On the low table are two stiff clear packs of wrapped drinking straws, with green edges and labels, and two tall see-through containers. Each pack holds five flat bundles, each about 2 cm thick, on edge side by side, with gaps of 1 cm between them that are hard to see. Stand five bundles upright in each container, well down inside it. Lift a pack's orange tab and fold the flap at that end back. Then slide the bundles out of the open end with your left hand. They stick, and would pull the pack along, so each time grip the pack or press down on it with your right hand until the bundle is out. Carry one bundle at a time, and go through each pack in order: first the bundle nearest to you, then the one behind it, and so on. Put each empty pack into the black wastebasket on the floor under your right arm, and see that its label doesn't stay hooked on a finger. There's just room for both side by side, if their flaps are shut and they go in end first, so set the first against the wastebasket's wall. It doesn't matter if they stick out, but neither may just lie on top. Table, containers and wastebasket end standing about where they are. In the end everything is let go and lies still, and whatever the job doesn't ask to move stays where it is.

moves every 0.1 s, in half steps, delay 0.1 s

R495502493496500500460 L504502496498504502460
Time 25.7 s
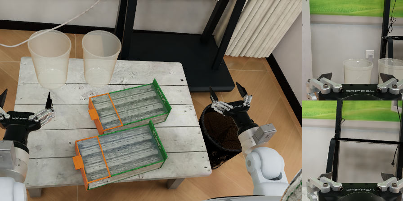C551 R601668411467499594594492533102e629671249 L456660368496509600600499504102e485666208

R487504488494500499460 L507506493494508503460
R473506475488498497460 L514512483487518509460e432468474
R460512463482498496469e521486472 L521514476480524514460e415456472
R453510454481498494481e526484469 L525518471478528516463
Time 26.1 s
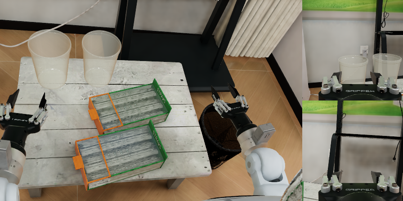C551 R598670407467507594594493533054e630670246 L459662365506518598600504493052e476661206

R447512450479496494490 L527514471478530516474
R447510452479496494500 L524518470478530516488
R449508452479496494500 L524516470478530516500
R449508452480498496500 L524518468476530515500
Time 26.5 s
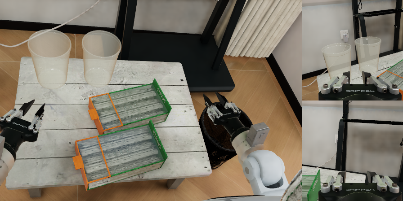C551 R588673398466524591593494536045e633668242 L464665359525534591595511470026e460652204

R451508454480498496500 L524516470478530516500
R449510454480498496500e515494496 L524516470478530516500
R449506454482498496500e518492500 L524520470478530516500e411424520
R445510451484496496500 L524518470478530516500e410416526
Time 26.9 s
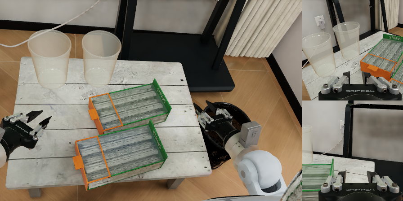C551 R580676390467538586593496537045e632667240 L469668353539551577584514448026e444641207

R447508452486496496500 L524522468476530515500
R449510454486498498500 L522520470476528515500
R449510454488498499500e529490509 L522520470476530515500
R449510454490498499500e569478528 L524524468478530516500e431410557
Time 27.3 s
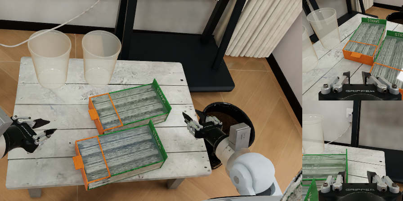C551 R570678381468547582593499537045e634667240 L474672347547567557569512429026e429625215

R449512452493494495500 L522530468478530516500e437402561
R445510453492494497500 L519548458476530515500
R447510454492496497500e538488537 L515558453476530513500
R465504472 L507538471485518508500
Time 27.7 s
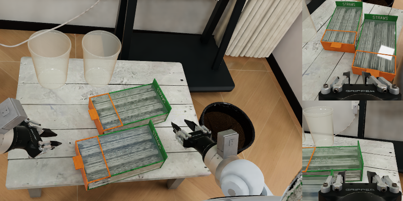C551 R562681372468553579592499538045e644664245 L478679340549579536552507415026e418609226

R469504474498496500500 L503538472487514509500
R473506475496500500500e508498517 L506544468487516509500
R469506470e511498525 L504546468487516509500
R476498483 L500530480491510505500
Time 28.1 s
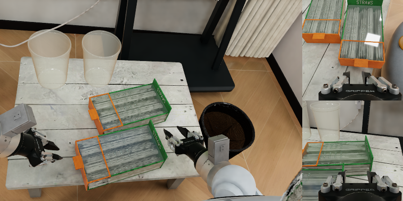C551 R557683367468555577592500539045e646663249 L479686335548584524542502409026e414597235

R480502484498498500500 L500520486494506503500
R482502484e509498527 L499516490496504502500
R478502483496498500500e516496536 L499516488496504504500
R481500488 L499514490
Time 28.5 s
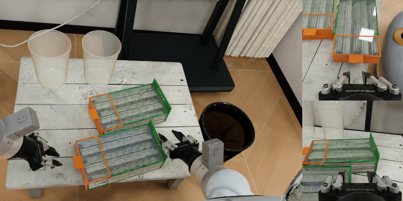C551 R554684364468557576592500539045e647663252 L479689333547586520539500408026e413589241

R485498490 L501510492496504502500
R489500491e515494530 L503508492
R489500491e520492538 L496506496e500502502
R489498493500498498500 L498502498e499512492
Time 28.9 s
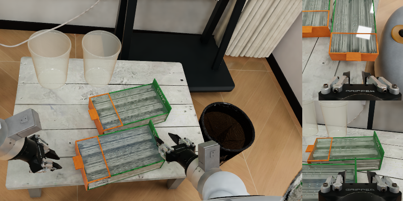C551 R551684362468557575592500539045e649662256 L479691332547587517537499407026e413585245

R487500490
R491498495e507498525
R496498498e509496525
R500496502
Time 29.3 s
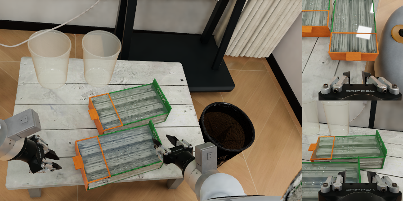C551 R550685360467558575592500540045e651662260 L479691332547587517537499407026e413586244

hold
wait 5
R499506508 L504506502
R498512514 L509512505
R499526530498502500500e507496545 L517528512
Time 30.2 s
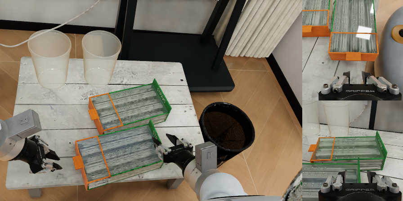C551 R549685362467558575592500540045e651661263 L480692333547587518537498407026e413583249

R497536542e507494559 L524538517500502500500
R496538550 L525548513
R493540545 L525550511
R490534539e495500546 L523548509
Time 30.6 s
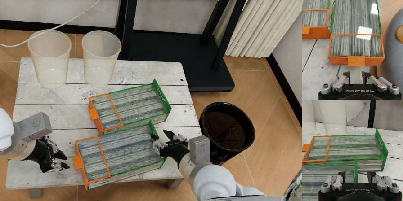C551 R548692370468558575592500540045e652661271 L485700336547586518537499407026e414577263

R488526533e497496548 L523544507
R493518523 L516532504
R496514516 L512522501
R495508506500500500460 L506510503
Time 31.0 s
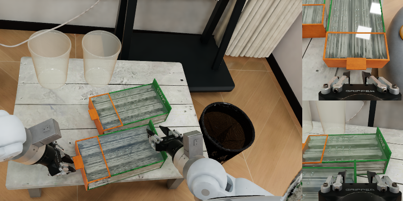C551 R547696375468558575592500539045e651660277 L489706337547587517537498407026e416577273

R496502502500500500460e502496516 L504502502
R496502500500500500465e504494515
R500502502500500500485
hold
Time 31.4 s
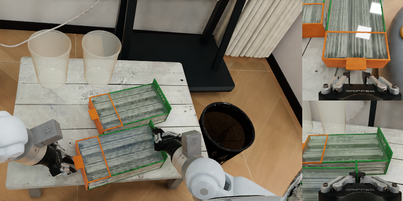C551 R546696375468558575592500539005e651660279 L489707337547587517537498407026e416577273

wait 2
L500486502
L498472500
L502450500
Re509488523 L506436501
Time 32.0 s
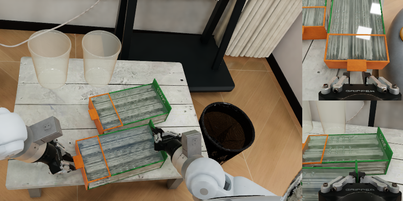C551 R546696375468558575592500539005e651660279 L489703338547587517537498407026e416576271

Re513484528 L517426508
L527426509
L525442509
L535448514
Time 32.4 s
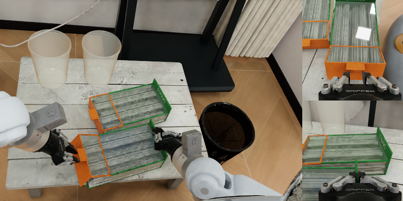C551 R546696375468558575592500539005e653658283 L492689339547587517537498407026e415573266

Re509488523 L546450517
Re511484525 L546454517
L552466520
L560476523
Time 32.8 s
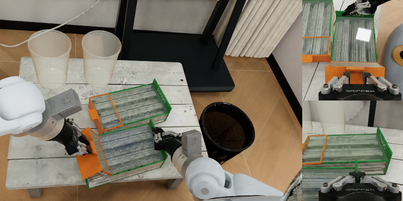C551 R546696375468558575592500539005e654657284 L500681342547587517537498407026e417570269

L551484516
L551496516e527476561
Re508488521 L560504523e538474577
Re508488521 L546506517
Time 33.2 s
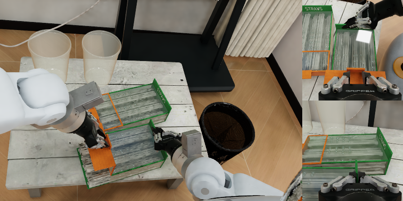C551 R546696375468558575592501539005e654656285 L512679347547586517537498407026e422565282

L543516515
L548524520
L547530515
L537530512
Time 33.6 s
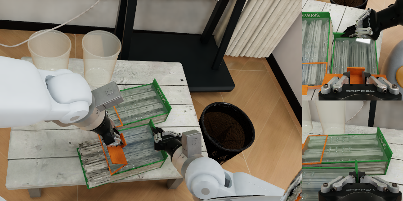C551 R546696375468558575592500539005e655655287 L521683351547586517537499407026e428564294

L523526507e526502539
Re504490515 L517518506e521498531
Re506490517 L498498500
L489478495
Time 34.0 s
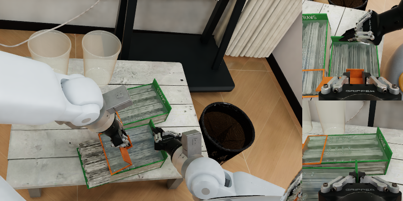C551 R546696375468558575592500539005e655654288 L525686352547586517537498407026e431564298

L479452492
L471438487
L473440489
L463460476e481472439
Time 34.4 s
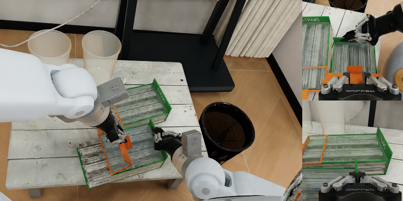C551 R546696375468558575592500539005e655654289 L520675350547586517537498407026e427560289

L450476460e476480427
L449484456
Re503492512 L453500452
Re503492512 L454514448
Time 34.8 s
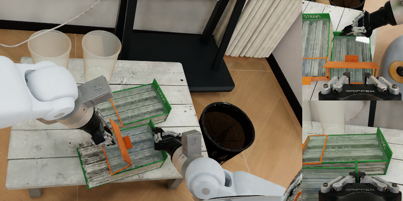C551 R546696375468558575592500539005e655654290 L510672343547587518536500407026e423559276

L461520451
L474536461e491510473
L484556464e496510498
L484562462
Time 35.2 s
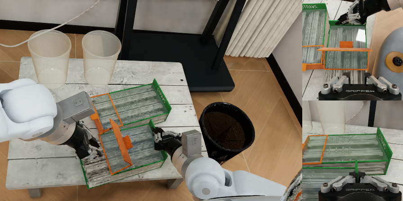C551 R546696375468558575592500539005e656653291 L504679336547586518536500407026e419563268

L492558467
L495550475
L495544477
L496536483
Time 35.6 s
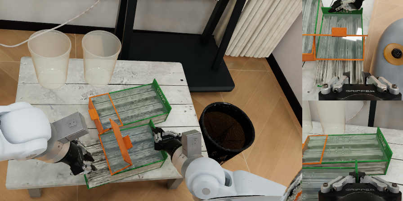C551 R546696375468558575592500539005e656653291 L503689331547586518536499407026e418566270

L498530486
L497524490
L497518490
Re503494510 L497516492
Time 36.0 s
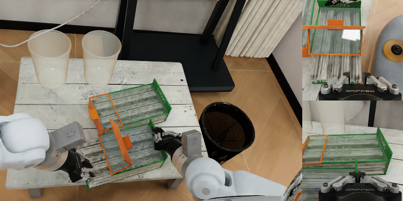C551 R546696375468558575592500539005e656653291 L502694329547586517537499407026e418568272

Re503494510 L497516492
L497516492
L497516492
L499510494
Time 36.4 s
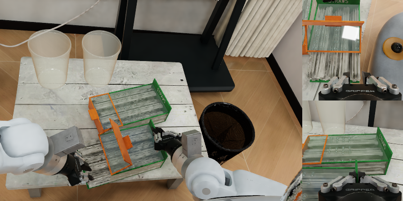C551 R546696375468558575592500539005e656652292 L502696328547586517537499407026e418569273

L498506496
hold
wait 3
L502506500
L504510502
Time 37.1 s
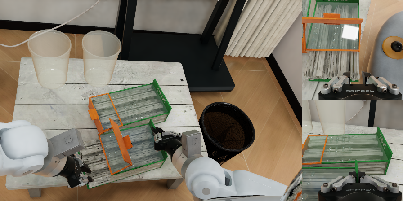C551 R546696375468558575592500539005e656652292 L502697328547587517537499407026e418569274

L511518509
L519526514500502500500
L523536511
L523540507
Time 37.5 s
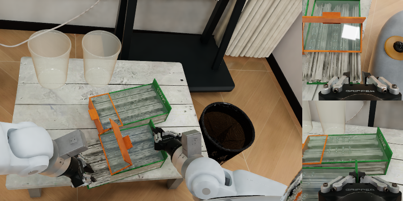C551 R546696375468558575592500539005e656652292 L505702330547587517536499407026e420571282

L522540502
L522536502
L516526502
L510516501
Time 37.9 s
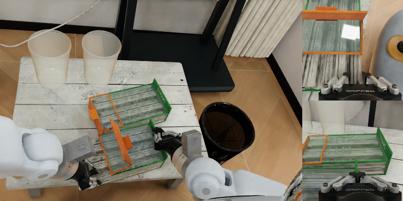C551 R546696375468558575592500539005e656652292 L509709330547587517536498407026e423575290

L504508502
L504504502
L500502500500500500475
L498500500500500500475
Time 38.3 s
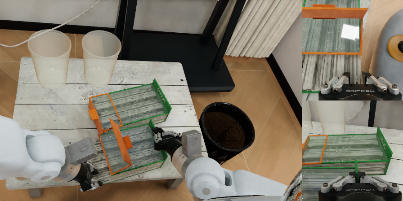C551 R546696375468558575592500539005e656652292 L509711331547587517536499407018e423576291

L487498494500500500484
L475498489500500500489
L452498482500500500489
L434500478500500500489
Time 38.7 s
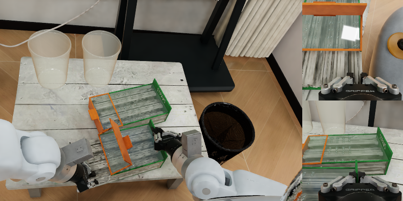C551 R546696375468558575592501539005e656652292 L505710329548586517534499406013e421575287

L438502483
R504500500 L434504480
R504500502 L424504477e475504419
R506500503 L416504474e474508406
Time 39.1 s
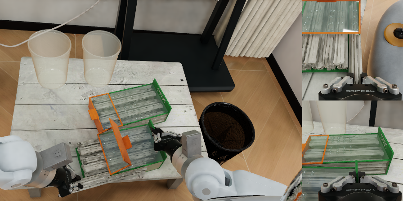C551 R546696375467558575592501540005e656652292 L494709324549586517534499406013e417574274

R506500503 L440506483498496504490
R506500505 L440508483498496504490
R507500505 L430506480
R507500505 L419506473
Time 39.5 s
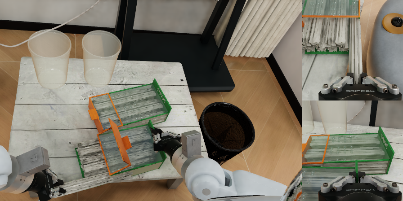C551 R545696374467558574592501540005e656652292 L483709320549586516534499406013e415575261

R507500505 L440506483e497500451
R507500505 L442502483e503482472
R507500505 L434496480502500504490
R507500505 L426494479
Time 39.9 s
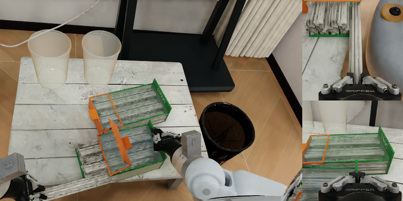C551 R545696374467558575592501540005e656652292 L473709316548586516535498406013e415572254

R507500505 L443466485505508513490
R507500505 L463438492510516519490
R507500505 L488410501515524524490
R507500505 L500406498515524526490
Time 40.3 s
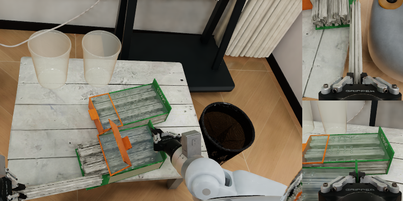C551 R545696374467558575592501540005e656652292 L462701314540590518527507404013e421555257

R507500505 L506402501515526526490
R507500505 L506402501513526526490
R507500505 L504402504515526526490e576410450
R507500505 L503404508517526526490e578422436
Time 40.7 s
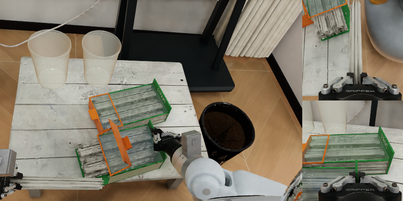C551 R545696374467558575592501540005e656652292 L462679315524595522503522403013e437531254

R507500505 L504414521515524524490
R507500505 L502422534515524524490
R507500505 L499434558517526526490
R507500505 L498444572515526526490
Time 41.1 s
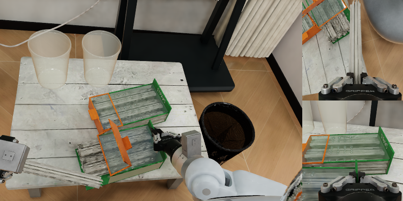C551 R545696374467558575592501540005e656652292 L461663322511595530482532407013e449520247

R507500505 L501462577514522522490
R507500505 L497474576512518519490
R507500505 L500480574510518517490e486508533
R507500505 L499486548505512511490e486508519
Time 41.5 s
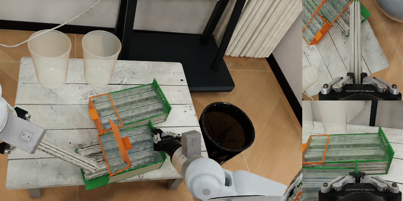C551 R545696374467558575592501540005e656652292 L461657337502593537464535414013e451518251

R507500505 L501488548505510509490
R507500505 L499486562509512513490
R507500505 L497484576510516515490
R507500505 L500488550507512509490
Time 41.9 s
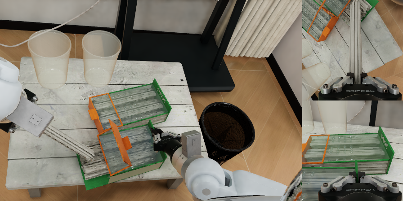C551 R545696374467558575592501540005e656652292 L460654347498591541455536418013e450519256

R507500505 L498488550507510511490
R507500505 L497486562508512515490
R507500505 L499482576510516515490e501506542
R507500505 L500488552507510509490e495508526
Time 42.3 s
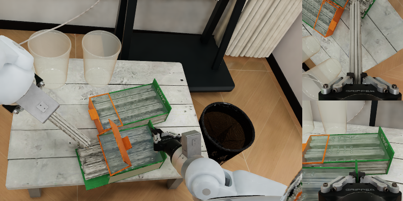C551 R545696374467558575592501540005e656652292 L460651360493588547443535426013e452519264

R507500505 L498488550507510511490
R507500505 L499484562508514515490
R507500505 L502480575510516515490
R507500505 L501486548507510509490
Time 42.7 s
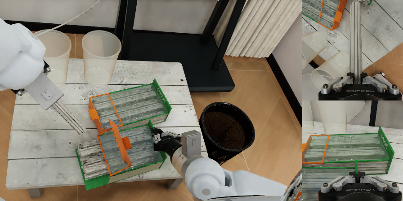C551 R545696374467558575592501540005e656652292 L460648372490585552434534433013e454520271

R507500505 L505484545507510511490
R507500505 L512476558508514517490
R507500505 L517472564510516517490e515502530
R507500505 L529462568514520520490e517500528
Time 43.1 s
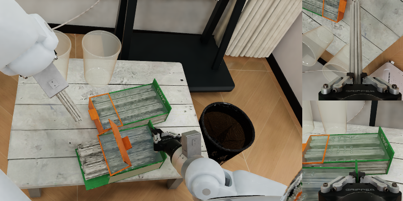C551 R545696374467558575592501540005e656652292 L462644382487580558424530442013e458519277

R507500505 L538454569516522522490
R507500505 L555444567515526526490
R507500505 L561442561515526526490
R507500505 L568438558515526526490
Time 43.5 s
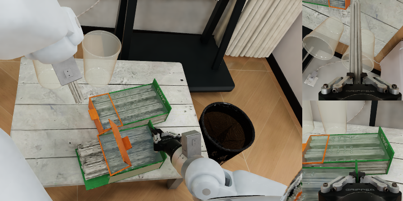C551 R545696374467558575592501540005e656652292 L471634395484571569411520458013e465517282

R507500505 L568438556517526526490
R507500505 L566436558517526526490e521498512
R507500505 L566438556515526526490e507504513
R507500505 L564440556515524524490
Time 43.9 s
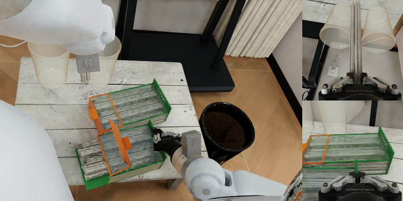C551 R545696374467558575592501540005e656652292 L484621406485560579403506478013e473515285

R507500505 L564440554515524524490
R507500505 L546456539512516517490e497506512
R507500505 L529470525509510509490e473514509
R507500505 L515490510
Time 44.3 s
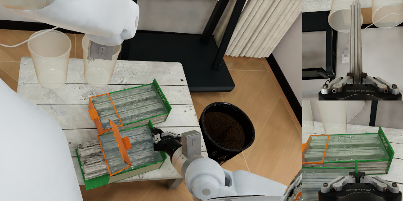C551 R545696374467558575592501540005e656652292 L494613414488551585401494490013e475515287

R507500505 L506496503
R507500505
R507500505
R507500505
R507500505
R507500505
R507500505
R507500505
R507500505 L505500511
R507500505 L510502521
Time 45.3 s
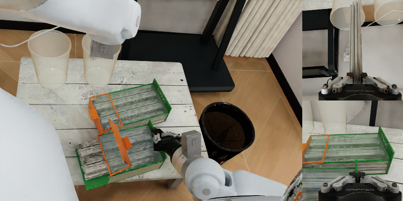C551 R545696374467558575592501540005e656652292 L495612415489551586401494491013e473517289

R507500505 L519504544e488526539
R507500505 L525506561e486536553
R507500505 L521504549
R507500505 L521502549
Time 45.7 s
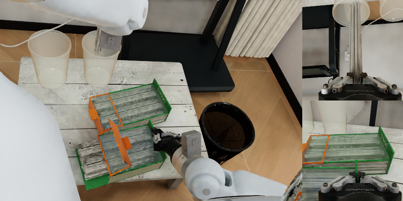C551 R545696374467558575592501540005e656652292 L498613424489551585401494491013e472522296

R507500505 L525504559e499534548
R507500505 L524502557e489538545
R507500505 L522520551
R507500505 L522536551
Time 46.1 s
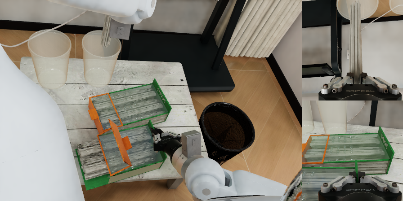C551 R545696374467558575592501540005e656652292 L502614435489551586401494490013e472528305

R507500505 L517562530e494550552
R507500505 L509570511e479554544
R507500505 L504580498
R507500505 L508578499
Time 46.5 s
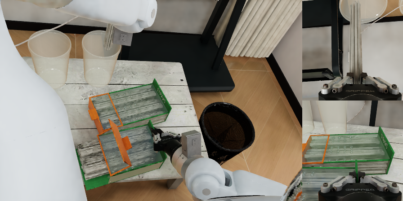C551 R545696374467558575592501540005e656652292 L505627439489550586401495490013e471537313

R507500505 L506580499
R507500505 L502580498e484556534
R507500505 L504580498e478562534
R507500505 L506580497
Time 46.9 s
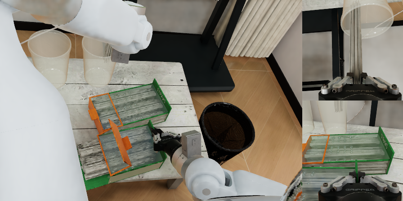C551 R545696374467558575592501540005e656652292 L505640439489550586401494491013e471545319

R507500505 L508572499
R507500505 L506566499
R507500505 L506562501e491552523
R507500505 L508556499e486554519
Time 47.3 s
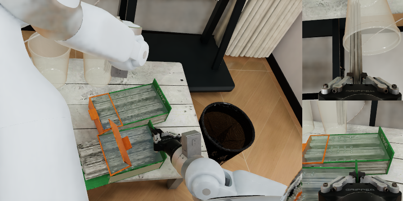C551 R545696374467558575592501540005e656652292 L507655439489550586401494491013e470555325

R507500505 L508552499
R507500505 L508534501
R507500505 L506522501
R507500505 L502510500500500502514e486522502
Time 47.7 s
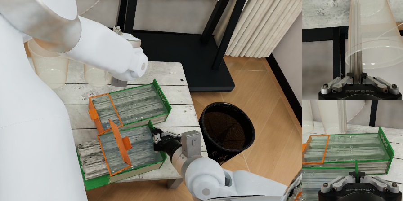C551 R545696374467558575592501540005e656652292 L508662439489551585401495490013e469563328

R507500505 L502506500500500502514e480522500
R507500505 L502504498498500498512
R507500505 L502500498
R507500505 L502490486
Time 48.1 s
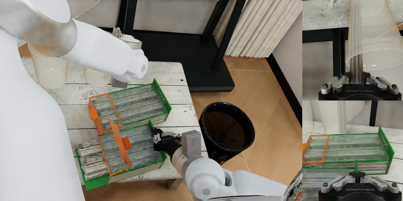C551 R545696374467558575592501540005e656652292 L508663439489551585401494491025e467565328

R507500505 L507482475
R507500505 L508464447e470474476
R507500505 L511450423e462462465
R507500505 L515454419498498496500
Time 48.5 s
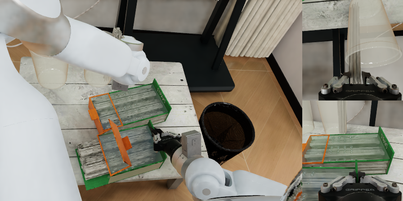C551 R545696374467558575592501540005e656652292 L508658431488551585401493490025e463561325

R507500505 L515464425497498492500
R507500505 L506478444495498493500
R507500505 L496494447490490485500
R507500505 L491508441487482476500
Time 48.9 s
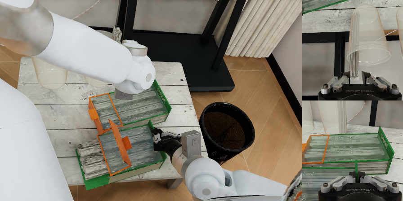C551 R545696374467558575592501540005e656652292 L509653417488555582401500486025e456556318

R507500505 L485512438485480472500
R507500505 L487512436483482472500
R507500505 L485512438483480472500
R507500505 L487512438485480472500
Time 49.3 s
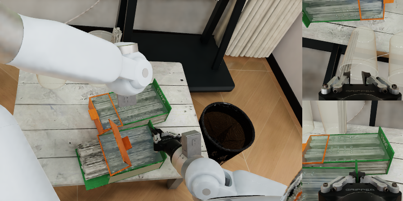C551 R545696374467558575592501540005e656652292 L505656404488567573406517469025e446558311

R507500505 L489512438485480472500e444530461
R507500505 L487514436483480472500e442534457
R507500505 L487514438483480470500
R507500505 L487514438485480472500
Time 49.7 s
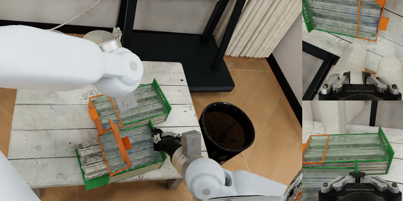C551 R545696374467558575592501540005e656652292 L501658394492576564415529455025e437562304

R507500505 L487514438485480472500
R507500505 L489514436483480472500
R507500505 L485514438483480472500
R507500505 L487514440485480472500
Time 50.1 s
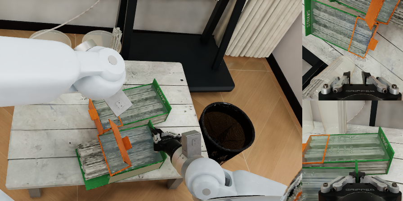C551 R545696374467558575592501540005e656652292 L497662379499585552432538437025e426569292

R507500505 L487514438485480470500
R507500505 L487514438485480470500
R507500505 L485514438483480472500
R507500505 L485514438483480472500
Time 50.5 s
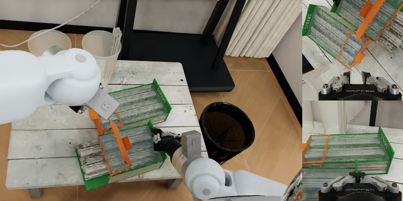C551 R545696374467558575592501540005e656652292 L494665367511590543451542423025e418575278

R507500505 L485512440485478472500
R507500505 L485514440485478472500
R507500505 L488516442485480472500
R507500505 L490518445483478474500
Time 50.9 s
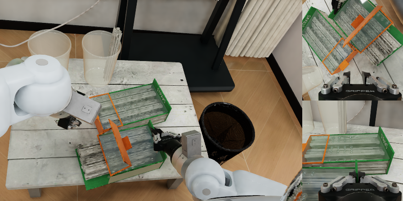C551 R545696374467558575592501540005e656652292 L490668354523591535473540413025e414582263

R507500505 L494526447483478476500
R507500505 L497532451483476476500
R507500505 L505538456481476476500
R507500505 L508542463480474480500
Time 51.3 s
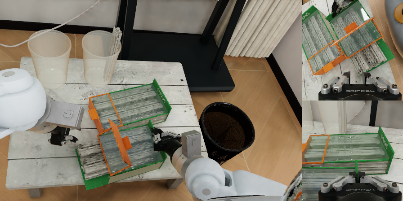C551 R545696374467558575592501540005e656652292 L490673346532590529492533406025e412586254

R507500505 L512550469480474482500
R507500505 L519554472478474481500
R507500505 L521558476478474483500
R507500505 L520552482481478488500
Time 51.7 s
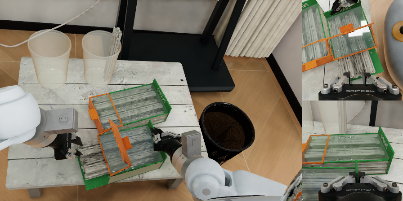C551 R545696374467558575592501540005e656652292 L494684339541588522516517403025e412588254

R507500505 L516542484487484492500
R507500505 L514532487489486493500
R507500505 L511528489489488493500
R507500505 L507526493491490495500
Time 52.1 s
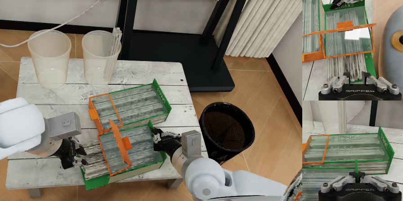C551 R545696374467558575592501540005e656652292 L497690337544588519527508404025e413588258

R507500505 L507522495494492495500
R507500505 L507518495494494495500e502492516
R507500505 L505514494494496497500e502490516
R507500505 L502512498496494500500
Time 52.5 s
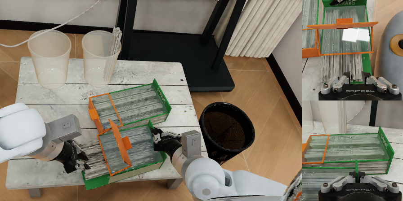C551 R545696374467558575592501540005e656652292 L499694335546587517532502405025e413588261

R507500505 L504512498496494498500
R507500505 L507514495496494496500
R507500505 L502510498
R507500505 L500506496
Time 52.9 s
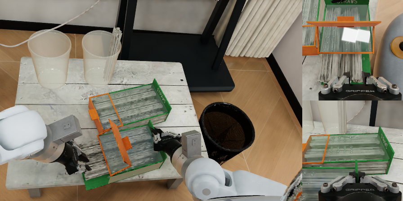C551 R545696374467558575592501540005e656652292 L500697335547587517536499407025e413588262

R507500505 L500502500
R507500505
R507500505
R507500505
R507500505
R507500505
R507500505 L502504500
R507500505 L504508500
R507500505 L510520499500498500500
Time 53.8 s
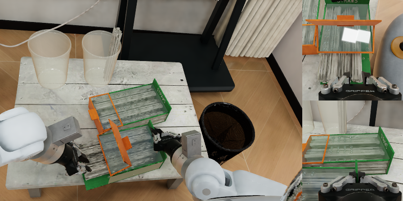C551 R545696374467558575592501540005e656652292 L500697335547586517536499407025e413589264

R507500505 L514530500
R507500505 L518538498
R507500505 L520540500
R507500505 L520538500
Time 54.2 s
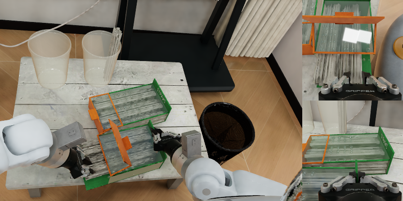C551 R545696374467558575592501540005e656652292 L503703336547586518537499407025e414589269

R507500505 L518536500e514496552
R507500505 L512526501e511492544
R507500505 L504516500
R506500505 L502508500
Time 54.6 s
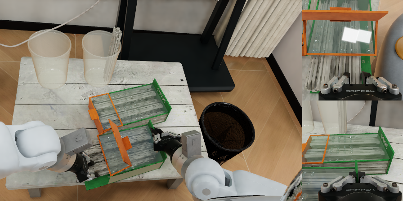C551 R545696374467558574592501540005e656652292 L506709336547586518537499407025e416590277

R506500505 L502506500
R507500505 L498504500498498500475
R507500505 L496502500498498500475
R507500505 L487500492500500502484e498488496
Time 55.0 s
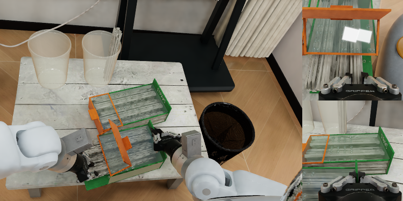C551 R545696374467558574592501540005e656652292 L506710336547586518538498407014e416589277

R507500505 L475500489500502502488e496486483
R506500505 L452500482500502500488
R506500505 L434500476498502500488
R507500505 L442500479
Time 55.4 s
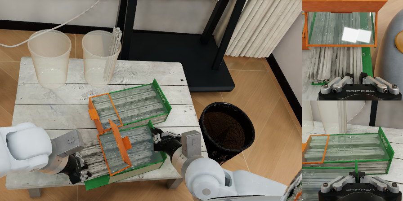C551 R545696374467558574592501540005e656652292 L500709334548586517536499407013e415588272

R507500505 L440502479
R506500505 L432502474
R507500505 L425504471
R507500505 L450504482
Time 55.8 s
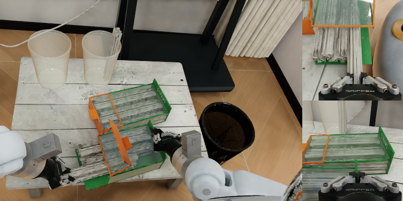C551 R545696374467558574592501540005e656652292 L487709329548586517535499406013e413588258

R507500505 L450504482
R507500505 L436502477
R507500505 L423504471
R507500505 L448504482
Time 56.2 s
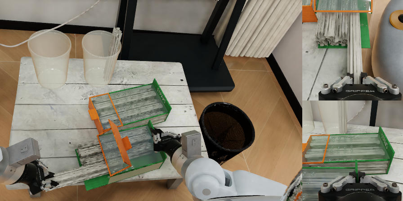C551 R545696374467558574592501540005e656652292 L476709324548586517535498406013e413590245

R507500505 L448502482
R507500505 L438496479
R507500505 L430496476502498502490
R507500505 L447466490507508509490
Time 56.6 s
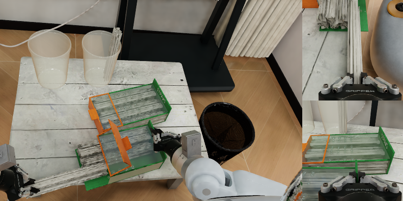C551 R545696374467558574592501540005e656652292 L465709319547587516536498407013e415594232

R507500505 L462438496512514515490
R507500505 L485410512518520520490e527534423
R507500505 L499400512517524524490
R507500505 L506394519521526525490
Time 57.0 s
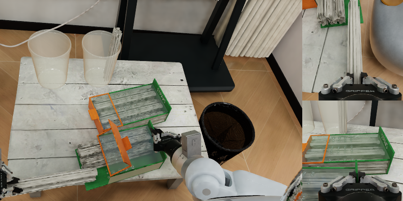C551 R545696374467558574592501540005e656652292 L459698317537591517524508403013e418598220

R507500505 L504396515521526525490
R507500505 L503398512519526524490
R507500505 L502396514519526526490
R507500505 L499406526519524526490
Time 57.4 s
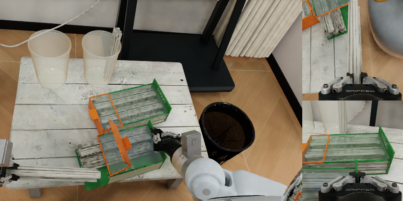C551 R545696374467558574592501540005e656652292 L459676319523595523501524403013e421602214

R507500505 L500414538519526526490
R507500505 L498428556517526526490
R507500505 L496436568519526526490
R507500505 L496454572515522524490
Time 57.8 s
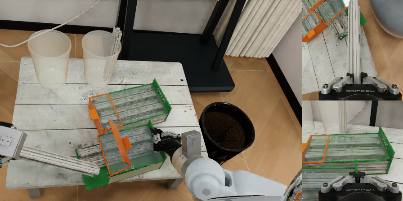C551 R545696374467558574592501540005e656652292 L458661330510594532478534408013e419600220

R507500505 L496468572512518519490
R507500505 L494474574512516517490
R507500505 L492478572512516517490
R507500505 L494482572510516515490
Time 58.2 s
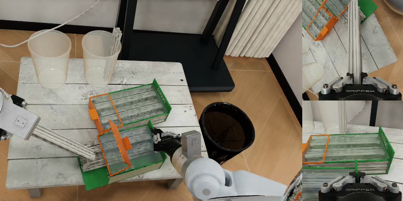C551 R545696374467558574592501540005e656652292 L458655344502592540462538415013e414595233

R507500505 L496482572510516515490
R507500505 L495488546505510511490
R507500505 L497490544505510511490
R507500505 L493486562508512515490
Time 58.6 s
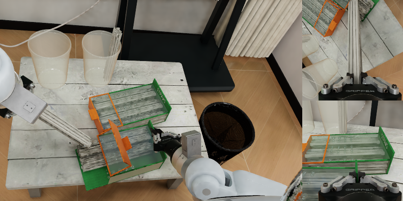C551 R545696374467558574592501540005e656652292 L457652355498590544452538421013e413590243

R507500505 L494482572510516517490
R507500505 L495490546507510511490
R507500505 L497488546507510511490
R507500505 L497484560508514515490
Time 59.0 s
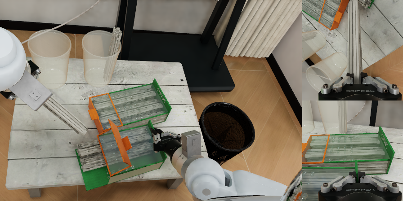C551 R545696374467558574592501540005e656652292 L456650367494586550441537428013e413585252

R507500505 L498480572510516517490
R507500505 L502478569510516517490
R507500505 L511472566512518517490
R507500505 L512474556510516515490
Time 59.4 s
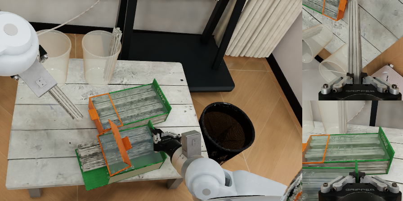C551 R545696374467558574592501540005e656652292 L458644381490581558428535440013e414581262

R507500505 L522466557512518519490
R507500505 L533454564513522524490
R507500505 L550444560515524526490
R507500505 L552438556517524526490
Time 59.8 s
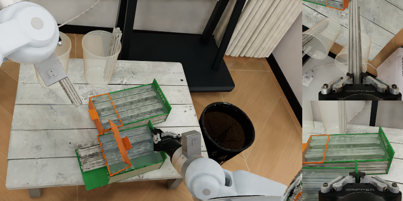C551 R545696374467558574592501540005e656652292 L464637393487573567415527454013e416576271

R507500505 L558436553517526526490
R507500505 L560434553517526524490
R507500505 L560434553517526524490
R507500505 L558434553517524526490
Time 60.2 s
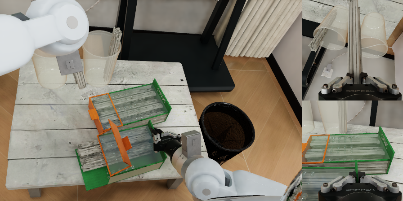C551 R545696374467558574592501540005e656652292 L476624403488562577405514473013e420571281

R507500505 L555438549515522524490
R507500505 L553440546515522524490
R507500505 L536454536512516517490
R507500505 L526470523507512511490
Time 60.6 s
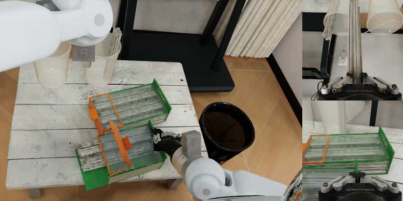C551 R545696374467558574592501540005e656652292 L486614412491553585401501489013e424566287

R507500505 L509486511504504504490
R507500505 L504492504
R507500505 L500496502
R507500505
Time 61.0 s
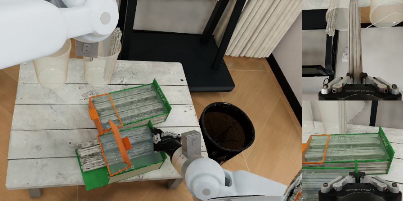C551 R545696374467558574592501540005e656652292 L488612413491551585400499491013e426565289

R507500505
R507500505
R507500505
R507500505
R507500505 L503498510
R507500505 L508500521
R507500505 L517504544
R507500505 L525508561
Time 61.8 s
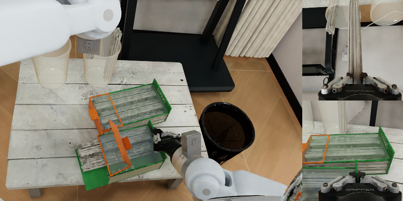C551 R545696374467558574592501540005e656652292 L489612418491551586400498491013e428564293

R507500505 L517506546
R507500505 L515506548
R507500505 L521506561
R507500505 L524506555
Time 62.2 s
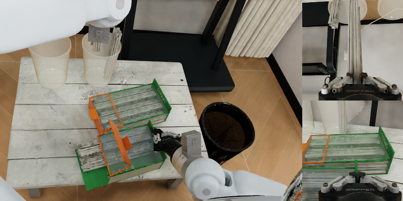C551 R545696374467558574592501540005e656652292 L494613429491551586400498491013e434563301

R507500505 L516522550
R507500505 L518538552
R507500505 L512534532
R507500505 L503546510
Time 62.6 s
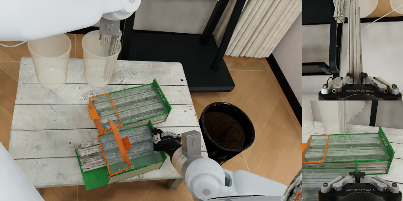C551 R545696374467558574592501540005e656652292 L497618438491551586400499491013e440565309

R507500505 L502562502
R507500505 L506586497
R507500505 L509586495
R507500505 L508582497
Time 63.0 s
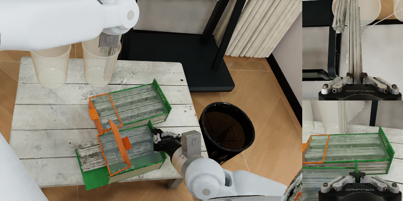C551 R545696374467558574592501540005e656652292 L498630438491550586401499490013e441569312

R507500505 L508582497
R507500505 L506582497
R507500505 L506582497e514522520
R507500505 L504578498e514522518
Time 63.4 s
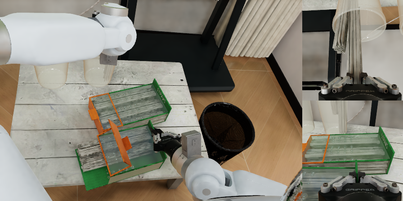C551 R545696374467558574592501540005e656652292 L499645438491550586400499490013e443575316

R507500505 L506570499
R507500505 L508566499
R507500505 L512560497
R507500505 L510554499
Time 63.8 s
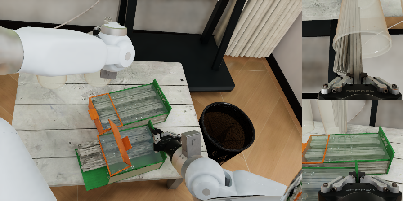C551 R545696374467558574592501540005e656652292 L501657438491551586400499490013e446579319

R507500505 L508538499
R507500505 L506526499
R507500505 L504514498500502500514
R507500505 L502510498500502500513
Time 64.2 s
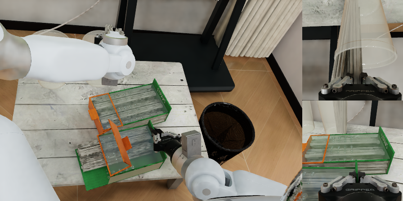C551 R545696374467558574592501540005e656652292 L502662438491551586400499491014e447582321

R507500505 L500506498498500500511
R507500505 L500504496
R507500505 L502494484
R507500505 L503484474
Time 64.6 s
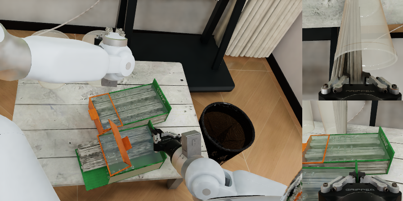C551 R545696374467558574592501540005e656652292 L502662437491551585400498491025e446581320

R507500505 L506466448
R507500505 L509450424
R507500505 L513454419498500496500
R507500505 L513466425497498492500e473466469
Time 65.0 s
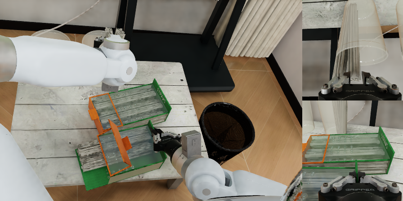C551 R545696374467558574592501540005e656652292 L502654425491551585401499490025e442577315

R507500505 L508478445497496494500e484474478
R507500505 L498494449491490487500
R507500505 L490510445485484476500
R507500505 L486512442483480472500
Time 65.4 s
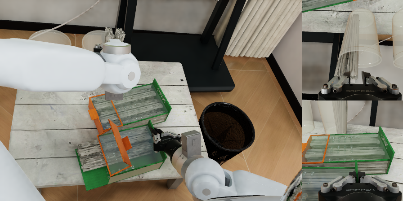C551 R545696374467558574592501540005e656652292 L502653414490558581402509482025e437575310

R507500505 L488512442483480472500
R507500505 L489514440483480472500
R507500505 L488514442483480472500
R507500505 L489516440483482472500
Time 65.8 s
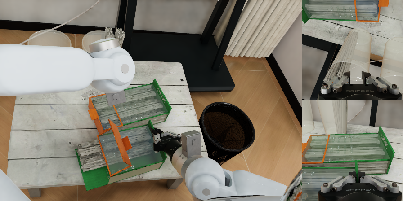C551 R545696374467558574592501540005e656652292 L498656402491569571410525465025e431577303

R507500505 L486514442485480472500
R507500505 L486514442483480472500
R507500505 L489514440483480472500e473506457
R507500505 L486512442485480474500e473506455
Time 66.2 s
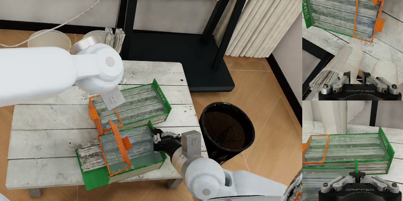C551 R545696374467558574592501540005e656652292 L495659391497579561422537449025e424580294

R507500505 L488512442485480474500
R507500505 L488512444483480472500
R507500505 L488514444483480472500
R507500505 L486514444485480472500
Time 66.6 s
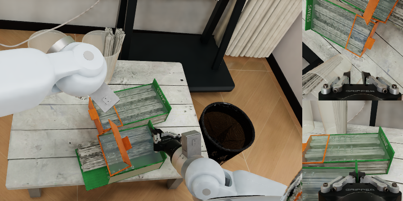C551 R545696374467558574592501540005e656652292 L492662379504586551439543433025e419582284

R507500505 L488514442483480472500
R507500505 L486514442483480472500
R507500505 L486512446485480472500
R507500505 L486514442483480472500
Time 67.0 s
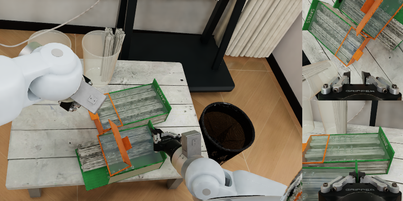C551 R545696374467558574592501540005e656652292 L488666367515589542459544420025e415586271

R507500505 L488514442483480472500
R507500505 L490516447485480474500
R507500505 L492520447483478474500
R507500505 L497526451483478476500
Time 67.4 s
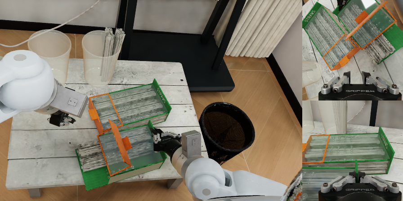C551 R545696374467558574592501540005e656652292 L486669357525590535477541412025e413589260

R507500505 L499530458482476478500
R507500505 L505538458480476478500
R507500505 L508542463480476480500
R507500505 L514550469478474481500
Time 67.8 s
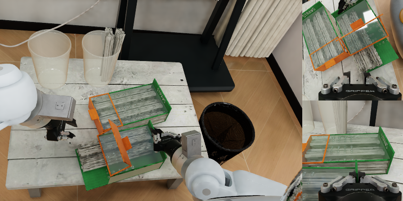C551 R545696374467558574592501540005e656652292 L487676348536589528501529404025e412591253

R507500505 L519554472478474481500
R507500505 L523558476478476483500
R507500505 L520554480479478488500
R507500505 L518540486485484490500e501492526
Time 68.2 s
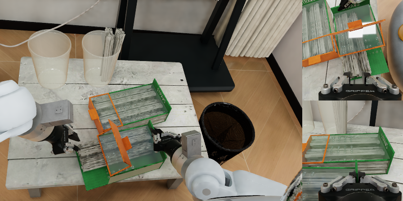C551 R545696374467558574592501540005e656652292 L492686344542588521521513403025e412591256

R507500505 L514532487489488493500e501488522
R507500505 L509528491491488495500
R507500505 L509524493493490495500
R507500505 L509520493493492495500
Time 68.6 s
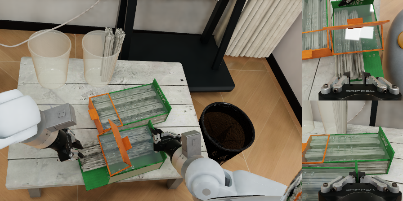C551 R545696374467558574592501540005e656652292 L494692342544588519530506405025e413591260

R507500505 L507518493493494495500
R507500505 L505514494494494497500
R507500505 L506512497496494498500e503490512
R507500505 L509514495496494496500e502488516
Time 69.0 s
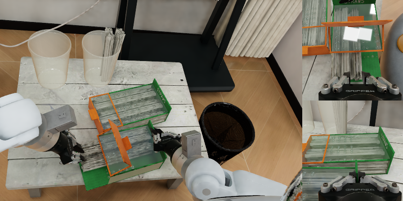C551 R545696374467558574592501540005e656652292 L496695341546587518534501406025e413591262

R507500505 L505514494496496496500
R507500505 L500508498
R507500505
R507500505
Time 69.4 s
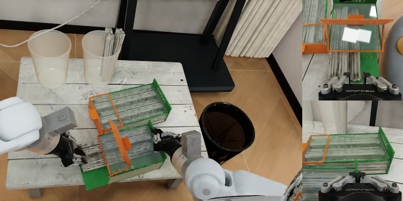C551 R545696374467558574592501540005e656652292 L496696340547587517536499407025e413590263

R507500505
R507500505
R507500505
R507500505
R507500505
R507500505 L502506500
R507500505 L506510501
R507500505 L512522503
R507500505 L515532506498502500500
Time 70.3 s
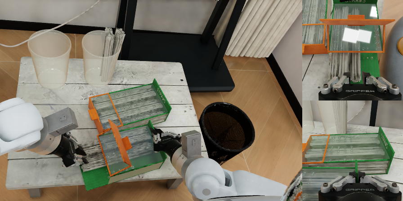C551 R545696374467558574592501540005e656652292 L498698341547586518536499407025e414590266

R507500505 L518540504
R507500505 L517542506e512496552
R507500505 L518540502e514494552
R507500505 L514536502
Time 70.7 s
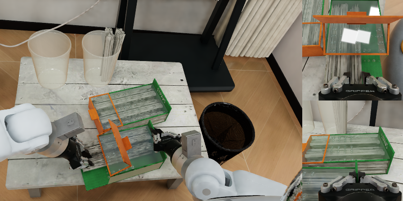C551 R545696374467558574592501540005e656652292 L502706342548586517535498406025e415591274

R507500505 L510526501
R507500505 L508518499
R507500505 L504510500
R507500505 L502506500e506488517
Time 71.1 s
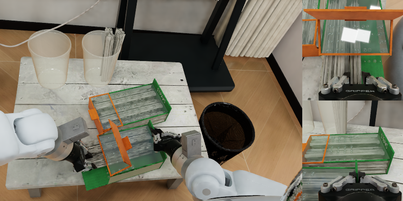C551 R545696374467558574592501540005e656652292 L504710343547586516535498406025e417591279

R506500505 L498502500500500502476e504484515
R506500505 L494500499500500502476
R506500505 L485500492500500500484
R506500505 L475500489500500500489
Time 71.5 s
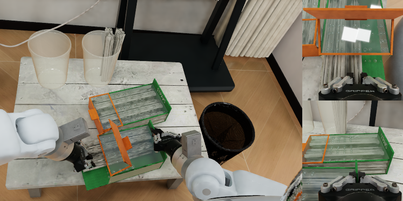C551 R546696374467558575592501540005e656652292 L503710343547586517535499406013e417589279

R506500505 L452500480500498500489
R506500505 L434500474500498502489
R506500505 L440502475
R506500505 L438504475
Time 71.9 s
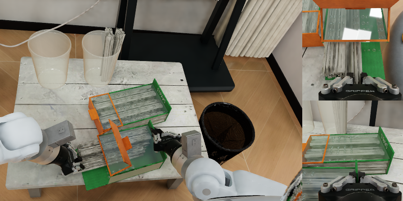C551 R545696374467558574592501540005e656652292 L494709339548586517535499406013e414588270

R506500505 L429504472
R506500505 L421506469
R507500505 L444508478
R507500505 L444508478
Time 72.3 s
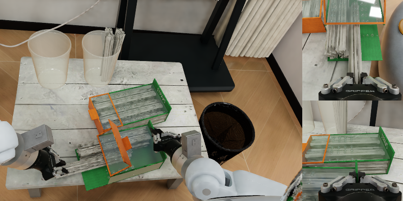C551 R545696374467558574592501540005e656652292 L484709335548586517535499406013e413588259

R507500505 L432504474
R507500505 L421506469
R507500505 L444508481
R506500505 L447500488
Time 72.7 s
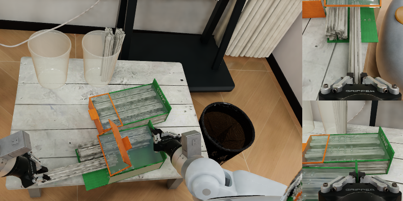C551 R546696374467558575592501540005e656652292 L472710329547587517536498407013e412590248

R506500505 L436494483
R506500505 L428494478
R504500504 L445466488507506509490
R504500502 L460440493510514515490
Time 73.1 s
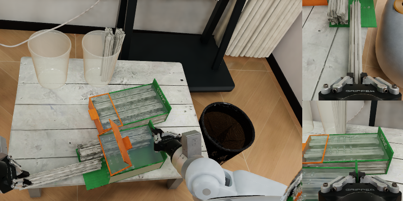C551 R546696374467558575592501540005e656652292 L459708324544588516534500406013e414592236

R504500502 L487412509516520520490
R504500502 L498402514519522524490
R504500502 L506394515520524522490
R504500502 L507394513520526522490
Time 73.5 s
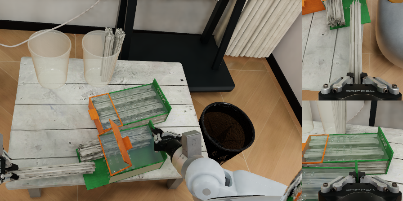C551 R546696375467558575592501539005e656652292 L457690324533593519518514403013e417597224

R504500502 L502398514519526524490e516530468
R502500502 L504400515519526526490e510528479
L503406527519526526490
R502500502 L502412534519526524490
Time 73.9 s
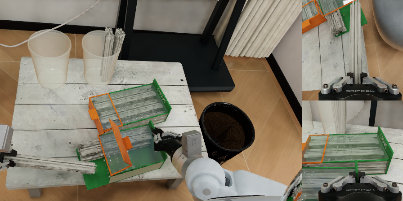C551 R546696375468558575592501539005e656652292 L456671327519595526496527404013e418600220

L498426550519526524490
L495436562517524526490
L496454568515522524490
L496466570514520522490
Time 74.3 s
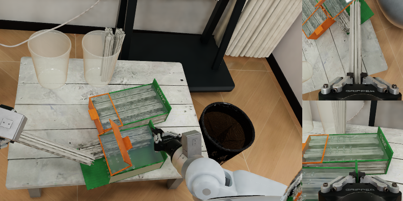C551 R546696375468558575592501539005e656652292 L456659338508594535474535410013e416598228

L495476564510516517490
L495478564510516515490
L492480570512516517490
L492482570510516517490
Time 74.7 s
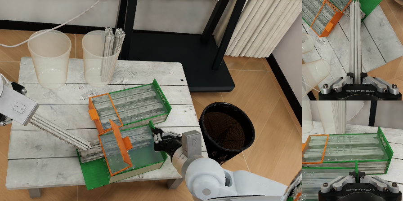C551 R546696375468558575592501539005e656652292 L455654352501591542459538417013e413591239

L496482568510516517490
L492482570510516517490
L495484566510516517490
L494482568510516517490
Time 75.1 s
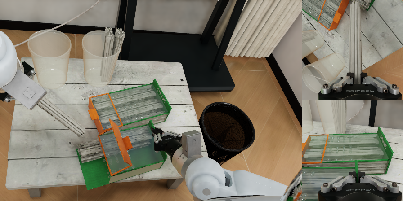C551 R546696375468558575592501539005e656652292 L454650366495587549444538426013e413586250

L498482568510516517490
L497482564510514517490
L503478561510516517490
L509472561512518519490
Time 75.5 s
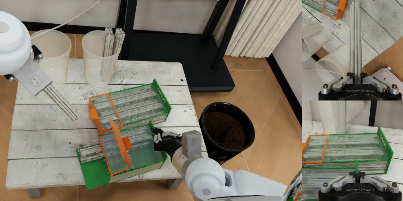C551 R546696375468558575592501539005e656652292 L455646380491582556431536437013e413581259

L510474551510516515490
L521468549510518517490
L528456558513520524490
L544444557515524526490
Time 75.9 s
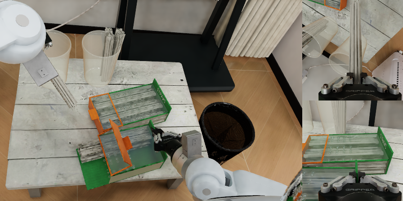C551 R546696375468558575592501539005e656652292 L459639391488576564419530450013e415577268

L550438552517526526490
L555436551517526526490
L557438549517524524490
L557436549517524524490
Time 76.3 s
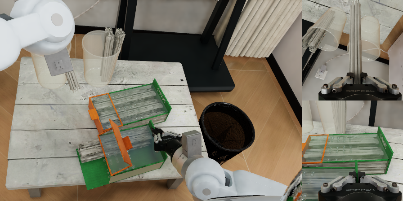C551 R546696375468558575592501539005e656652292 L470627401487565575407518468013e419571277

L553436546515524526490
L551436546515524524490
L549438546516524522490
L535454532512516515490e518470520
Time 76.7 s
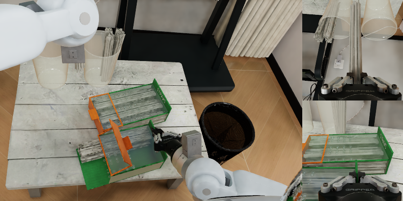C551 R546696375468558575592501539005e656652292 L481616410491555583401503487013e422566283

L522468521509510511490e515474512
L507486511503504506490
L500494504
hold
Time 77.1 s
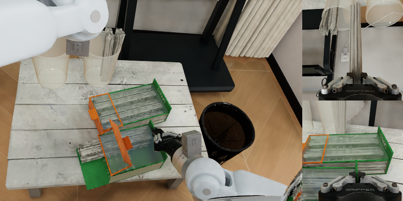C551 R546696375468558575592501539005e656652292 L484612413492552585400499491013e424563285

hold
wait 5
L503502510
L508502521
L519506544
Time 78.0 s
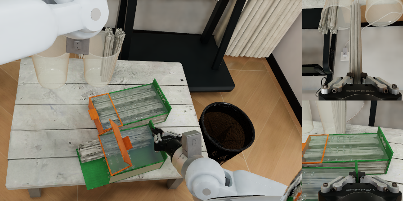C551 R546696375468558575592501539005e656652292 L484612415492551585400499491013e426562288

L525506563
L519504548
L517504548
L523504559
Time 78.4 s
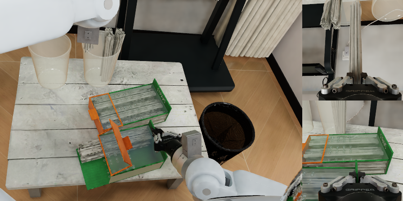C551 R546696375468558575592501539005e656652292 L488613425492551585400499491013e431561296

L524504555
L518520550
L520538551
L516564532
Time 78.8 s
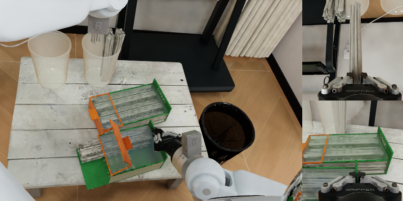C551 R546696375468558575592501539005e656652292 L493616436492551586400499491013e436562304

L507574511
L504582498
L510580497
L510582497e512520521
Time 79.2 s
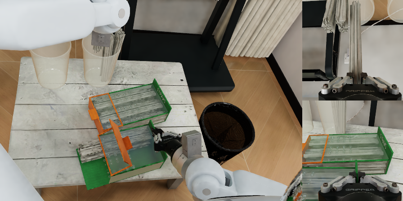C551 R546696375468558575592501539005e656652292 L493630437491551586400499490013e439567309

L508582497e514518522
L506580499
L506580499
L508576497
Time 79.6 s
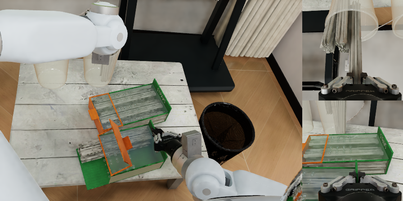C551 R546696375468558575592501539005e656652292 L494643437492551586400499491013e441571313

L510570497
L512564499
L514558500
L512552499
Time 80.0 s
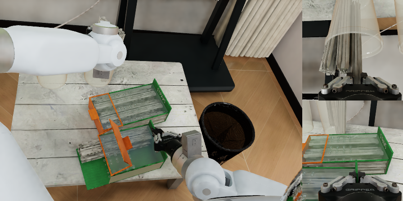C551 R546696375468558575592501539005e656652292 L496657437492551586400499491013e444577317

L510536499
L506524499
L504512500500500500514
L504508500500500500514
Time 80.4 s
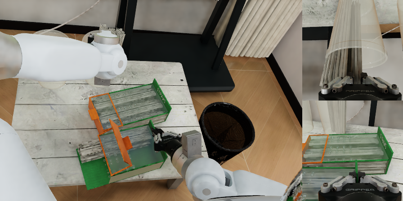C551 R546696375468558575592501539005e656652292 L497662437491551585400499491013e445580319

L504504498500500500512
L502502496
L504494484
L505486474
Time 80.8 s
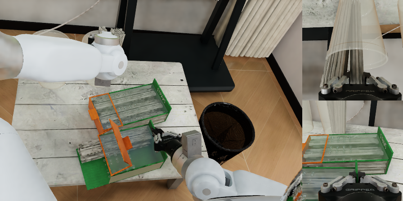C551 R546696375468558575592501539005e656652292 L497662436491552585400499490025e444579318

L508464449
L513450425
L515452421498500496500
L515464425497498492500e476464465
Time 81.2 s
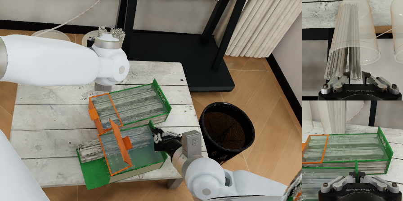C551 R546696375468558575592501539005e656652292 L498654424491552585401500489025e440575313

L508476447497498494500e485472476
L501494454491492487500
L492510451486484478500
L492510449485480472500
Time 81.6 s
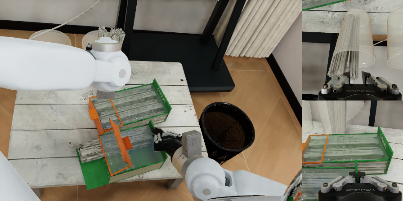C551 R546696375468558575592501539005e656652292 L497653414490558581402509482025e435572307

L492512447483480472500
L492512447485480472500
L492512449485480472500
L492516447483480472500
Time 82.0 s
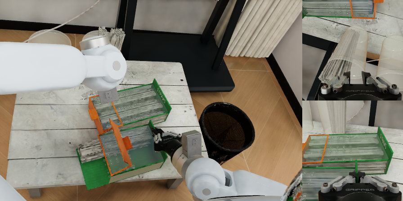C551 R546696375468558575592501539005e656652292 L494656403492569572410525465025e429574300

L490514449483480474500
L490514449485480474500
L490512449485480472500
L490514449483480472500
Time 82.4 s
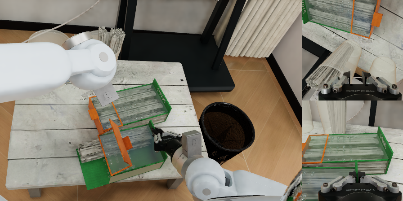C551 R546696375468558575592501539005e656652292 L491659392496579561422536449025e424577293

L490512450485480472500
L490512450485480472500
L490514449483480472500
L490512450485480472500
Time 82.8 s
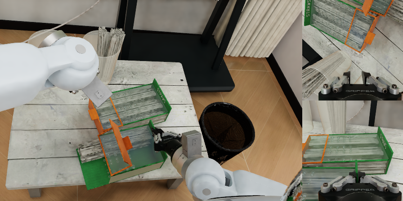C551 R546696375468558575592501539005e656652292 L488662382505586551439543433025e419581283

L488512450485480474500
L488514448483480474500e484510448
L490514450483480472500
L488514450485480474500
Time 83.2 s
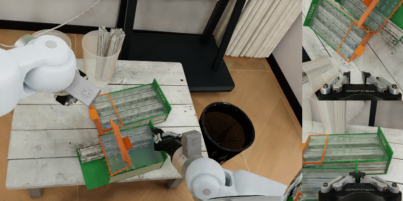C551 R546696375468558575592501539005e656652292 L486665372516589542459544420025e415584272

L486516448485480474500
L492518451483480474500
L491520453483478474500
L497524459483476476500
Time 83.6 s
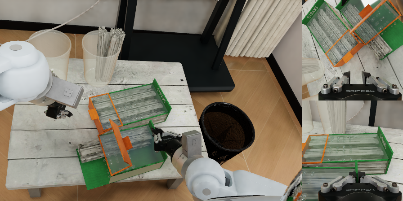C551 R546696375468558575592501539005e656652292 L484669361527590534480540410025e413587262

L498530462482476478500
L506538464482476480500
L508544467480476480500
L516552470478476481500
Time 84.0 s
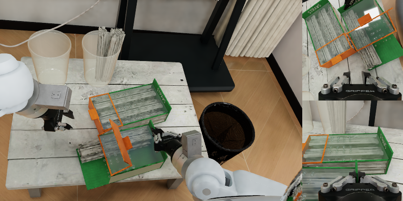C551 R546696375468558575592501539005e656652292 L485676354537589528502529404025e413589258

L517556474478474483500
L523558476478476485500
L522554480479478488500
L516542486485484492500
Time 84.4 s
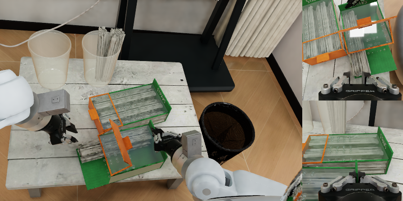C551 R546696375468558575592501539005e656652292 L489686350542588522522514403025e413590260

L514534487489488493500
L513528489491490493500e502492520
L511526489491490495500e504488521
L507520493492492497500
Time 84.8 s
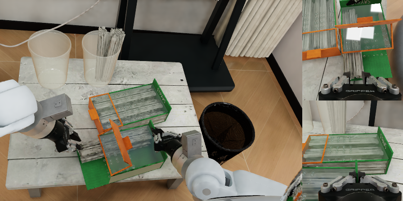C551 R546696375468558575592501539005e656652292 L492692348545587519531505405025e413591263

L505516494494494497500
L504514496494496497500
L505516494494496497500
L507516495494494497500
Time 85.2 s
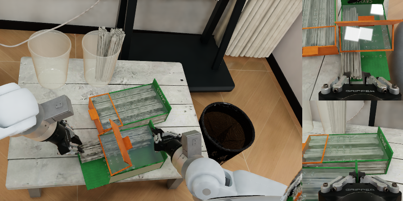C551 R546696375468558575592501539005e656652292 L493694347546587518534501406025e413590266

L507516493494494497500
L505510494e503490512
L500504498e501488508
hold
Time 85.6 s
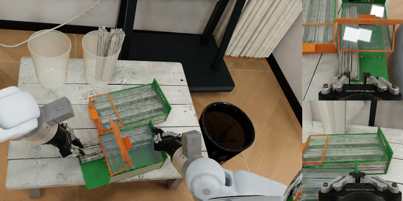C551 R546696375468558575592501539005e656652292 L494696346547587517537498407025e414590267

hold
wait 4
L504506500
L506510503
L511522505
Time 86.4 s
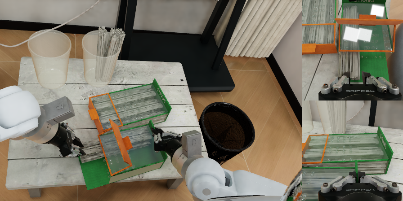C551 R546696375468558575592501539005e656652292 L494697347547587517537499407025e414590269

L517532510
L521540506
L522544504e515498548
L520544502e515496548
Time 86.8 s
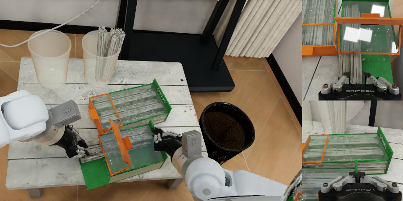C551 R546696375468558575592501539005e656652292 L499704349547586517537498407025e416591276

L516540502
L510528501
L506520499
L504512498e506492517
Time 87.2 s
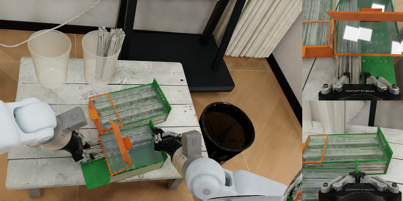C551 R546696375468558575592500539005e656652292 L501709350547587517536499407025e418591282

L502508498e506488517
L498504498500500500475
L496504498500500500475
L485502492500500500484
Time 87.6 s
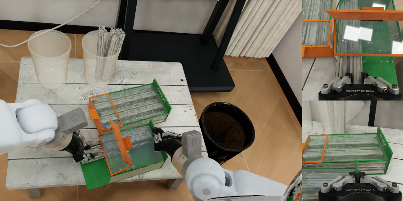C551 R546696375468558575592500539005e656652292 L502710350547586517537499407013e418589283

L473502487500500502488
L450502480498500502488e488486466
L434502474498500500488e485486454
L440504477
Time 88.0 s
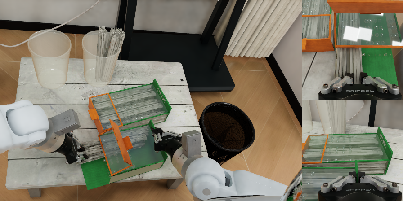C551 R546696375468558575592501539005e656652292 L494709347548586517535499406013e417588278

L438504477
L429504474
L421506471
R504500502 L448506482
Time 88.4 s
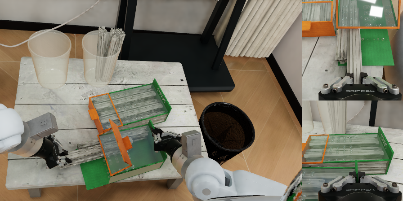C551 R546696375467558575592501540005e656652292 L484709343548586517535499406013e414587269

R504500502 L446506482
R504500502 L432504476
R504500502 L419506469
R504500502 L444506480
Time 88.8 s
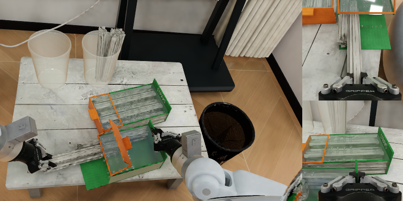C551 R546696374467558575592501540005e656652292 L472709338548586517535499406013e413588259

R504500502 L446504482
R504500502 L434500478502500504490
R504500502 L427498473
R504500502 L446470482505506509490
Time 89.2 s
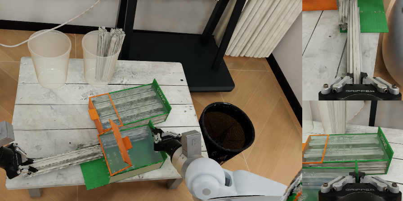C551 R546696375468558575592501539005e656652292 L460709333546587517535499406013e413590248

L461442491510514515490
L487414507516520520490
L501402512518522522490
L508394515520524522490
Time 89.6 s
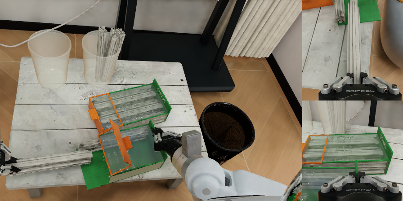C551 R546696375468558575592501539005e656652292 L454696331535592518522510403013e414593235

L506394515520526522490
L506398515519526524490
L504400515519524524490
L503408523519524524490
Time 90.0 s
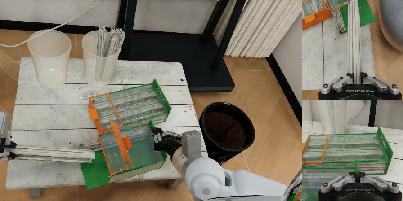C551 R546696375468558575592501539005e656652292 L454676333523595523501524403013e416597228

L500416534519526524490
L501428546517526526490
L500436556517526526490
L499450564517524524490
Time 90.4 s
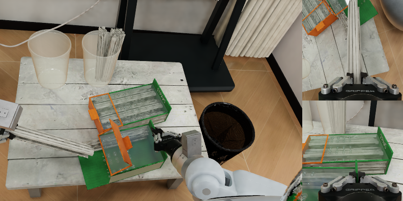C551 R546696375468558575592501539005e656652292 L454663340512594531482533407013e415596230

L496462568516522522490
L498474554510516515490
L498478556510514515490
L494478568512516517490
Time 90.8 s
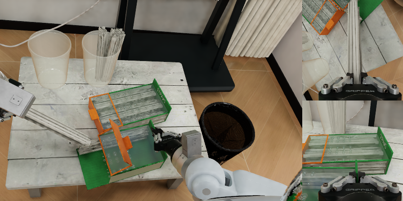C551 R546696375468558575592501539005e656652292 L453655354502592540462538415013e413590241

L497482562510516517490
L495486560510516517490
L496484566510518517490
L495486560508516515490
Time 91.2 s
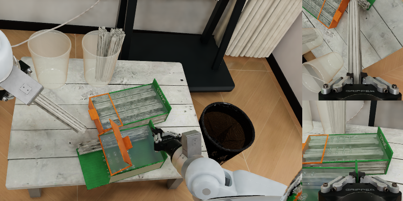C551 R546696375468558575592501539005e656652292 L453651365497589546449538423013e413586249

L497482560510516517490
L499480564512516519490
L504482555510514515490
L506480553510516515490e508468535
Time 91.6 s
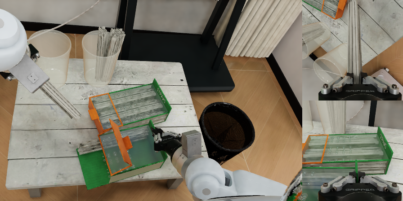C551 R546696375468558575592501539005e656652292 L453646379491583555435537434013e413580259

L512472558512520519490e510466539
L509474545508516517490
L517468542510516517490
L526456553516520522490
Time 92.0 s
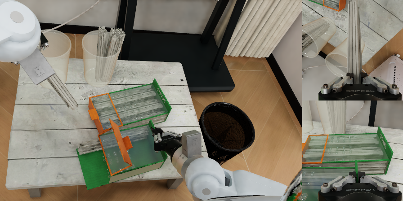C551 R546696375468558575592501539005e656652292 L455641389488578562423531445013e415575266

L544446553517526524490
L549442548515526524490
L553438546515526524490
L555436547517526526490
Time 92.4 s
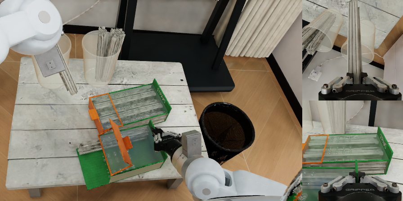C551 R546696375468558575592501539005e656652292 L464630399487568572409521464013e418570273

L553436544517524526490
L556438543515526524490
L552440540515524524490
L546442539516522522490
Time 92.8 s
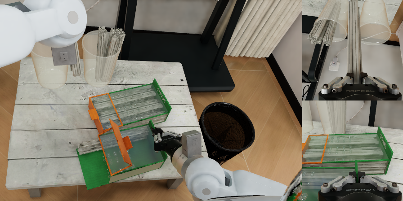C551 R546696375468558575592501539005e656652292 L475618408489557582402507482013e421564279

L537458528510518515490
L522472521507510511490
L509486511504504504490
L506494503
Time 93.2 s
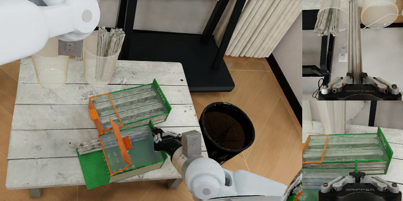C551 R546696375468558575592501539005e656652292 L480612412491552585400499491013e424562282

hold
hold
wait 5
L505500511
L508502521
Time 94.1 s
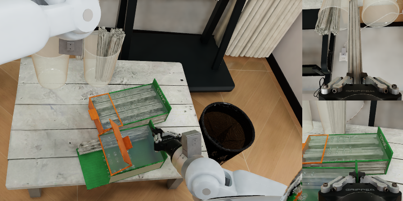C551 R546696375468558575592501539005e656652292 L481612413492551585400499491013e425561284

L517504546
L523508563
L517506548
L513506548
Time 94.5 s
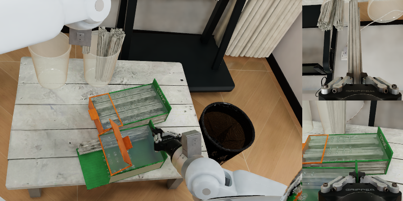C551 R546696375468558575592501539005e656652292 L484612421492551585400499491013e429559291

L519506561
L520506557
L516522552
L518536554
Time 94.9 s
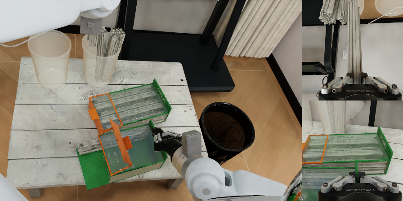C551 R546696375468558575592501539005e656652292 L488614432492551586400499491013e435559300

L512532536
L500544514
L500562504
L504586496
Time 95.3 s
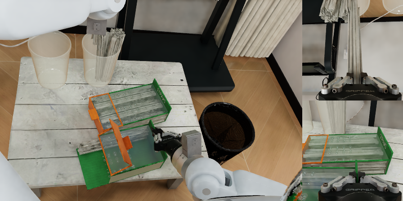C551 R546696375468558575592501539005e656652292 L490622437492550586400500490013e438562306

L506586497
L504584496
L504584496e514520522
L502582498e515520524
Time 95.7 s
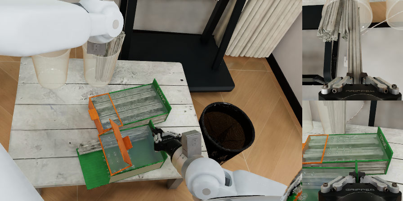C551 R546696375468558575592501539005e656652292 L491637437492551586400500491013e439568310

L502582498
L500580498
L504574498
L506568499
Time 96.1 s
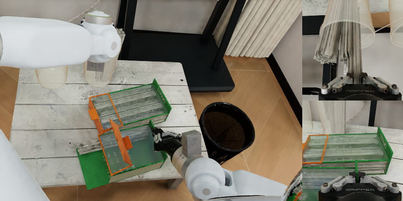C551 R546696375468558575592501539005e656652292 L492651437492551586400500491013e442572314

L508560499
L508556499
L506538501
L504528498
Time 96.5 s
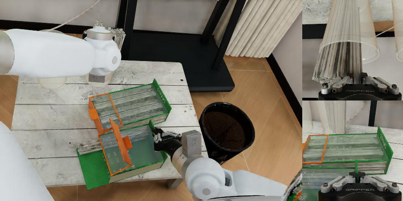C551 R546696375468558575592501539005e656652292 L494661437492551585400499491013e444577317

L502514500500500500514
L500510500500500500513
L500506498500500500511
L500504496
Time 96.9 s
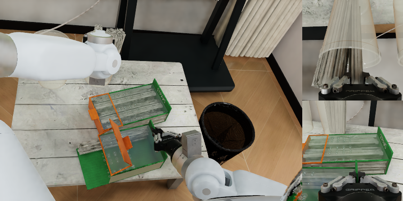C551 R546696375468558575592501539005e656652292 L494662437492551586400500491024e444578317

L502496484
L501488474
L504466448
L509452424
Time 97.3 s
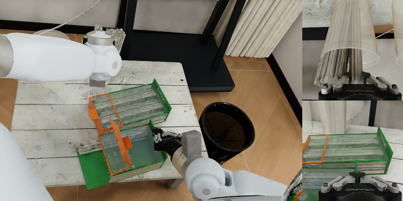C551 R546696375468558575592501539005e656652292 L494659432491551585400500490025e441575314

L511454421498500498500
L511466425497498494500e476466463
L506480448497496494500e487476476
L499498458491490487500
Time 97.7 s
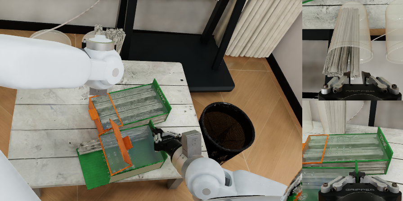C551 R546696375468558575592501539005e656652292 L495651418492553584401503488025e436570307

L489512456484482478500
L487512454485480474500
L491512455485480474500
L489516452483480474500
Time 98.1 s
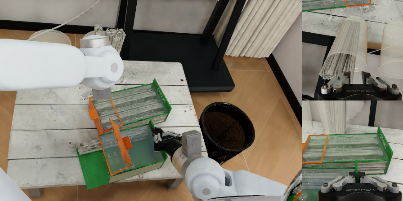C551 R546696375468558575592501539005e656652292 L492654409491564576405518474025e432571302

L489514454483480472500
L487516454483480472500
L489516454485480474500
L489516454485480474500
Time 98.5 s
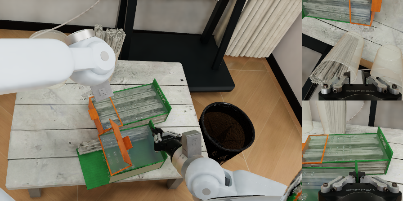C551 R546696375468558575592501539005e656652292 L490657400494574567415532458025e427574296

L489516452483480474500
L485516454483478474500
L487516454483478474500
L487518454483480472500
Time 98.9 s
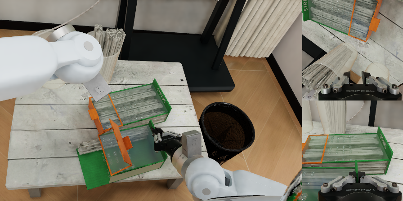C551 R546696375468558575592501539005e656652292 L487660391500582557430541441025e422577288

L487516454483480472500
L485516454483480474500
L487516454483480474500
L487518454483478474500
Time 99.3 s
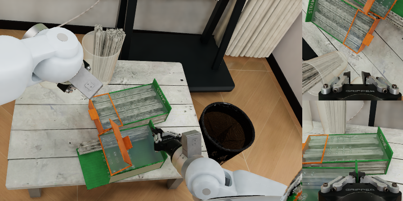C551 R546696375468558575592501539005e656652292 L485663383509587548446545429025e418580281

L487518454483478474500
L487518454483480474500
L485518454483480474500
L487520458483478474500
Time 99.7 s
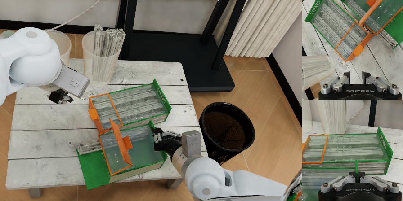C551 R546696375468558575592501539005e656652292 L482667372521590538469543415025e415584270

L491522459483478474500
L494528461483478476500
L498534464482476478500
L504542466480474480500
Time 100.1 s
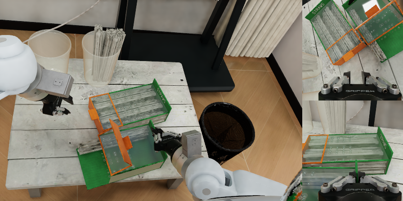C551 R546696375468558575592501539005e656652292 L482672364532589531491536407025e413587264

L508548467478476481500
L513554471478476481500
L517558474478474483500
L521560476478474485500
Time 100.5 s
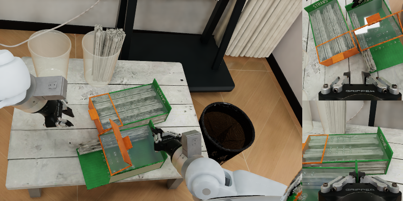C551 R546696375468558575592501539005e656652292 L485681359540588525513522403025e413589264

L521556478479478488500
L516544484483484492500e505498525
L512538487487488494500e503494523
L509530491491490495500
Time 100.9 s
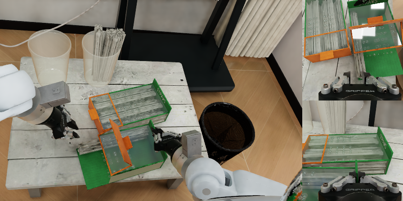C551 R546696375468558575592501539005e656652292 L489689356544588520526509404025e414590268

L507528489491490495500
L507524489490492497500
L505522491492494497500
L505518494494496497500
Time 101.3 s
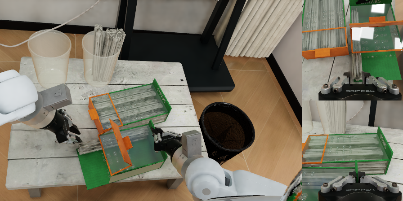C551 R546696375468558575592501539005e656652292 L491693355546587518532503405025e414590270

L505516493494496497500e503490512
L505516493494494497500e504488515
L503516494494494497500
L500512496
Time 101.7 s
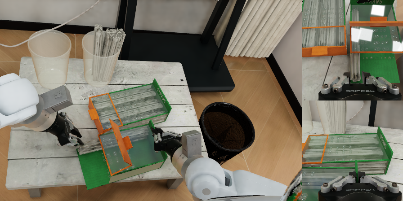C551 R546696375468558575592501539005e656652292 L492696354547586517536499407025e415589272

L500508496
L500506496
L500504496
L500504496
L500504496
L500504496
hold
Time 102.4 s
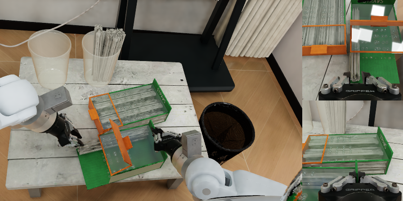C551 R546696375468558575592501539005e656652292 L492696354547587517536498407025e415589273

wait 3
L502506502
L504510502
L509520507500502500500
L513530512
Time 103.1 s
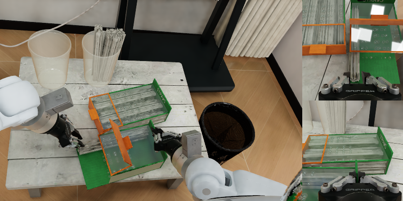C551 R546696375468558575592501539005e656652292 L493698354547587517536498407025e416590275

L517538508
L520542502e514498540
L522540499e514494540
L518536498
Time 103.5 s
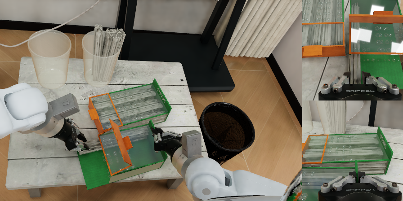C551 R546696375468558575592501539005e656652292 L497706355547586516536498407025e418591281

L512524499
L508518497
L506510499
L504506498e506486517
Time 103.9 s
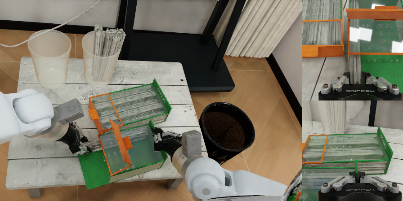C551 R546696375468558575592501539005e656652292 L499710356547587517536498407025e419591285

L500502498500502500476e506482515
L496500496500502502476
L487500492500500500484
L475500491500498500488
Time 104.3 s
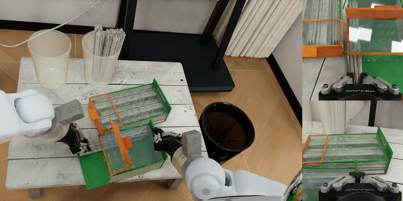C551 R546696375468558575592501539005e656652292 L498710355547587516535499406013e419589285

L449500484500498500488
L429500484500498502488
L437498491
L438496493
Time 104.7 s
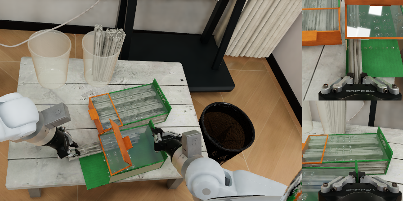C551 R546696375468558575592501539005e656652292 L490710351548587515535497406013e417589280

L431496486
L422498479
L451498492
L451498490
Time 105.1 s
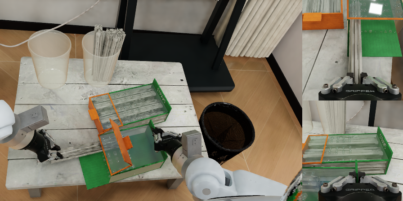C551 R546696375468558575592501539005e656652292 L477710347547587516535497407013e414588270

L437496485
L424498477
L453496491
L451496490
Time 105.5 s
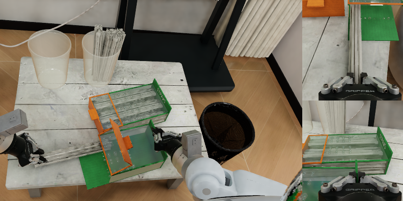C551 R546696375468558575592501539005e656652292 L467710342547587516536498407013e413588262

L440494483
L426494477
L445466486507506509490
L459442491512514515490
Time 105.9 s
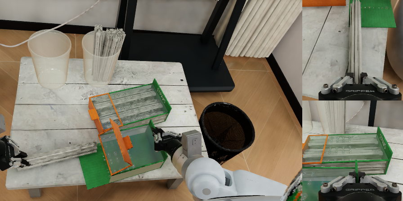C551 R546696375468558575592501539005e656652292 L454708337544588516534500406013e413589252

L489412507518520518490
L498400514520522522490
L510390517520524522490
L508392515520524522490
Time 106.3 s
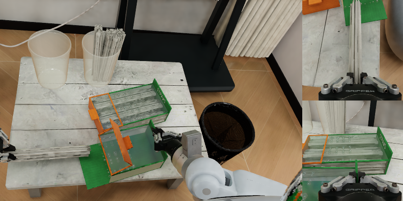C551 R546696375468558575592501539005e656652292 L451691338532593519518514403013e413592239

L508396515519526524490
L506398515519526524490
L505404525519526524490
L502414532519526524490
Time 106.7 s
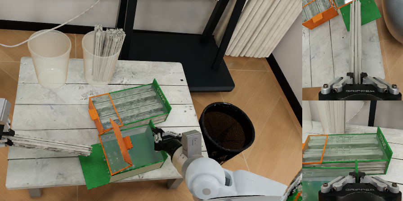C551 R546696375468558575592501539005e656652292 L451674340521595524499525403013e414594233

L503426545519526524490
L502434553519526524490
L501448561517524524490
L500458566515522524490
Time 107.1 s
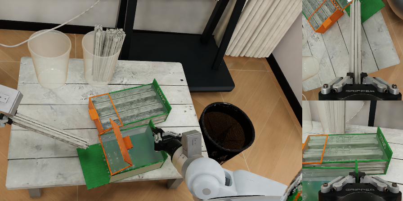C551 R546696375468558575592501539005e656652292 L451660350508594534474535410013e413592238

L500472550512516515490
L498476552511516513490
L495476564512518517490
L498480556510514517490
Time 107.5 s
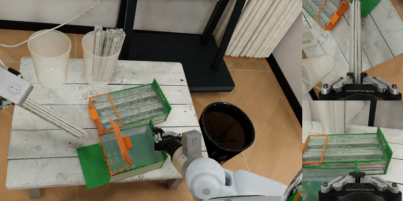C551 R546696375468558575592501539005e656652292 L451655360502591541460538417013e413588245

L498482554510514515490
L497480564512518517490
L498482554510516515490e504464535
L500480552510516517490e506462535
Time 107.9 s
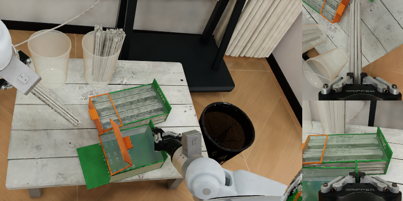C551 R546696375468558575592501539005e656652292 L451651373496587549445539426013e413582255

L499472562514518522490
L502476551510514515490
L509474547510516517490
L513466560514522522490
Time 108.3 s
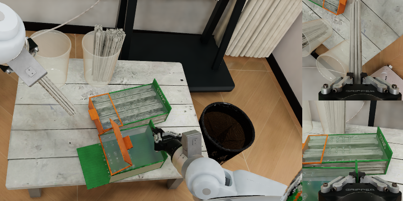C551 R546696375468558575592501539005e656652292 L451645384491582556432536436013e414576262

L529456564517526524490
L530452558517524524490
L541446549515526526490
L547440546515526526490
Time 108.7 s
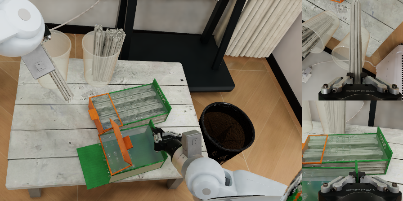C551 R546696375468558575592501539005e656652292 L457637396487573567416528454013e417571269

L551434544517526524490
L552436542517526524490
L554434540517524524490
L554434540517524524490
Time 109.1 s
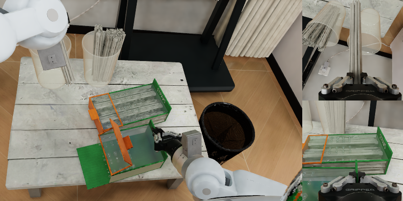C551 R546696375468558575592501539005e656652292 L467624404488562577405516472013e420566275

L552436540515526524490
L548440538515524524490
L533454528512516515490
L524470517507510509490
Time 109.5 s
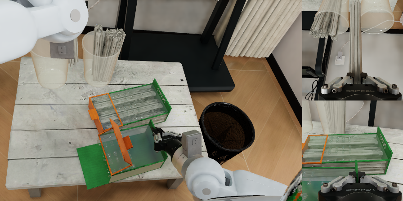C551 R546696375468558575592501539005e656652292 L477614411492553585401502489013e422561279

L509484509504504504490e508486503
L506490505
L498496500
L500496500
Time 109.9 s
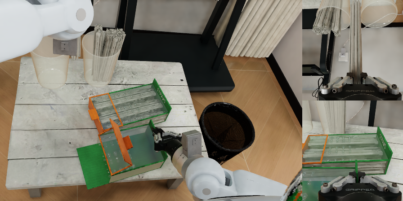C551 R546696375468558575592501539005e656652292 L478612412492551585400500491013e424559280

L500496500
L500496500
hold
hold
hold
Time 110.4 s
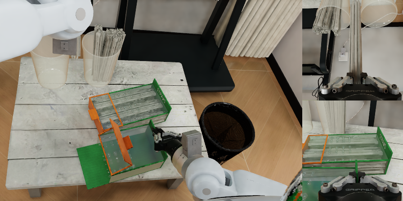C551 R546696375468558575592501539005e656652292 L478612412492551586400501491013e424559281

hold
L505500511
L510502521
L517504546
L521508563
L515506548
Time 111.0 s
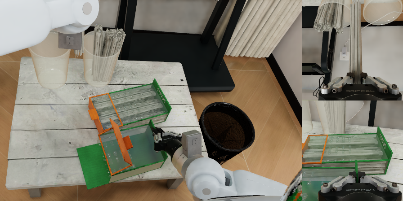C551 R546696375468558575592500539005e656652292 L481612420493551586400501491013e427558287

L513506548
L519506561
L520504557
L514520552
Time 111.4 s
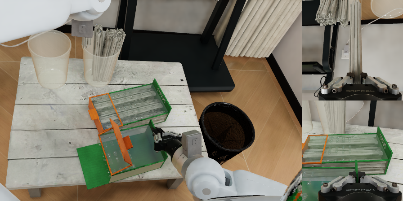C551 R546696375468558575592500539005e656652292 L485613430493551586400501491013e433557296

L516536554
L512562534
L501572512
L496582500
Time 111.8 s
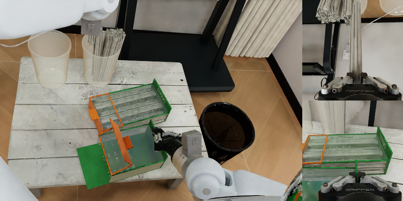C551 R546696375468558575592500539005e656652292 L487622437492550586400501491013e438560304

L502584498
L504584498
L502584498
L500582498e513522524
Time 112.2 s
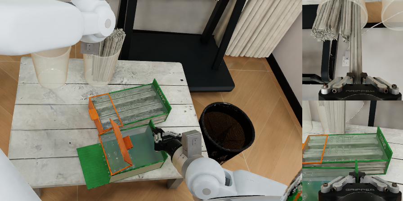C551 R546696375468558575592500539005e656652292 L487637437493551586400501491013e438565308

L500582498e515522524
L500578498
L498572498
L502568498
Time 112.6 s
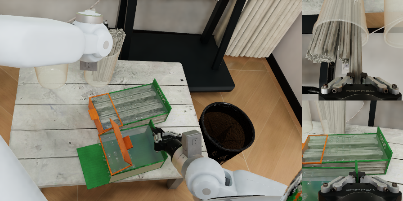C551 R546696375468558575592500539005e656652292 L488650437493551586400501491013e440569312

L502560498
L502554498
L500538500
L500528500
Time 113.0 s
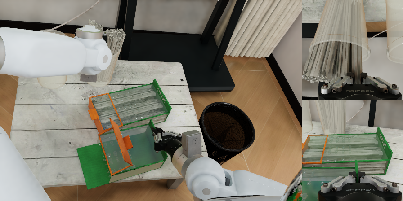C551 R546696375468558575592500539005e656652292 L488661437492551586400501491013e442574315

L500514500500500502514
L502510500500500502514
L500504498500500500511
L498504496
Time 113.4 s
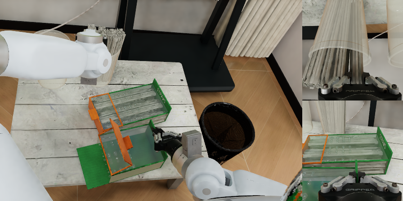C551 R546696375468558575592500539005e656652292 L489662437492551586400501491023e442575315

L500494484
L503486474
L504464446
L507450422
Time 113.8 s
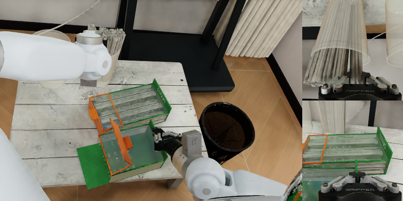C551 R546696375468558575592500539005e656652292 L488659431492551586400501490025e440573312

L511452419496498496532
L515462425495496491532
L511476453497498494524
L510490469492492485507
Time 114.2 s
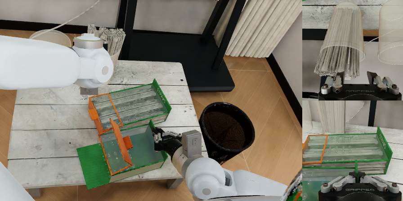C551 R546696375468558575592500539005e656652292 L490651418492553584401504488055e434568304

L501502470483484476500
L503498470483484472500
L503496470483484470500
L504500468483482470500
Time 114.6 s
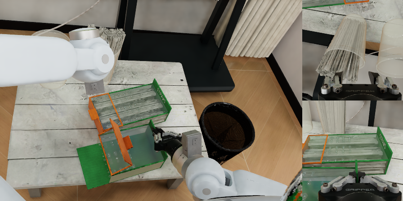C551 R546696375468558575592500539005e656652292 L490652411495565575406521475056e430569300

L503498470483482472500e486500480
L504500468483482472500e486500480
L501498470483482472500
L501500470483482472500
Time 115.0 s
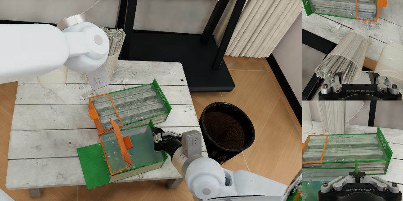C551 R546696375468558575592500539005e656652292 L491653404500575566416536459056e427570295

L501500470483482472500
L499504470481482472500
L499504470481482472500
L497502470483482472500
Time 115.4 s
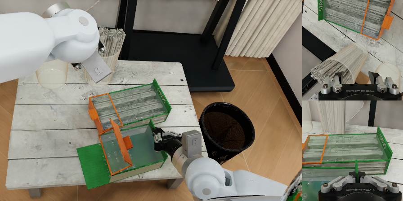C551 R546696375468558575592500539005e656652292 L491653399508582557429545446056e424572291

L498502468483482472500
L500504468481482472500
L499504470481482472500
L499504470481482472500
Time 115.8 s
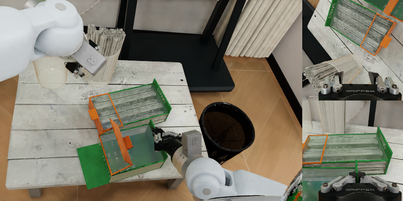C551 R546696375468558575592500539005e656652292 L491654391521586547450550430056e421575285

L499506470481482470500
L499506470481482472500
L498506468481480472500
L500504468481480472500
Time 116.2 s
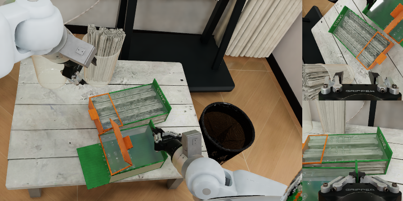C551 R546696375468558575592500539005e656652292 L492654385534586539471549418056e418579279

L498506468481482472500
L498506468481482472500
L498506468481482472500
L500506468481482472500
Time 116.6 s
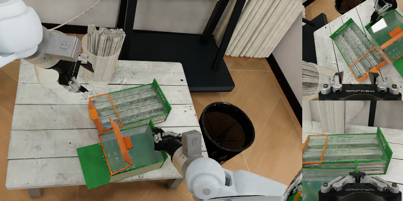C551 R546696375468558575592500539005e656652292 L492655378547582533492541409056e416582273

L500506468481482472500
L504512464481480476500
L510516461480480480500
L530522451478482485500
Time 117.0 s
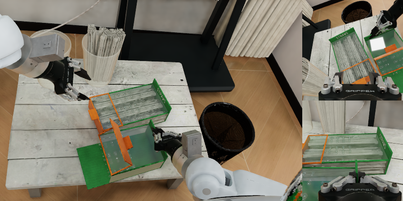C551 R546696375468558575592500539005e656652292 L494657371558576530512528405056e414585267

L540530446477480491500
L532522463486490496500
L535524462486494502500
L541528460483488506500
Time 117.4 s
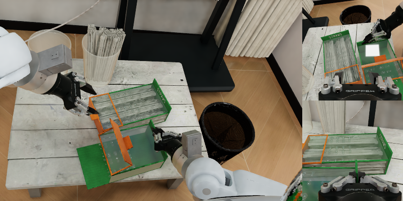C551 R546696375468558575592500539005e656652292 L499661364557578527523516404056e414586266

L554530450481490506500
L550530453483490504500e507484529
L543526461485492504500e509480531
L532522465487496507500
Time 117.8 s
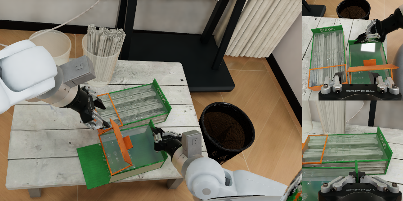C551 R546696375468558575592500539005e656652292 L509666355552583522531506405056e415584270

L527518475491496505500
L522514480494496503500
L518512482494498503500e508480519
L515508488496498502500e510472519
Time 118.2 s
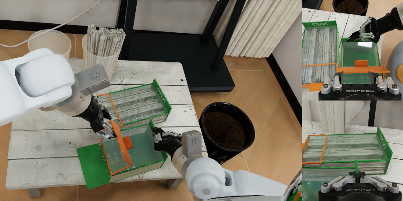C551 R546696375468558575592500539005e656652292 L513669351549585519534501406056e416582274

L509508489496498504500
L510510487
L512508487496498502500
L512510487494498501500e512470519
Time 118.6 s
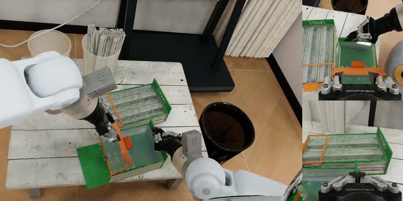C551 R546696375468558575592500539005e656652292 L515670350547586518536500407056e417578277

L507506493e512460517
L498504498
L498504498
hold
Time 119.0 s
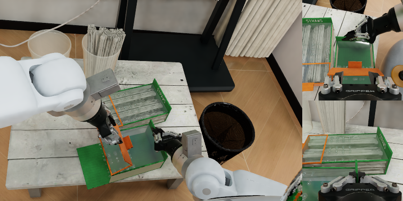C551 R546696375468558575592500539005e656652292 L516670349547587517537499407056e419575279

hold
hold
L502506500
L506510501
L512524503
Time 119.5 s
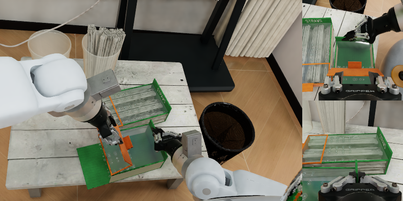C551 R546696375468558575592500539005e656652292 L517671349547587517536499407056e420574281

L515534506e522474539
L517540506e527468547
L511540509
L496526502
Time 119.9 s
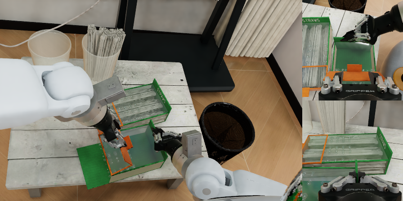C551 R546696375468558575592500539005e656652292 L520678351547586517536499407056e422571286

L481514492
L460496483e490476465
L448484478e486470446
L434490474
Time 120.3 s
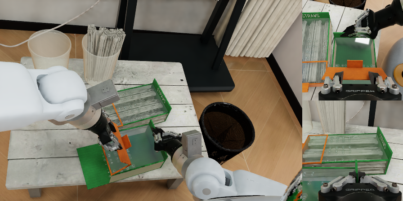C551 R546696375468558575592500539005e656652292 L514678348547587516536498407056e421570282

L431500472
L448504478
L452516480e489502456
L448528478e489506456
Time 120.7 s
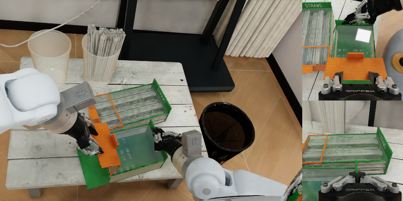C551 R546696375468558575592500539005e656652292 L503678344547586517535499407056e417571270

L444534476
L456544481
L459554485
L466554484
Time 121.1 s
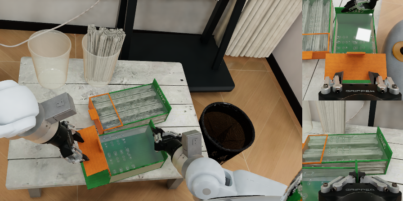C551 R546696375468558575592500539005e656652292 L494687340547586517536499407056e415573265

L473558487
L479568492
L485556490
L494556495
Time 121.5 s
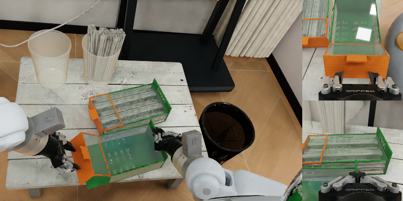C551 R546696375468558575592500539005e656652292 L490698338547587517536498407056e416576269

L504562502
L510560501
L512548501
L512532503
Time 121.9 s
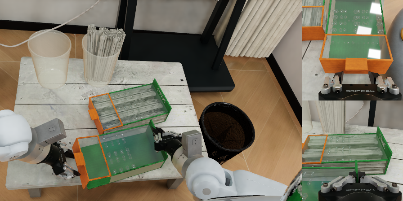C551 R546696375468558575592500539005e656652292 L492708339547587517536498407056e417578277

L509522505
L504510502
L498504502
L486494496
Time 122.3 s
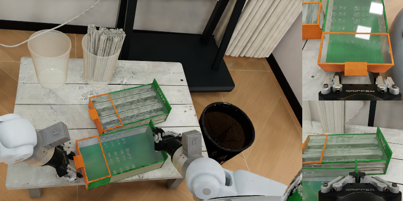C551 R546696375468558575592500539005e656652292 L493711339547587517536498407056e418579279

L477486491
R502490500500498498496 L461470486
R506480501 L448460482
R506476501502498498496 L451464486
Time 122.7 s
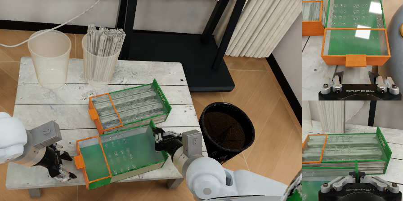C551 R548696375469559574592499539005e658651292 L485706336547587516536498407056e416578271

R516442504505494494496 L451452504
R527412507507492493496e538452520 L445438520
R546396521513490489496 L449434557504498500470
R555398528515488488496 L463442576504496500470
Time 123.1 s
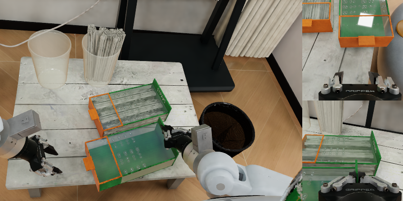C551 R555686376470560574590491543005e664643293 L476696339548586516536497407049e414576261

R559420531514490487496 L489464577502498502478
R553432530514492487496 L508486569502498502493
R549442528514492487496e544424501 L517500562
R528454519511494495496e530442505 L510502539
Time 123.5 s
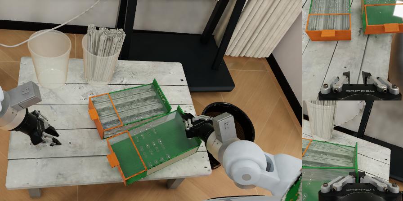C551 R568675381472558577586478547005e674629293 L477691353547586518538498407027e417572271

R528456519511494493496 L513502544
R534456518509490491496 L522506553500496500500
R549448526512490487496 L529506566
R532456520509494493496 L515506542
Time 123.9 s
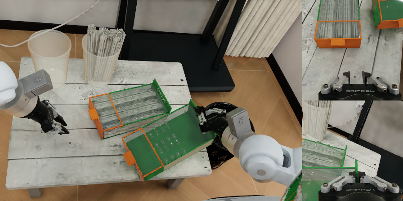C551 R577670385473556578581469550005e680618291 L481691363547586518539499408027e420571282

R530458520509494493496 L516506540
R536454520511492491496 L519506548500498500500
R553446530514494487496 L525504559
R530460520509494493496 L514504540
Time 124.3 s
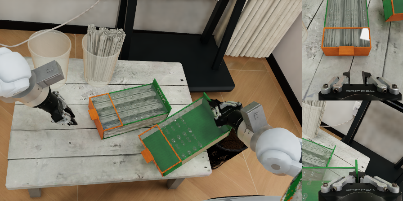C551 R587664388474554580577461551005e684608287 L485692372547587519539498408027e424571290

R530460520509494493496 L509504525500498500500
R538454522511492491496 L506504519
R553446530514492487496 L508502521
R532460522509496493496 L504500515
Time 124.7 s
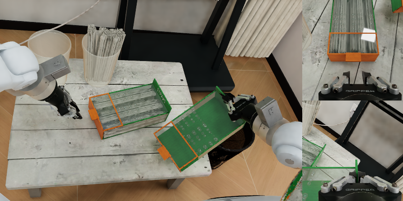C551 R596658392475552582571452552005e687599281 L487693376547586519540499408027e427571295

R532462520511494491496 L501500506
R538458522514490487496
R547458526514494485496
R543458525518492484496
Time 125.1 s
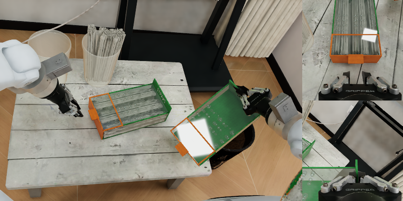C551 R604653396476549584565444551005e688592277 L487693377546586519540499408027e427571296

R538460522518490482496
R530476516512494487496
R519480512514492487496
R517480512518490484496
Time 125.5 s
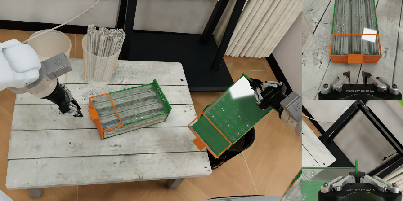C551 R612647400477541588554430547005e689586273 L487693377546586519540499408027e427572296

R515490508514492485496
R507494505516492484496
R505492507523488478496
R504500504527488477496
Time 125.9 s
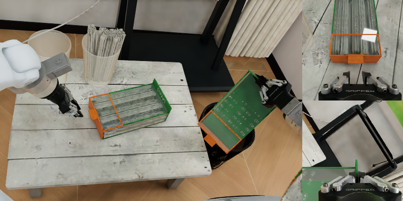C551 R616645402477532592541417539005e689585272 L487693377546586519540499408027e427572296

R502506502527488477496
R494510499525488477496
R496508502525488477496
R496508502527488477496
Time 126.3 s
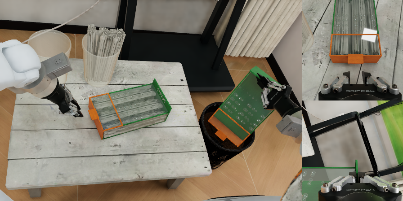C551 R618645403474518595521405523005e689587273 L487693377546586519540499408027e427572296

R498508504527488477496
R498510504525490479496
R498506504525490479496
R496504502518492484496
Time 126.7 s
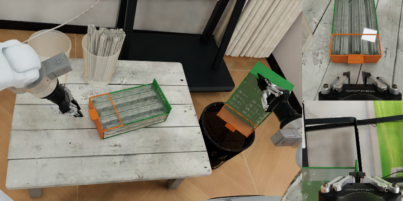C551 R619647404469504595503400506005e689591276 L487693377546586519540499408027e427572296

R496502502511494491496
R492498501504496496496
R488498499
R486496498
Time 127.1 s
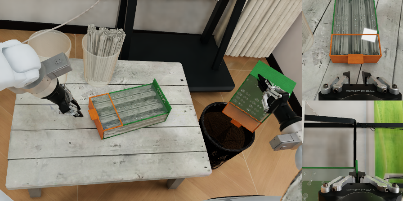C551 R620648404468502595498400502005e688592277 L487693377546587519540499408027e427572296

R486494498
R486494498
R488494499
R492496499
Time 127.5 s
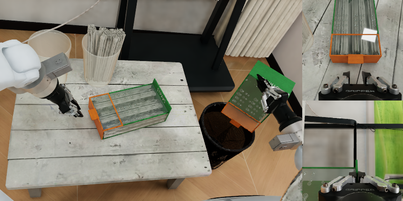C551 R619648404467502595498400502005e688592277 L487693377546586519540499408027e427572296

R496496502
R498496502
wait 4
R502514502
R504526504
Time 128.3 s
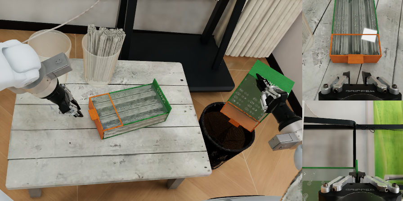C551 R618648404467501594499400501005e688594277 L487693377546586519540499408027e427572296

R509554507498500502496
R513576508496502504496
R513576508494502503496
R511574507
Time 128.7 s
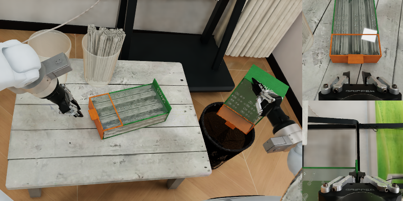C551 R619658406467502594501400503005e687600280 L487693377546586519540499408027e427572296

R513576510496500502496
R515584510494500501496
R515584510494502501496
R515582510494502501496
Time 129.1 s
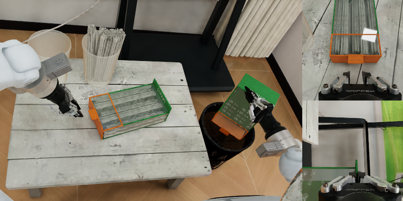C551 R621672409467504594502400505005e685609284 L487693377546586519540499408027e427572296

R513584510494500503496
R517582510
R517584510496502502496
R515584508494502501496e477556505
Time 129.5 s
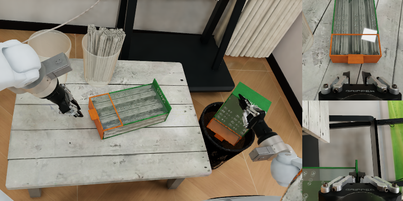C551 R623686412467505594505400507005e681619287 L487693377546586519540499408027e427572296

R513584506494500503496e475556503
R517582508494502503496
R517580508494502501496
R513578508494502501496
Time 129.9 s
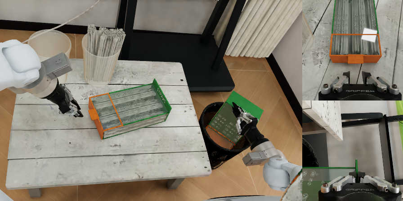C551 R624701413467508594507401511005e676629289 L487693377546586519540499408027e427572296

R513582506494502503496
R510568503
R508556501
R508550501498500500496
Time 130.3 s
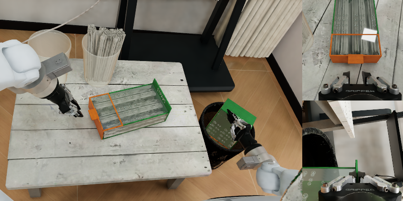C551 R626714415467510594509401514005e670637292 L487693377546586519540499408027e427572296

R506540499
R506526499
R504512500498500500540
R500506498498500500540
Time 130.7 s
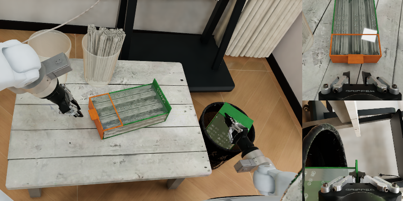C551 R626719415467511594509401514007e667641293 L487693377546586519540499408027e427572296

R500502498500500500540
R500502496500500500540
R500504496498500500540
R499506494498500500532
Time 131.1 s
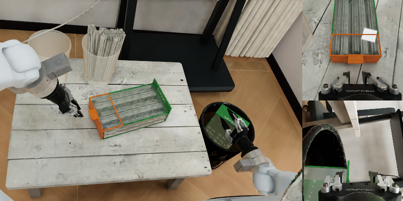C551 R625719415466510594510402514068e667641293 L487693377546586519540499408027e427572296

R493506493498500498517
R489504491498500498506
R474494483
R464484478e514492480
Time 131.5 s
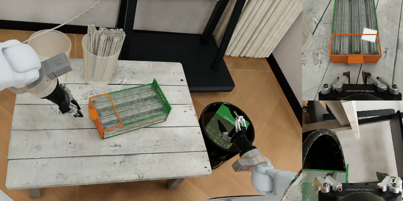C551 R622717414467510594509401514084e668639292 L487693377546586519540499408027e427572296

R472448481e533468472
R487414486
R501404494500502500460
R493416491500500502460
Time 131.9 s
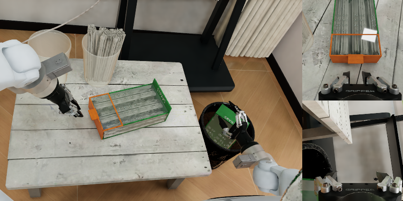C551 R619702413467511594508401514076e675631288 L487693377546586519540499408027e427572296

R491432491498498502468
R499438494498500500487
R500456496
R498472496
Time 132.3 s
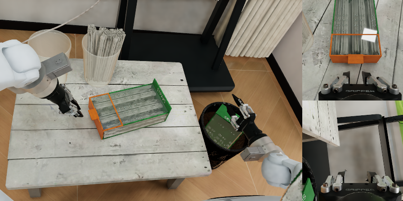C551 R618690412467511594509401514045e679624286 L487693377546586519540499408027e427572296

R500492496
R502500496
R504506496
R504508496
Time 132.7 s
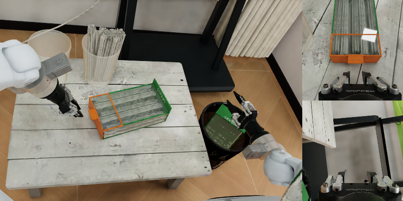C551 R617687412467510594510401514045e680621285 L487693377546586519540499408027e427572296

R506508497
R506508497
R504508496
R502508498
R502506498
R500504498
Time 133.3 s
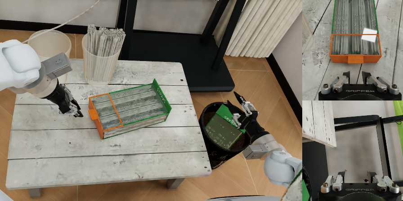C551 R618688412467511594509402515045e681621285 L487693377546586519540499408027e427572296

hold
hold
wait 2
R496498500498500504500
R490496499495502509500
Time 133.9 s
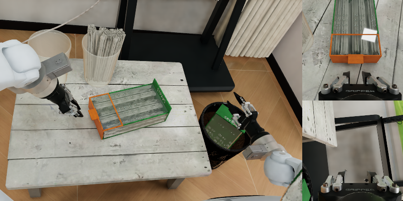C551 R618688412467512594510402516045e681621285 L487693377546586519540499408027e427572296

R478488499488504519500
R468484498483506526500
R462476498482506530500
R460478497482506532500
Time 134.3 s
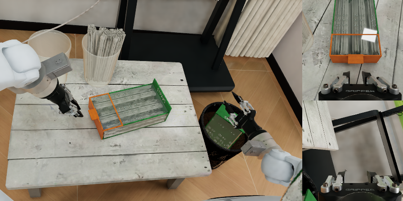C551 R613687411470518594527407526045e681620285 L487693377546586519540499408027e427572296

R460476499480506532500
R458476499480506532500
R460472499482508532500
R462472500482508532500
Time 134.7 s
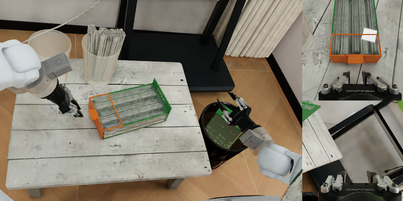C551 R607684411470525592549421537045e681620285 L487693377546586519540499408027e427572296

R456474501482506532500
R454476501480506530500
R443480502480508530500
R436480501480508530500e483534506
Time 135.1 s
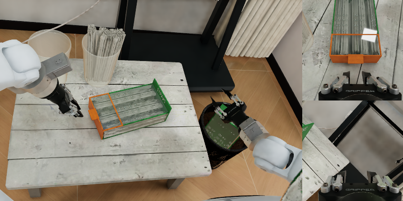C551 R599682410470533589567440545045e680622286 L487693377546586519540499408027e427572296

R426486500478508530500
R424492497476510530500
R418496497477508526500
R419492501481508524500
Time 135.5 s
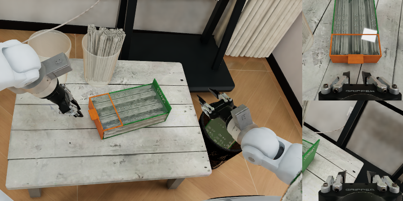C551 R585683409469544584579463549045e675630288 L487693377546586519540499408027e427572296

R439490505488506519500
R439496503486506517500
R435502503482508516500
R431498502484506516500
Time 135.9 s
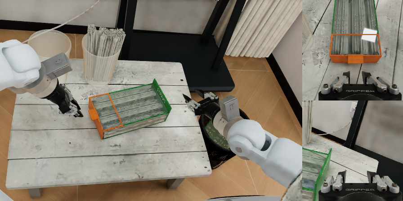C551 R572685408467551579585480548045e668639292 L487693377546586519540499408027e427572296

R443496504488506515500
R457496505491506511500
R463498506491504509500e478508530
R471496507493504507500e486496533
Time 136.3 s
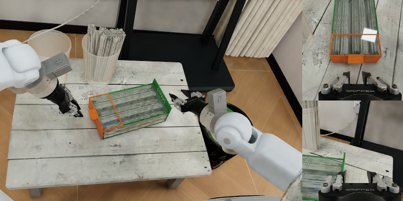C551 R564686408466555576588491547045e662645296 L487693377546586519540499408027e427572296

R475494507495504506500
R477496503495502506500
R482498502497502506500
R485496506498502504500e497486524
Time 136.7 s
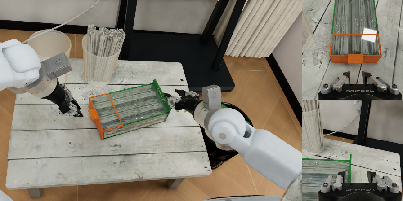C551 R559687408465557574589497545045e659645300 L487693377546586519540499408027e427572296

R483498504498502504500e499482528
R487494507498502502500
R491498505
R493494505
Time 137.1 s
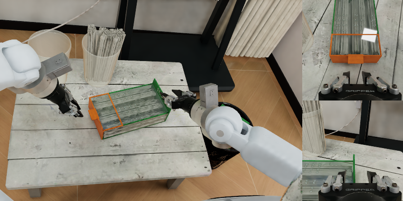C551 R556687408464559573590500544045e659643303 L487693377546586519540499408027e427572296

R500494504e505488509
R500494504e505488509
R501494506
R502494504
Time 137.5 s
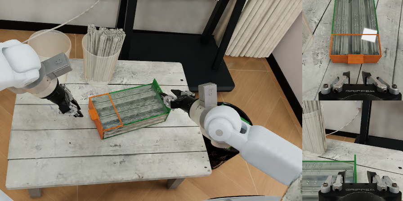C551 R556687408465559573590500544045e659643304 L487693377546586519540499408027e427572296

R502496504
hold
hold
hold
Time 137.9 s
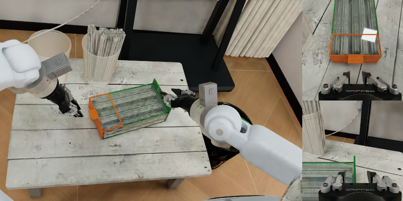C551 R556686408465558573590500544045e659643304 L487693377546586519540499408027e427572296

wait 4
R497504506 L504506500
R493510509 L506512503
R483520524 L513524506
R476530533e476500532 L519534510
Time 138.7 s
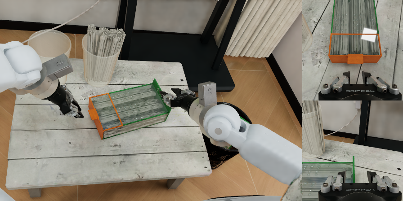C551 R555688411465558573590500544045e657643306 L489695378546587519540499409027e428573298

R477534540e474498535 L523542511
R479532540 L521544510
R482526534 L519540510
R485522528 L517536508
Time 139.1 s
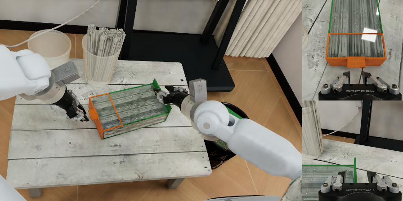C551 R551695418465558573590500544045e652644311 L493703379546587519540498408027e431577304

R488514519 L513526508
R491508511 L509518505
R493502505500500502460 L504506504
R494500501500500502460e501492508
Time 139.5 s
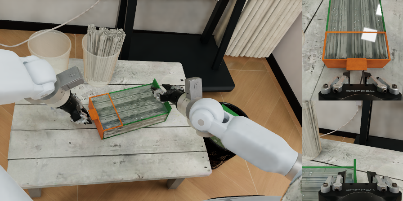C551 R550697421465558573590500543035e650644313 L495707380546587519540498408027e433579306

R494500499500500500465e501492508
R500500500500498498484
hold
hold
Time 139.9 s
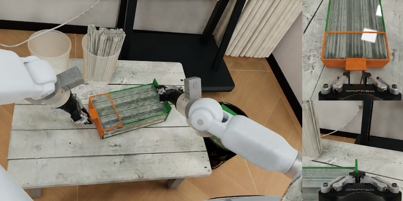C551 R550697421464558573590500544005e650643314 L495707380546587519540498408027e433579307

hold
L500486500
L500474500
L502450500
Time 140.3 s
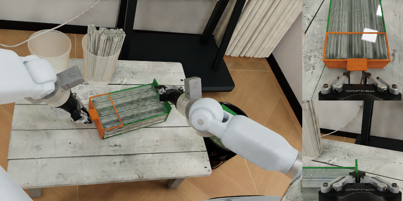C551 R550697421464558573590500544005e650643314 L495705381546587519540499409027e433578305

L506434501
L517426506
L525426509
L525440509
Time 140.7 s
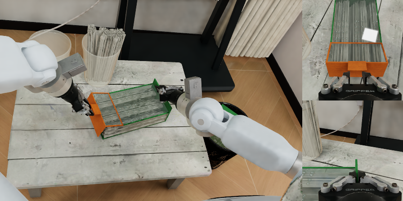C551 R550697421464558573590500544005e650643314 L497692382546587519541498409027e432572303

Re503488508 L535448514
Re503488510 L544452517
L546456517
L552468522
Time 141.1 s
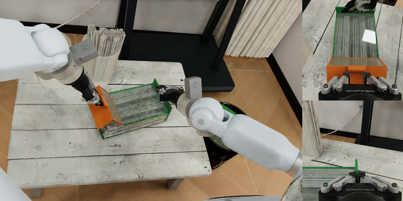C551 R550697421464559573590500544005e650642315 L504682385546586519541499409027e435568304

L560478525
L550484522
L548496522
L555504526
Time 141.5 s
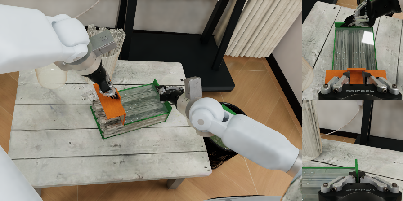C551 R550697421464558573590500544005e650642315 L514679390546586519541499409027e440567310

L550504520
L542516519
Re503490508 L546528523
Re503490508 L548532518
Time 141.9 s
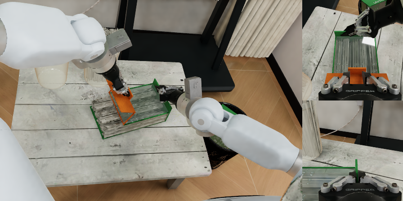C551 R550697421464558573590500544005e650641315 L524682395547586519540499409027e446569316

L537530514
L521526510
L515520506
L502498500e508488503
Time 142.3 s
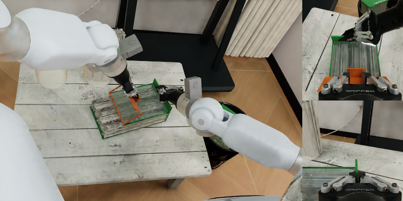C551 R550697421464559573590500544005e651640316 L530686397546586519540499409027e450571320

L493478495e501474492
L477452491
L472440485
L471440487
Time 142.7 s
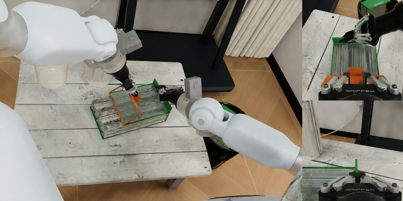C551 R550697421464558573590500544005e651640316 L527678396547586519541498409027e448567317

L465460470
L453478454
L451488450
L456502447e469480458
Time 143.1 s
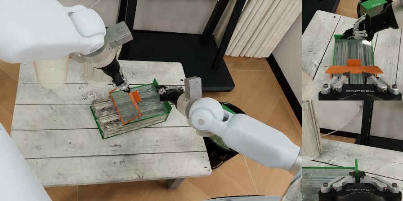C551 R550697421464558573590500544005e651640316 L519672390546586520541499409027e442562310

L456516445e469486458
L458524449
L473540459
L486556462
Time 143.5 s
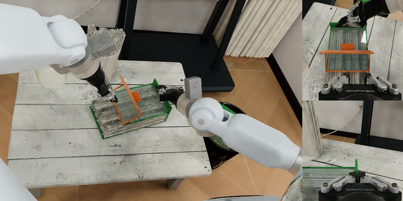C551 R550697421464558573590500544005e651640316 L511676381547586520540500409027e436561303

L488566460
Re501492506 L492562465
Re501492506 L493552473
L495546477
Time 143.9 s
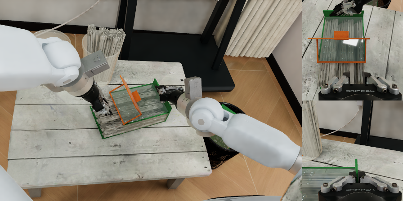C551 R550697421464558573590500544005e651640317 L509687375547586520540499408027e434565303

L496538481
L498530484
L498524486
L497520488
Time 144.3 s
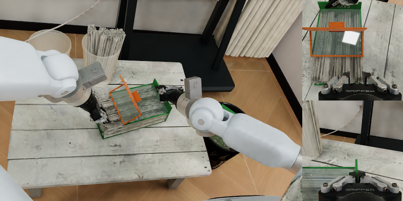C551 R550697421464558573590500544005e651639317 L509693373547586519540499409027e434568304

L497518490
L497518490
L497518490
L497518490
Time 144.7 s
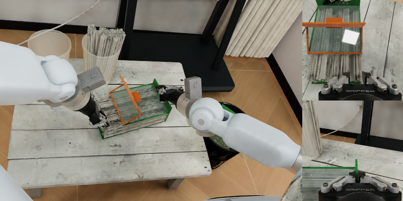C551 R550697421464558573590500544005e651639317 L509696372547586519540499409027e434570304

L499512494
L498506496
L498504498
L498502498
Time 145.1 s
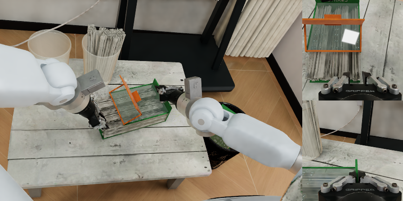C551 R550697421464558573590500544005e651639317 L508697371547586519540499409027e434570305

L498502496
hold
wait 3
L502506502
L506510505
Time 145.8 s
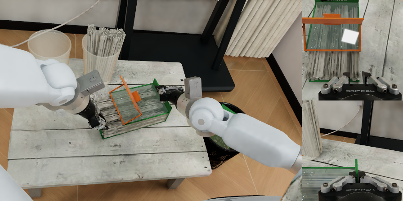C551 R550697421464558573590500544005e651639317 L508697371546586519540498408027e434571305

L513520508
L521528510
L525536509
L525540507
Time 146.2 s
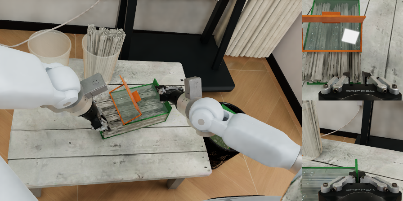C551 R550697421464558573590500544005e651639317 L511703373546587519540499409027e436574309

L523538507
L521536506
L517524506
L512516503
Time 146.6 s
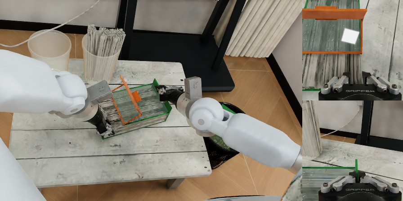C551 R550697421464558573590500544005e651639317 L515709373546587519540498408027e439578313

L507506505
L506504503
L504502502500498500474
L500500502500498500474
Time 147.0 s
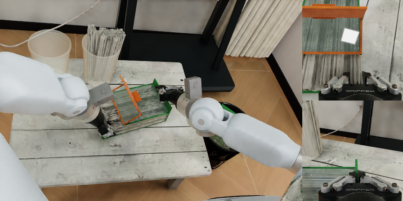C551 R550697421464558573590500544005e651639317 L516711374546587519541499409018e440579314

L491500493500500500483
L479500490500500500489
L454500481500500500489
L432498476500500500489
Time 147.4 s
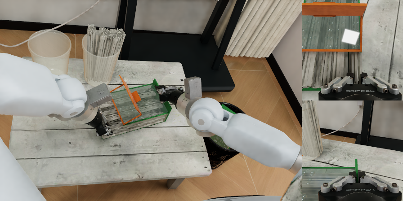C551 R549697421464559573590501544005e651639317 L512710372547586519540499408013e438579311

L438500479
R506500505 L436504477
R506500505 L429504474
R506500505 L419506467
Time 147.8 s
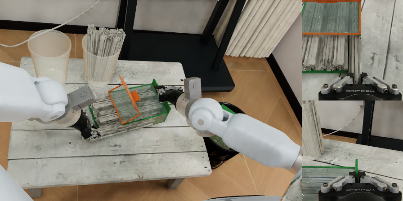C551 R549697420463559572589501545005e651639317 L503709368548586520540499408013e432577305

R506500505 L442506477
R507500505 L442508475
R507500505 L433506472
R507500505 L421506467e466504444
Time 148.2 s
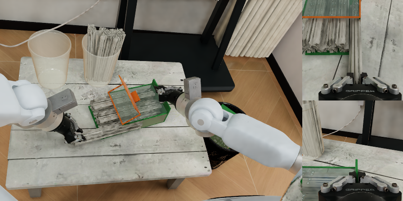C551 R549697420463558572589501545005e651639317 L490709362548586520540499408013e427576297

R507500505 L444506478e476506461
R507500505 L446502478
R507500505 L436496477
R507500505 L429496474500500502490
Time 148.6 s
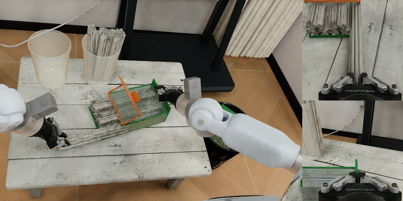C551 R549697420463558572589501545005e651639317 L479710356546586519540499408013e422575288

R507500505 L445466488505508511490
L462436500510514519490
L486408515514522522490
L496400516513524524490
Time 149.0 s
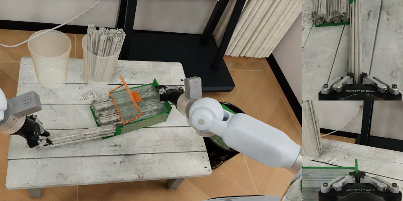C551 R550697421464558573590500544005e651639317 L469700355537591519531508405013e420569279

L498396520515526526490e503452458
L500396518515526526490e505454460
L501400522515526524490
L497404524515526524490
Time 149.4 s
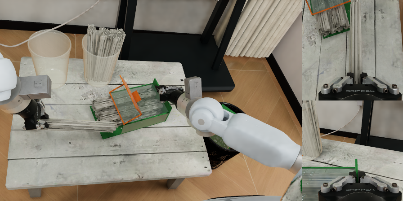C551 R550697421464558573590500544005e651639317 L468680359524594523510521403013e421559272

L493414525515526526490
L493422525515526528490
L493432527515526528490
L493438529513526526490
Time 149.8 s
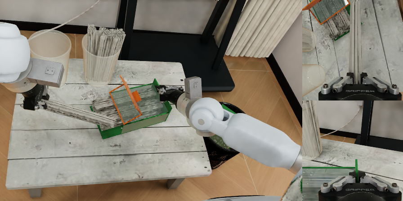C551 R550697421464558573590500544005e651639317 L466664365510595531487532406013e425550270

L492448531513526526490
L490452537515524528490
L492452537515524526490
L492452537513526526490
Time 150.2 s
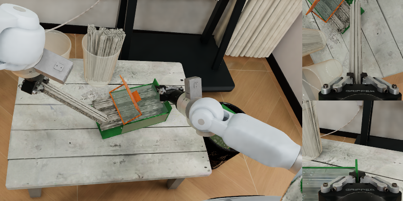C551 R550697421464558573590500544005e651639317 L464654372498592539464536414013e430542270

L492452537513526528490
L492452537515526528490
L492454535513526526490e514482498
L490456533513524526490e512484497
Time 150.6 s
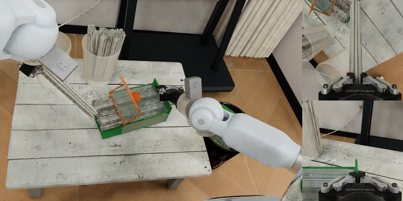C551 R550697421464558573590500544005e651639317 L462645379490587548445535425013e434537271

L490454537513524526490
L492452537513526526490
L490454535513524526490
L488454535515524528490
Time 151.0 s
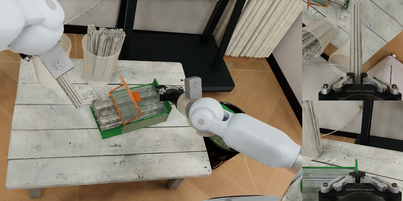C551 R550697421464558573590500544005e651639317 L460635387483578560424528442013e437533270

L490456535515526528490
L490456533513524526490
L488456533513524526490
L488454535513524528490
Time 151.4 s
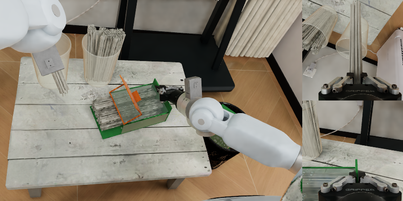C551 R550697421464558573590500544005e651639317 L458625394481567571410517460013e440530269

L486456535513524526490
L488454537513524526490e503494494
L484456534513522526490
L486458535513522524490
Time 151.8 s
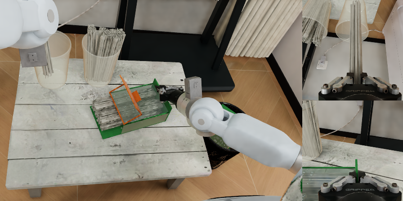C551 R550697421464558573590500544005e651639317 L457616402483556581402502478013e442528268

L487470525508514517490
L490478515505508511490
L497488508503504506490
L498496502
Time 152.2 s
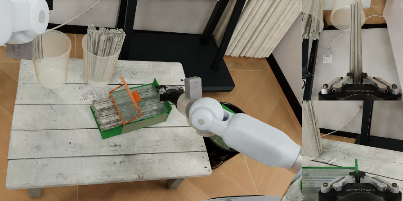C551 R550697421464558573590500544005e651639317 L455612405485551585401494486013e442527268

hold
hold
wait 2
L503500510
L508502521
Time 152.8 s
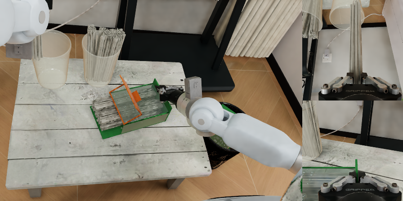C551 R550697421464558573590500544005e651639317 L455612405484551584401494485013e443527270

L517502546
L523504565
L517500548
L515500548
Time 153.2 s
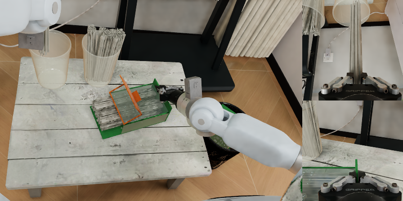C551 R550697421464558573590500544005e651639317 L459613414484551584401493486013e446527277

L519502561
L522504557
L519522548
L519542548
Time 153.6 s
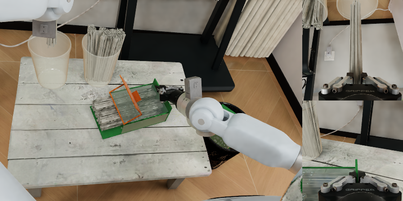C551 R550697421464558573590500544005e651639317 L462614425484551585401493485013e450530288

L515564530
L509570511
L504576500
L504578498e492538535
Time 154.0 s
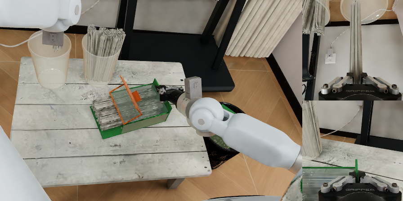C551 R550697421464558573590500544005e651639317 L465627429484550585401494485013e451535298

L502580498e490540535
L504578498
L504576498
L504576500
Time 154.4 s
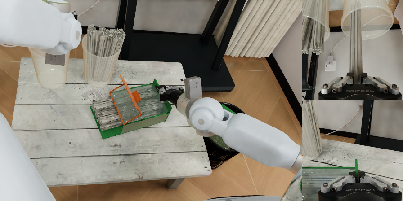C551 R550697421464558573590500544005e651639317 L465642429484551585401494485013e451543305

L502570500
L504564500
L508558501
L510554501
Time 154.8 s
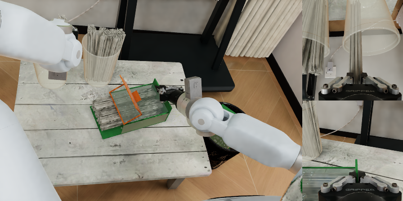C551 R550697421464558573590500544005e651639317 L466655429484551585401494485013e452550311

L508546503
L506532503
L504520502
L502508502500500500514e490514501
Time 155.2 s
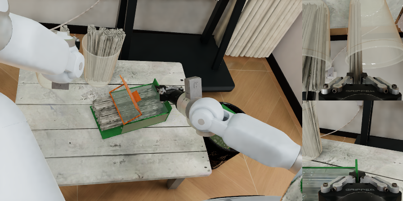C551 R550697421464558573590500544005e651639317 L468662429484551584401494485013e452554315

L500504502500500500514e486512496
L500502500500500498512
L500500498
L502490486
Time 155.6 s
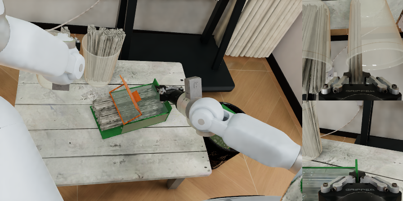C551 R550697421464558573590500544005e651639317 L468663429484551585401494485025e451555314

L507480475
L510460445
L515446419
L519452418497496494500e465460438
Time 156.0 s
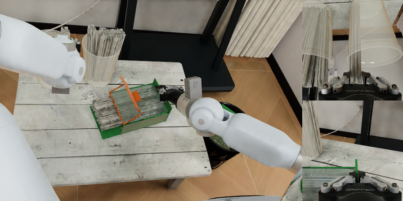C551 R550697421464558573590500544005e651639317 L469656419484551585401494485025e448550309

L523466426495492489500e464476444
L526490449490484481500
L528506465487478474500
L527510477487476472500
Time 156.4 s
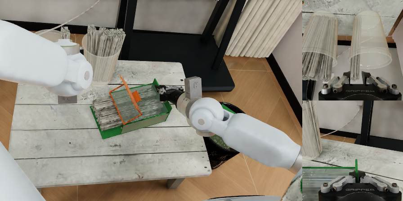C551 R550697421464558573590500544005e651639317 L472653408481557580403502476025e443546301

L527516475487476472500
L525516475487476472500
L525516475487476472500
L525516477487474472500
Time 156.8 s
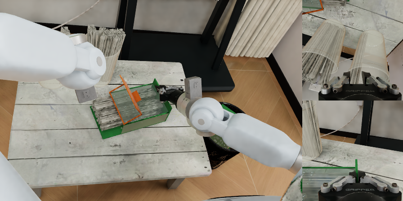C551 R550697421464558573590500544005e651639317 L477657402480570568413519455025e440550300

L523516476487474472500
L523514478487476472500e476530495
L521514478487474470500e477530493
L523514478487474470500
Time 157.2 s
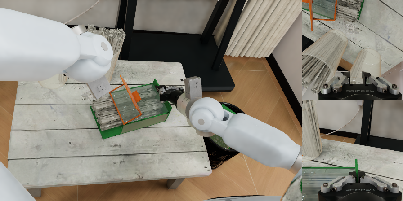C551 R550697421464559573590500544005e651639317 L481661396484581557428530437025e437554300

L521514478487474472500
L521514478487474472500
L521516478487474472500
L521516478487476472500
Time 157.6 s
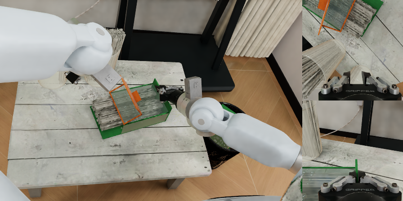C551 R550697421464559573590500544005e651639317 L485665391491588546448535422025e434559299

L519516476487476472500
L519514476487474472500
L521516476487474472500
L521516478487474472500
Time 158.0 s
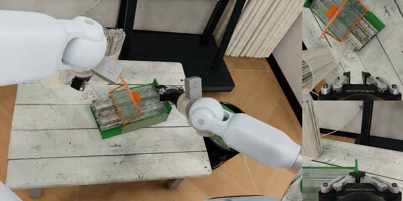C551 R550697421464559573590500544005e651639317 L489669385502593536470535411025e430565297

L519516478487474472500
L518516480487474472500e489516491
L519516478487474472500e489514489
L515516478487474474500
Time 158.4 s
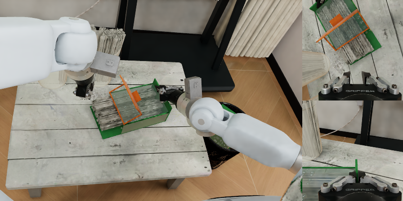C551 R550697421464558573590500544005e651639317 L494672380515595528494529404025e427570295

L517518478487472474500
L522526484487474474500
L523536489487474472500
L522552499485474472500e499526510
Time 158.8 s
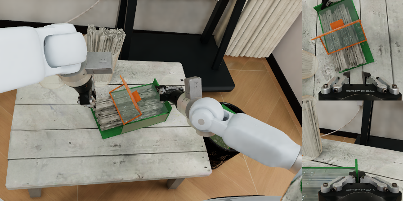C551 R550697421464559573590500544005e651639317 L498678375529593522517518403025e425575294

L522558504487476474500e506522519
L509544505491484487500
L508538503493488489500
L513534510495490489500
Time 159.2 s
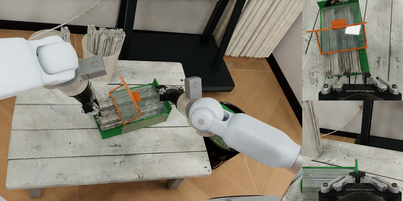C551 R550697421464559573590500544005e651639317 L502687376539590520531508405025e425580296

L509534509495490489500e510510517
L509526509497492492500e510502517
L501524506496492496500
L504518504496494496500
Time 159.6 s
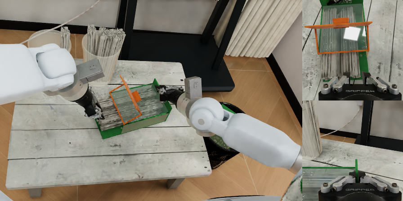C551 R550697421464559573590500544005e651639317 L504693377543588519537502407025e427582298

L504516504498496496500
L505512507498496496500
L505512507498494496500
L505512507498494496500
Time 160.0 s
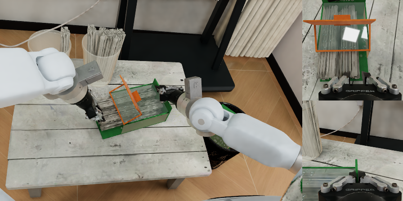C551 R550697421464559573590500544005e651639317 L505696377545587519540499408025e427584300

L504508504e507494509
L502504504e505490507
L496500504
L496500504
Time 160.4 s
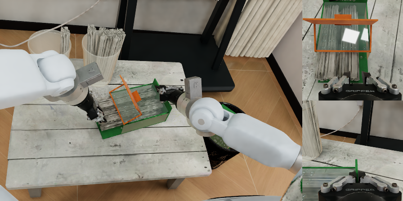C551 R550697421464559573590500544005e651639317 L506697377546587519541498409025e428584301

L498498504
L498498504
L498498504
hold
hold
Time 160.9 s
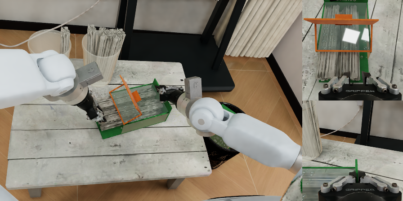C551 R550697421464559573590500544005e651639317 L506697378546587519541499409025e428584301

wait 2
L502506502
L504510502
L512522503
L519532506
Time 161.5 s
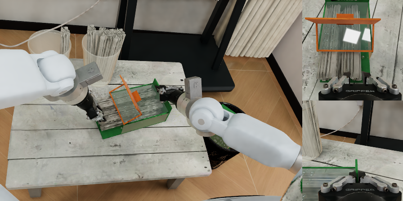C551 R550697421464559573590500544005e651639317 L506699379545587520541499409025e429585302

L523538507
L523540507
L524540505
L524538503
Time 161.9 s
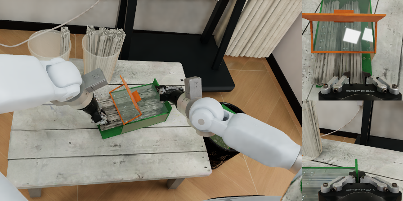C551 R550697421464559573590500544005e651639317 L511706380545587519541499409025e432588307

L516526502e520504522
L510518501e516496518
L504510500
L502508500
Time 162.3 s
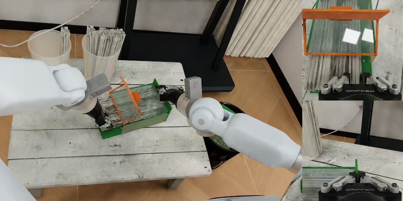C551 R550697421464559573590500544005e651639317 L513710380546587519541499409025e435589310

L500504498500500498475
L500504498500500498475
L487504490498500500484e500486500
L475502487498500502488e497482494
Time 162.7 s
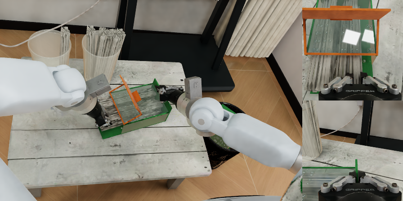C551 R550697421464558573590500544005e651639317 L513710381547586520541499409014e434589309

L452502478500500502488
L435502470500500500488
L441504473
R506500503 L438504475
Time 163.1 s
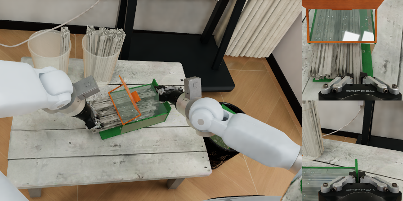C551 R549697420463559572589501545005e651639317 L504709376547586520540499409014e430586304

R506500503 L431504470
R506500505 L421506465
R507500505 L446508478
R509500505 L444508476
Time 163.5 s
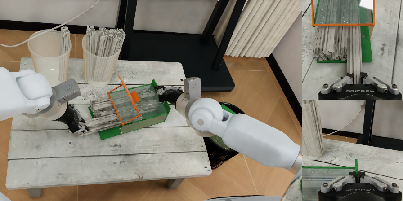C551 R549697420463559572589501545005e651639317 L493709371548586520540499409014e425585296

R507500505 L433506470
R507500505 L422508463
R507500505 L447508474
R507500505 L447506474
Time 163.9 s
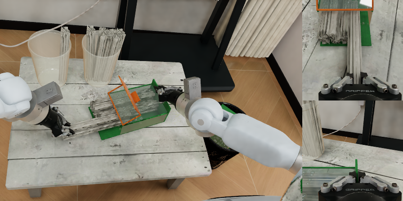C551 R549697420463559572589501545005e651639317 L482709367547586520541499409014e421584289

R507500505 L435502470498500504490
R507500505 L427500468
R506500505 L444472480503508510490
L460442493510514517490
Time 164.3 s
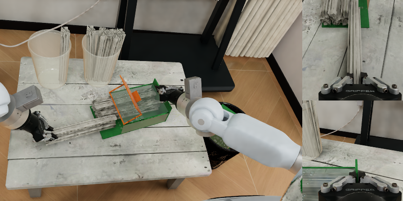C551 R550697421464558573590500544005e651639317 L469708361543588519539501408013e418582281

L485410508514520520490
L497400512513524524490
L504394519515526524490
L504396517515526524490
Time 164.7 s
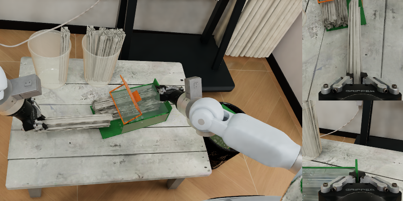C551 R550697421464558573590500544005e651639317 L465689364531592522522515404013e417575273

L498404514515526526490
L498406516515526526490
L498414518515524524490
L496420522515526526490
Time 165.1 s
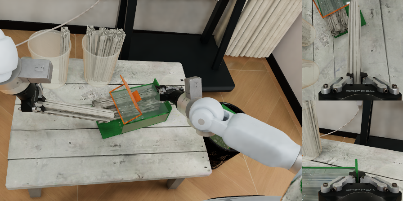C551 R550697421464559573590500544005e651639317 L464671367518594528501528404013e417568269

L493432523515526526490
L493438525515526526490
L489448525513524526490
L491452527513524526490
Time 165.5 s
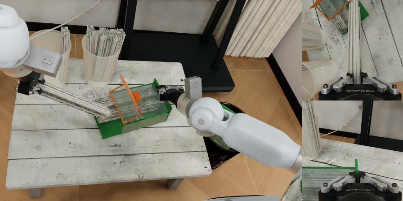C551 R550697421464558573590500544005e651639317 L461658373505593536477536410013e419562268

L489456527513524526490
L489456527513526526490
L487456527513526528490
L487456527513524528490
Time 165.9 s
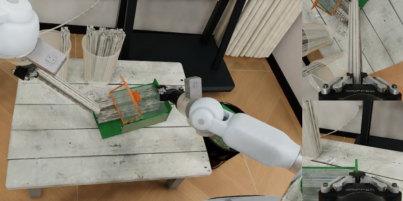C551 R550697421464559573590500544005e651639317 L458649379495589545454538420013e421557267

L489456525513524526490
L489454527515524526490
L489454529515524526490
L491456527513526526490
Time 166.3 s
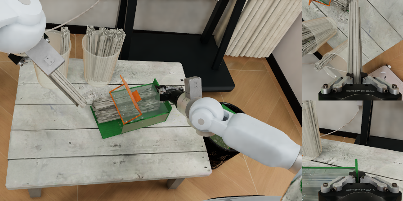C551 R550697421464559573590500544005e651639317 L456639385487582556434535433013e422553266

L489456527513526526490
L489456529513524526490
L489456529513524526490
L487456527515524526490
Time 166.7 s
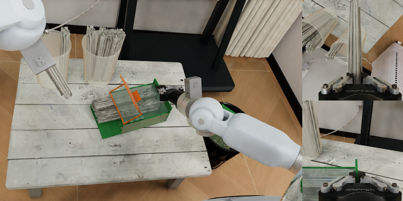C551 R550697421464559573590500544005e651639317 L454631390484574565419528448013e423551264

L487456527515524526490
L487458527513524526490
L487456529513524526490
L485456528513522524490
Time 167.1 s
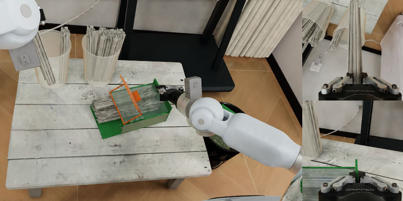C551 R550697421464559573590500544005e651639317 L451621397484562577406514469013e423551261

L485458526513522524490
L485460526513522524490
L488472519510514517490
L491482511505508509490
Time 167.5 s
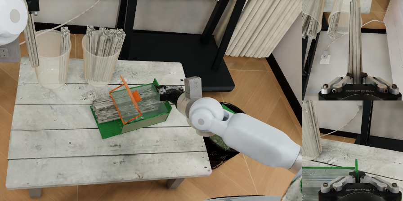C551 R550697421464559573590500544005e651639317 L449613402486552584401500484013e422551259

L498490504502504504490
L496494502
hold
hold
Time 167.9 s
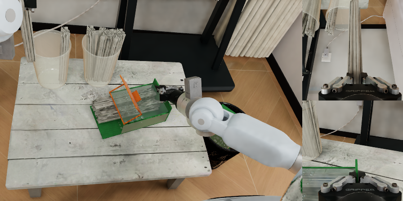C551 R550697421464559573590500544005e651639317 L448612403487551585401499485013e423551259

hold
L503502510
L507502523
L515504546
L521504565
L517504548
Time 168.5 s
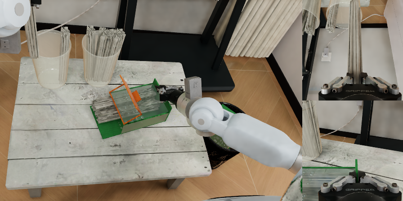C551 R550697421464559573590500544005e651639317 L451612410487551585401498485013e426547267

L516504550
L521506563
L519504559
L516520552
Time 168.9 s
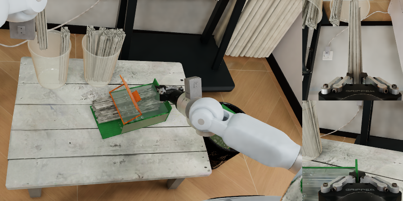C551 R550697421464559573590500544005e651639317 L454613420487552585401498485013e431544277

L518536554
L514530534
L507542511
L506558503
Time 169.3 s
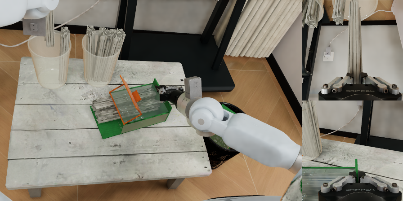C551 R550697421464559573590500544005e651639317 L456619428486551585401498485013e435546288

L508582499
L508584497
L508582497
L508582497
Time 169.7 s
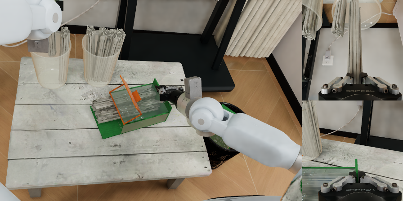C551 R550697421464559573590500544005e651639317 L457634428486551585401498485013e435550293

L508582499e498538532
L508580499e500540532
L506574499
L510566501
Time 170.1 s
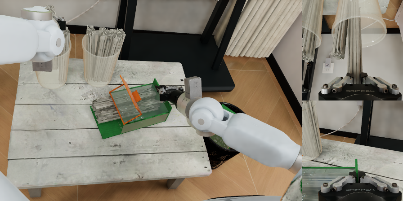C551 R550697421464559573590500544005e651639317 L458647428487551585401498485013e435556299

L512562501
L514556502
L512550501
L510534501
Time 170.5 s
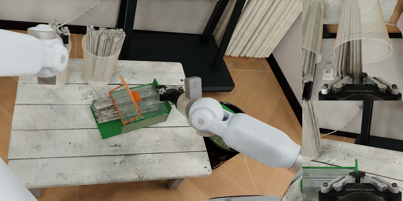C551 R550697421464559573590500544005e651639317 L460659428487551585401498485013e437561304

L506522501
L504510502502500498514
L502506502502500498513
L502502498500500500511
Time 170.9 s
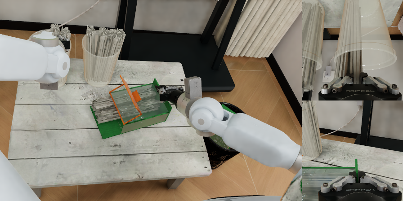C551 R550697421464559573590500544005e651639317 L461663428487551585401499485022e438564306

hold
L506490487
L507482473
L511462443
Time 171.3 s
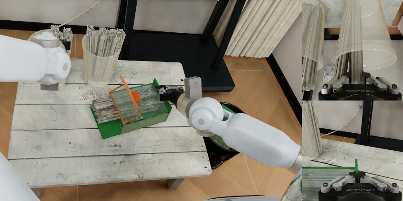C551 R550697421464559573590500544005e651639317 L462661426487551585401498485025e436562303

L513448421
L521454420497496494500
L524466428495492489500
L526490449490486481500
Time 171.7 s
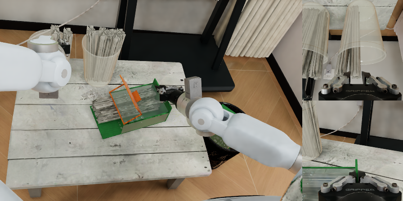C551 R550697421464559573590500544005e651639317 L464652411485553584402501482025e432557295

L528508467487480474500
L529512479487476472500
L531516479487476472500
L531516479485476474500
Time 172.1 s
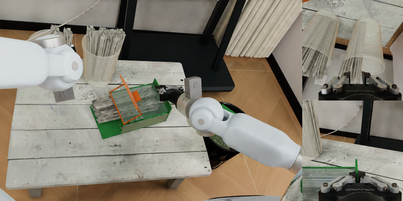C551 R550697421464559573590500544005e651639317 L468655405483564575408517464025e431557293

L529516479485476474500
L528514483487476472500
L524516483487476472500
L522516482487476474500
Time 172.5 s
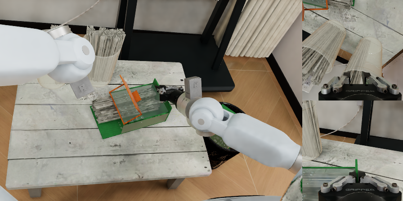C551 R550697421464559573590500544005e651639317 L473659401484574565419528448025e431559294

L524516483487476474500
L526516481485474472500
L524516481485474472500
L522514482487476474500
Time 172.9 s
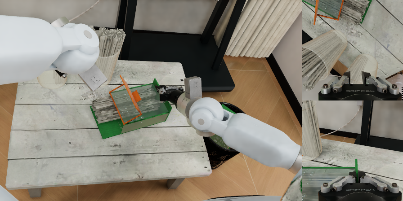C551 R550697421464559573590500544005e651639317 L478663396489584553439536430025e430563296

L522516480487476474500
L522518480485474472500
L522518480485474472500
L520516482487474474500
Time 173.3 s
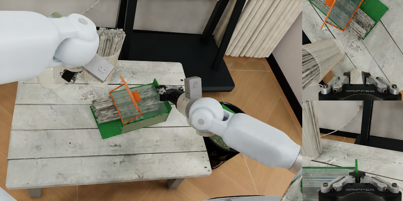C551 R550697421464559573590500544005e651639317 L483667392498591542460538417025e429567296

L522516480485474474500
L524518481485474472500
L522518480487474472500
L520518480487476474500
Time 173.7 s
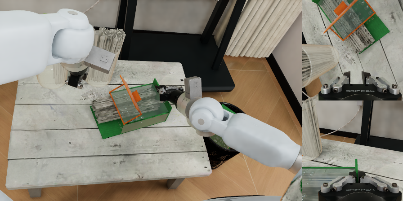C551 R550697421464559573590500544005e651639317 L487670387509594533484534407025e427572296

L522518480485476474500e494514495
L524518483485474472500e494512495
L520520482485474474500
L520530484485474474500
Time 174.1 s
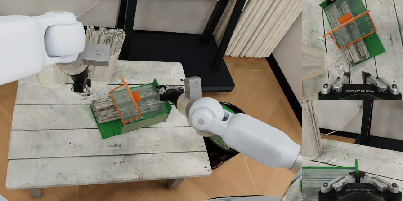C551 R550697421464559573590500544005e651639317 L492674383522594525506524403025e425576295

L523536491487474474500
L525552497485474474500
L526560503485476474500e508528519
L518544504492486483500e510510517
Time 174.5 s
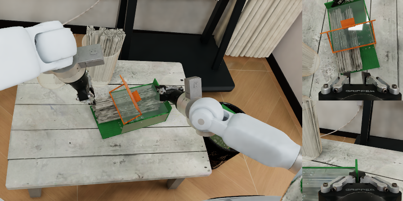C551 R550697421464559573590500544005e651639317 L498683382537591521528511405025e425582295

L508538503493490491500
L511536505493490491500
L511536505493490491500
L509528505495492491500
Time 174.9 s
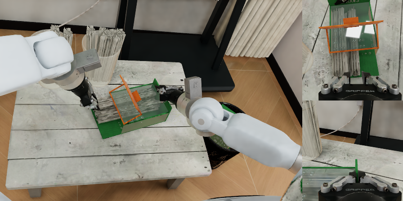C551 R550697421464559573590500544005e651639317 L500691383541589519535505406025e426585298

L509522505497494492500
L508518503499494494500e509496511
L508514503498494496500e509490513
L504514502496496498500
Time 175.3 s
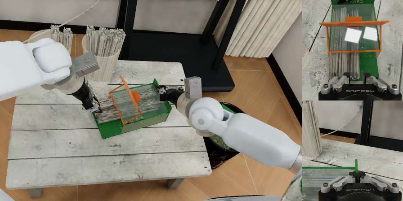C551 R550697421464559573590500544005e651639317 L502694383544587520539501408025e427587300

L504514502
L504516500496496496500
L506510501
L502504502
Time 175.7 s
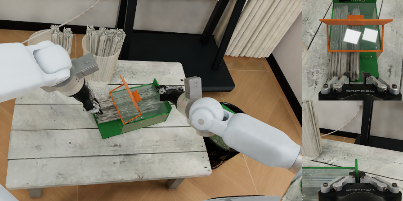C551 R550697421464559573590500544005e651639317 L502697384546587519541498409025e428587301

Le504490504
Le504490504
hold
hold
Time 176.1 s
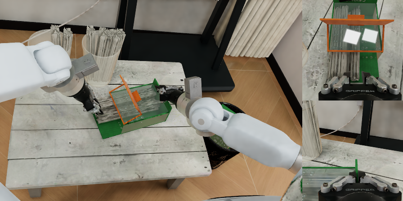C551 R550697421464559573590500544005e651639317 L503697384546587519541498409025e429587302

hold
L502506502
L504510502500502500500
L511524505500506500500
L515534508500508500500
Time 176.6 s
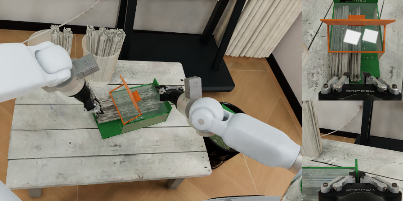C551 R550697421464559573590500544005e651639317 L504698385546587519540499408025e430588304

L517542506
L517542506
L520542504e527506531
L520538504e527502531
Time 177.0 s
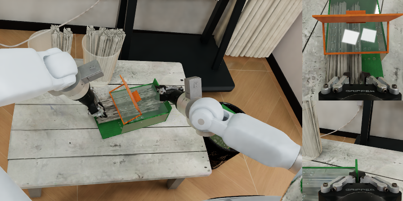C551 R550697421464559573590500544005e651639317 L508705387547586518538499407025e433591308

L508528501
L504518500
L502512500
L502508500
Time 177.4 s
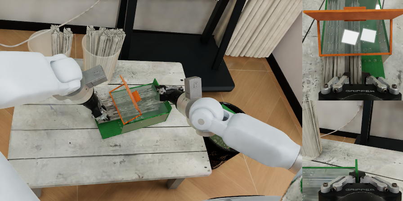C551 R550697421464559573590500544005e651639317 L510710387547587518537499407025e437591312

L498504500500500500476e509486509
L498502500500500500476e509484509
L485500492498500502484
L473500487498498500489
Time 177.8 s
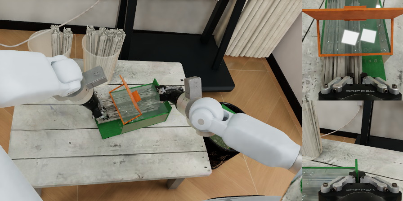C551 R549697421464559573590500544005e651639317 L510710387547587518537499407013e437590312

L450500478500496500489
R508500503 L433502470500494502489
R511500505 L438504475500494502490
R515500508 L432506474
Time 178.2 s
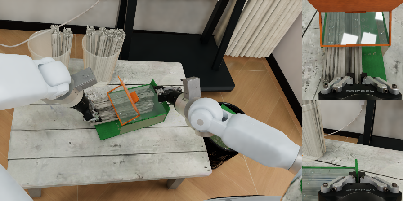C551 R548697420462559572589501545005e651640317 L502709383548586519539499408013e432588306

R515500510 L423506471e474482465
R517500510 L413506466e472480461
R519500510 L438508477498496504490
R521500512502504498496 L438508477498496504490
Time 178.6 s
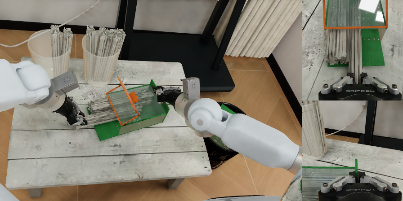C551 R547697419462559572589502546005e651640317 L491709378548586519540499408013e427586300

R519500512 L427506472
R519500510 L416506464
R519500510 L438508475
R519500510 L440506475
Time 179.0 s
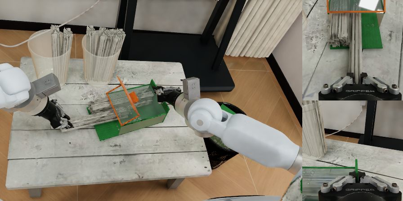C551 R547697420462558572589502545005e651640317 L480709373547586520540499408013e423585293

R517500510 L433502470
R513500508 L423500465500498504490
R509500505 L440470481505506511490
L461440491508514515490
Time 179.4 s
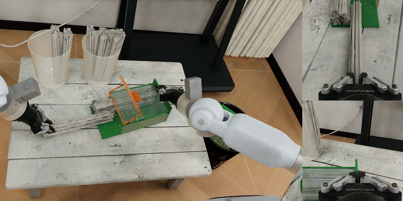C551 R550697421464558573590500544005e651639317 L466708367543588519539501408013e420582286

L485410506512520519490
L495402509513524524490
L502394514515526524490
L500396514515526524490
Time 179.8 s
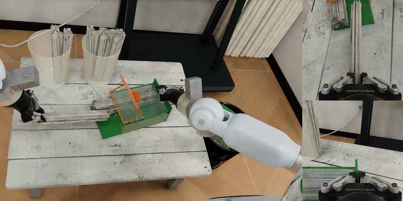C551 R550697421464558573590500544005e651639317 L463690369531593522522515404013e418574278

L498400514515526524490
L498404514515526526490
L496416514515524526490
L496422516515524526490
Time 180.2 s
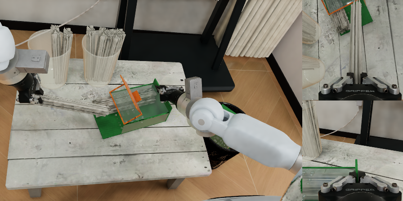C551 R550697421464558573590500544005e651639317 L461671373518595528500528404013e419566273

L492432517515526526490
L492438519515526526490
L490448519513524524490
L490452521513526526490
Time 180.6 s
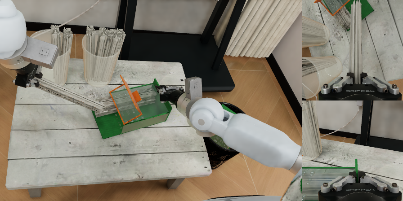C551 R550697421464558573590500544005e651639317 L459659377507593535480536409013e420561271

L486456520513526526490
L488456521513524526490
L486456520513524526490
L488456521513526526490
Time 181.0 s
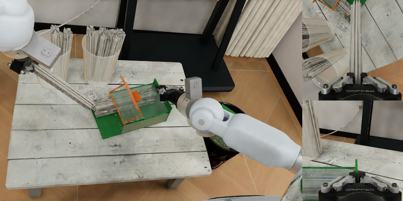C551 R550697421464558573590500544005e651639317 L456649383495589545455538420013e422556270

L488456521513524526490
L488456521513524526490
L488456521513524526490
L486456520515524526490
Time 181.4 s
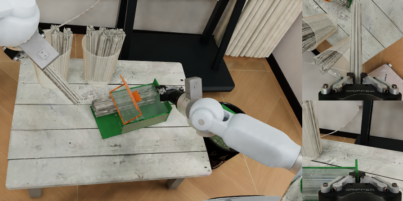C551 R550697421464558573590500544005e651639317 L452639388487582556434535433013e423553267

L488456521515526526490e496500481
L488458519513524524490
L488458521513524524490
L488456521513524526490
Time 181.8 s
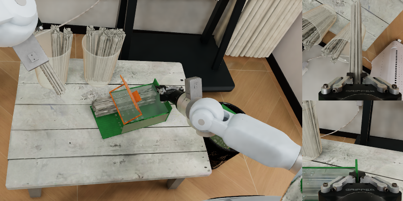C551 R550697421464558573590500544005e651639317 L450630393484572567417527451013e422553264

L486458520513524526490
L486458520513524526490
L484460520513522524490
L484458520513524524490
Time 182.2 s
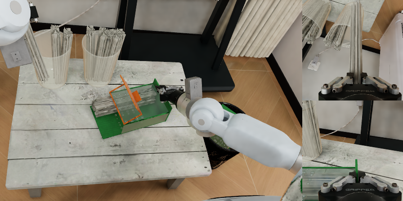C551 R550697421464558573590500544005e651639317 L447620398484561577406514469013e422553260

L484460520511522523490
L482460520511520523490
L486472513510516517490
L489484507505508509490
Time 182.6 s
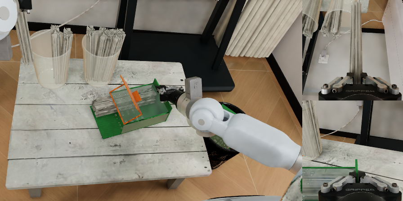C551 R550697421464558573590500544005e651639317 L445612402487552585401500484013e421554257

L494496501
L498498502
L498500500
L500502498
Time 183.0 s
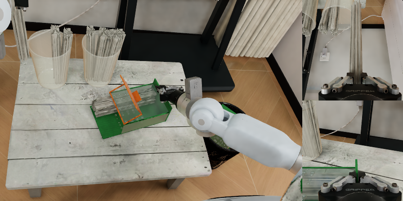C551 R550697421464558573590500544005e651639317 L444612402487551585401499485013e421553257

hold
L503502508
L506502521
L515504546
L519506563
L515504548
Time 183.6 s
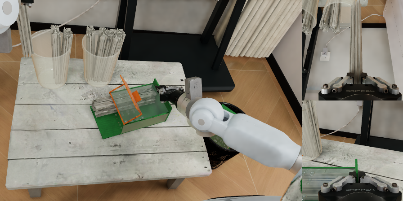C551 R550697421464558573590500544005e651639317 L447612410487551585401500485013e424550264

L512504550
L517506560
L518504556
L514522552
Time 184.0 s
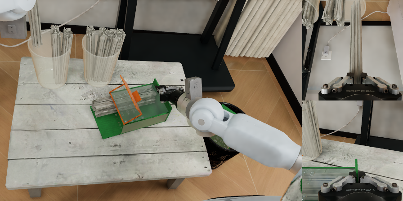C551 R550697421464558573590500544005e651639317 L450613420487551585401499485013e429546276

L516538554
L512532532
L505542511
L504558502
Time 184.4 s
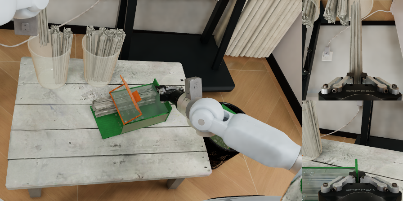C551 R550697421464558573590500544005e651639317 L453619427487551585401500485013e432547285

L506582499
L506584497
L506582497
L506582497
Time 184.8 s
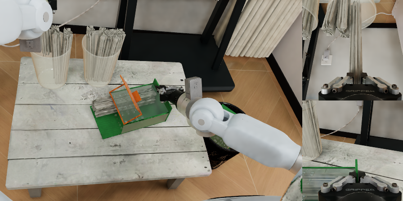C551 R550697421464558573590500544005e651639317 L453634428487551585401500485013e432552291

L506582497
L504580498
L502576498
L506570499
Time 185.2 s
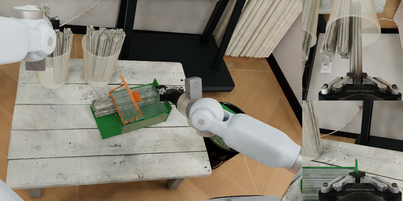C551 R550697421464558573590500544005e651639317 L455647428487551585401500485013e433557296

L508564499
L510556499
L510550499
L508534501
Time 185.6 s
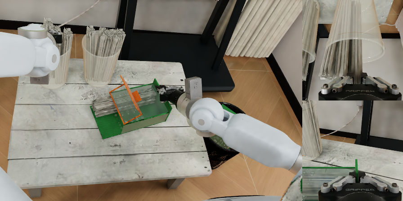C551 R550697421464558573590500544005e651639317 L456659428487551585401500485013e435562302

L504524500
L502510502502500500514
L502506500500500500514
L500502498500500500512
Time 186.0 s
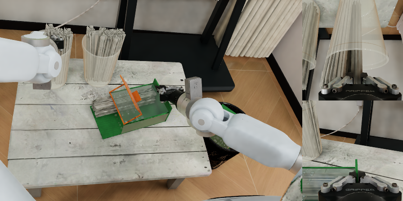C551 R550697421464558573590500544005e651639317 L457663428487551585401500485018e435564304

hold
L504490486
L503482472
L508462445
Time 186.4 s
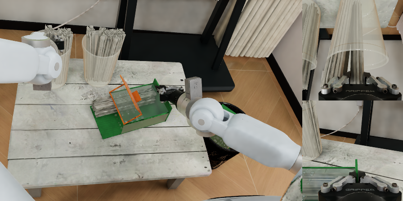C551 R550697421464558573590500544005e651639317 L458662426487551585401499486025e435563302

L511448421
L521452420496496496500
L524466428493492491500
L530488453490486481500
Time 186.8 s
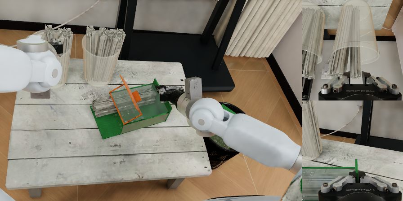C551 R550697421464558573590500544005e651639317 L460652411485553583402502482025e430557292

L527508471487478474500
L528514483487476474500
L530516485487478474500
L530516485487478472500
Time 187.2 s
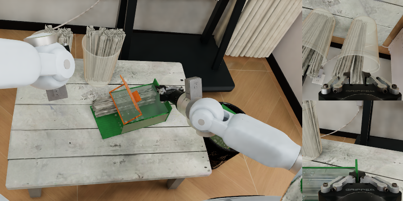C551 R550697421464558573590500544005e651639317 L465655406483564575408517464025e429557291

L528516487485476472500
L526516487485476474500
L525514489487476474500
L526516487487474474500
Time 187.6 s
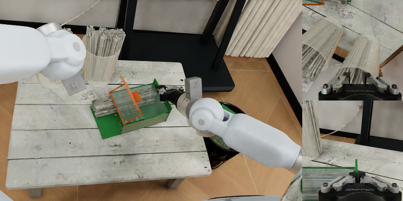C551 R550697421464558573590500544005e651639317 L469659402485575564421529446025e430560293

L526516487487476474500
L525514489487476474500
L524516487485474474500
L524516487485476474500
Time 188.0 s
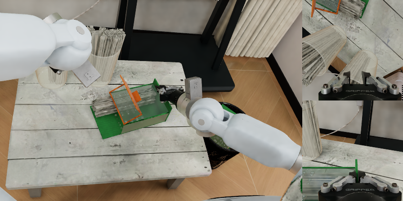C551 R550697421464558573590500544005e651639317 L474663399489584553439536430025e430563295

L523516489487476472500
L521516488487474472500
L522518486485474474500
L524518487485474474500
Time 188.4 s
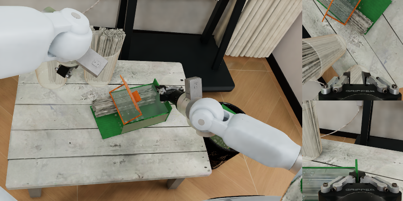C551 R550697421464558573590500544005e651639317 L479666396497590544457538418025e429566296

L522518486487474474500
L522518484485476474500
L522518484485476472500
L522516486487474472500
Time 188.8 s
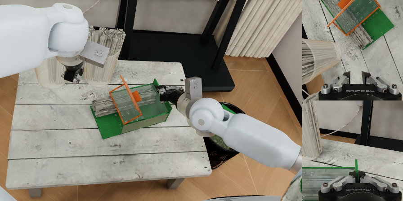C551 R550697421464558573590500544005e651639317 L485670392509594533483534407025e428571297

L522518486487474474500
L524518487485474474500
L521518488485474474500
L521528492485474472500
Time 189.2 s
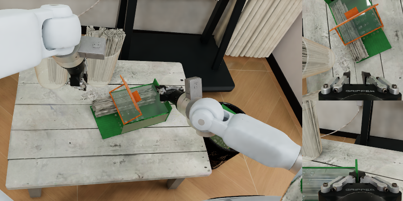C551 R550697421464558573590500544005e651639317 L489674389520594526504526403025e427576297

L525536495485474472500
L524554501485474474500e504528515
L523560507487476476500e510526519
L512548503491486487500
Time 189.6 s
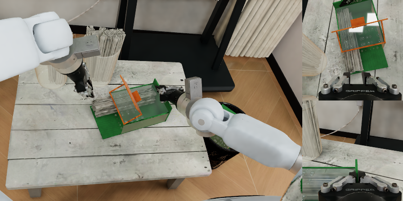C551 R550697421464558573590500544005e651639317 L496683389536591521528511405025e427582299

L508540503493490491500
L513534506493490489500
L513534506495490489500
L509528505497492492500
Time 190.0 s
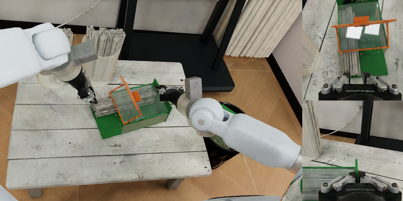C551 R550697421464558573590500544005e651639317 L497690389541589520534505406025e428586301

L507522505497494494500e511500513
L506518505496494496500e510492515
L502516504496496498500
L502514502496496496500
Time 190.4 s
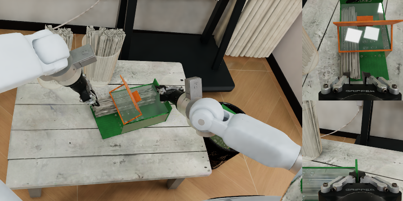C551 R550697421464558573590500544005e651639317 L499694390544588520539501408025e430588303

L504516500496496496500
L506516501498496496500
L506508503
L502504500e505490507
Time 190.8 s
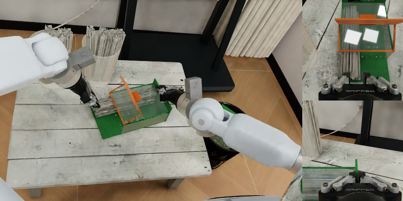C551 R550697421464558573590500544005e651639317 L500697390546587519541499409025e430589304

Le505486507
hold
hold
hold
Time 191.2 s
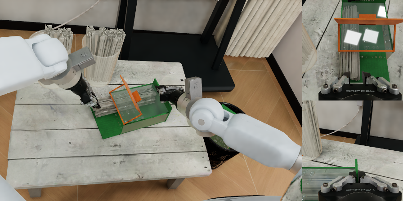C551 R550697421464558573590500544005e651639317 L500697390546587519541499409025e431588305

hold
L502504502
L506508505
L511522505
L515532506
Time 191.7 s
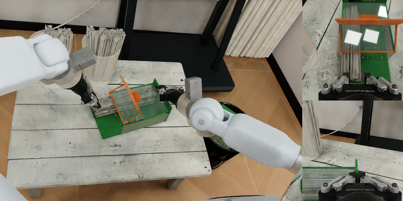C551 R550697421464558573590500544005e651639317 L501698391546587520541499409025e432588306

L519540506
L523540507e527508529
L522540504e527506529
L516538502
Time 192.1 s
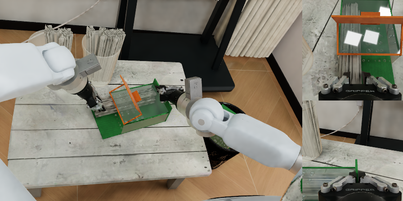C551 R550697421464558573590500544005e651639317 L506706393546586520541499409025e435591310

L508528501
L506522499
L502514498
L502510498e513488514
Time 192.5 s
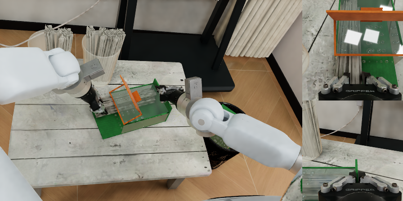C551 R550697421464558573590500544005e651639317 L507710393546587520541499409025e438592313

L500504498498500500475e513482512
L494502495498502502475
L485502490498500500484
L475502487500500500488
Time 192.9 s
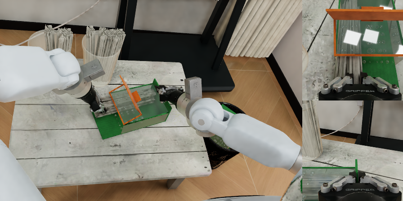C551 R549697421464558573590501544005e651639317 L507710393546587519541499409014e438591313

L450502478500500500488
R508500503 L431502470498500502488
R511502505 L434504474e479480475
R517502510 L431508474e479480475
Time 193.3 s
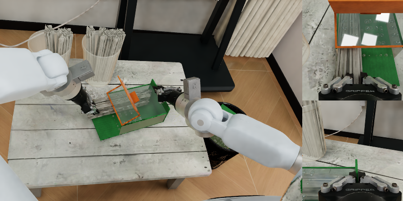C551 R547697420462558572589502546005e651640317 L499709389548586519540498408014e434589309

R517502510 L419508469
R517502510 L410508464
R521502510502504496496 L434510474
R523502513502504496496 L434512474
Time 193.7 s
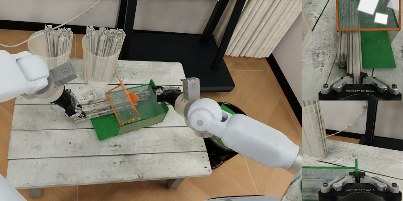C551 R547697419462558572589502546005e651640317 L489709384548586519540498408014e430586303

R523502513500504496496 L423510469
R521502510 L410510462
R523502513502504496496 L432510474
R523500513502504496496 L432510474
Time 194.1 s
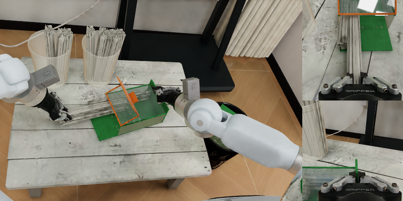C551 R547697419462558572589502546005e651640317 L478709379548586519540498408014e426586297

R523502513500504496496 L425506469
R519502510 L418504464500498504490
R519502510 L434474476505506511490
R515500508 L457442489508514517490
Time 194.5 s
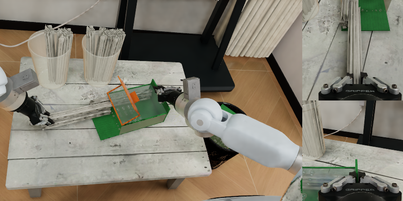C551 R549697421464558573590500544005e651640317 L463708373543588519539501408014e422583290

R506500503 L485410504514520520490
L497400508515524524490
L501396508515526524490
L503396510513526524490
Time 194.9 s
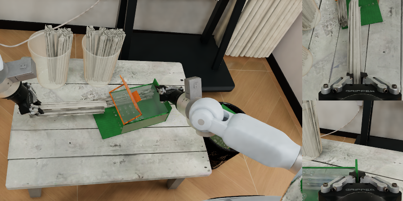C551 R550697421464558573590500544005e651639317 L460690375531592522522516404014e420574283

L499402510513524524490
L499406512515524526490
L497416512515524526490
L495424511515526526490
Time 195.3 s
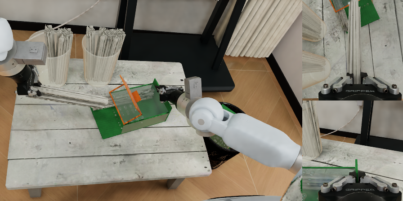C551 R550697421464559573590500544005e651639317 L459671378518594528501528404014e421565278

L492434513513526526490
L492438513513526524490
L488446515515526526490
L486452517515524526490
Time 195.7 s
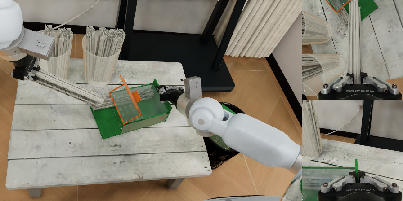C551 R550697421464559573590500544005e651639317 L456658382505593536477536410014e422559274

L488456515513524526490
L488456517513524526490
L488456517513524526490
L488456517513526526490
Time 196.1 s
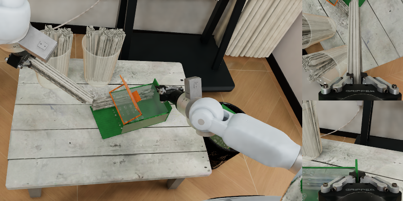C551 R550697421464559573590500544005e651639317 L453649386495589545455538419014e423555272

L486456517513526526490
L486456517515524526490
L486456517515524526490
L488458515513524524490
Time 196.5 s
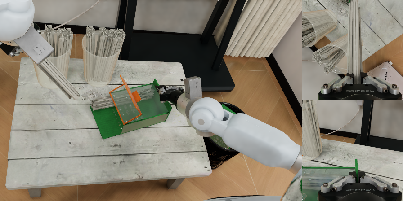C551 R550697421464559573590500544005e651639317 L450639390487582556434535434014e423552268

L486458517513524524490
L486456517513524526490
L486458515513524526490
L486458517513524526490
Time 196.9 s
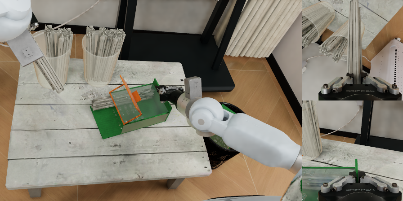C551 R550697421464559573590500544005e651639317 L447630394483572567417527451014e423551264

L484458516513524524490
L484458516513524524490
L484458514513524524490
L484458514513524526490
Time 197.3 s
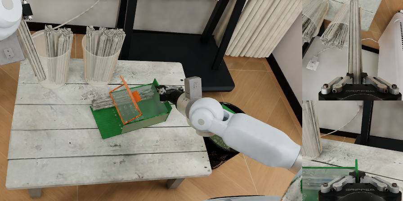C551 R550697421464559573590500544005e651639317 L444620398484562577406514469014e422552259

L484460516513522524490
L486462515514520522490
L487474511510514515490
L489484505505508511490
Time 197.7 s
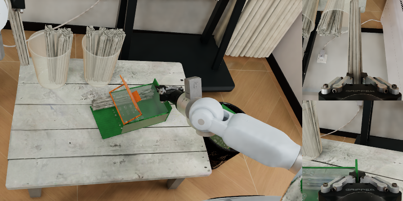C551 R550697421464559573590500544005e651639317 L442613401486553584401502483014e421554255

L494494501502504504490
hold
hold
hold
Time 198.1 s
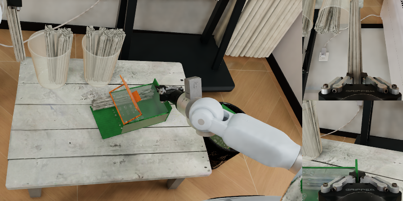C551 R550697421464559573590500544005e651639317 L441612402487551585401499486014e421554255

hold
L503502510
L506502521
L515502546
L521504565
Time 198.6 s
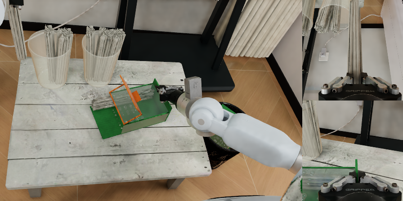C551 R550697421464559573590500544005e651639317 L442612406487551585401500485014e422552259

L517504548
L515506548
L519508561
L519504559
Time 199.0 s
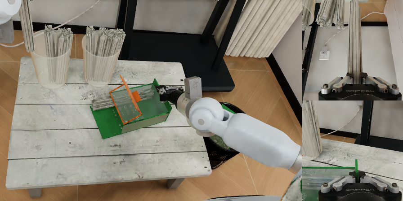C551 R550697421464559573590500544005e651639317 L446613417487551585401499486014e427547271

L516520552
L518536554
L514560534
L507572513
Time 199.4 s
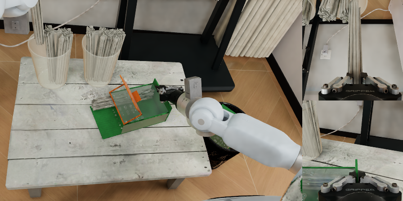C551 R550697421464559573590500544005e651639317 L449619427487550585401499486014e431547283

L504580500
L506582499
L508582497
L508582497
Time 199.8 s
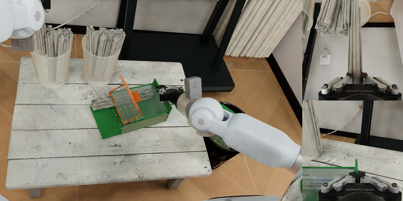C551 R550697421464559573590500544005e651639317 L450633427487550585401499485014e432551289

L506582497
L506582499
L504578498
L508572499
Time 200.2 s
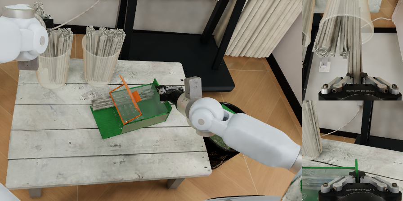C551 R550697421464559573590500544005e651639317 L451648427487551585401499486014e433557296

L508566499
L510558499
L510552501
L508536501
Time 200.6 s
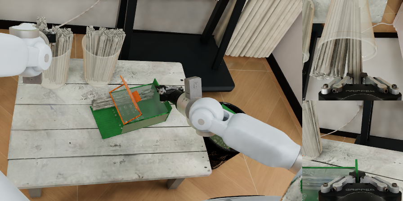C551 R550697421464559573590500544005e651639317 L452660427487551585401499485013e434562301

L508524501e499518508
L506510503500500500514
L502506500500500500513
L500502498500500500511
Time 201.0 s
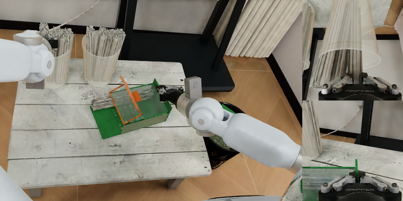C551 R550697421464559573590500544005e651639317 L453663427487551585401499486022e434564302

hold
L502492484
L505484472
L510462445
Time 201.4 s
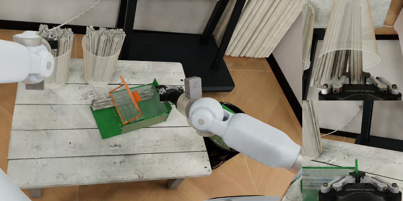C551 R550697421464559573590500544005e651639317 L453661425487551585401499486025e433562299

L515448421
L521452420497496494500
L526466431493492489500
L529488457490484481500
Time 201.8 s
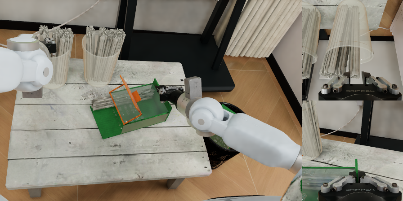C551 R550697421464559573590500544005e651639317 L456652410486553583402502482025e429558290

L529508477487478476500
L533514490487478474500
L533516490487478474500
L529516491487476474500
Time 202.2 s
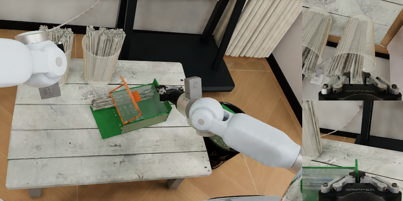C551 R550697421464559573590500544005e651639317 L461655406483564575408517464025e428558289

L529516491487476474500
L529516493487476472500
L527516493487476472500
L527514493487476474500
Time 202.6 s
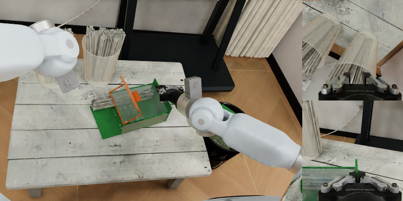C551 R550697421464559573590500544005e651639317 L466659404484575564421530446025e429560292

L527514493485476474500
L527516493485476474500
L525516493487476474500
L527516491487476474500
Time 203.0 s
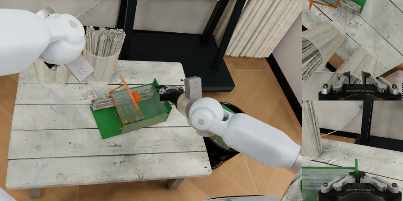C551 R550697421464559573590500544005e651639317 L471663402489584553439536430025e430562295

L525516491487474474500
L525516493485474472500
L525518491485476472500
L525516493487476474500
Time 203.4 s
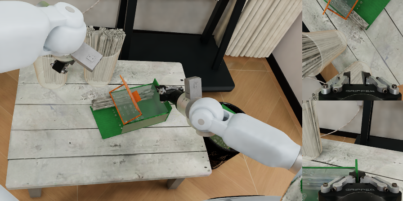C551 R550697421464559573590500544005e651639317 L476667399498591542460538417025e430566297

L525518491485474474500
L525518491485474474500
L523518493487476474500
L525518491485476474500
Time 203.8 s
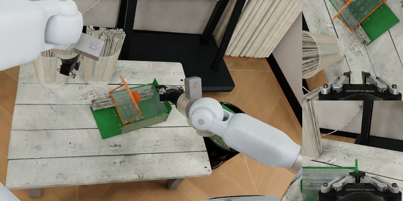C551 R550697421464559573590500544005e651639317 L481670397509594533483534408025e429571299

L523518491485474472500
L523518491485474472500
L521520490485474474500
L525528495487474474500
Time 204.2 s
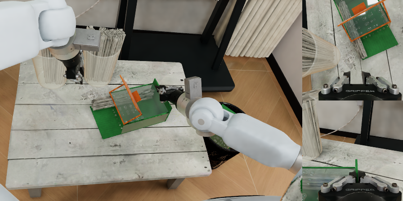C551 R550697421464559573590500544005e651639317 L486674394521594526504526403025e429575299

L526536499487474474500
L526554501485474474500e506534517
L525560509487478476500e512534521
L515546506490486485500
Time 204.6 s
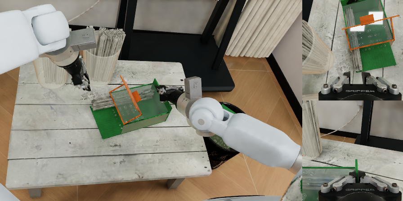C551 R550697421464559573590500544005e651639317 L492683395536591521527512404025e429582301

L509540505493488489500
L513532510495490489500
L514536504493492489500
L511528505495492491500
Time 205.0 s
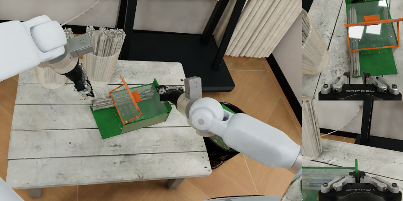C551 R550697421464559573590500544005e651639317 L495690395541589520535505406025e430587304

L509522505497492494500e511502513
L510516503496494496500e511496513
L502516502498496498500
L504514504498496496500
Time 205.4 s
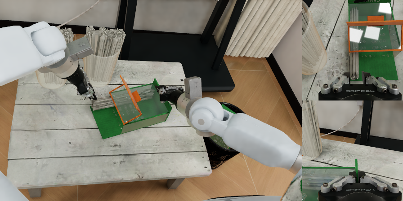C551 R550697421464559573590500544005e651639317 L496694396544588520539502408025e432589306

L506516501496496496500
L508514503496496496500
L506510503e509494509
L504504500e507490507
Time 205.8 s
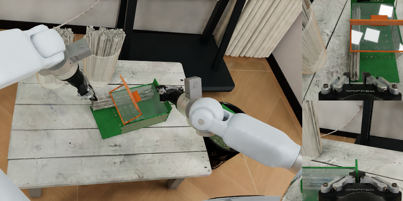C551 R550697421464559573590500544005e651639317 L497696396546587519541499409025e432590307

hold
hold
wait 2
L502506502
L504510504500504500500
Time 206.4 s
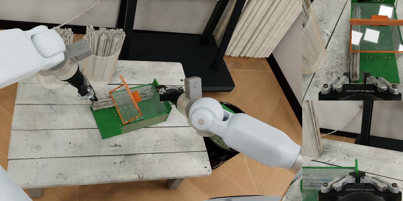C551 R550697421464559573590500544005e651639317 L497697397546587519541499409025e434590308

L509524509500506500500
L511534511500508500500
L516542504
L518544500e523508525
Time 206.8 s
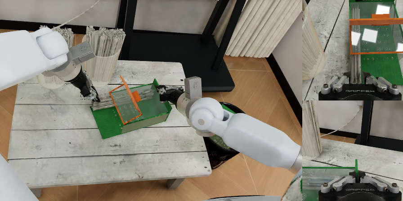C551 R550697421464559573590500544005e651639317 L500702399547587518537499407025e437591312

L521542496e524504523
L519538496
L512528497
L510522497
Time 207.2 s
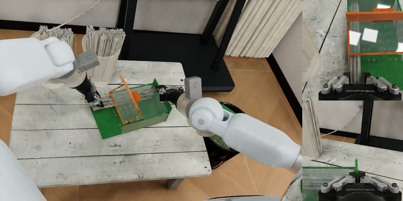C551 R550697421464559573590500544005e651639317 L503708399547587518537499407025e440593315

L506514497
L504510496e513490512
L502506496498502500475e513484512
L494502497500502502475
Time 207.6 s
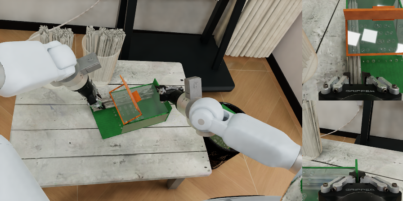C551 R550697421464559573590500544005e651639317 L505710399547586517537499407021e442593316

L482498496500498500484
L473498493500496500488
L449498486500494500488
L432498482502492500488
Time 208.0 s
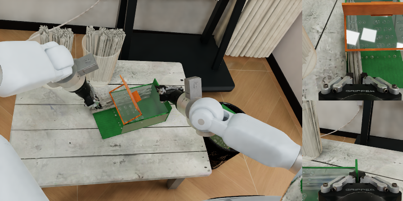C551 R550697421464558573590500544005e651639317 L501710396547586517538498407014e440591315

L437498485502492500490e476478477
L438500483e480478480
L428500476
L417502470
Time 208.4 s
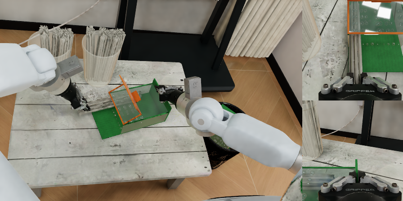C551 R549697421464558573590500544005e651639317 L489710392547586519540499408013e435588310

L446502482
L450500482
L438500475
L423500469
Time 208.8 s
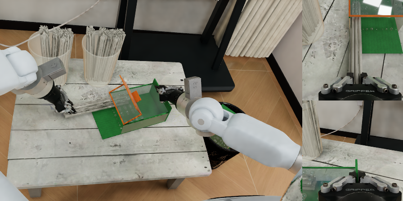C551 R550697421464559573590500544005e651639317 L479710387547586519540499408013e430587304

L448502480
L450500482
L438496475
L427496470500500502490
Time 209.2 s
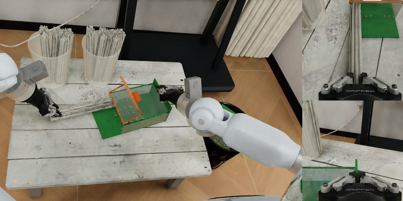C551 R550697421464559573590500544005e651639317 L468710382547586519541499409013e426586298

L444468481505506511490
L459440491508514517490
L483410504514520520490
L493402507515524524490
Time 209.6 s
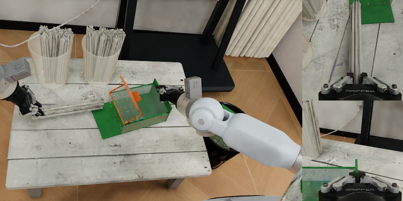C551 R550697421464559573590500544005e651639317 L457700380538590520532508406013e423579291

L503396510515526524490
L503396508515526524490
L499402508515524524490
L497406508515524526490
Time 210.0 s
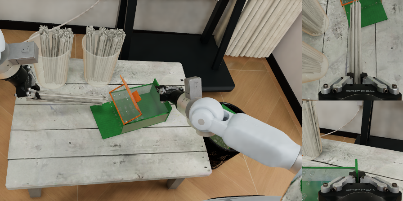C551 R550697421464559573590500544005e651639317 L457682382526593524515521403013e422569285

L497414510515526526490
L495422511515526526490
L493434511513524526490
L493438511513524526490
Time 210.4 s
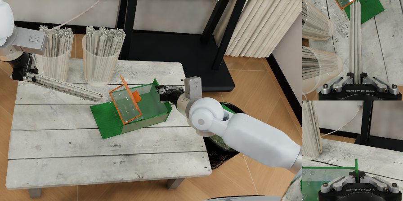C551 R550697421464559573590500544005e651639317 L455664385511594532490533406013e423560279

L488446513515526526490
L486452513515526526490
L488454513513524524490
L488454513513524524490
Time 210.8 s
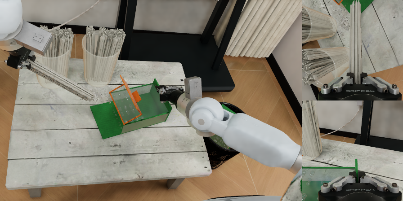C551 R550697421464559573590500544005e651639317 L452654388500592540467538414013e424555276

L486454515515526526490
L486456513515526526490
L486456513515524526490
L486454513513524526490
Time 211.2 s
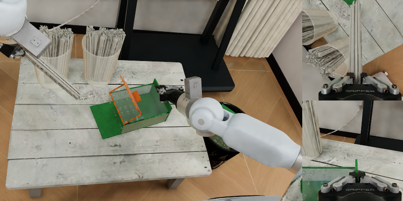C551 R550697421464559573590500544005e651639317 L448644391491586551444538426013e424552272

L488454513513524524490
L486454515515524524490
L485458512515524526490
L486458513513524526490
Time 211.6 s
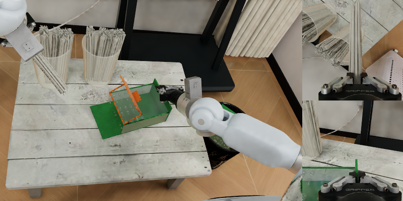C551 R550697421464559573590500544005e651639317 L445635394485577562426533442013e424551267

L486456513513524524490
L484454514515524524490
L485456512515524526490
L487458511513524526490
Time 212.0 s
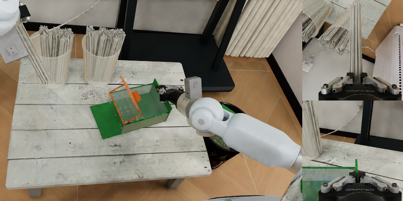C551 R550697421464559573590500544005e651639317 L443626397484568571413524457013e423551262

L485458512513524524490
L482456514515522524490
L483458512513522524490
L487460511511522523490
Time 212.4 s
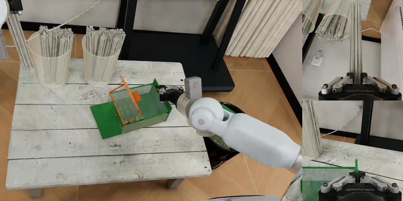C551 R550697421464559573590500544005e651639317 L440616400486556581403508478013e421553256

L487470509510514515490
L489482505507508509490
L494492501504504504490
L496496502
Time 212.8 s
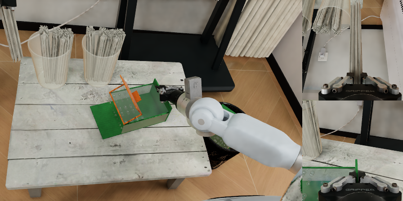C551 R550697421464559573590500544005e651639317 L439612401488551585401501486013e420554253

hold
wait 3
L503502510
L508502521
L515502544
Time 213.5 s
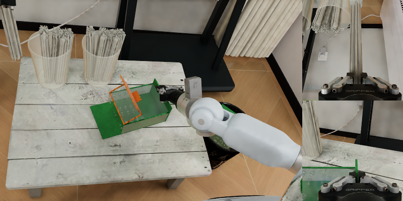C551 R550697421464559573590500544005e651639317 L439612403488551585401501486013e421553256

L521504563
L515504548
L515506548
L517504562
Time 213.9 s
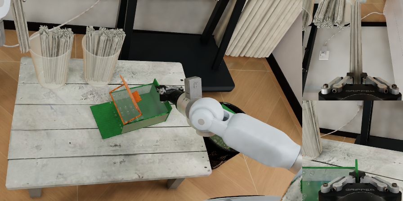C551 R550697421464559573590500544005e651639317 L442613413488551585401501485013e426548267

L520502557
L514518552
L516536554
L512558534
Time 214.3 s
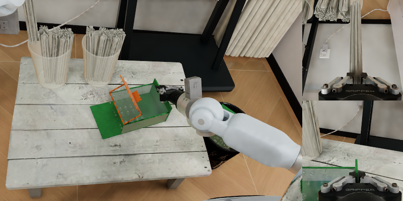C551 R550697421464559573590500544005e651639317 L446616425488551585401501486013e430547278

L505570513
L502578500
L502582498
L502580496
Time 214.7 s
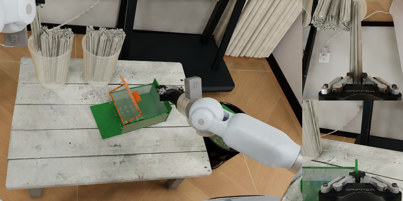C551 R550697421464559573590500544005e651639317 L447630427488550586401501486013e431550286

L502580496
L502580498
L502580498
L500576498
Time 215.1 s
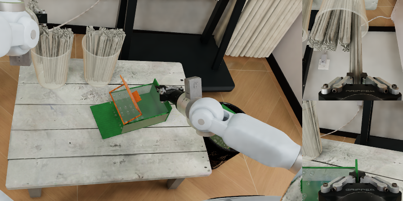C551 R550697421464559573590500544005e651639317 L447643427488550586401501486013e431555292

L502570498
L502564498
L504558498
L502550500
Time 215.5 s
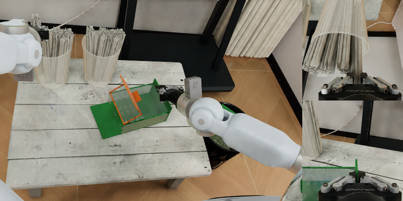C551 R550697421464559573590500544005e651639317 L448657426488551585401501486013e432561298

L502534500
L502522500
L504510502500500500514
L504506502500500500514
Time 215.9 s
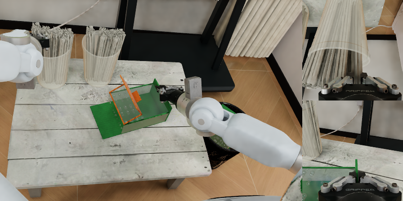C551 R550697421464559573590500544005e651639317 L448663426488551585401500486014e433563300

L502500500500500500512e494506495
L500498498e493506493
L502490486
L505484474
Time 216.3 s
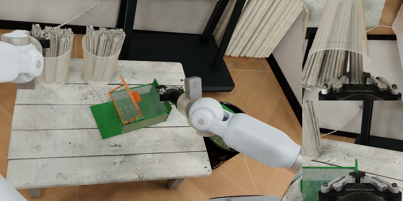C551 R550697421464559573590500544005e651639317 L448663426488551585401500486025e432564299

L508464447
L511450425
L519450422497498494531
L522458428495496489531
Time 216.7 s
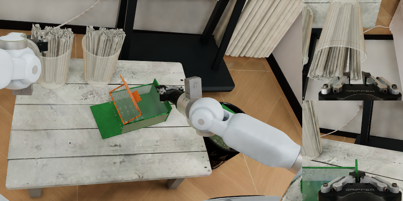C551 R550697421464559573590500544005e651639317 L450654413488552585401501485033e428559289

L522476452490488481523
L523492472485484474507
L523494489487482472500
L519494490487482472500
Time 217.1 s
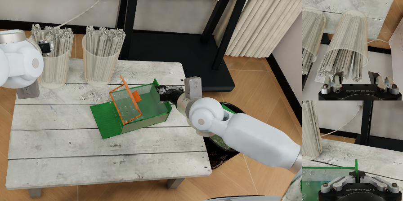C551 R550697421464559573590500544005e651639317 L453652406488562578405516473056e425557281

L519498488485482472500
L517496490485480472500
L519496492485482472500
L517498490485482472500
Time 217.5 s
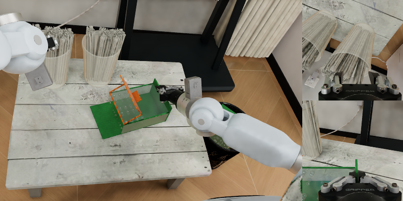C551 R550697421464559573590500544005e651639317 L457653403493573568415531458056e424558280

L515500490485480472500
L517500490485480470500
L517500490485482470500
L514502487485482472500
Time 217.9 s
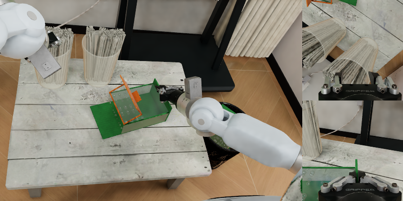C551 R550697421464559573590500544005e651639317 L461654400501581559430542443056e424559280

L515502488485480472500
L515502488485480472500
L515500490485482472500
L515502490483482472500
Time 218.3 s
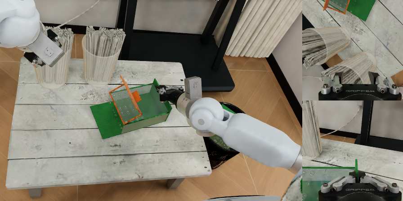C551 R550697421464559573590500544005e651639317 L464655397511586550448548429056e423561280

L515502488483480472500
L515502488485480472500
L515502488485480472500
L515504488483480472500
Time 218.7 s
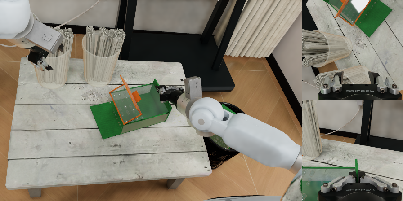C551 R550697421464559573590500544005e651639317 L468655394522588542469547418056e422563281

L523506491483480472500
L531508491483480474500
L543512493483478476500
L553514494482478478500
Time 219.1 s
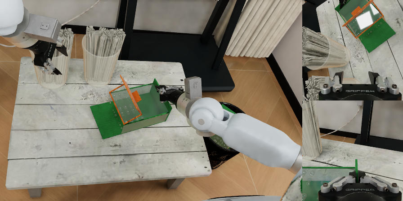C551 R550697421464559573590500544005e651639317 L474657392534587536492540409056e423565283

L565518495482480482500
L570520500482480484500
L552514500487486488500
L548514501487488492500
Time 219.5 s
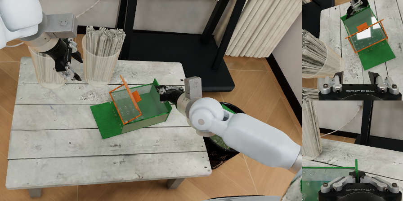C551 R550697421464559573590500544005e651639317 L487661392539587530509529405056e425566289

L560518503485484490500
L572518502487484490500
L568520500485484492500
L572520500485486490500
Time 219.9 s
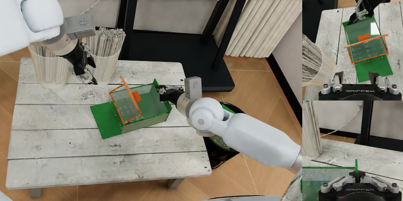C551 R550697421464559573590500544005e651639317 L499664392541587526522518404056e429567297

L574520504485484490500
L544514501491490495500
L540510501492494497500e523494527
L540510503491490495500e525490527
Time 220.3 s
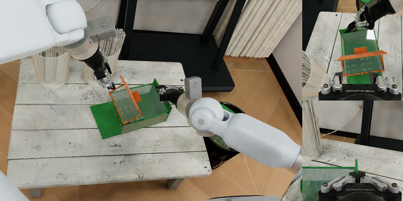C551 R550697421464559573590500544005e651639317 L509667392544587523530510405056e433569303

L542512501490490497500
L530512503492492497500
L528510501494494495500
L522506502496494498500e519486514
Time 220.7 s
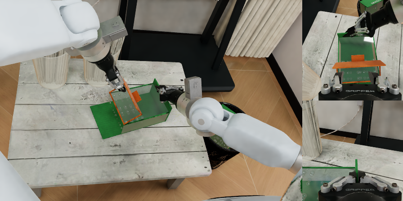C551 R550697421464559573590500544005e651639317 L517670393545587521537503407056e438568308

L518504500e520480514
L512502501498498500500
L512504501496496498500
L514506500
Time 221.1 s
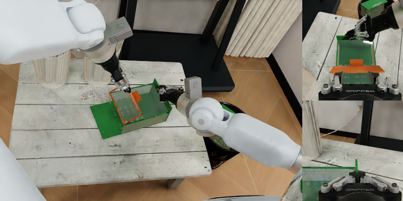C551 R550697421464559573590500544005e651639317 L520670393545587520540500408056e440566310

L516504500496498498500e521482512
L510502499e519480510
hold
hold
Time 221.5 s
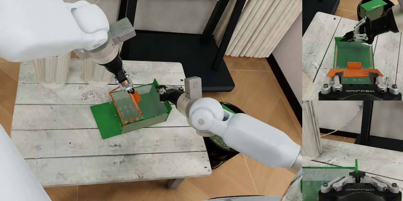C551 R550697421464559573590500544005e651639317 L522671393546587519541498409056e443564312

hold
hold
L504504502
L506510503
L512524503
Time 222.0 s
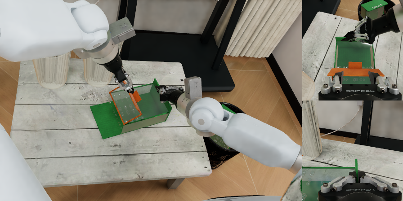C551 R550697421464559573590500544005e651639317 L522672393546587519541499409056e444565313

L517532506e524502523
L521538506e529504525
L517542508
L498530500
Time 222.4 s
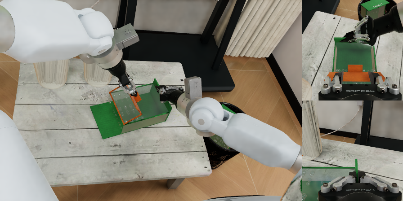C551 R550697421464559573590500544005e651639317 L526678395546586520541499409056e446565316

L483516488
L462496482
L451484472
L439490469
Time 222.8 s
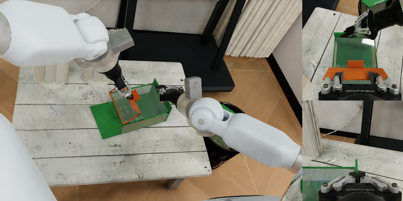C551 R550697421464559573590500544005e651639317 L520678392546587519541499409056e444566313

L435498466
L449506470
L453518472
L451530470
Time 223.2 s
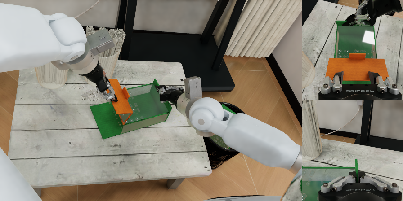C551 R550697421464559573590500544005e651639317 L510678388546586520541499409056e438565307

L447534470
L459548473
L465558476
L468556478
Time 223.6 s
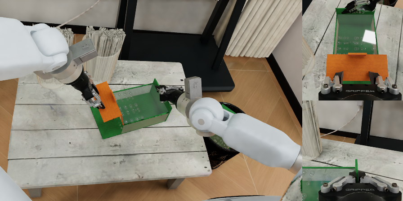C551 R550697421464559573590500544005e651639317 L500687383546586520540499409056e433568303

L476560485
L483568492
L485558488
L497554494
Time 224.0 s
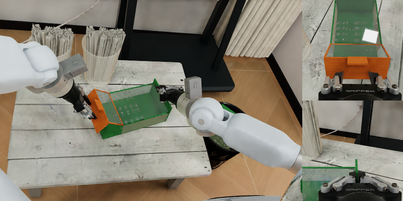C551 R550697421464559573590500544005e651639317 L496698381546587519541498409056e433574305

L506560503
L514560502
L516548504
L515530508
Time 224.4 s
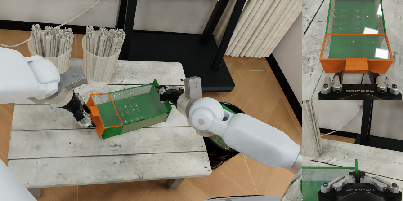C551 R550697421464559573590500544005e651639317 L497709381546587519541498409056e435579309

L513522506
L506510503
L502504500
L493492495
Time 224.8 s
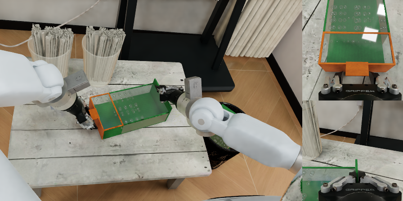C551 R550697421464559573590500544005e651639317 L498712382546587519541498409056e436581310

L483484490
R504490500 L464472482
R508478501502498498496 L453462474
R510474501 L458466479
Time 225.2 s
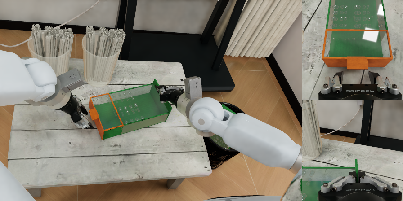C551 R550696420464559572589500545005e652638317 L492707379546587519541498409056e432578305

R524446505505496494496 L457456469
R536420502507494491496 L449442454
R556400500514492485496 L444428445
R566404487516490482496e564428483 L456424441
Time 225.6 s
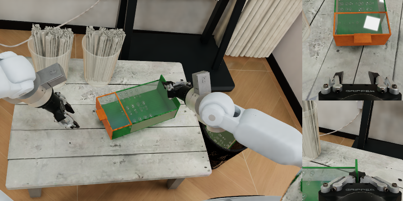C551 R557684420465558573587491548005e659631315 L481696371546587519541498409056e425572292

R577416475517490478496e572422470 L464428442
R584422467519488476496 L468432444
R572436466516490480496 L480454463
R564448471512492481496 L492472481e487506456
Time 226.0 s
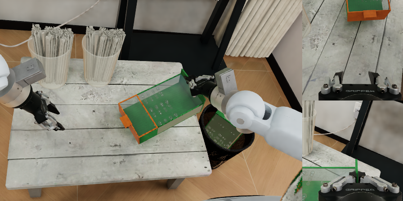C551 R573670414469555578581472552005e671618308 L474683362546587519541499409056e419568276

R553452474512492483496 L494484485e489508471
R538466486507496491496 L497488492
R538470484507496491496 L500494498
R547460479510494487496e531448459 L502502496
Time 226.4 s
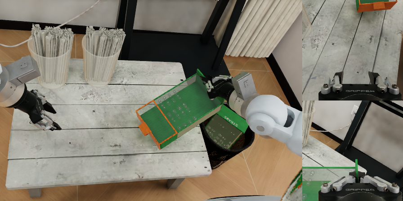C551 R580664410470553579576463553005e678611301 L473681360546587520541499409056e418569271

R561454477512494483496e536440448 L502502496
R538464486509494489496 L500502496
R538468484509494489496
R549460479514494483496
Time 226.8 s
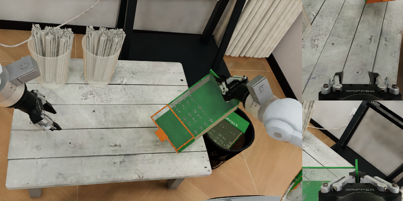C551 R590657406471551581569452554005e684601292 L474681360546587519541499409056e418569271

R555460480514496483496
R549462477516492482496
R551462476519490478496
R540478482512496485496
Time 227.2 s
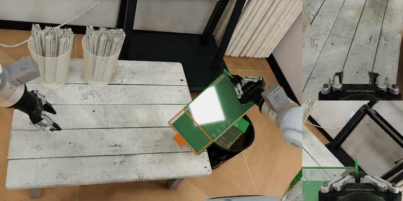C551 R600649402473544586558436551005e687594282 L474681360546587519541498409056e418569271

R530484483514496485496
R528482483518492480496
R528492487512496485496
R521498488516494484496
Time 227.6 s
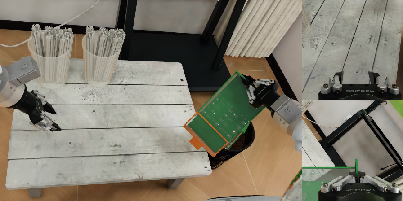C551 R606646399475539589549426546005e689589275 L474681360546587519541498409056e417569271

R517494488525492479496
R522506486525492475496
R515512488525492475496
R517514490525492475496
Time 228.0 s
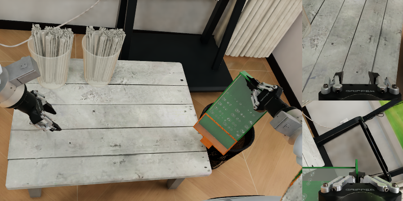C551 R608644397474524593532411532005e689588273 L474681360546587519541498409056e417569271

R513514489525492475496
R513514491527492475496
R513514491525492475496
R515516492525492475496
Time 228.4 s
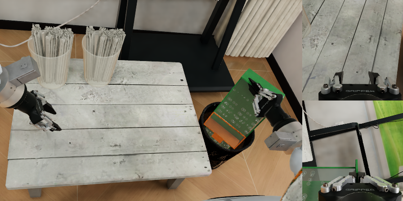C551 R610646395471511595513402515005e689589274 L474681360546587519541498409056e417569271

R515512494525492477496
R513512495516496484496
R510508497511498489496
R502502498507498495496
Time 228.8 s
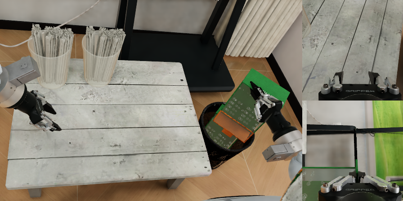C551 R611648394467502595501400503005e689590276 L474681360546587519541498409056e417569271

R504502500
hold
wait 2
R502512500
R502526500
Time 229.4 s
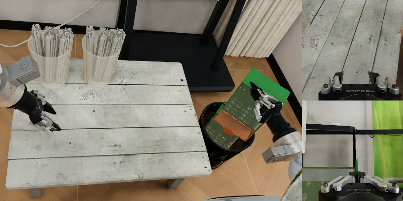C551 R612648394467501594499400501005e688592277 L474681360546587519541498409056e417569271

R502552502
R504570502
R504566502
R504568500
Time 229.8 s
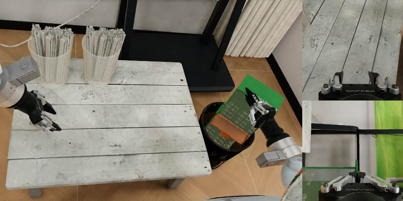C551 R612658395467501594499400501005e687596281 L474681360546587519541498409056e417569271

R502570502
R502578500
R504576500
R504578502
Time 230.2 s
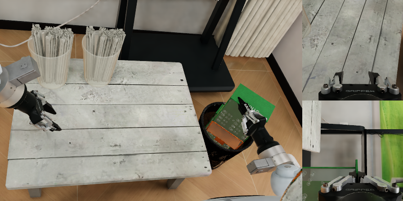C551 R612672395467500594499400500005e685605287 L474681360546587519541498409056e417569271

R504578502
R502548500
R504542498e492530501
R502542498e490532499
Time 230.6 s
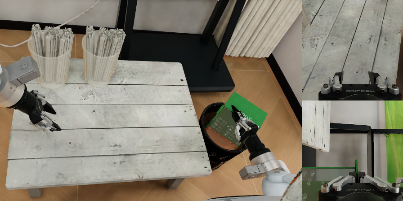C551 R613683396467501594499400500005e682613291 L474681360546587519541498409056e417569271

R502544498
R502536498
R502528500
R502522500
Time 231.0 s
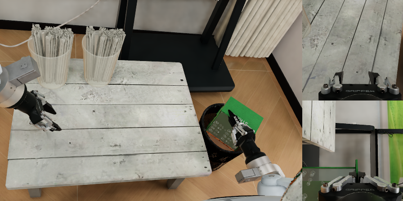C551 R613690396467501594499400501005e680617291 L474681360546587519541498409056e417569271

R502514500
R502512498
R502514498
R502518498
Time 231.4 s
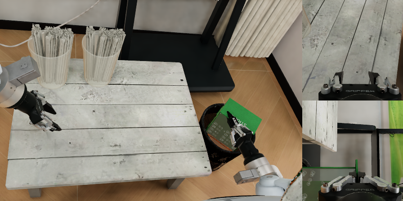C551 R613692396467501594499400501005e679619292 L474681360546587519541498409056e417569271

R502520498
R502516498
R502510498
R502506498
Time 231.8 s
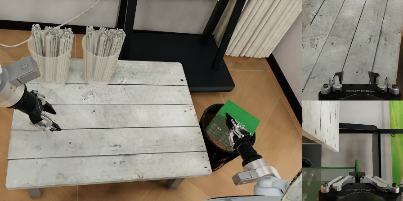C551 R613695396467501594499400501005e678621293 L474681360546587519541498409056e417569271

R502504498
R500504498
hold
hold
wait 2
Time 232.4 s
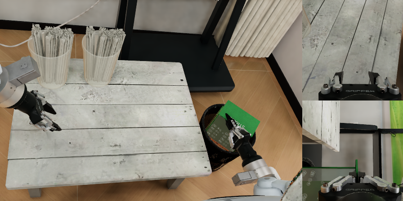C551 R613695396467501594499400501005e678622293 L474681360546587519541498409056e417569271

hold
R502506500
R502512500
R502514502
R502514502
R502512502
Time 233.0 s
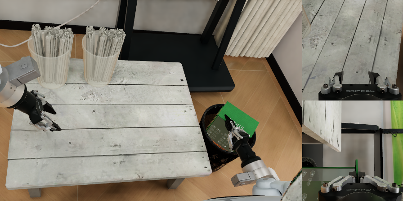C551 R613698396467501594499400501005e677623293 L474681360546587519541498409056e417569271

R502512502
R502512502
R502514502
R502514500
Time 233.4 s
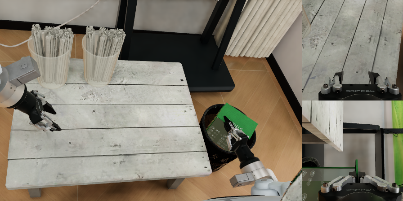C551 R613700397467501594499400501005e676625294 L474681360546587519541498409056e417569271

R500514500
R500514502
R500516502
R500500500500500500496
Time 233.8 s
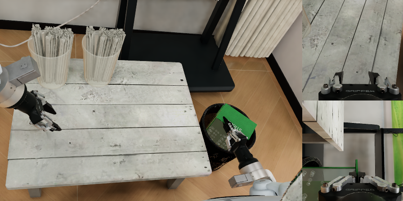C551 R613701397467499594499400499005e675626294 L474681360546587519541498409056e417569271

R500500500
hold
hold
R500502500500500500540
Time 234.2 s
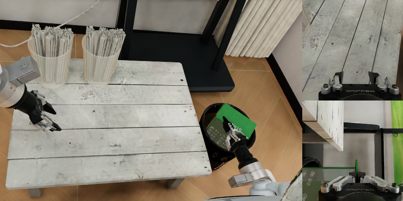C551 R613701397467500594499400499005e675627294 L474681360546587519541498409056e417569271

R500502498500500500540
R502500498500500500540
R500498498500500500531
R502498486500500500518
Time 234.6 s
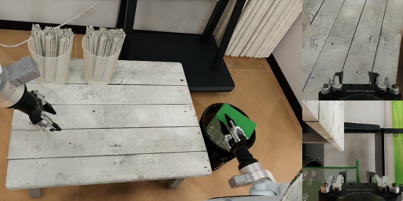C551 R613702397467500594499400500050e676626294 L474681360546587519541498409056e417569271

R503498476500500500509
R506500450
R508502430
R504506444
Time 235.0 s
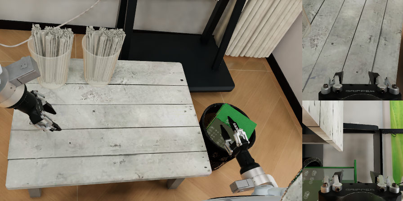C551 R615701389467499595499400499059e677624291 L474681360546587519541498409056e417569271

R506486446
R509462439
R515438435
R512416445
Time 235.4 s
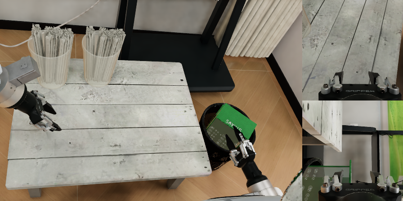C551 R616695377467500594499400500059e681618286 L474681360546587519541498409056e417569271

R510426465e526438463
R505450476e515460472
R503478488
R500490496
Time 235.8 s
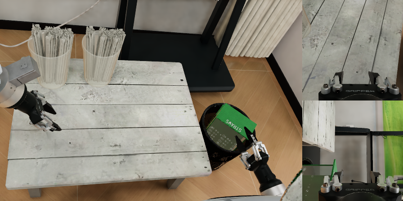C551 R618685373467500594499400500059e685609282 L474681360546587519541498409056e417569271

hold
hold
hold
hold
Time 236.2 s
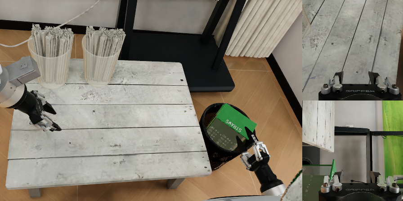C551 R618684372467500594499400500059e686608281 L474681360546587519541498409056e417569271

hold
hold
hold
hold
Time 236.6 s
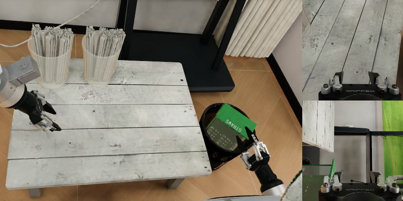C551 R618684372467500594499400500059e686608281 L474681360546587519541498409056e417569271

hold
hold
hold
hold
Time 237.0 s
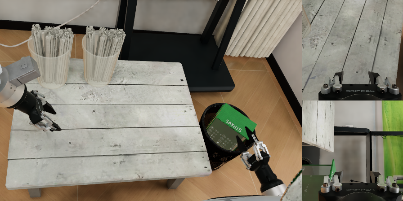C551 R618684372467500594499400500059e686608281 L474681360546587519541498409056e417569271

hold
hold
hold
hold
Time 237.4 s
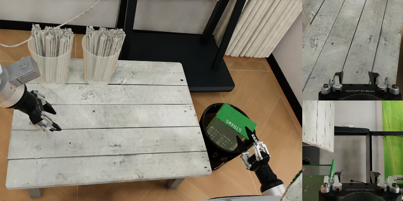C551 R618684372467500594499400500059e686608281 L474681360546587519541498409056e417569271

done
